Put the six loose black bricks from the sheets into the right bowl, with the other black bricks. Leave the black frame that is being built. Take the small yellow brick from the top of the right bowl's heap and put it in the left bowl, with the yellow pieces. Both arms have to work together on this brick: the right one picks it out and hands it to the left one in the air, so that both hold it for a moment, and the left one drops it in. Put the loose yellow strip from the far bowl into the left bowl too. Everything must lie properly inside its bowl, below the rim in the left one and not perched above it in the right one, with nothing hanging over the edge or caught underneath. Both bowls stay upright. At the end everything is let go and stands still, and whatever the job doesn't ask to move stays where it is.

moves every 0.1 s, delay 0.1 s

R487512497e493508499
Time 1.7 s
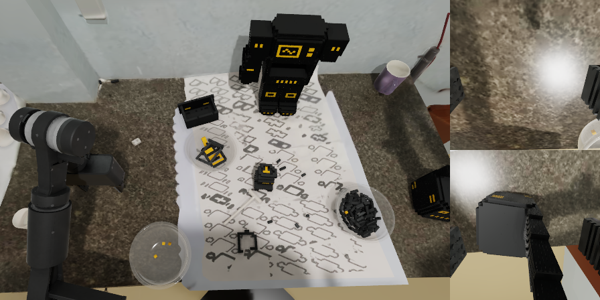C564 R638629306499600500500500600080e682609254 L424660302500600498600500498081e423641237

R452541489499501500500e475526496 L500503499
R413569473498501502500e454545491 L500503499
R390577455498499505500e442553484 L500502499
R393563447498498506500e444548480 L500502499
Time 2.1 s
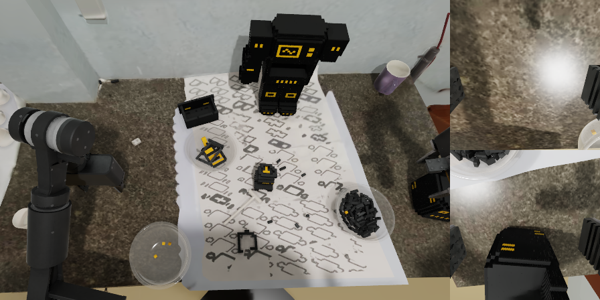C564 R610651297497600499503501600080e671619251 L424660302500600498600500498081e423641236

R424538458498498505500e459531485 L500503499
R465515480499499503500e481514493 L500502499
R492503496
hold
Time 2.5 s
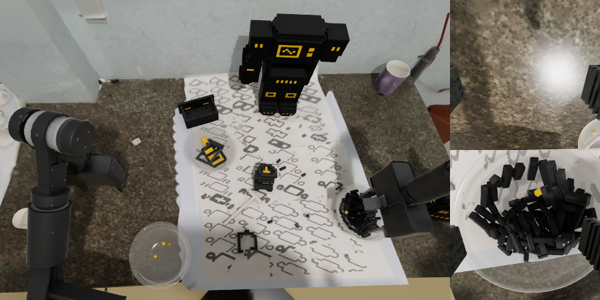C564 R591661286493600497501503600080e659629246 L424660302500600498600500498081e423641236

hold
hold
R499500500499520500460 L500500500500501500460
R499500500497541499460 L500500500500501500460
R498501499496546499460 L500500500500501500460
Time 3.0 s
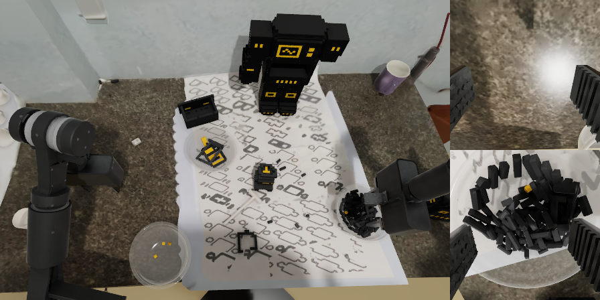C564 R592661287493600498532504595044e656631245 L424660302500600498600500497045e423640237

R497500499497545500467e481514489 L500500500500502500471
R497500498497545500482e482512489 L500500500500502500486
R498500499497546500500 Le507501500
R497500499498526500500 Le507501500
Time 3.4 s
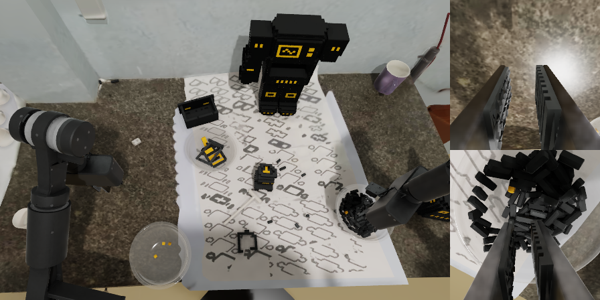C564 R592661287493600499586506551012e649636241 L423660302499600499600501495017e423640237

R497501499499505501500
hold
hold
hold
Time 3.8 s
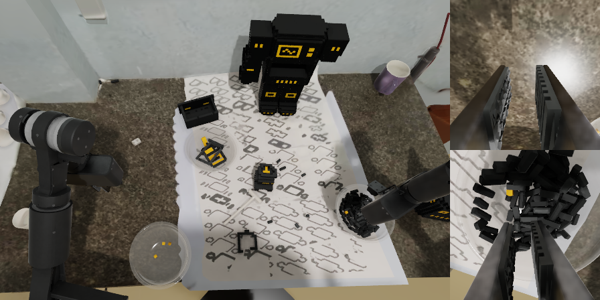C564 R591661287493600498588507547012e645639238 L424660302500600499600500495017e424641236

hold
R495509500499501500500e497503497
R488526501498504501500e493507489
R487530500498504501500e493509487
R493517498e496505492
R498504498
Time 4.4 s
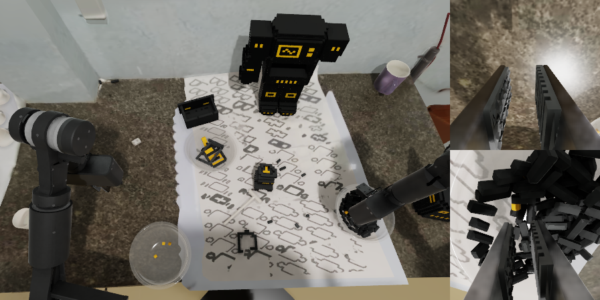C564 R587670287492600497590509543012e644640236 L424660302500600499600500495017e424641236

hold
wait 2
R499504500e499501498
R497511500e499503495
R496512500e499503494
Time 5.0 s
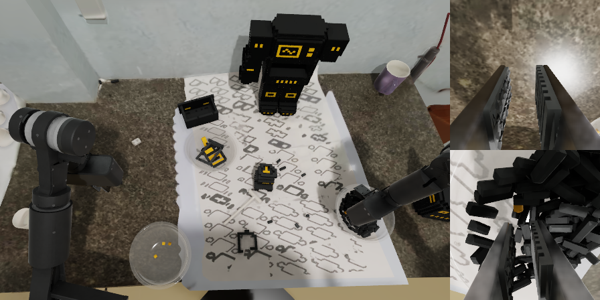C564 R587672287492600497590509543012e644641235 L424660302500600499600500495017e424641236

R498507499e500502497
R500502499
hold
hold
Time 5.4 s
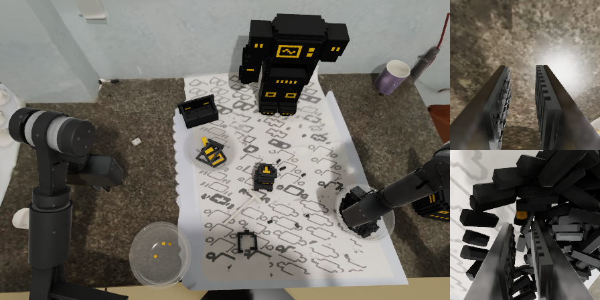C564 R586673287492600497590509543012e643641234 L424660302500600499600500495017e424641236

hold
R499502501e499500500
R498507504499500500500e497500500
R498508504e497500500
R499504502e498500500
hold
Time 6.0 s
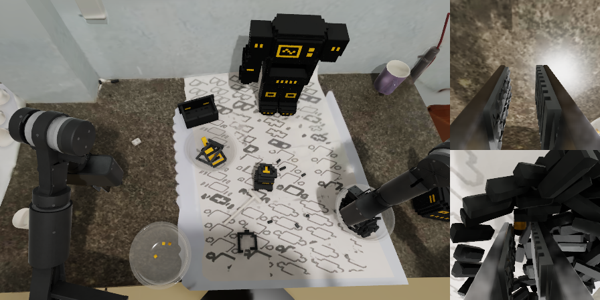C564 R586676288492600496590509543012e643642234 L424660302500600499600500495017e424641236

hold
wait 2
R500500500500499500495
R500500500500499500495
R500500500500500500495
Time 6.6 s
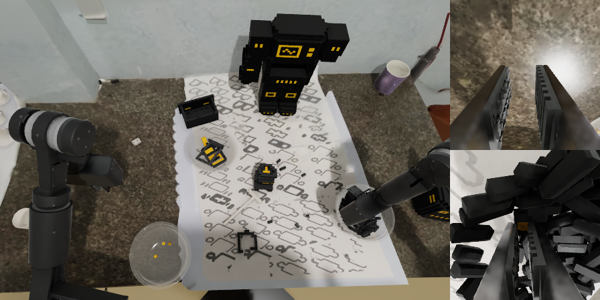C564 R586676288492600496590509543006e643642234 L424660302500600499600500495017e424641236

R500500500500500500495
R500500500500500500495
R500500500500500500495
R502488499500500500508e501497504
R507467495e503493513
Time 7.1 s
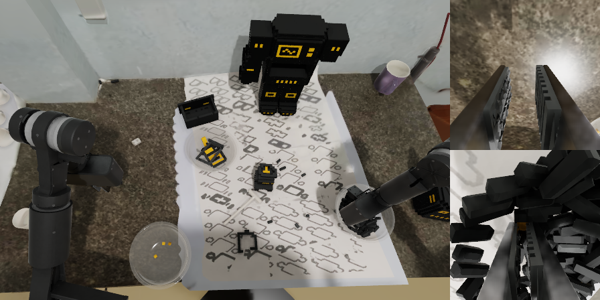C564 R586675287492599495589510544005e643641235 L424660302500600499600500495017e424641236

R508462496e504491514
R504479500e502495509
R501494501
hold
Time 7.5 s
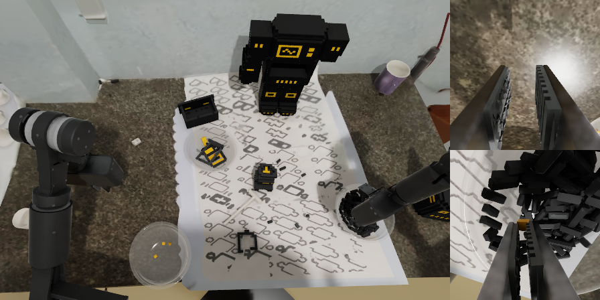C564 R587665286491599495589510544005e643639238 L424660302500600499600500495017e424641236

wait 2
R498500501500499501500e499500500
R492500501500495504500e499501499
R484499502501490508500e499501498
R477498503502485512500e498502497
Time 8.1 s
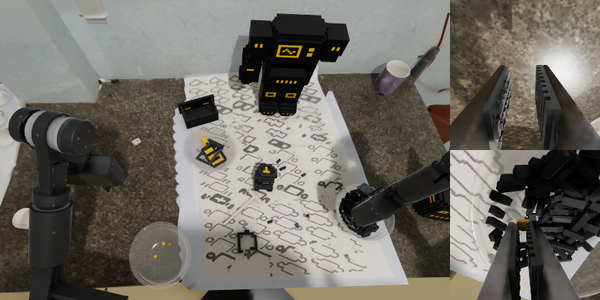C564 R584664287486599495585515551005e643640238 L424660302500600499600500495017e424641236

R472496503504481514500e498503496
R468493503505479517500e498503495
R464489503507478520500e497504495
R462485505509479521500e497504494
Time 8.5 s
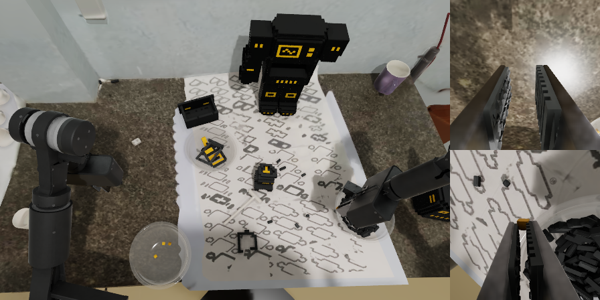C564 R570661288462593495558528576005e643640236 L424660302500600499600500495017e424641236

R462481505511479522500e497504494
R464477506513480523500e497504494
R466474507514482523500e497504494
R470472508514485522500e496503495
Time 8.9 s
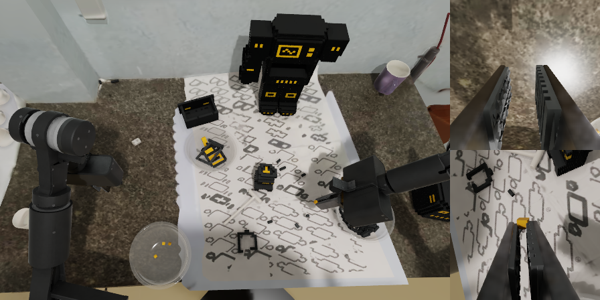C564 R554651291434575495521525595005e641642234 L424660302500600499600500495017e424641236

R475470509515488520500e496503495
R480471509514491518500e497503495
R485474509512493516500e498503495
R490478508511496513500e498502496
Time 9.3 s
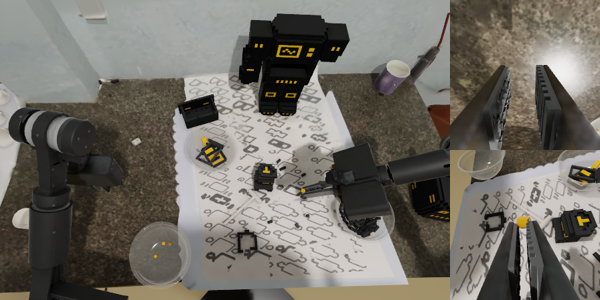C564 R545638295417555497501507600005e640643232 L424660302500600499600500495017e424641236

R493484507508498509500e499502496
R496491504504498505500e499501498
R499496501e499500500
hold
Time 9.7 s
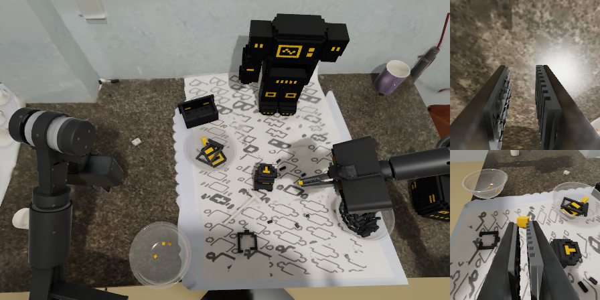C564 R543634296412548499498500600005e640644231 L424660302500600499600500495017e424641236

hold
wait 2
L504502502501503499500e500500499
L518505509503511495500e500501498
L537508516506519491500e502502497
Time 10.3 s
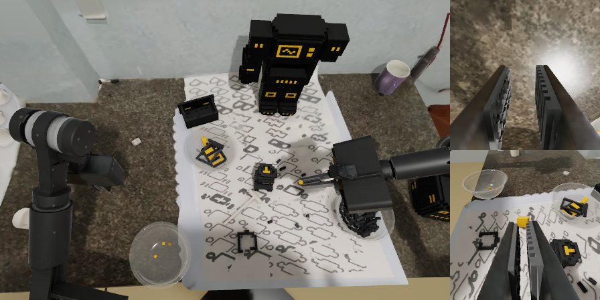C564 R543634296412548499498500600005e640644231 L427661304503600501599497488017e424641236

L556509519510527487500e503504495
L574508518513533483500e504505493
L589503514515536479500e505505492
L602496507517537476500e506505492
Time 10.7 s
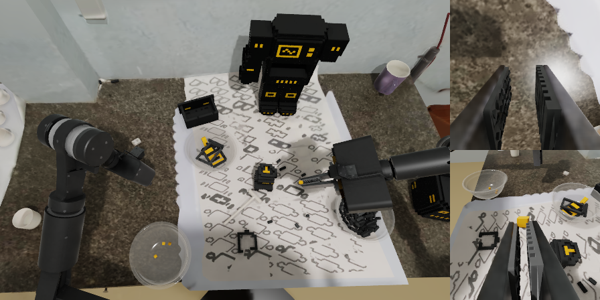C564 R543634296412548499498500600005e640644231 L457663313531594512579482442017e425643234

L607488496518536474500e506506491
L608478486519534472500e506506491
L602469478519530471500e506506491
L592463472517525472500e507505491
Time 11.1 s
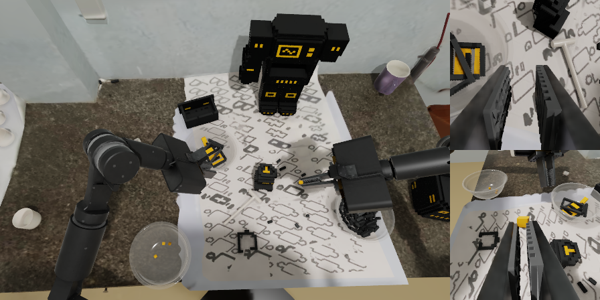C564 R543634296412548499498500600005e640644231 L503653310572568511530483406017e428645230

L579460470515520473500e507505492
L564460472513515475500e505504492
L548465476510510480500e504504493
L533473482507506485500e503503495
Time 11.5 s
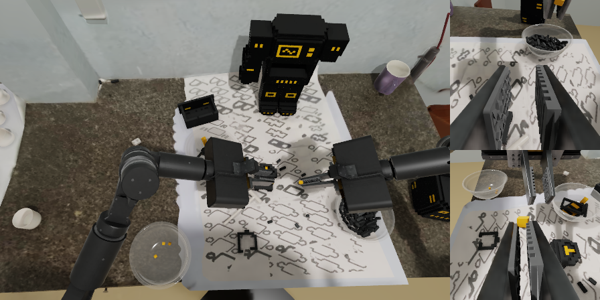C564 R543634296412548499498500600005e640644231 L531636299593537503504498400017e430647227

L518484489504504491500e502502496
L506495495501501497500e501501499
hold
hold
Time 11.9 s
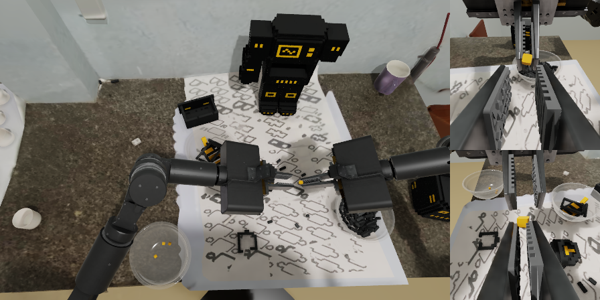C564 R543634296412548499498500600005e640644231 L536632296596529501501501400017e431647226

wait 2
L503501500e501500501
L507502498e504500500
L508502497e505501499
L505501498e503500500
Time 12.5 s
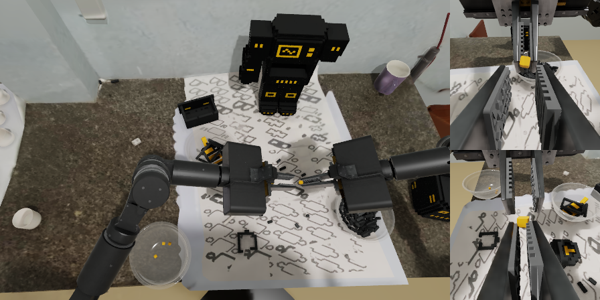C564 R543634296412548499498500600005e640644231 L538633296596529501501501400017e431647226

hold
hold
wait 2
L502501500e501500501
L507502500e504499501
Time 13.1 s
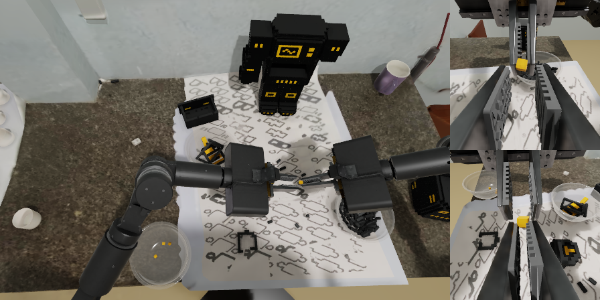C564 R543634296412548499498500600005e640644231 L538633295596529501501501400017e432647226

L508502500e506499501
L505501500e504499501
hold
hold
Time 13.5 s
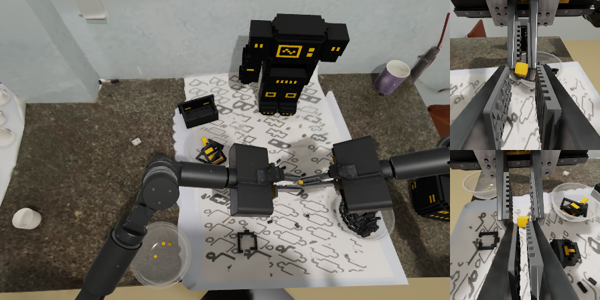C564 R543634296412548499498500600005e640644231 L540633295596529501501501400017e433647226

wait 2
L500500500500500500495
L500500500500501500495
L500500500500500500495
L500500501500500500495e495499502
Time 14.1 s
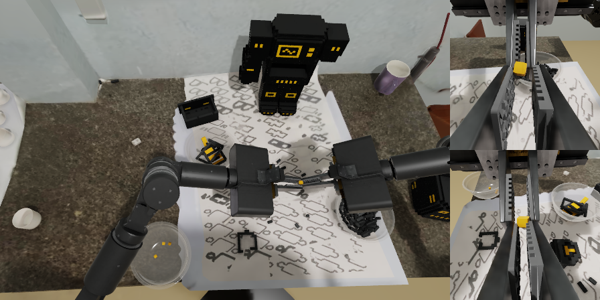C564 R543634296412548499498500600005e640644231 L541634296596529501501501400009e433647226

L500500500500500500495e495499503
L500500499500500500495
hold
hold
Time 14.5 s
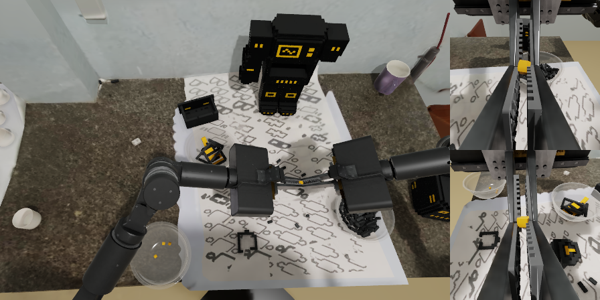C564 R543634296412548499498500600005e640644231 L541634296596529501501500400005e432647226

hold
L500500500500500500509
hold
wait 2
R500500501500500500518
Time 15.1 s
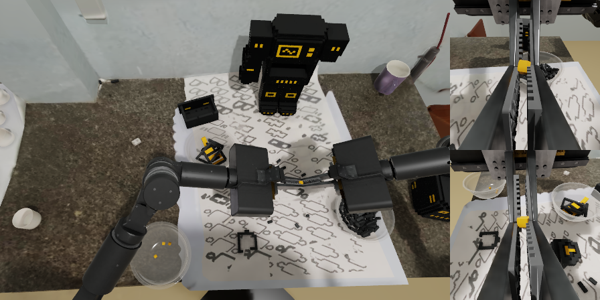C564 R543634296412548499498500600005e640644231 L541634296596529501501500400006e432647226

R500500500500500500518
R500500500500500500507
hold
hold
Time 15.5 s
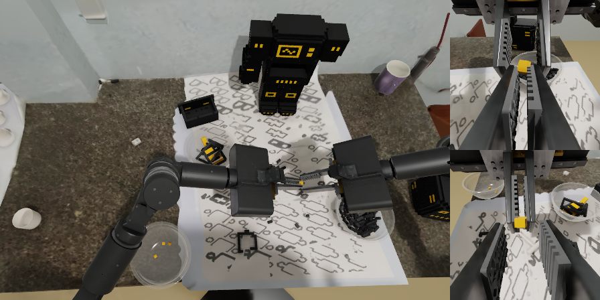C564 R543634296412548499498500600023e640644231 L541634296596529501501500400006e431647226

hold
L494498500e496500501
L484493500e490499501
L481492501e488499501
L490496501e493499501
L497500501
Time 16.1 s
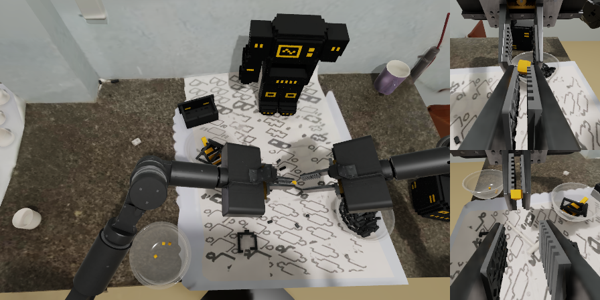C564 R543634296412548499498500600023e640644231 L536632295596529501501500400006e429647226

hold
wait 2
L500502495503503502500e497498505
L498509479509512508500e490493514
L491520462516523516500e480486526
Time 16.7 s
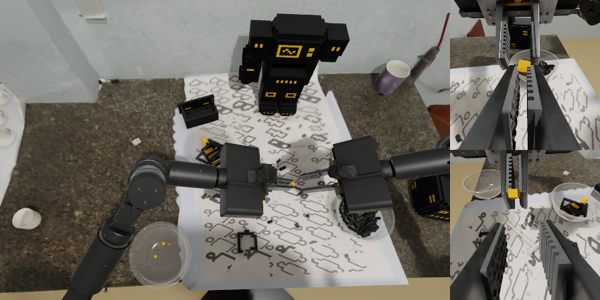C564 R543634296412548499498500600023e640644231 L535634291594534495493506400006e425645230

L477531451521532523500e471478536
L455541448524539528500e464471542
L431546453525544530500e460464544
L410544463522546532500e458459542
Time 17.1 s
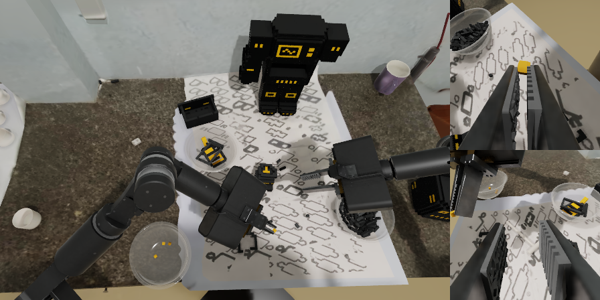C564 R543634296412548499498500600023e640644231 L518650269562572467435522427006e413635244

L394535476517545533500e460455538
L391522488512541531500e463456532
L399509497507534527500e468460525
L420500501504525521500e475468517
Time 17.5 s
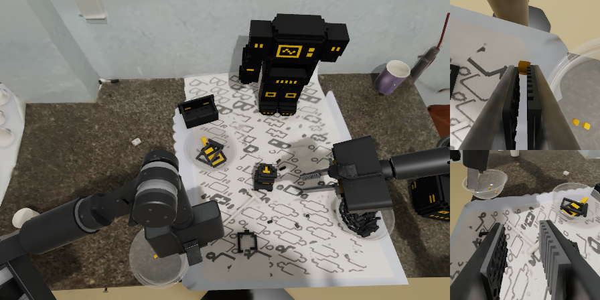C564 R543634296412548499498500600023e640644231 L475661261501593462402493482005e400620256

L452497503502514513500e485480509
L481498502501505505500e494492504
L496500501
hold
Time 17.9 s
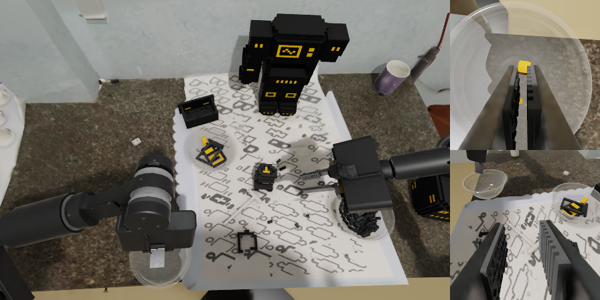C564 R543634296412548499498500600023e640644231 L462660261486593465402483494005e395614259

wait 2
L501516501e500506495
L501547501e500517486
L499555498e499520483
L497530494e499511490
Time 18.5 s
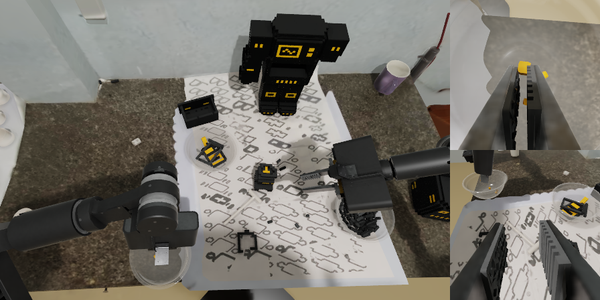C564 R543634296412548499498500600023e640644231 L463674263486593466402483494005e394616257

L498508497
hold
hold
hold
L500500500500500500515
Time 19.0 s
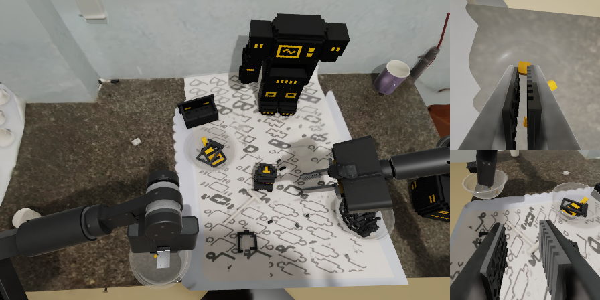C564 R543634296412548499498500600023e640644231 L462676262486593465402483494005e394619254

L500499500500500500515
L500500500500500500506e506512492
Le506512492
L503501496
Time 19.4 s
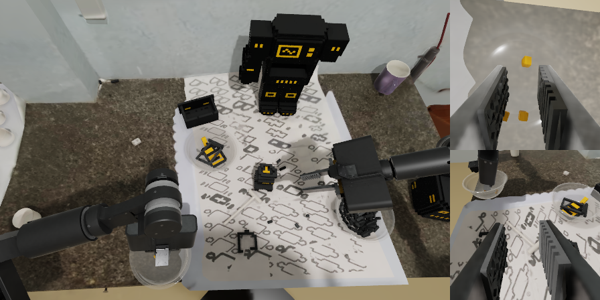C564 R543634296412548499498500600023e640644231 L462676262485593465402482494020e395620254

hold
hold
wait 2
L501482501e502494507
L501448501e503483517
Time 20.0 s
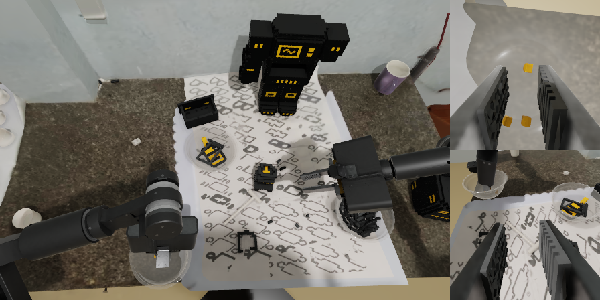C564 R543634296412548499498500600023e640644231 L462674261485592464402482494020e395620254

L501441502e503479520
L501468504e502488512
L500492503
hold
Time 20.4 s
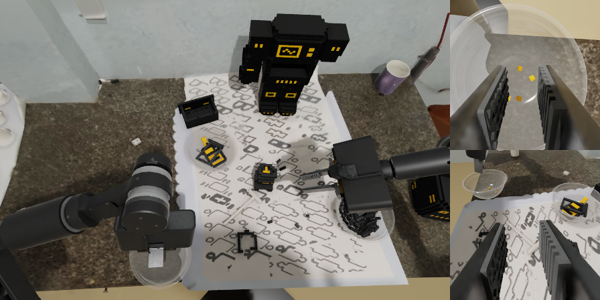C564 R543634296412548499498500600023e640644231 L462658262486593465402483494020e396616258

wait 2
L503501505500499500500e503499502
L512504520503496500500e508497507
L522508540507492499500e516493512
L529510558510489499500e522489517
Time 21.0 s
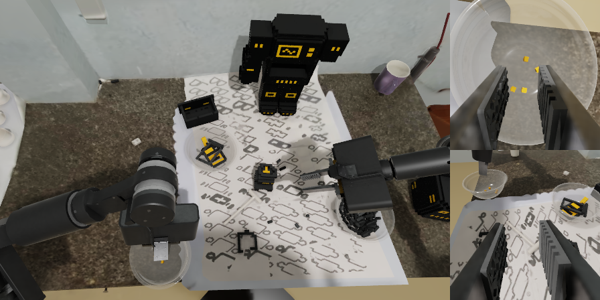C564 R543634296412548499498500600023e640644231 L467661270488594468402484487020e400614261

L532509573512487499500e527485520
L532506584514486499500e532482522
L529502590516486499500e534479523
L525497590516487500500e535477522
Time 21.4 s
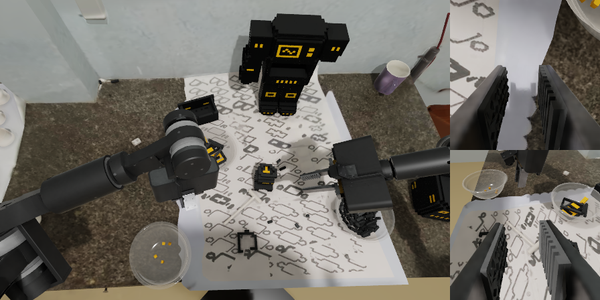C564 R543634296412548499498500600023e640644231 L479665304494599487407490465020e411608269

L520493586516489500500e534476520
L515489578515491501500e532476517
L509488564512493502500e527478514
L506489547509495501500e521483510
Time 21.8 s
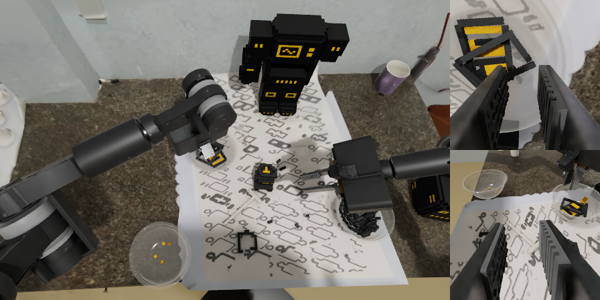C564 R543634296412548499498500600023e640644231 L484662336493600507413498451020e422600276

L504492528506497501500e512490505
L502496511e505496502
L501498502
hold
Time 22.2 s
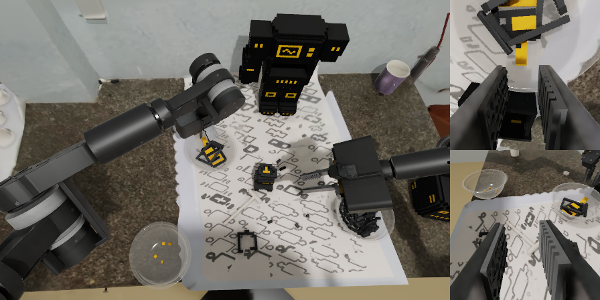C564 R543634296412548499498500600023e640644231 L485660343492599512414499449020e427596277

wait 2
L501512502e502504498
L502535503e507512495
L501541502e508514493
L500523498e504509496
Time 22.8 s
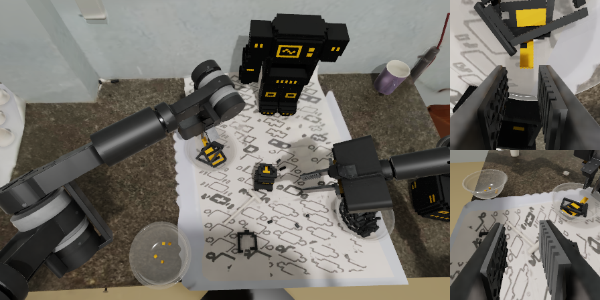C564 R543634296412548499498500600023e640644231 L486669345492599513414500448020e428598277

L501506498
hold
hold
hold
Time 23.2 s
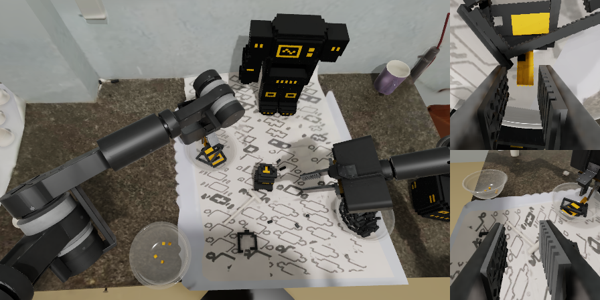C564 R543634296412548499498500600023e640644231 L486671345492599512414500448020e429600276

hold
L500505499e499502499
L500513498e500506497
L500515497e501507497
L500509498e500504498
L500503499
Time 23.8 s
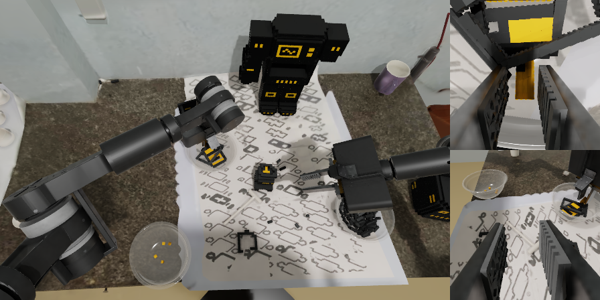C564 R543634296412548499498500600023e640644231 L486675344492599512414500448020e429601275

hold
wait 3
L500500500500500500495
L499500500500500500495
L500500500500500500495e504509495
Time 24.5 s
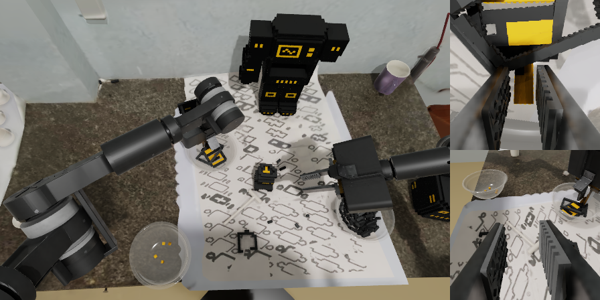C564 R543634296412548499498500600023e640644231 L486675344492599512414500448016e430602275

L500500500500500500495e504508495
L503502498499500499495
L501500500500500499495
L500500500500500500495
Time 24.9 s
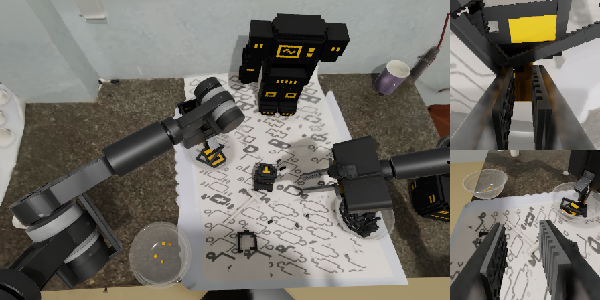C564 R543634296412548499498500600023e640644231 L486675344492599512414500449011e431603274

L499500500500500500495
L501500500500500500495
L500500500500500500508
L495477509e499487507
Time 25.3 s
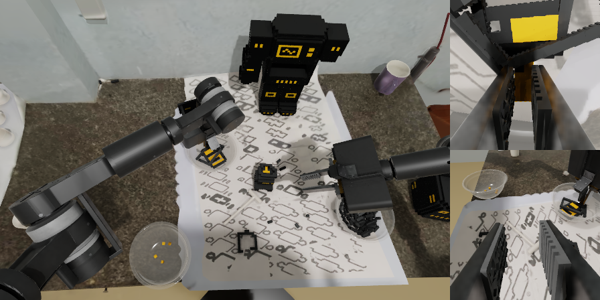C564 R543634296412548499498500600023e640644231 L486675344493599512414500449011e430601275

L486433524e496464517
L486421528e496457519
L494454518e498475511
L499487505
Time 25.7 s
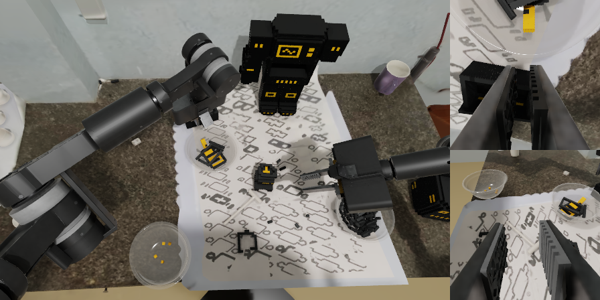C564 R543634296412548499498500600023e640644231 L482653351493599513414500449009e429593279

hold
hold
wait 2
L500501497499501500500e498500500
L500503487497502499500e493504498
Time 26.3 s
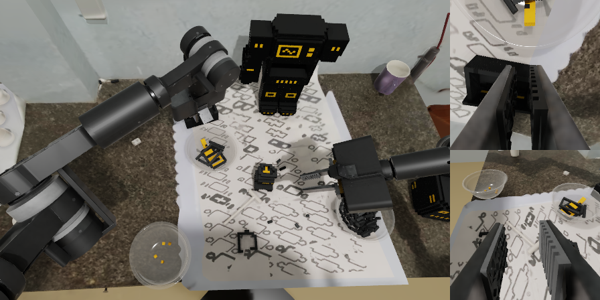C564 R543634296412548499498500600023e640644231 L482653351493599512414500449009e428592279

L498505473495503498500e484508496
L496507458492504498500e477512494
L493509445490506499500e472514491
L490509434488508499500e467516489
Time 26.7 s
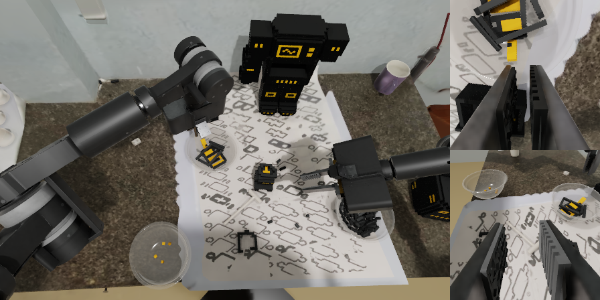C564 R543634296412548499498500600023e640644231 L481655334496600501411497455009e420596277

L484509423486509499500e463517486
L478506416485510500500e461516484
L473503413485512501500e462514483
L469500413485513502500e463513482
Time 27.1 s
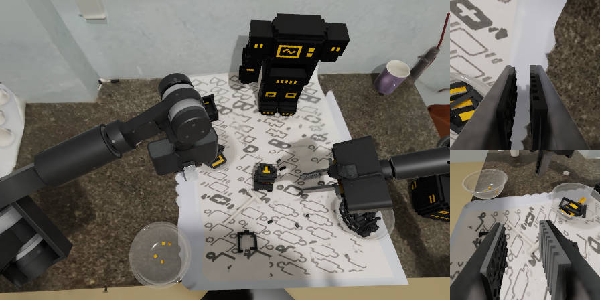C564 R543634296412548499498500600023e640644231 L474657300495598480405489471009e406602271

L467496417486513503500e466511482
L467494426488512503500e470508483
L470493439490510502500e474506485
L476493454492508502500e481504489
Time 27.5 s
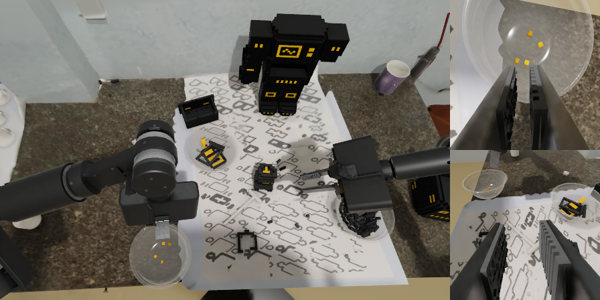C564 R543634296412548499498500600023e640644231 L462654269487592464402482490009e395605265

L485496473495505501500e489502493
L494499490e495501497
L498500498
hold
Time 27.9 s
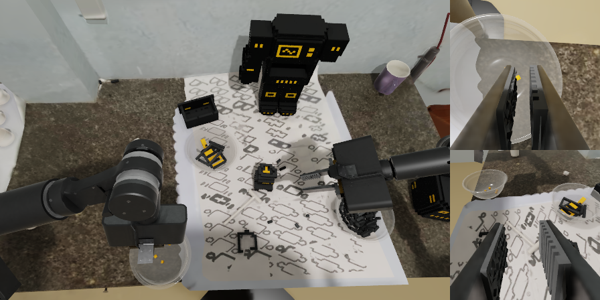C564 R543634296412548499498500600023e640644231 L458653262484591461402481495009e391607262

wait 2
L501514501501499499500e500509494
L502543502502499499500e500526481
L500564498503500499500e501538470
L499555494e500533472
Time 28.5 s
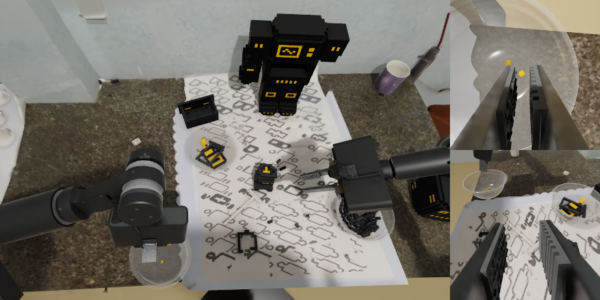C564 R543634296412548499498500600023e640644231 L458668264486593466402482494009e391613258

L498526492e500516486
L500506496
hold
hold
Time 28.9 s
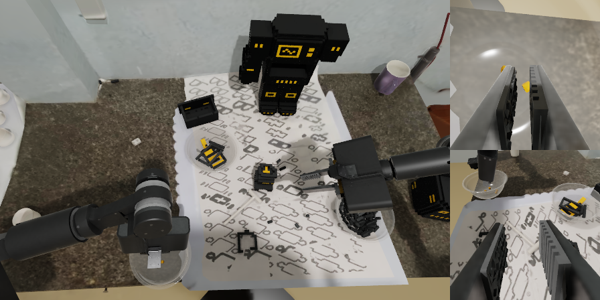C564 R543634296412548499498500600023e640644231 L458675261485592464402482494009e391619253

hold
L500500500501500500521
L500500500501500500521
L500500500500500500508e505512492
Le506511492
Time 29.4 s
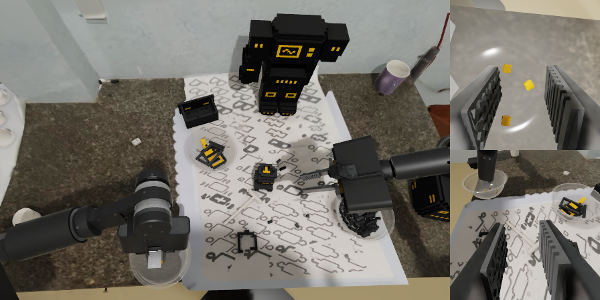C564 R543634296412548499498500600023e640644231 L457674262485593466402481494030e391620252

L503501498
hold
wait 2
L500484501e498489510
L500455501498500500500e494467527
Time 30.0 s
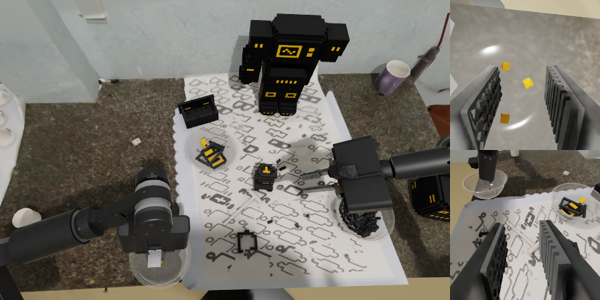C564 R543634296412548499498500600023e640644231 L458673261486592464402482494030e392619253

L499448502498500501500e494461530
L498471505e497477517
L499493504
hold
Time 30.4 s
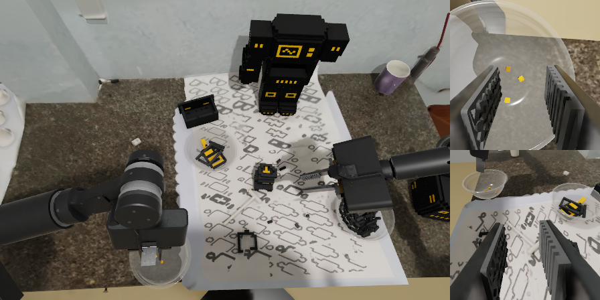C564 R543634296412548499498500600023e640644231 L458659262485592463402482494030e391611260

hold
hold
L500500500500500500490
L500500500500500500490
Le505513493
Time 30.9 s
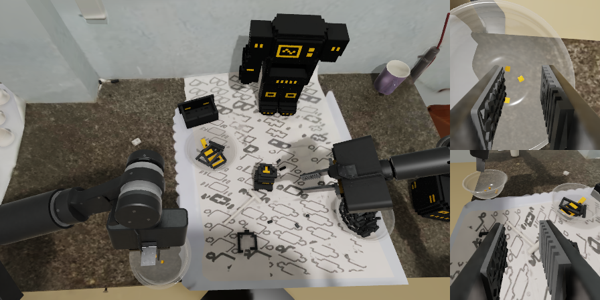C564 R543634296412548499498500600023e640644231 L458659262485592463402482494020e391611259

Le505513493
L503501497
L501500499
hold
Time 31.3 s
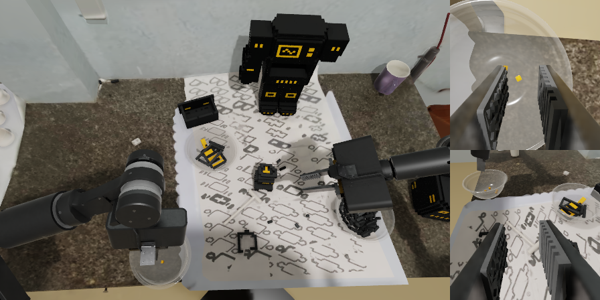C564 R543634296412548499498500600023e640644231 L458659262484591463402481494020e392613258

hold
L502500503e501499501
L506502512501498499500e504498504
L513505524503495499500e509496508
L519506535504493499500e515493512
L524506545504492498500e520491516
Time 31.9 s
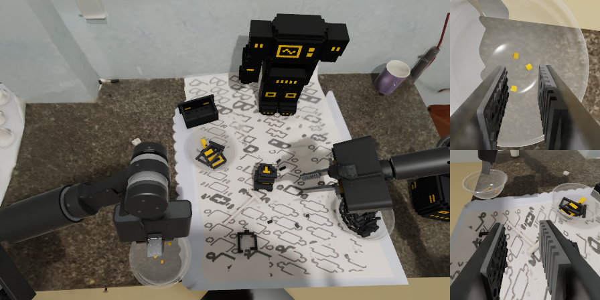C564 R543634296412548499498500600023e640644231 L463662270488593464402483488020e396612261

L526505554504490498500e524488518
L527503561505489498500e527486520
L528502565506489497500e529483521
L527500567507488497500e531481521
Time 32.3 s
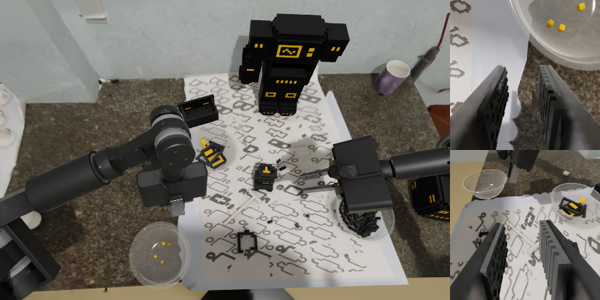C564 R543634296412548499498500600023e640644231 L473664294497595470405488472020e406607268

L524497567507488498500e532479520
L522495565507489498500e533477519
L519493561506490498500e532477517
L515492555506491498500e530477515
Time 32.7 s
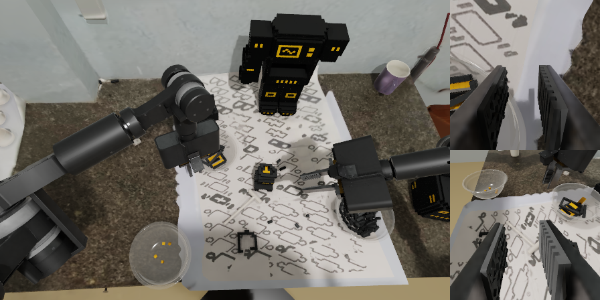C564 R543634296412548499498500600023e640644231 L481664321504598479410494456020e418598275

L513491548506492499500e527478512
L509492540505494499500e524480510
L507493531503495499500e520483508
L504494522502496500500e516487505
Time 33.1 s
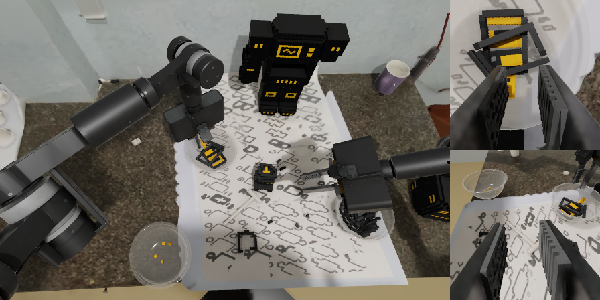C564 R543634296412548499498500600023e640644231 L485661338507599486415499447020e427591279

L503496513e510492503
L502498505e504497501
hold
hold
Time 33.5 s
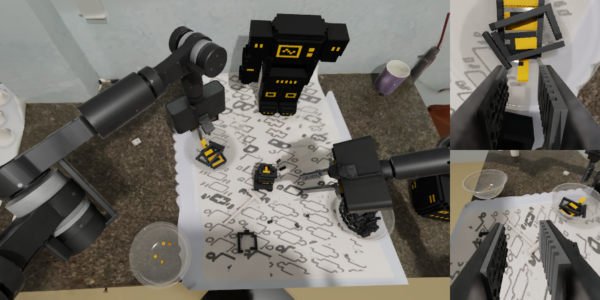C564 R543634296412548499498500600023e640644231 L486660342507599487416499446020e431589281

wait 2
L500512502501501500500e502504498
L499535503501504500500e510510496
L499539502500504500500e513510496
L500522498e508506498
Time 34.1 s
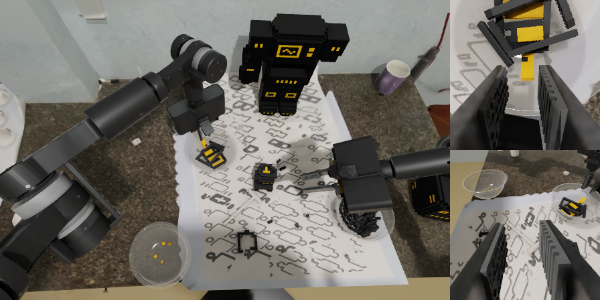C564 R543634296412548499498500600023e640644231 L485670343507599489414500449020e432590280

L500505498
hold
hold
hold
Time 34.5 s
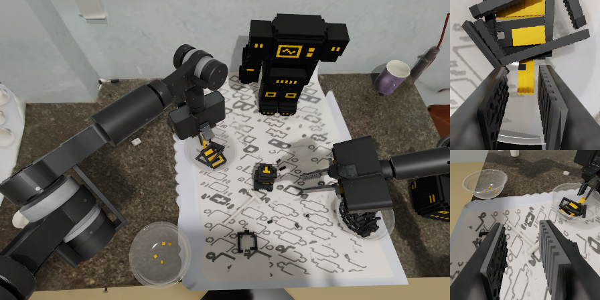C564 R543634296412548499498500600023e640644231 L486672343507599488414500449020e434592279

hold
L500505499e502501499
L500513498e503505498
L500515497e503506498
L500509497e502503499
L500503499
hold
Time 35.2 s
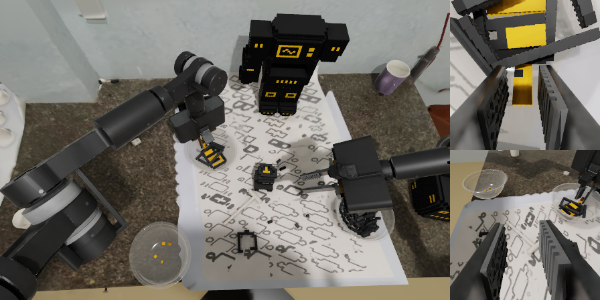C564 R543634296412548499498500600023e640644231 L485675342507599489414500449020e434593279

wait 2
L500500500500501500495
L500500500500501500495
L500500500500500500495
L500500500500500500495e504505497
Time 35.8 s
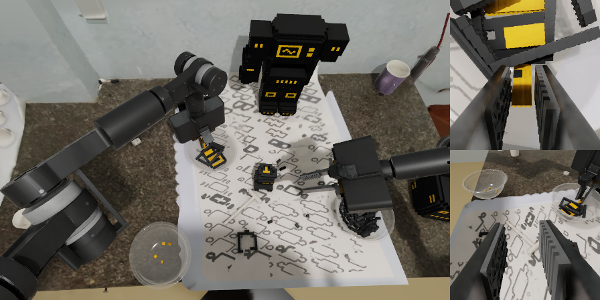C564 R543634296412548499498500600023e640644231 L485676342507599488414500450014e434593279

L500500500500500500495e504505497
L502501499499500499495
L501500500500500500495
L501500500500500500495
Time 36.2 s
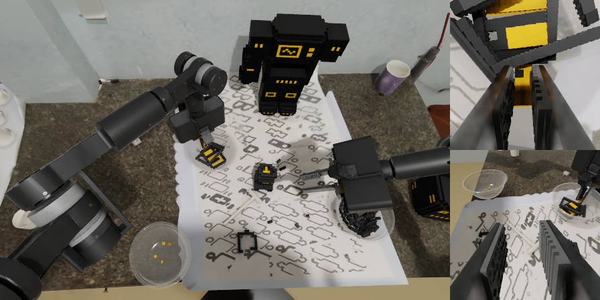C564 R543634296412548499498500600023e640644231 L485676342507599488414500450011e435594278

L500500499500500500508
hold
hold
hold
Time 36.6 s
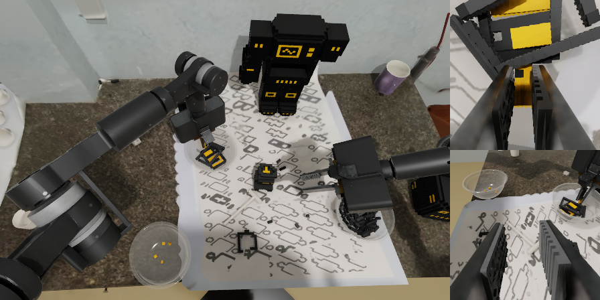C564 R543634296412548499498500600023e640644231 L486675342507599488413500450011e435594278

hold
L499499501
L499497502
L499495503
L498493504
L498491505e505501499
L498491505e505501499
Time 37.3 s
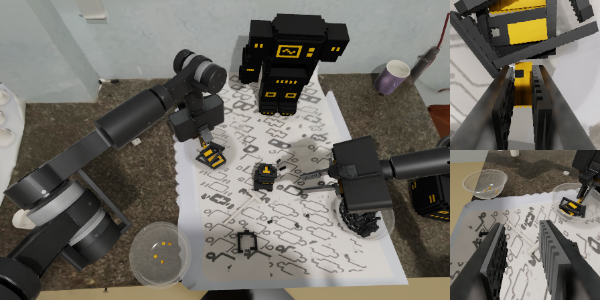C564 R543634296412548499498500600023e640644231 L484673344506599488413500450011e435594279

L501491503
L498490504
L499493503
L500497501
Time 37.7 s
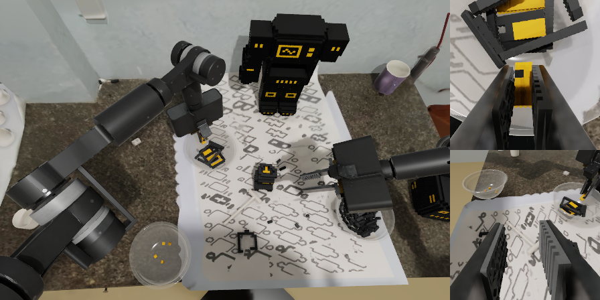C564 R543634296412548499498500600023e640644231 L484670345507599488413500450011e436593279

hold
hold
L500487501e498495502
L499463503e494486505
L498457504e493484506
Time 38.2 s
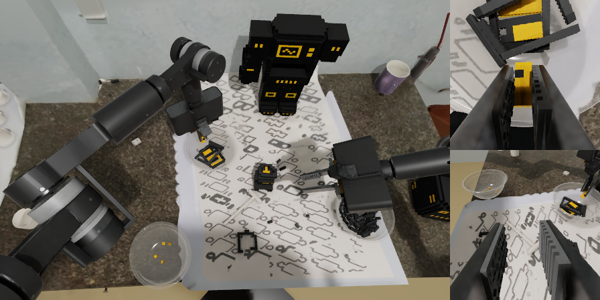C564 R543634296412548499498500600023e640644231 L484664344507599487413499450011e435591279

L499476504e496491503
L499494502
hold
hold
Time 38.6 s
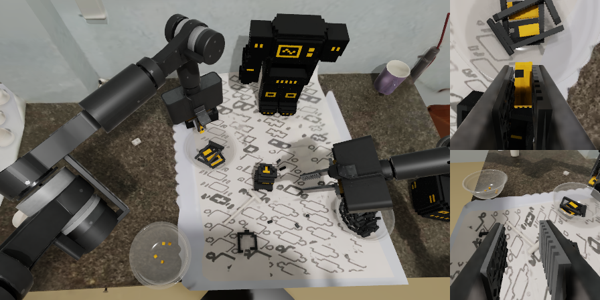C564 R543634296412548499498500600023e640644231 L483657346507599488413500450011e433588281

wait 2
L500500498e499501500
L499499494499501500500e494503499
L498500487499502500500e488507498
L497500479498503500500e481511496
L494501470497505500500e476515494
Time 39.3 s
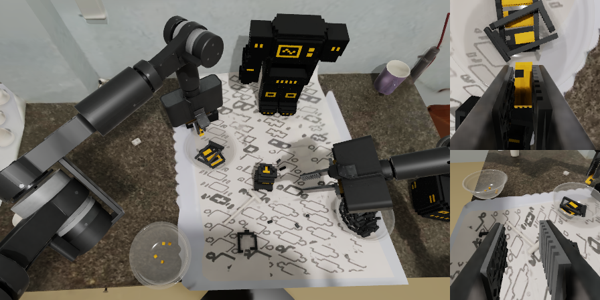C564 R543634296412548499498500600023e640644231 L483656340507599486412500452011e429591280

L492502462497506501500e471517492
L489504453496507501500e468518490
L486504445495508502500e466518488
L483504437494509503500e465517486
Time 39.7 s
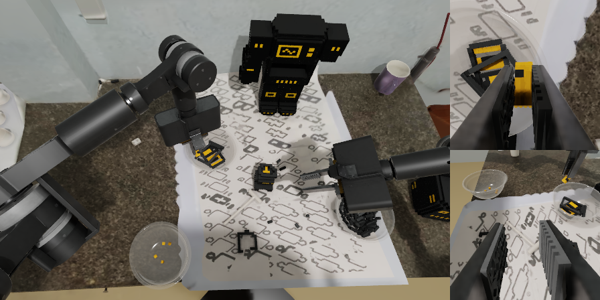C564 R543634296412548499498500600023e640644231 L480656321504598480408496461011e417597276

L480504431493510503500e464516485
L475503427493511503500e464515483
L472501427493511503500e465514482
L471500429493511504500e468511483
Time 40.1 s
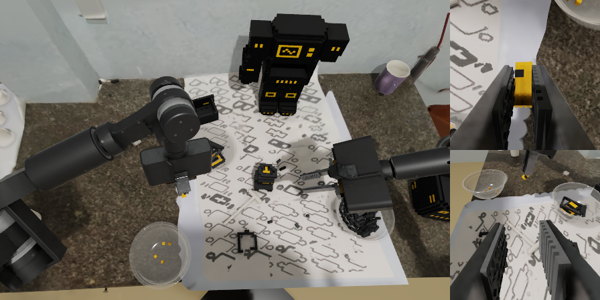C564 R543634296412548499498500600023e640644231 L471657292496595470404488476011e403603270

L471498434493511504500e472509484
L473496441493510503500e476507485
L476495451495508502500e480505487
L481496464496506502500e485504490
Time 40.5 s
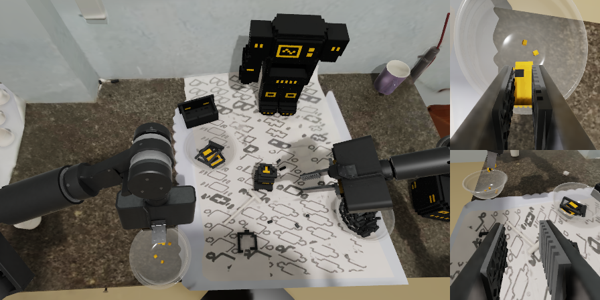C564 R543634296412548499498500600023e640644231 L461655267487592463402482492011e394606264

L488498479497503501500e492502495
L496499492e497501498
hold
hold
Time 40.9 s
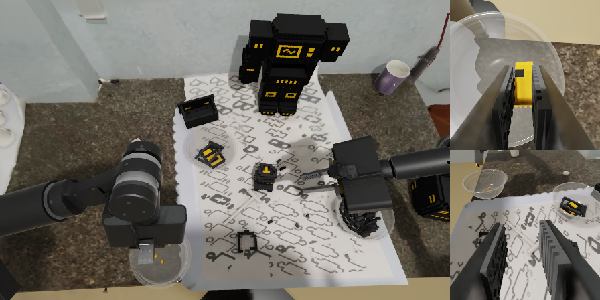C564 R543634296412548499498500600023e640644231 L458655262485591461402481495011e390608261

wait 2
L501520501501500500500e500508494
L501556501504500499500e497522482
L499564497503500499500e495525478
L496535493e497514487
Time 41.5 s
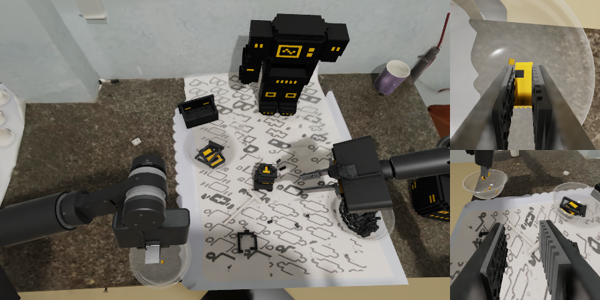C564 R543634296412548499498500600023e640644231 L459671262486593465402483494011e390612258

L498509497
hold
hold
hold
L500500500500500500519
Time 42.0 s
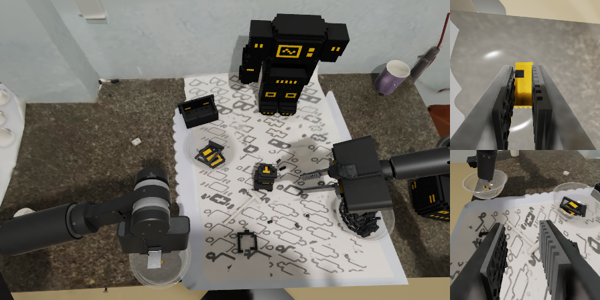C564 R543634296412548499498500600023e640644231 L458674261486592464402483494011e389615255

L500499500501500500519
L500499500500500500508e505513492
Le505512492
L503502498
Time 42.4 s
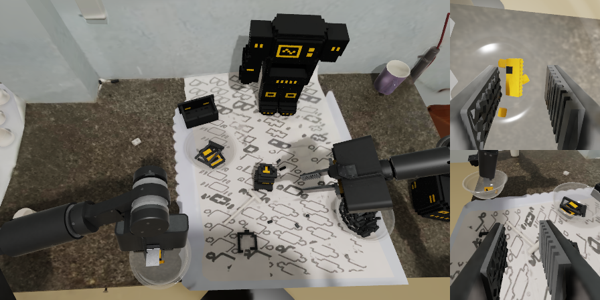C564 R543634296412548499498500600023e640644231 L457673262485592464402482494030e390616254

hold
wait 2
L500485500e500492507
L500458500499500501500e499477519
L500452502499501501500e500473522
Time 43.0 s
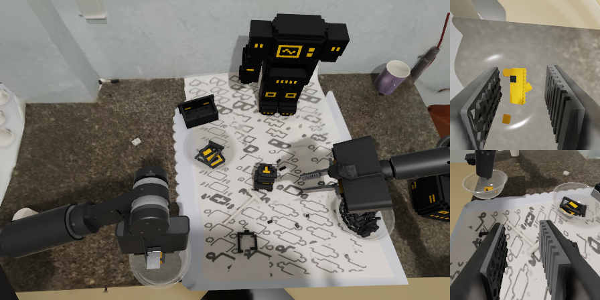C564 R543634296412548499498500600023e640644231 L458666260485591462402482494030e390615255

L500474504e500485512
L500493503
hold
hold
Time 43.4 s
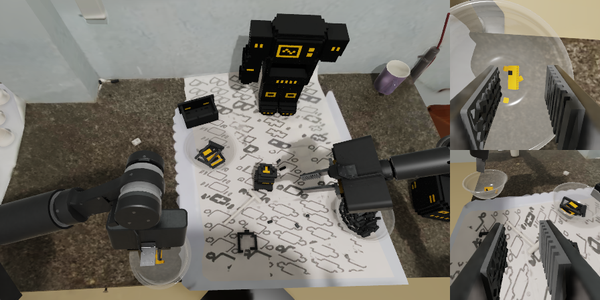C564 R543634296412548499498500600023e639643232 L458660262485592463402481495030e390610260

hold
R496504498500499499500e498500501
R485513491498496494500e491496508
R472525483497492486500e483491518
R464534477497488479500e475485527
R464539472499486474500e470479532
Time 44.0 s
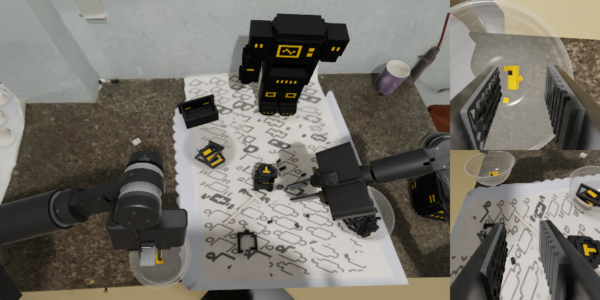C564 R534646290424564488489505599023e633640238 L458659262485592463402481495030e390610260

R471541473502486469500e468475534
R484541478506487466500e468471534
R497535487510489465500e469469532
R508528498513492466500e471469528
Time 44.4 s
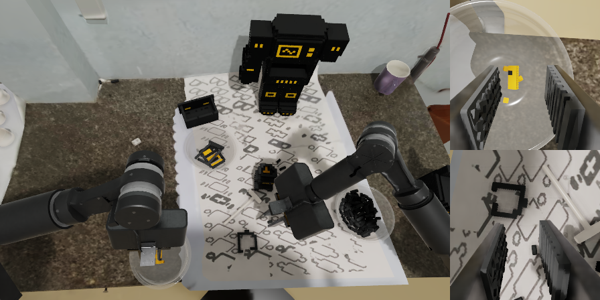C564 R529664281466593484476508597023e621630250 L458659262485592463402481495030e390610260

R513518507514494471500e475472523
R513509510512496478500e481477517
R508503508508498487500e488485511
R502499504503499495500e495493505
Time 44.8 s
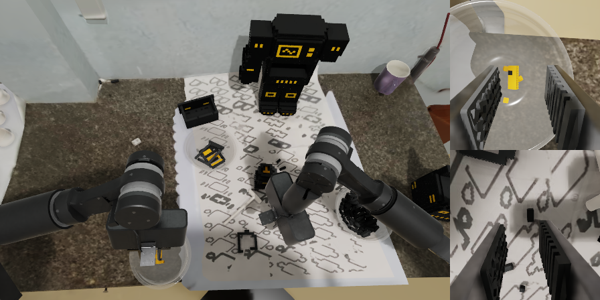C564 R534670284499600499472500596023e613621257 L458659262485592463402481495030e390610260

hold
hold
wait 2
R499508501e500502498
R496522501e498506493
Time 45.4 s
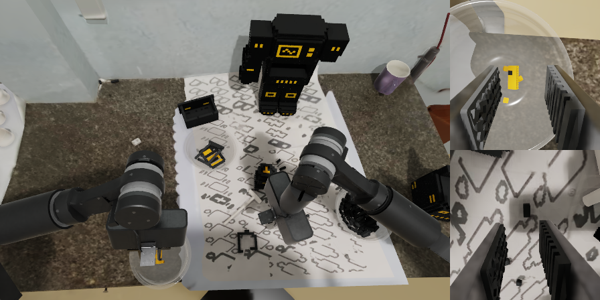C564 R534670285500600500472500596023e612620258 L458659262485592463402481495030e390610260

R496525499e498508492
R498514497e499505495
R500504499
hold
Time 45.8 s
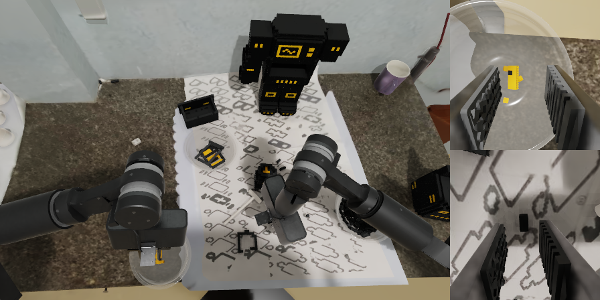C564 R533676285500600500472500596023e612622256 L458659262485592463402481495030e390610260

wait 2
R499505500e500502498
R498515500e499505495
R498518499e499505495
R499510498e500503497
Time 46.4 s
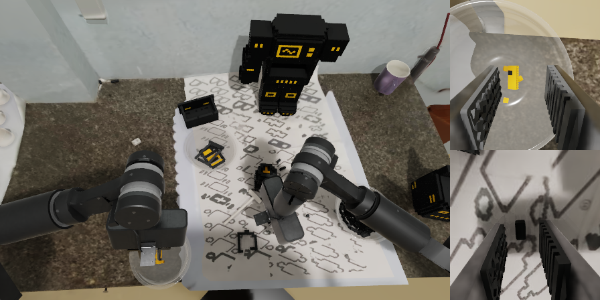C564 R532681285500600500472500596023e611623255 L458659262485592463402481495030e390610260

R500503499
hold
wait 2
R500500500500501500495
R500500500500501500495
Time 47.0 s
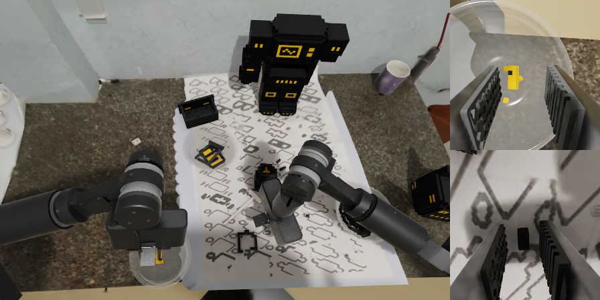C564 R532682285500600500472500596020e611623255 L458659262485592463402481495030e390610260

R500500500500500500495
R500500500500500500495
R500500499500500500495
R500500500500500500495
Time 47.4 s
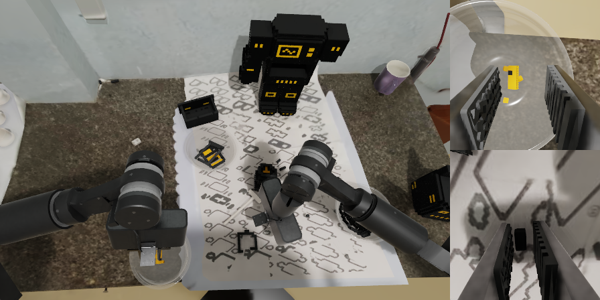C564 R532682286500600500472500596013e611623255 L458659262485592463402481495030e390610260

R500500500500500500495
R500500499500500500495
R500500500500500500495
R500500500500500500495
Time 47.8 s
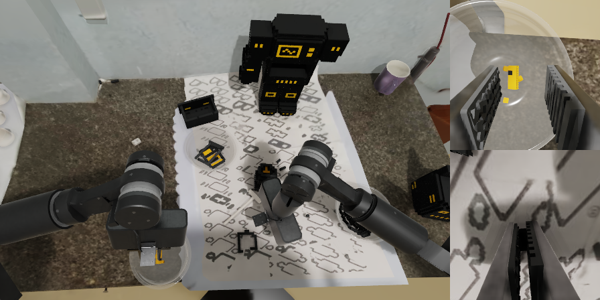C564 R532682286500600500472500596005e611623255 L458659262485592463402481495030e390610260

R500500500500500500495
R499484501500500500495e498495505
R498449501500501500507e495483515
R498424502e493473522
R499435503e494476519
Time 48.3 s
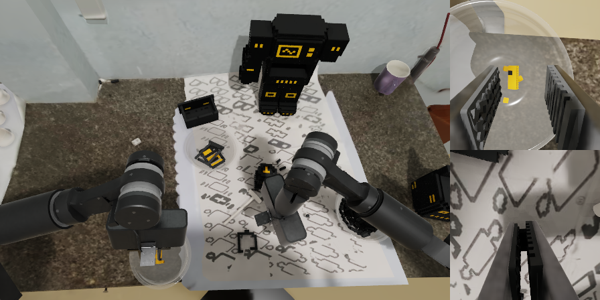C564 R533665284501600498473502596005e610619258 L458659262485592463402481495030e390610260

R499469503e497488509
R499492502
hold
hold
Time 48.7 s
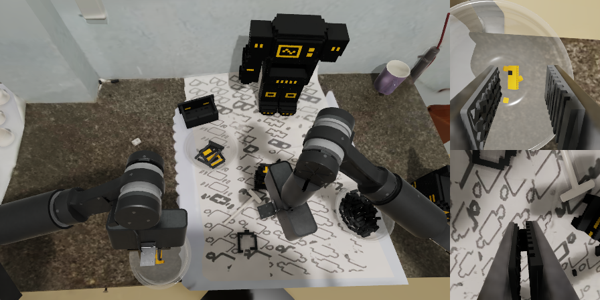C564 R532657285500600500472500596005e611615262 L458659262485592463402481495030e390610260

hold
R508502502500502499500e506501501
R531507507501510496500e521504502
R558512513502519493500e540507503
R581515516503526491500e556508502
R595515514505530489500e565507500
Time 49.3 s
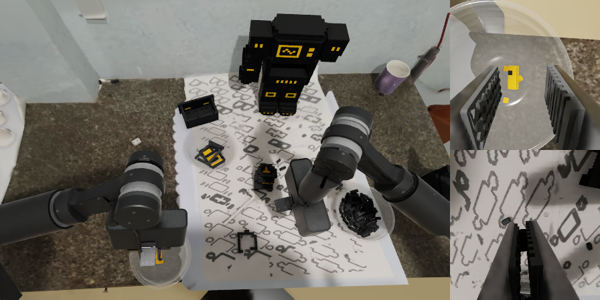C564 R552660289508600502498499600005e623616262 L458659262485592463402481495030e390610260

R598512510506530488500e567504497
R591507506506527489500e562501494
R574504502505522491500e550499493
R547502500503514494500e532498495
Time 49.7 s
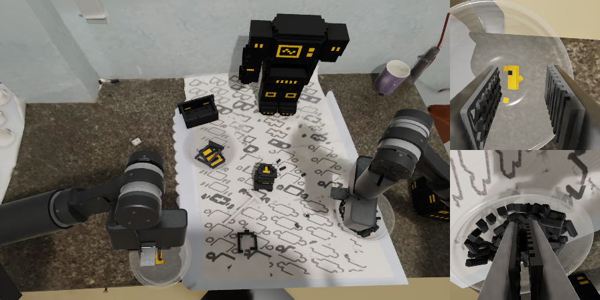C564 R588663292524597503536488593005e644618261 L458659262485592463402481495030e390610260

R520501500501505498500e513499498
R505500500
hold
hold
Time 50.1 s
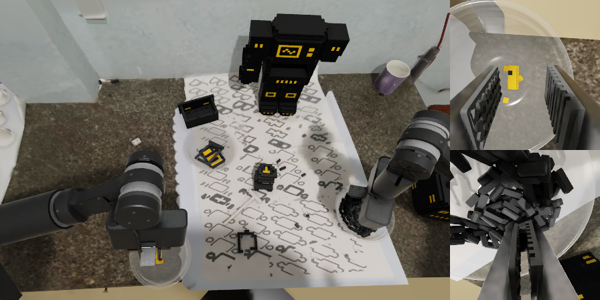C564 R593664292526596503540486591005e650618260 L458659262485592463402481495030e390610260

hold
R500505500500500500490
R500510500
R500512499
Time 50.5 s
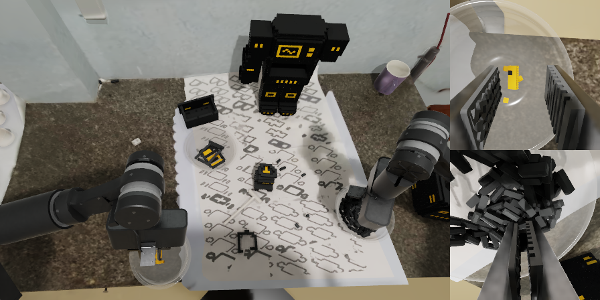C564 R593665292526597503540486591005e650618260 L458659262485592463402481495030e390610260

R501512499
R501507499
R500506500
R500508500
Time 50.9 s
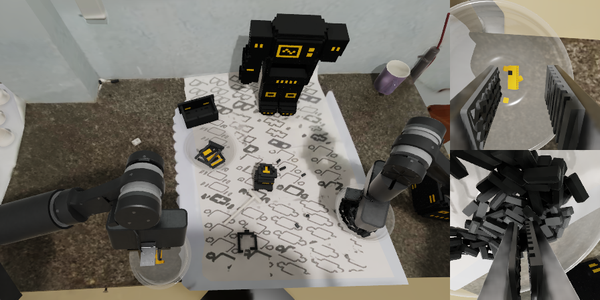C564 R593669292526597503540486591005e651619259 L458659262485592463402481495030e390610260

R500508499
R500505499500500499519
R500502500500500499519
R500500500500500500512
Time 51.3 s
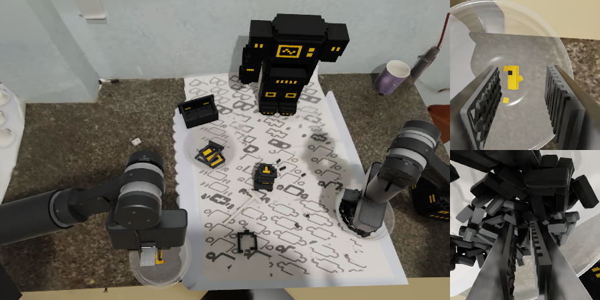C564 R593671292527596503540486591023e651620258 L458659262485592463402481495030e390610260

R501498500
R500494500
R500490500
R500488501
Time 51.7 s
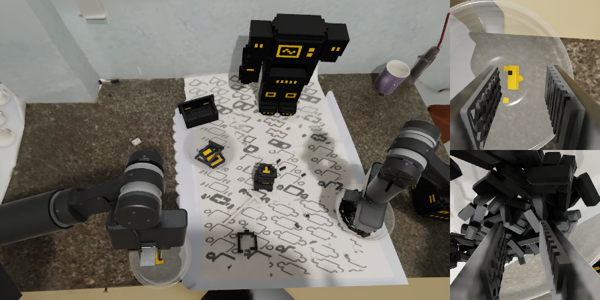C564 R593669291527596502540487591023e651620259 L458659262485592463402481495030e390610260

R500488501
R500489501
R500489501e502491507
R500493501e502493506
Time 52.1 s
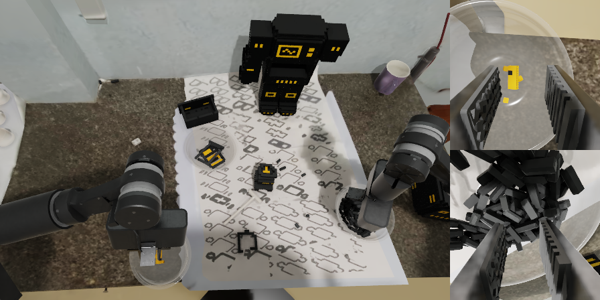C564 R593665291526596502540487591023e651618260 L458659262485592463402481495030e390610260

R500497502
hold
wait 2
R496500499500502501500e498501500
R484501497501506503500e492502500
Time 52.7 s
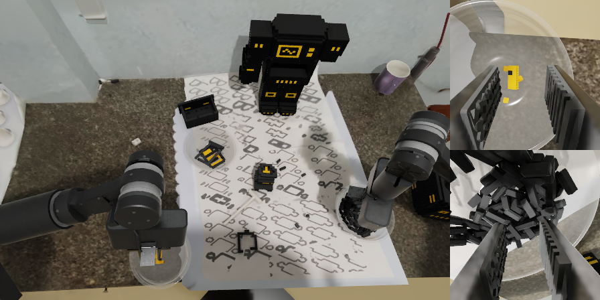C564 R593664291526596503541486590023e649617261 L458659262485592463402481495030e390610260

R468501494503511506500e483504500
R454500491503516509500e476506500
R446499488503518511500e471507499
R443498486502519511500e469507498
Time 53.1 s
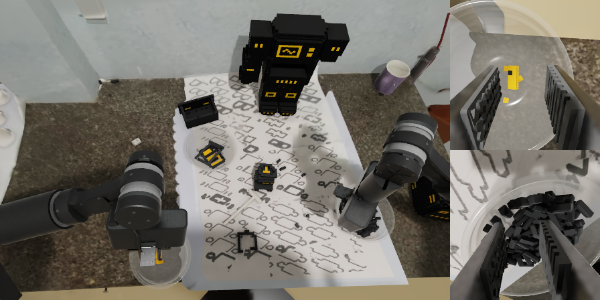C564 R576664289516599503562488577023e642618261 L458659262485592463402481495030e390610260

R444496485500519511500e469506497
R449494485499517510500e472505497
R459494487499514508500e477503497
R475496492500508505500e486502498
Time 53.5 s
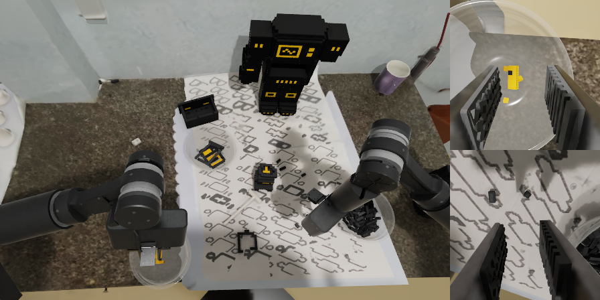C564 R556662283502600500581498558023e632620260 L458659262485592463402481495030e390610260

R490499496500503502500e494501499
R498500499
hold
hold
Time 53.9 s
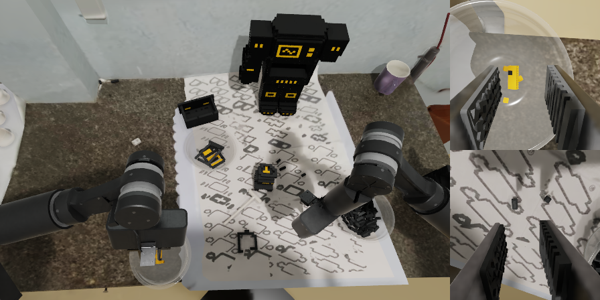C564 R554662282500600500583500556023e630622259 L458659262485592463402481495030e390610260

hold
R497515500e499505495
R493544500500501500500e499515485
R495551497e500518482
R499528495e500510490
R500507497
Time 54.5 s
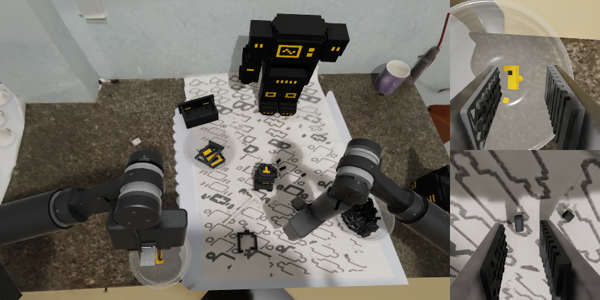C564 R552677281500600500583500555023e630625255 L458659262485592463402481495030e390610260

hold
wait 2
R499505500e499502498
R498515501e499504496
R499516501e499504495
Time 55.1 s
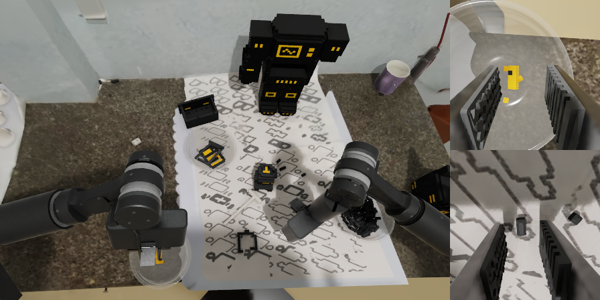C564 R551679282500600500584500555023e629626254 L458659262485592463402481495030e390610260

R500509499e499503497
R500502499
hold
hold
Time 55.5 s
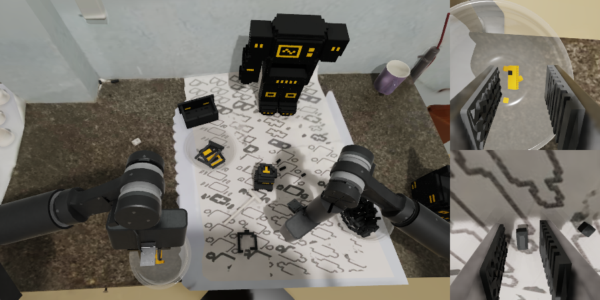C564 R551681282500600500584500555023e629627253 L458659262485592463402481495030e390610260

hold
R500501500500500500495
R500501500500500500495
R500500500500500500495
R500500500500500500495
R500500500500500500495
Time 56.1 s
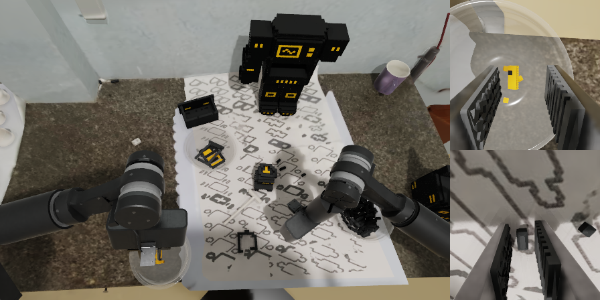C564 R551681282500600500584500555014e629627253 L458659262485592463402481495030e390610260

R500500500500500500495
R500500500500500500495
R500500500500500500495
R500500500500500500495
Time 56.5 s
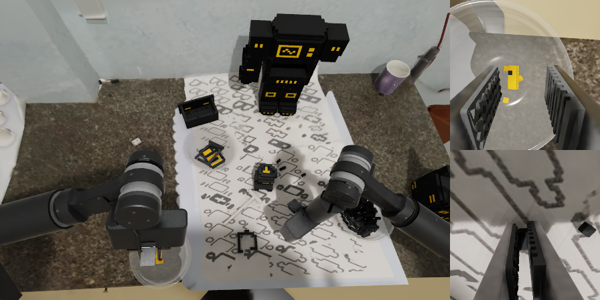C564 R551681282500600500584500555005e629627254 L458659262485592463402481495030e390610260

R500500500500500500495
R500500500500500500495
R499476501500500500495e497492508
R499433501500500500507e491477523
R499423503e490472526
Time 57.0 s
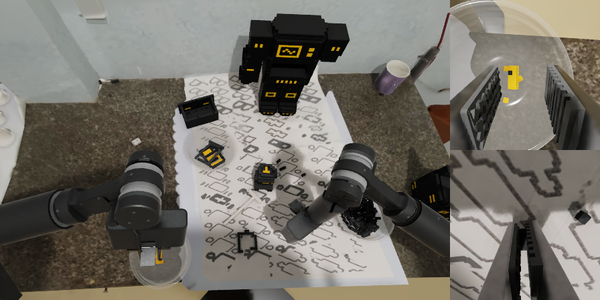C564 R551670281501600498584500555005e628625256 L458659262485592463402481495030e390610260

R498458504e494484515
R498489503
hold
hold
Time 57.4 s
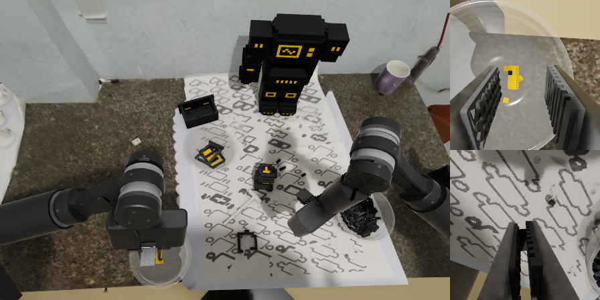C564 R551659282500600500583500555005e629620261 L458659262485592463402481495030e390610260

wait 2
R513504504500504498500e509501500
R546511512501513495500e533502499
R582518519502521491500e560502495
R602519520503526489500e573500491
R598514515504524489500e569496489
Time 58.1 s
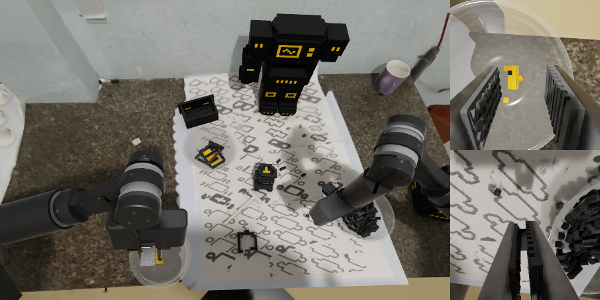C564 R577664289510599502595490530005e643620260 L458659262485592463402481495030e390610260

R569508508503516492500e548495490
R531503503501507497500e522498495
R508501500
hold
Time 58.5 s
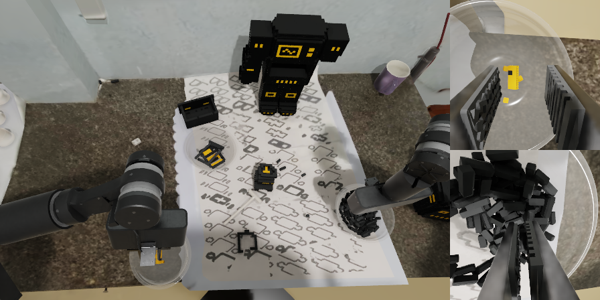C564 R595666291517598502597483516005e658619257 L458659262485592463402481495030e390610260

hold
hold
hold
R500504500500500500490
R500509500
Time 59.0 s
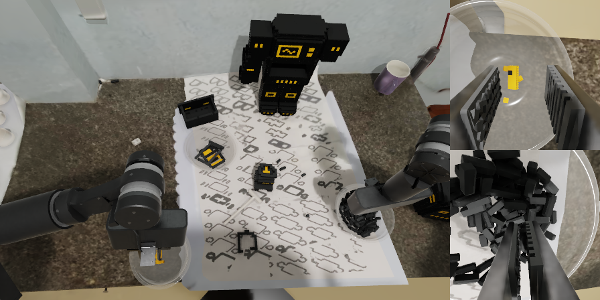C564 R595667290517599502597483516005e658619257 L458659262485592463402481495030e390610260

R500507500
R500506500
R500508500
R501508499
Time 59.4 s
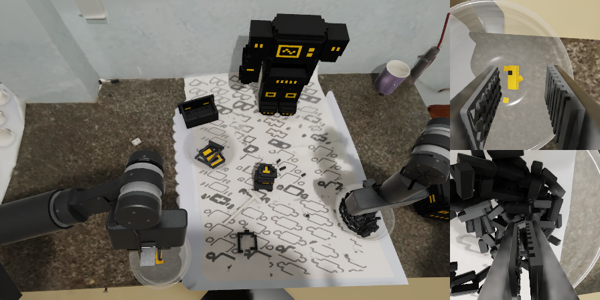C564 R595670291517599502597483516005e658620256 L458659262485592463402481495030e390610260

R501505499500499500519e503496502
R500502500500499500519e503495503
R501499501500500499511
R500498500
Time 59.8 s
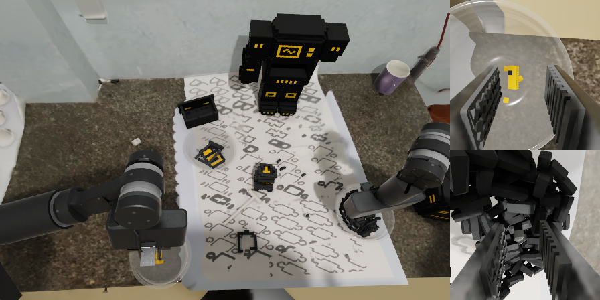C564 R595671290517599502597483517023e659619256 L458659262485592463402481495030e390610260

R500493500
R500488500
R500486501
R500486502
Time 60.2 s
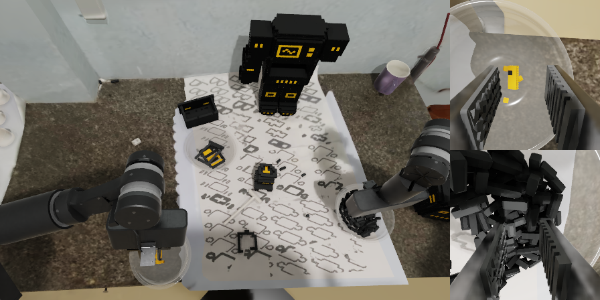C564 R595668290518598501597482517023e659618257 L458659262485592463402481495030e390610260

R500491501e502492506
R500497501e502494504
hold
hold
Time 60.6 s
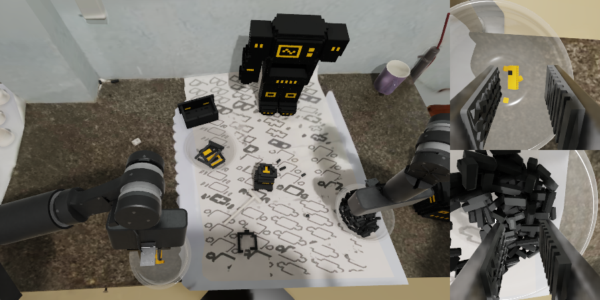C564 R595665290518598502597482517023e658616259 L458659262485592463402481495030e390610260

hold
R490499500500502502500e494501502
R464498500501507506500e477504505
R437496498501511509500e459506507
R422492495500512511500e448505508
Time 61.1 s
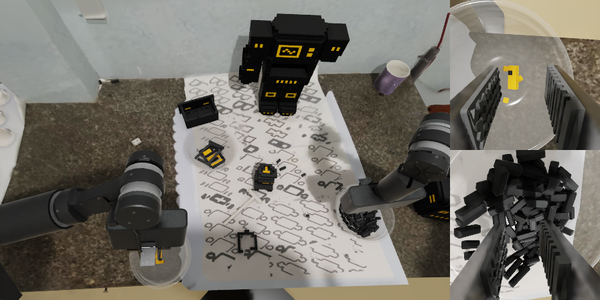C564 R583665290511599501599489506023e651617260 L458659262485592463402481495030e390610260

R425490493499511511500e451503506
R448491493499508508500e466502503
R477495496499503503500e484501501
R494499499
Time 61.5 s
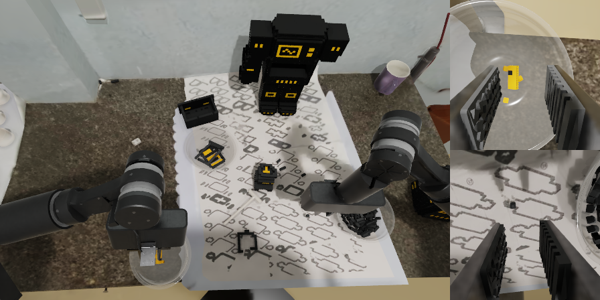C564 R561662287500600499600500494023e637619262 L458659262485592463402481495030e390610260

hold
hold
hold
R498515501e501506495
R496543503e500515486
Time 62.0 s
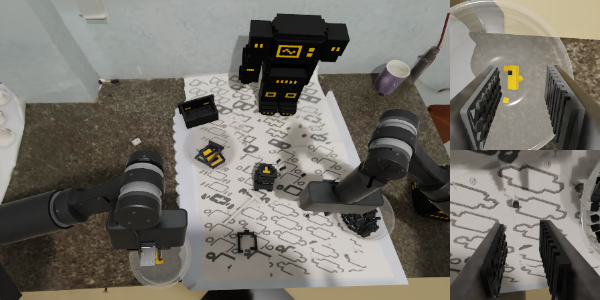C564 R561664289500600500600500494023e637620261 L458659262485592463402481495030e390610260

R496550501e500518484
R499528497e500510490
R500507498
hold
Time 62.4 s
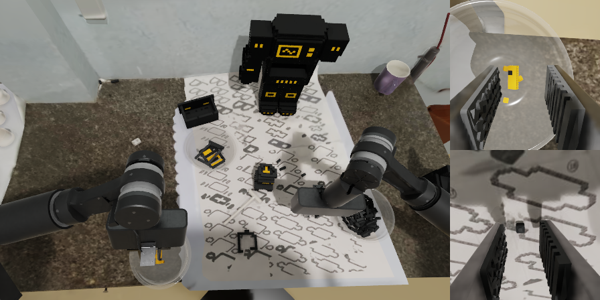C564 R560676289501600500600499494023e636623257 L458659262485592463402481495030e390610260

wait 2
R499506499e501502498
R498515498e500506494
R499517498e500507493
R500510498e501504496
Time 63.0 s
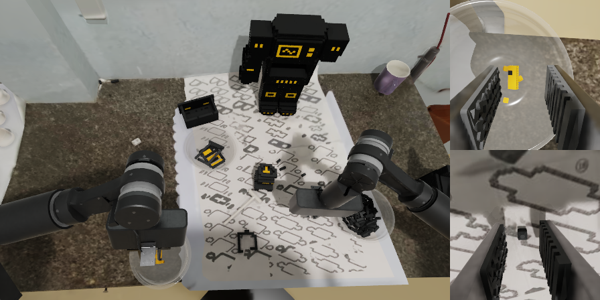C564 R559681289500600500600500494023e636624257 L458659262485592463402481495030e390610260

R500503499
hold
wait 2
R500500500501499500495
R500500500500499500495
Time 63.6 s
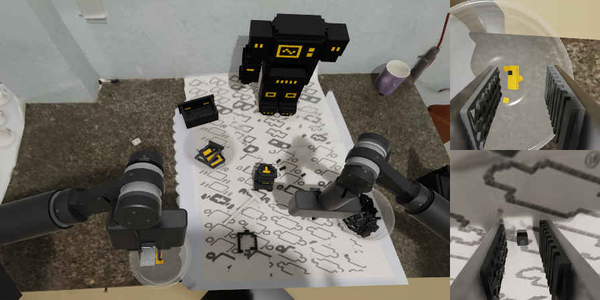C564 R559682289501600500600499494020e636625256 L458659262485592463402481495030e390610260

R500500499500500500495
R499500500500500500495
R500500500500500500495
R500500500500500500495
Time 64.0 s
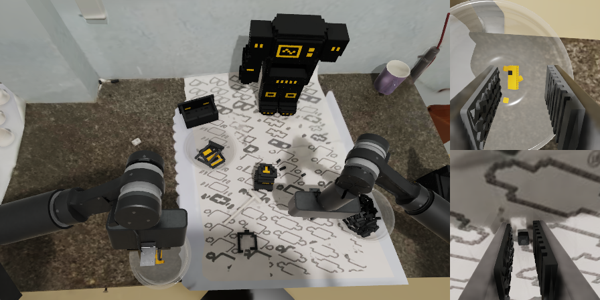C564 R559682289501600500600499495012e636625256 L458659262485592463402481495030e390610260

R500500500500500500495
R500500500500500500495
R500500500500500500495
R500500500500500500495
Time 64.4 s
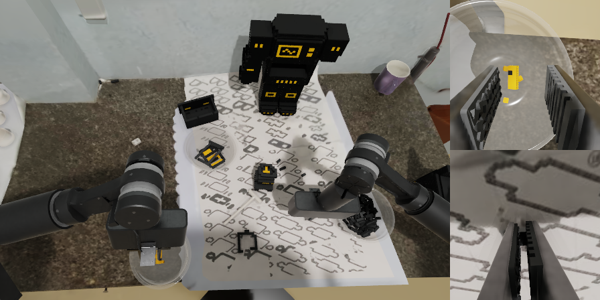C564 R559682289501600500600499495005e636624256 L458659262485592463402481495030e390610260

R500500500500500500495
R499484501500501501495e499495505
R498449502500501501507e497483517
R499424502e494472526
R500435503e494475522
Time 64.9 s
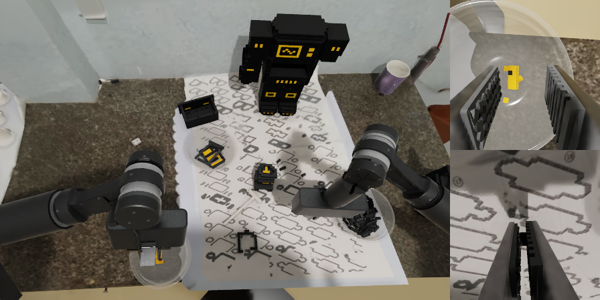C564 R559665287500600498600500494005e636621260 L458659262485592463402481495030e390610260

R500470503e496487511
R500493502
hold
hold
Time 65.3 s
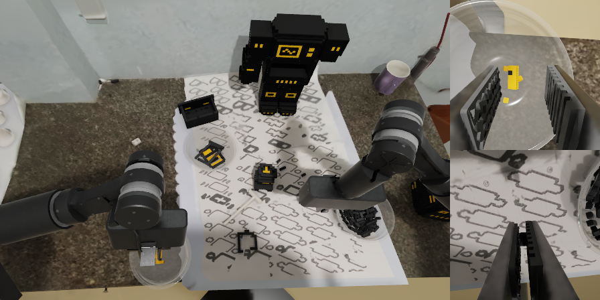C564 R559657288499600500600501494005e636616264 L458659262485592463402481495030e390610260

hold
R507502500500503498500e504500500
R526510500499513496500e517503497
R548518499498523494500e533506492
R565523497498529491500e544507488
R569522494498531490500e546505486
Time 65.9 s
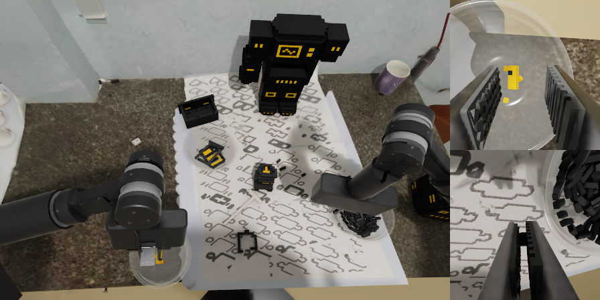C564 R575662288508600497593492465005e645617261 L458659262485592463402481495030e390610260

R560517493499526491500e540503487
R540511495500516494500e527502490
R517505497500506498500e512501495
R505502499
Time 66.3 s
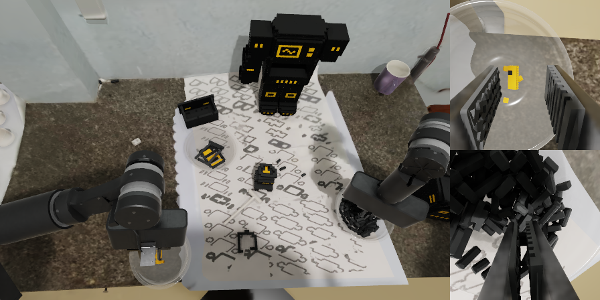C564 R592667286515599493580484442005e656619258 L458659262485592463402481495030e390610260

hold
hold
hold
hold
R500503500500500500490
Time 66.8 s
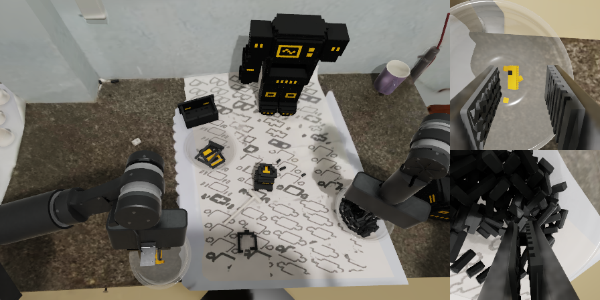C564 R592667286515599493580484442005e657619257 L458659262485592463402481495030e390610260

R500507500
R500508500
R500508499
R500505499
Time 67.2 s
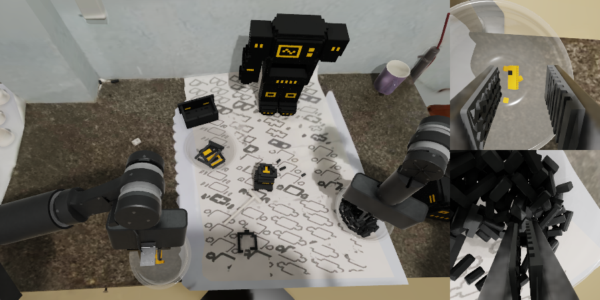C564 R592670286514599493580484442005e657619257 L458659262485592463402481495030e390610260

R500503499500500500519
R500502500500500500519
R500500500500500500512
R500498500
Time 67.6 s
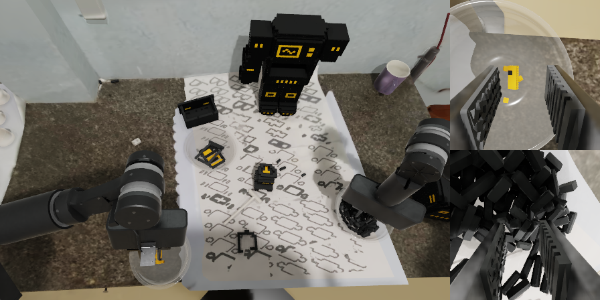C564 R592671286514599493580484442023e657620257 L458659262485592463402481495030e390610260

R500493500
R500488500e501491507
R500486501e501490509
R501486502
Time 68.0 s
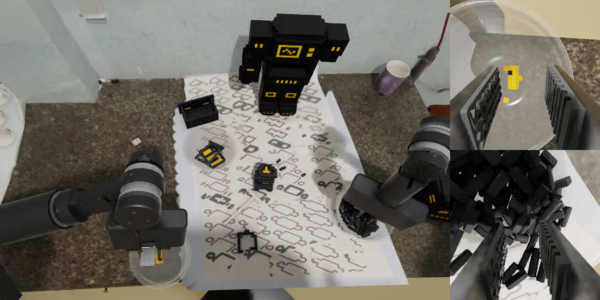C564 R592667285514599493580484442023e658618258 L458659262485592463402481495030e390610260

R500492501
R500497501
hold
hold
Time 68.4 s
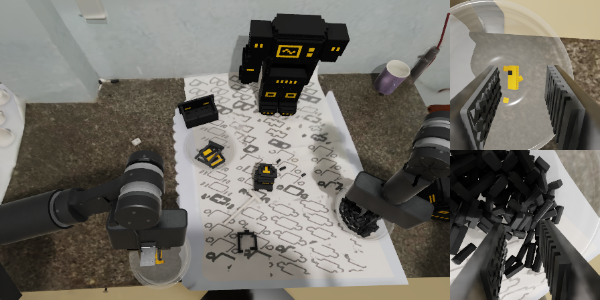C564 R592665285514599493580484442023e656617259 L458659262485592463402481495030e390610260

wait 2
R495500506500502500500e495499502
R483500520502507502500e484498507
R467498537504513504500e472496512
R456497548504516506500e461493516
R449495551504518507500e454490517
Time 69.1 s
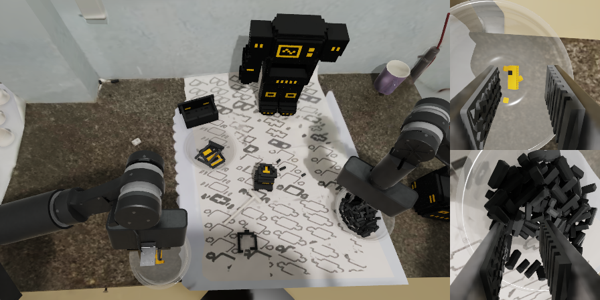C564 R582665299509599495569490429023e648615263 L458659262485592463402481495030e390610260

R449494549504518506500e453487516
R453494541503516505500e455486514
R462495530502512504500e464488510
R476497517501507502500e477492505
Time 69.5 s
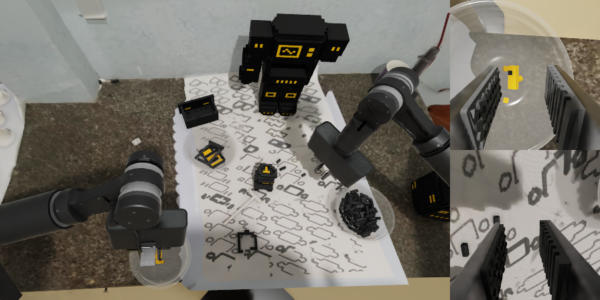C564 R564664317501600499551499414023e633611268 L458659262485592463402481495030e390610260

R489498506e490497502
R497499501
hold
hold
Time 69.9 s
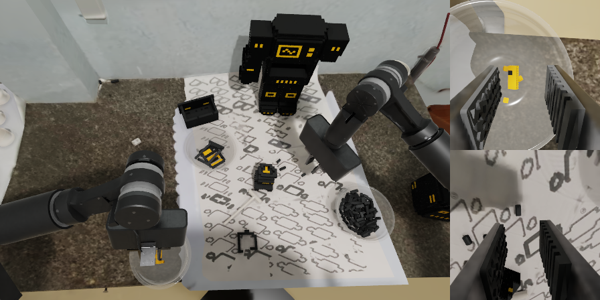C564 R561663318501600499548499413023e628610268 L458659262485592463402481495030e390610260

hold
R499514501e499505497
R497540502500501501500e497514490
R498546500e496515489
R500527496e497509493
R500507497
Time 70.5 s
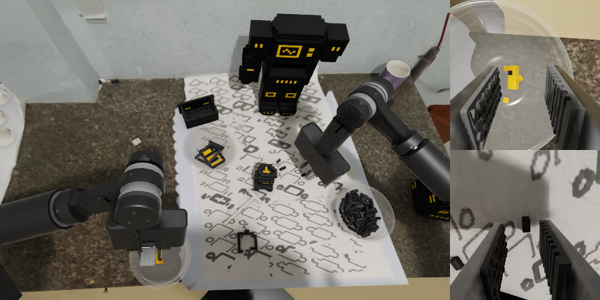C564 R561677319500600499547500412023e627613266 L458659262485592463402481495030e390610260

hold
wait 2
R499505500e498501499
R500515499e498505496
R500517497e498506495
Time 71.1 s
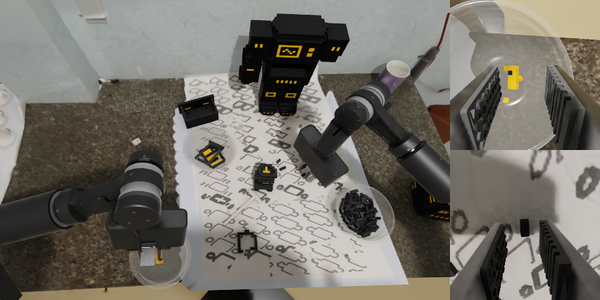C564 R560679319500600500547500412023e627614265 L458659262485592463402481495030e390610260

R500511497e499504497
R500503499
hold
hold
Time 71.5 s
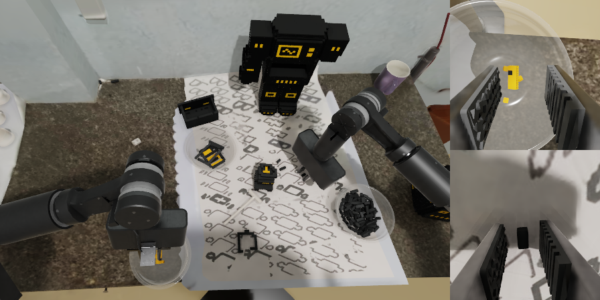C564 R560681319500600500547500412023e627615264 L458659262485592463402481495030e390610260

hold
R500500500500499499495
R499501499500499499495
R499500500500500500495
R500500500500500500495
R500500500500500500495
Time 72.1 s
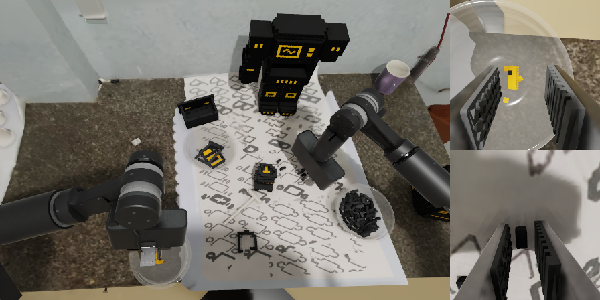C564 R560682318500600500548500412014e626615264 L458659262485592463402481495030e390610260

R500500500500500500495
R500500500500500500495
R500500500500500500495
R500500500500500500495
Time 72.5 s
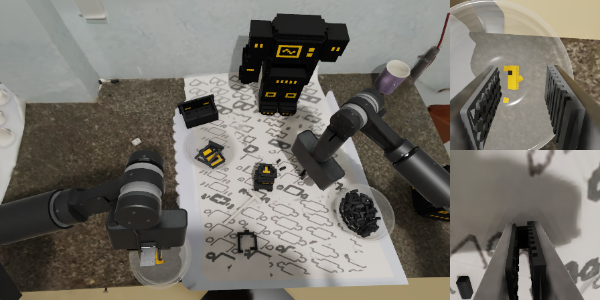C564 R560682318500600500548500412005e626615265 L458659262485592463402481495030e390610260

R500500500500500500495
hold
R499474502500501501495e502492507
R499426502500501501507e504474519
R500414503501500500500e504469522
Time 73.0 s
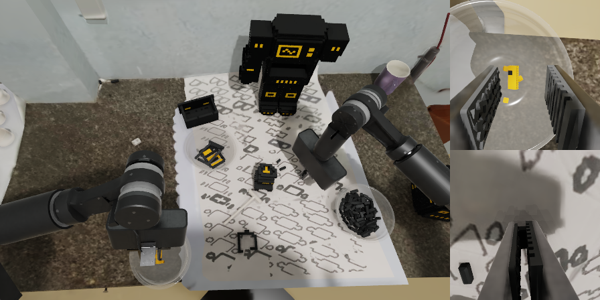C564 R559669317500600497547498412005e627613266 L458659262485592463402481495030e390610260

R500452505e501481512
R500487503
hold
hold
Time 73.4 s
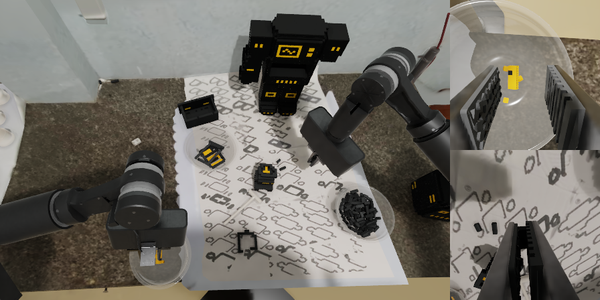C564 R559656318500600500548500412005e630608270 L458659262485592463402481495030e390610260

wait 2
R518507484497502497500e513507496
R559522445491507489500e542521485
R591530414486509481500e564529475
R580525425488506483500e555522476
R539512465495502492500e527510487
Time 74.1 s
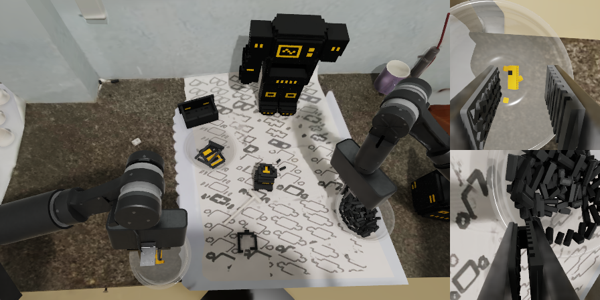C564 R588665291519597483536477410005e643614265 L458659262485592463402481495030e390610260

R510503492
hold
hold
hold
R500505500500500500490
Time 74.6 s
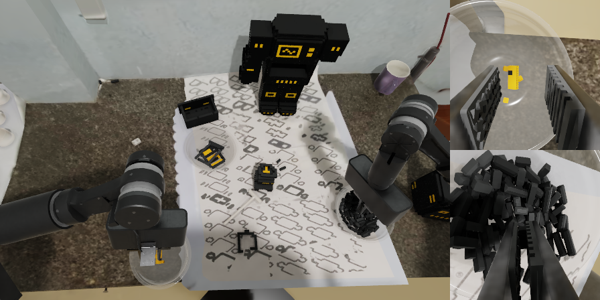C564 R590666289521596482535475410005e648616262 L458659262485592463402481495030e390610260

R500510500
R500511500
R500511499
R500507499
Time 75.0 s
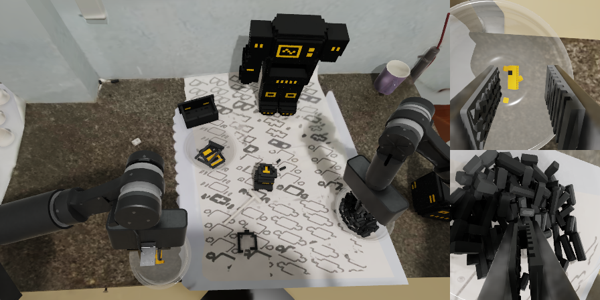C564 R590669290521596483535476409005e648617262 L458659262485592463402481495030e390610260

R500504499500500500514
R500502500500500500514
R500500500500500500509
R500498500
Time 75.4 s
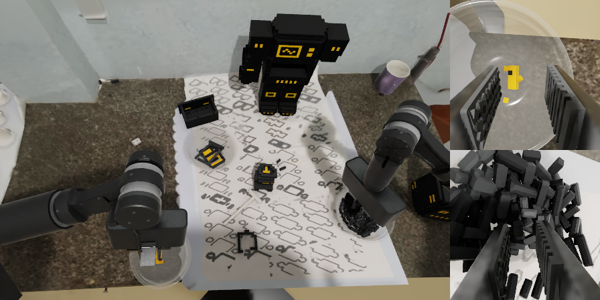C564 R590670290521596483535476409018e648617261 L458659262485592463402481495030e390610260

R500493500
R500489500
R500487501
R500486501
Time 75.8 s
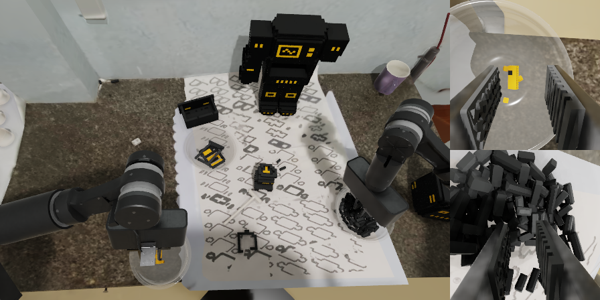C564 R590667289521596482535476410018e648616262 L458659262485592463402481495030e390610260

R500486500
R499487501
R499492501
R500497501
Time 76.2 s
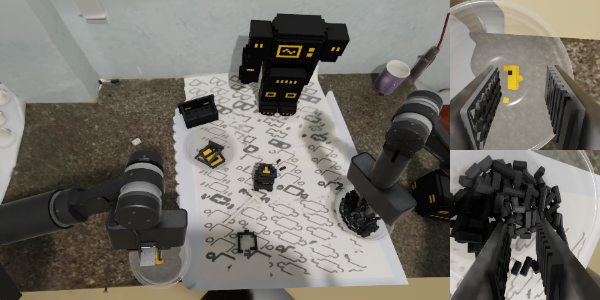C564 R591663289521596483535476410018e648615263 L458659262485592463402481495030e390610260

hold
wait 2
R494501505500500501500e496499502
R479504517501500504500e485496506
R460507532503500507500e472492510
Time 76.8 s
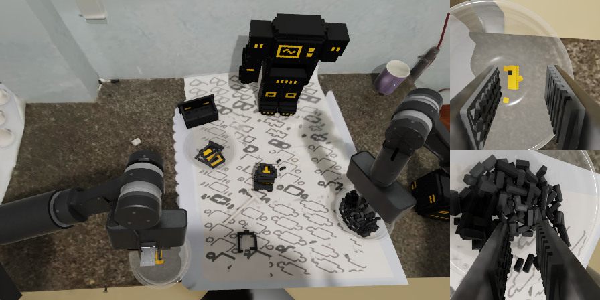C564 R587663292519597483536477409018e644613265 L458659262485592463402481495030e390610260

R445509543505499509500e460487514
R436509548506498509500e452483515
R435507548506497508500e448480514
R438505544506497507500e449478511
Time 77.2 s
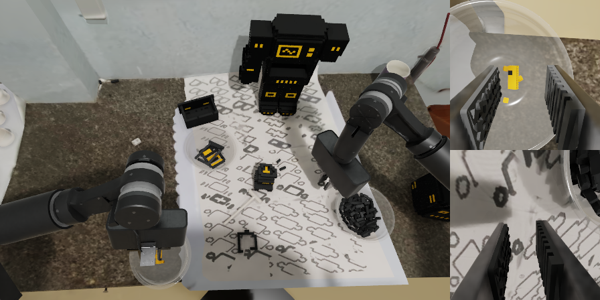C564 R563668312506599492540490409018e629608269 L458659262485592463402481495030e390610260

R446505536506497506500e455479508
R458503526505497504500e465482505
R475501514503498502500e478488502
R489499504e491495501
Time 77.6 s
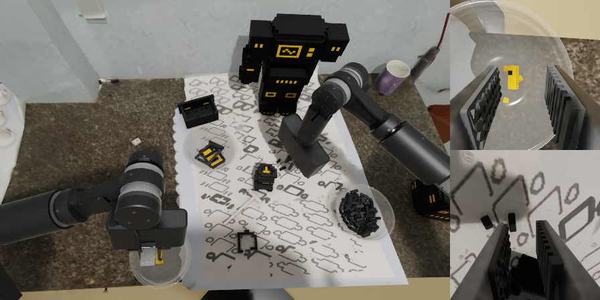C564 R546670324499600499543499410018e615602272 L458659262485592463402481495030e390610260

R497500500
hold
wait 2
R500507500e499502499
R500521500e497507496
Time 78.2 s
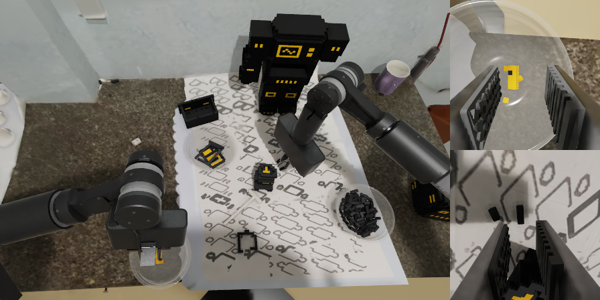C564 R545670324499600500543500410018e613601272 L458659262485592463402481495030e390610260

R501525500e496508495
R500515498e497505497
R500504498
hold
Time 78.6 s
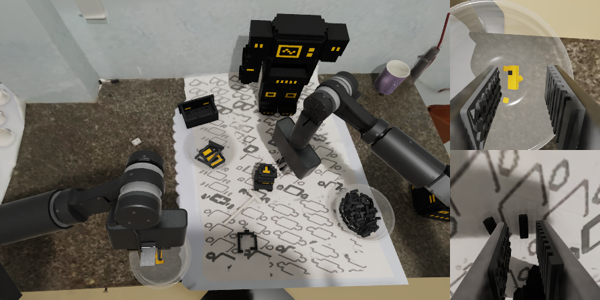C564 R545676324500600500543500410018e613603271 L458659262485592463402481495030e390610260

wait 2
R500506500e499502499
R500515499e497505497
R500518498e497506496
R500510498e498503498
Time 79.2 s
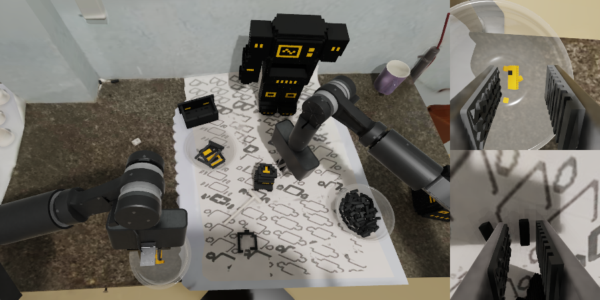C564 R545681324500600500543500410018e612604270 L458659262485592463402481495030e390610260

R500503499
hold
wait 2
R500500500500499500495
R500500500500499500495
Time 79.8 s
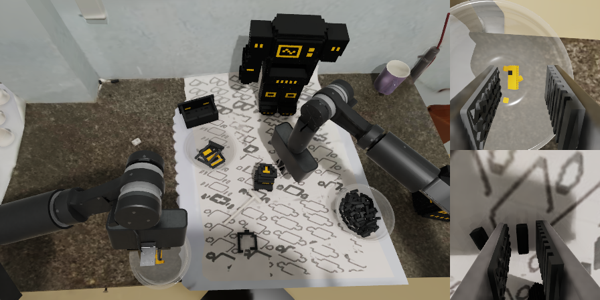C564 R545681324500600500544500410015e612605270 L458659262485592463402481495030e390610260

R500500500500500500495
R500500500500500500495
R500500500500500499495
R501500500500500499495
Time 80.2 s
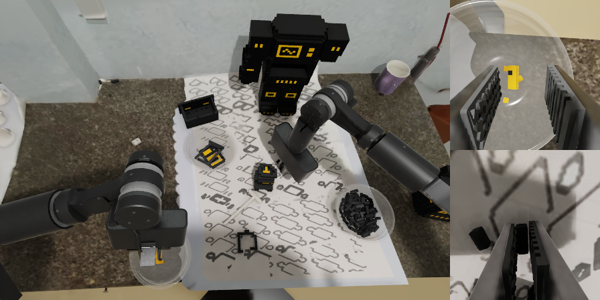C564 R545682324500600499544499410006e612605270 L458659262485592463402481495030e390610260

R500500500500500500495
R500500500500500500495
R500500500500500500495
R499479501500501501495e504494504
R499440501500501500507e509481513
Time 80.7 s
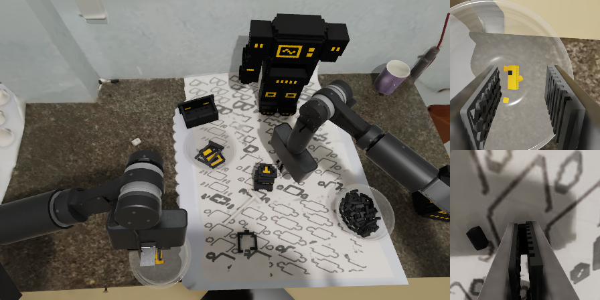C564 R544679322500600498544499410005e612603271 L458659262485592463402481495030e390610260

R500431502e509477515
R501462505e506487508
R501490503
hold
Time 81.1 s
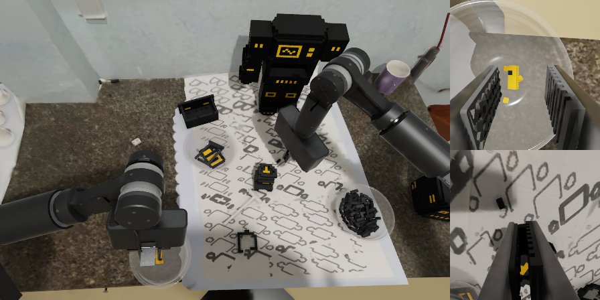C564 R544661324500600500544500410005e614598274 L458659262485592463402481495030e390610260

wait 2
R505501498e506502500
R519502491499500499500e519507500
R538503481497500497500e535512499
R555505470495500495500e548515496
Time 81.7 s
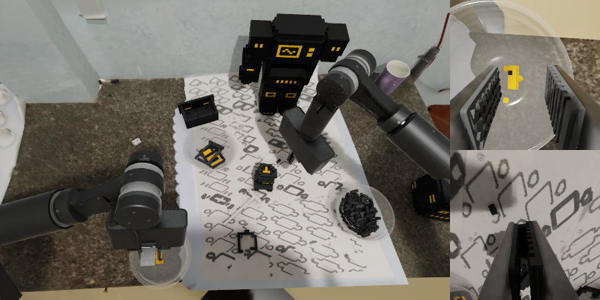C564 R551661319501600497544497410005e622600273 L458659262485592463402481495030e390610260

R567507460494499493500e557516493
R573508451493498491500e562515489
R573507446493497490500e560512486
R568505447494497491500e555509485
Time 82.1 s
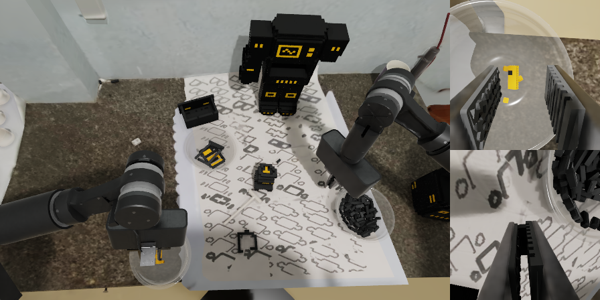C564 R579663299513598488546483413005e643606270 L458659262485592463402481495030e390610260

R556503456495497492500e544505486
R535502472496498495500e527502491
R514501489e511501496
R504500498
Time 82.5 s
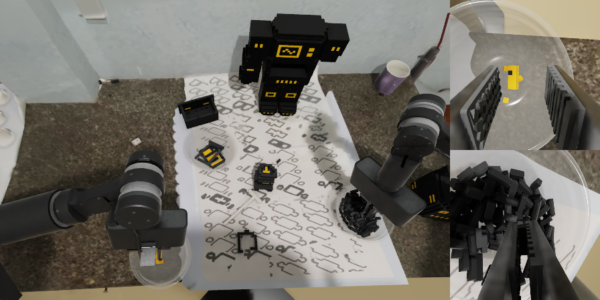C564 R594664287521596483547475415005e656607266 L458659262485592463402481495030e390610260

hold
hold
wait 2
R500504500500500500490
R500508500
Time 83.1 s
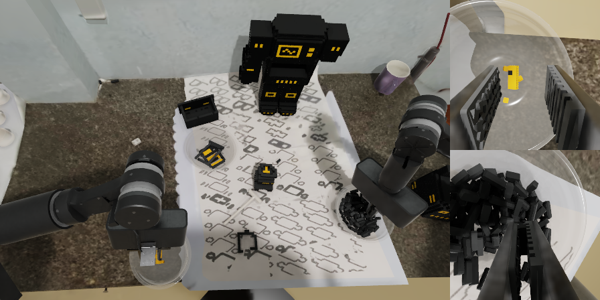C564 R595664287521596483547475415005e657608266 L458659262485592463402481495030e390610260

R500510500
R500510500
R500510499
R500510499
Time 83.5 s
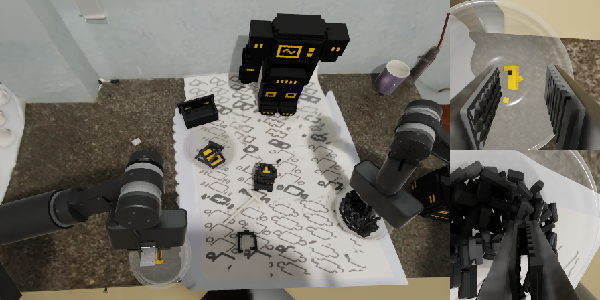C564 R595668287521596483546475415005e657609265 L458659262485592463402481495030e390610260

R500506500500500500519
R500502500500500500519
R500500500500500500512
R500499500
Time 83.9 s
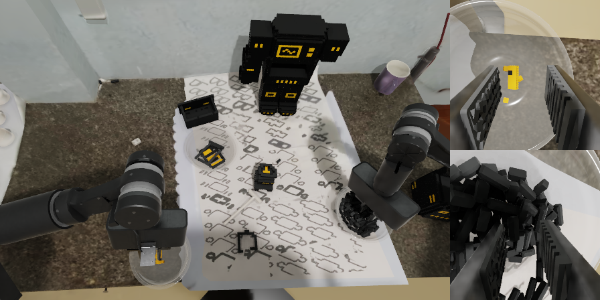C564 R595670287521596483546475415023e657610265 L458659262485592463402481495030e390610260

R500493500
R500488500
R500487501
R500486501
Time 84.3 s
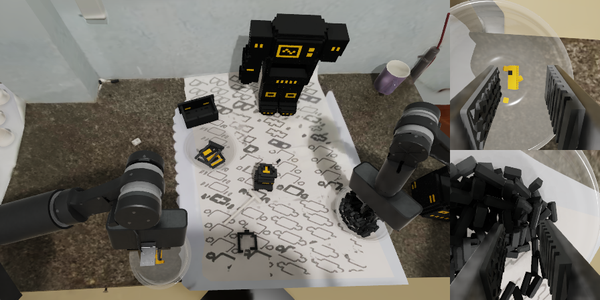C564 R595667286521596482547474415023e657609265 L458659262485592463402481495030e390610260

R500486501
R499486501
R500492501
R500498501
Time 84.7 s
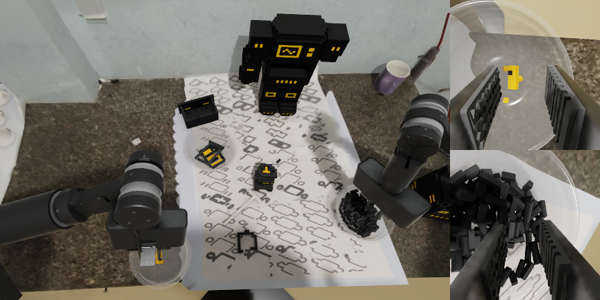C564 R595662286521596482547474415023e657607266 L458659262485592463402481495030e390610260

hold
hold
R495500504e496499502
R484502516501499503500e487498505
R468504531502498506500e476496509
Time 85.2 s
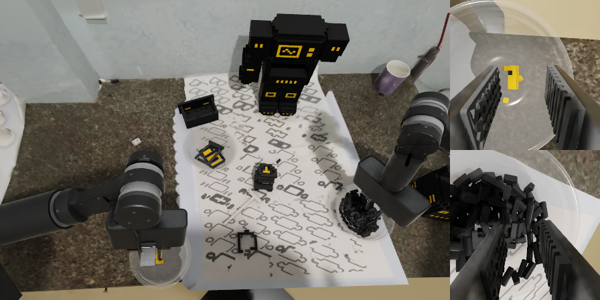C564 R593663289520596483547475415023e653606268 L458659262485592463402481495030e390610260

R455505542503498508500e464494512
R445505549504497509500e454491514
R440505552504495509500e447488514
R439504551505494508500e443485512
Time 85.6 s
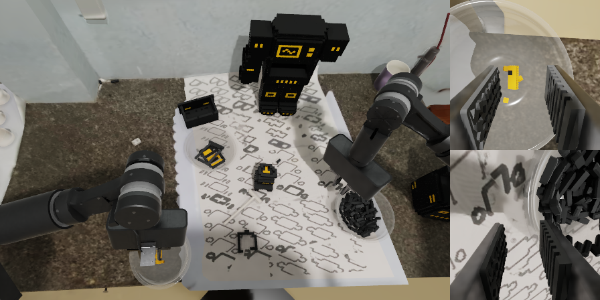C564 R572666309509599489554486417023e638603272 L458659262485592463402481495030e390610260

R440504546505494507500e442482510
R445504538505493505500e445481506
R452504529504492503500e449481503
R460504521503493502500e457483501
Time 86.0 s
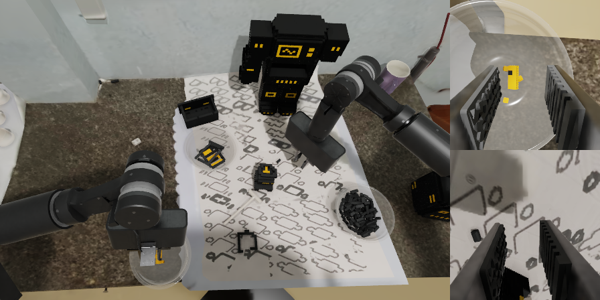C564 R551669327502600497563497423023e618597275 L458659262485592463402481495030e390610260

R470502513502495502500e468486499
R481501506502496501500e481492499
R493500502e493497499
hold
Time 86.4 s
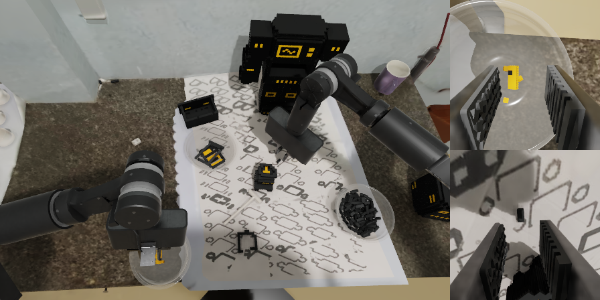C564 R543670330500600500567500426023e608593274 L458659262485592463402481495030e390610260

hold
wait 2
R500507500e498502499
R500521500e495506496
R501525499e495507495
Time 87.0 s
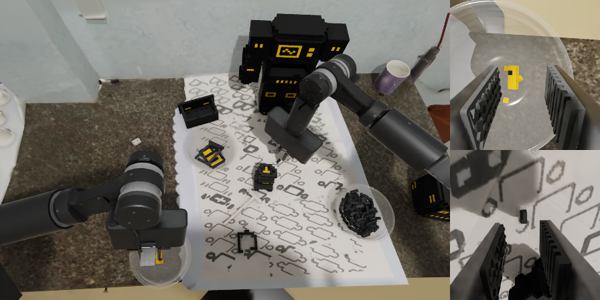C564 R543673331500600501568501426023e608594274 L458659262485592463402481495030e390610260

R501514497e497504497
R500504498
hold
hold
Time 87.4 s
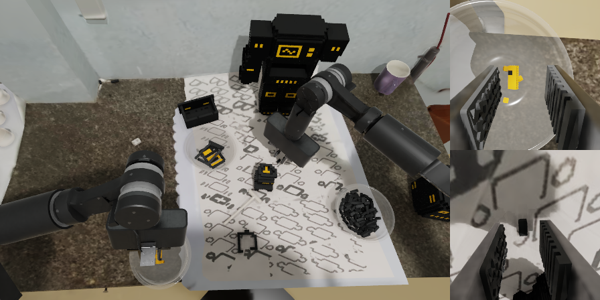C564 R543676331500600500567500426023e606595273 L458659262485592463402481495030e390610260

hold
R500505500e498501499
R499515499499501500500e495503497
R500518498e494504496
R499510497e498503498
R499503499
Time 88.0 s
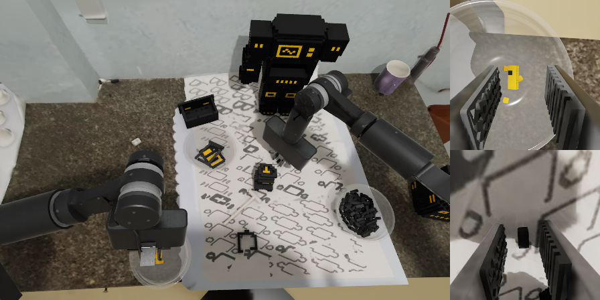C564 R543681330500600500567500426023e605596272 L458659262485592463402481495030e390610260

hold
hold
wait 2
R501500500501500500495
R501500500501500500495
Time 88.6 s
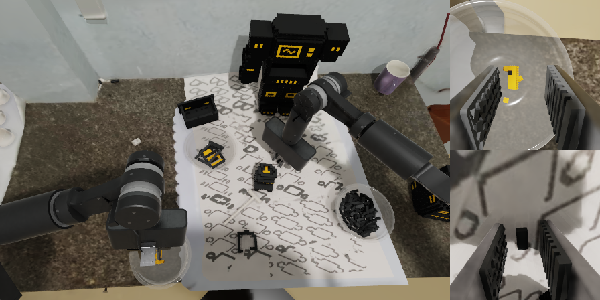C564 R542681330500600500567500426020e605596272 L458659262485592463402481495030e390610260

R501500500500500500495
R500500500499501500495
R500500500500501500495
R500500500500500500495
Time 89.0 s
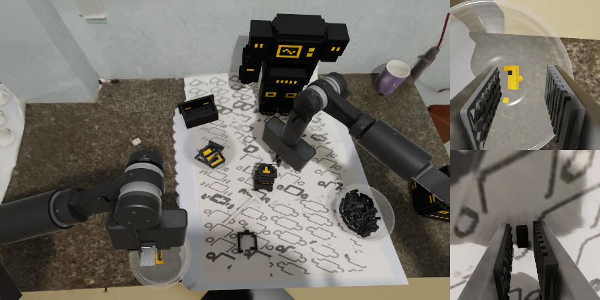C564 R543682330500600500566500425013e605596272 L458659262485592463402481495030e390610260

R500500500500500500495
R500500500500500500495
R500500500500500500495
R500500500500500500495
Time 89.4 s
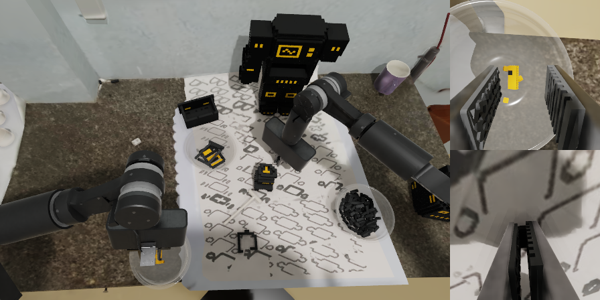C564 R543682330500600500567500426005e605596272 L458659262485592463402481495030e390610260

R500500500500500500495
R500487501500500500495e504497503
R500463501500500500507e510491507
R499457500e511489508
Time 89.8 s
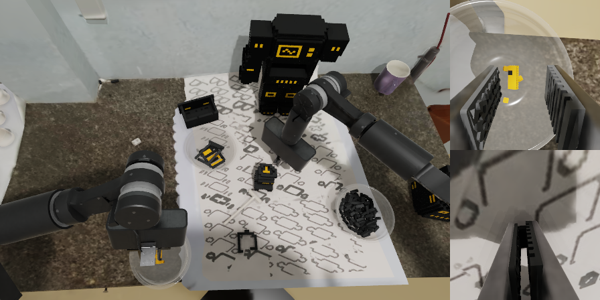C564 R542676329500600499567499426005e606595273 L458659262485592463402481495030e390610260

R501477503e507493505
R501494502
hold
hold
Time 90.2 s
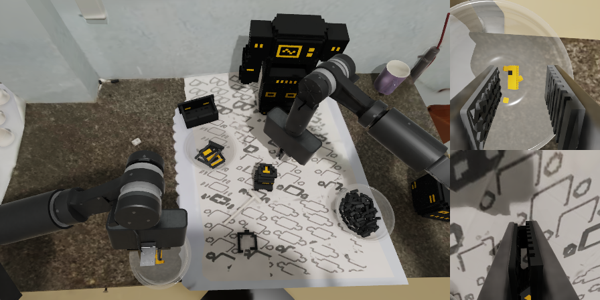C564 R542669329500600499567500426005e608593274 L458659262485592463402481495030e390610260

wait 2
R503499499e503501500
R510498495499502500500e512504501
R519496490498503499500e523507502
R529494483498504498500e533509502
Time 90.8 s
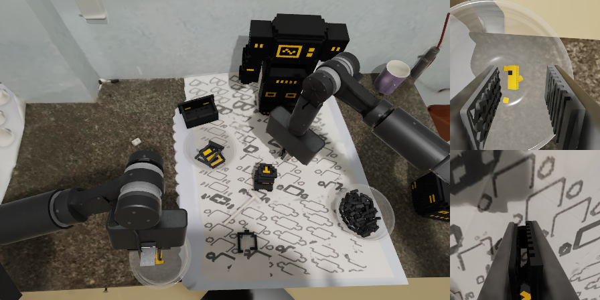C564 R545667328500600498565499424005e614594275 L458659262485592463402481495030e390610260

R538494475497504497500e543512501
R546495467496503495500e548512499
R552496458495503494500e551512496
R556497452495502493500e553511494
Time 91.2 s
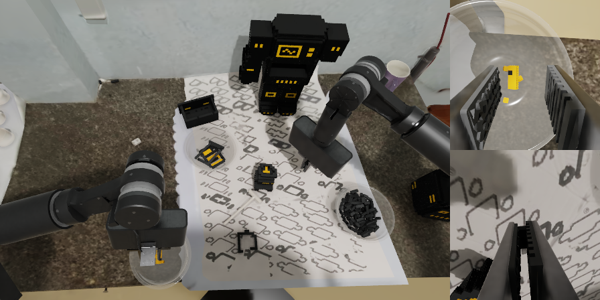C564 R562664313506599492561490421005e631598275 L458659262485592463402481495030e390610260

R557498449494501492500e551508492
R554498449494500491500e546506491
R549497454496499492500e539504490
R538498464497499494500e531503491
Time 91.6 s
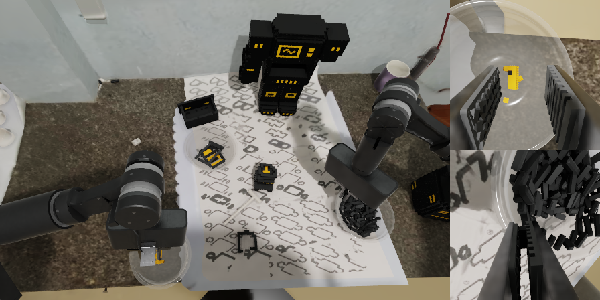C564 R584663292517597484558477422005e648601272 L458659262485592463402481495030e390610260

R524499478498500496500e519501495
R510500492e507500498
R502500499
hold
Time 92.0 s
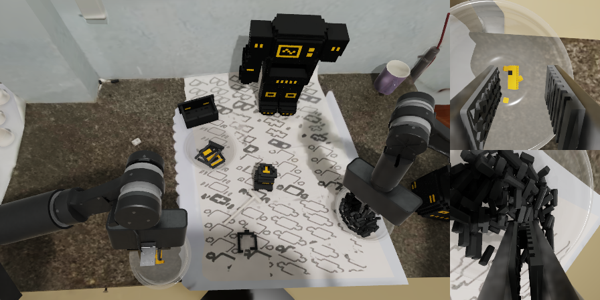C564 R590662287521596483557473422005e654602270 L458659262485592463402481495030e390610260

hold
hold
R500505500500500500490
R500510500
R501512499
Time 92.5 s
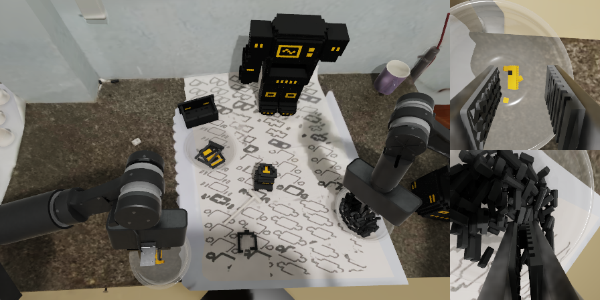C564 R590664287521596483557473422005e654602270 L458659262485592463402481495030e390610260

R500512499
R500512499
R500512500
R500507500499500500514
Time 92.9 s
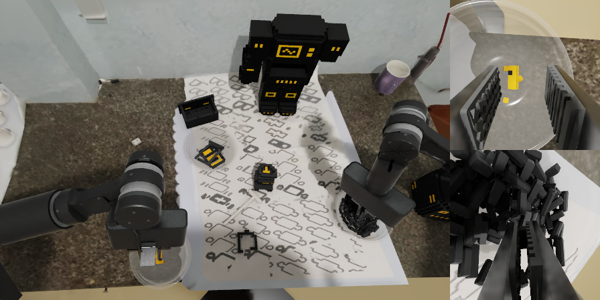C564 R590669287521596483557473422005e654604269 L458659262485592463402481495030e390610260

R500503499499500500509
R500500500500499500523
R500498500500499500516
R500493500500500500506
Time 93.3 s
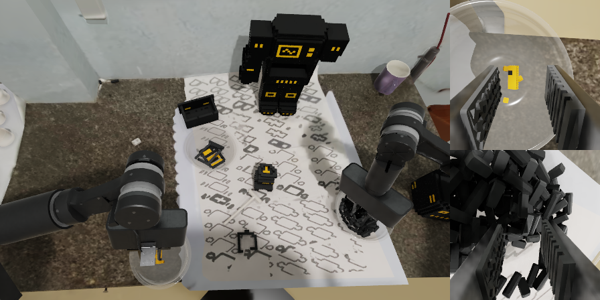C564 R591670287521596482557473423032e654604269 L458659262485592463402481495030e390610260

R500488500
R500486500
R500485501
R500485501
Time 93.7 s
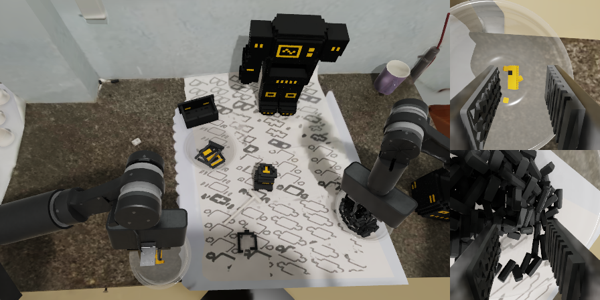C564 R590665286521596481558472423032e654603270 L458659262485592463402481495030e390610260

R499486501
R499486501
R500485501
R500491501
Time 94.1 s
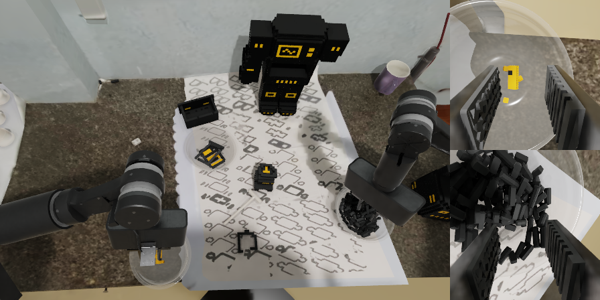C564 R590659286521596481558472423032e654601271 L458659262485592463402481495030e390610260

R500497501
hold
hold
hold
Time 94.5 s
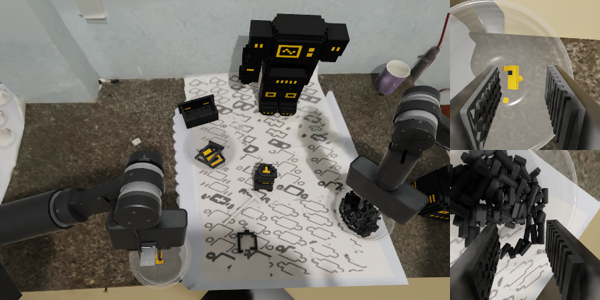C564 R590658286521596482558473423032e654600271 L458659262485592463402481495030e390610260

hold
hold
hold
hold
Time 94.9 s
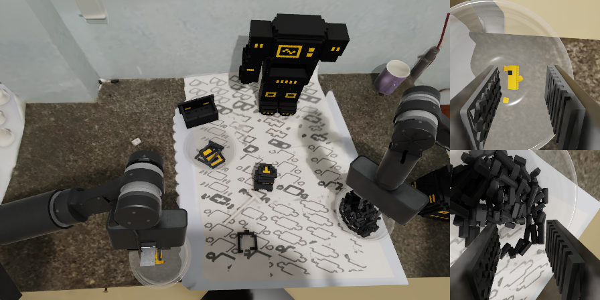C564 R590658286521596482558473423032e654600271 L458659262485592463402481495030e390610260

hold
hold
hold
hold
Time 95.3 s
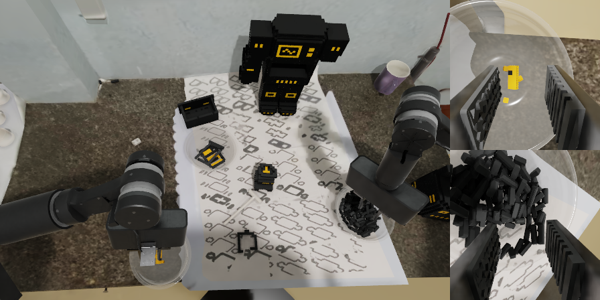C564 R590658286521596482558473423032e654600271 L458659262485592463402481495030e390610260

hold
hold
hold
hold
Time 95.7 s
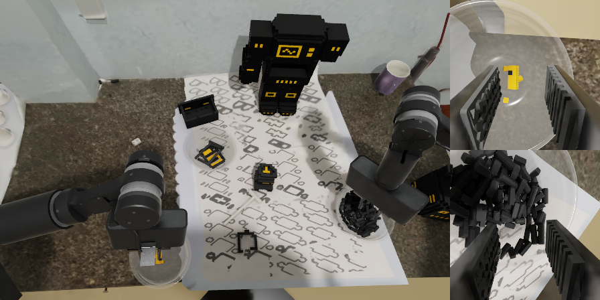C564 R590658286521596482558473423032e654600271 L458659262485592463402481495030e390610260

done
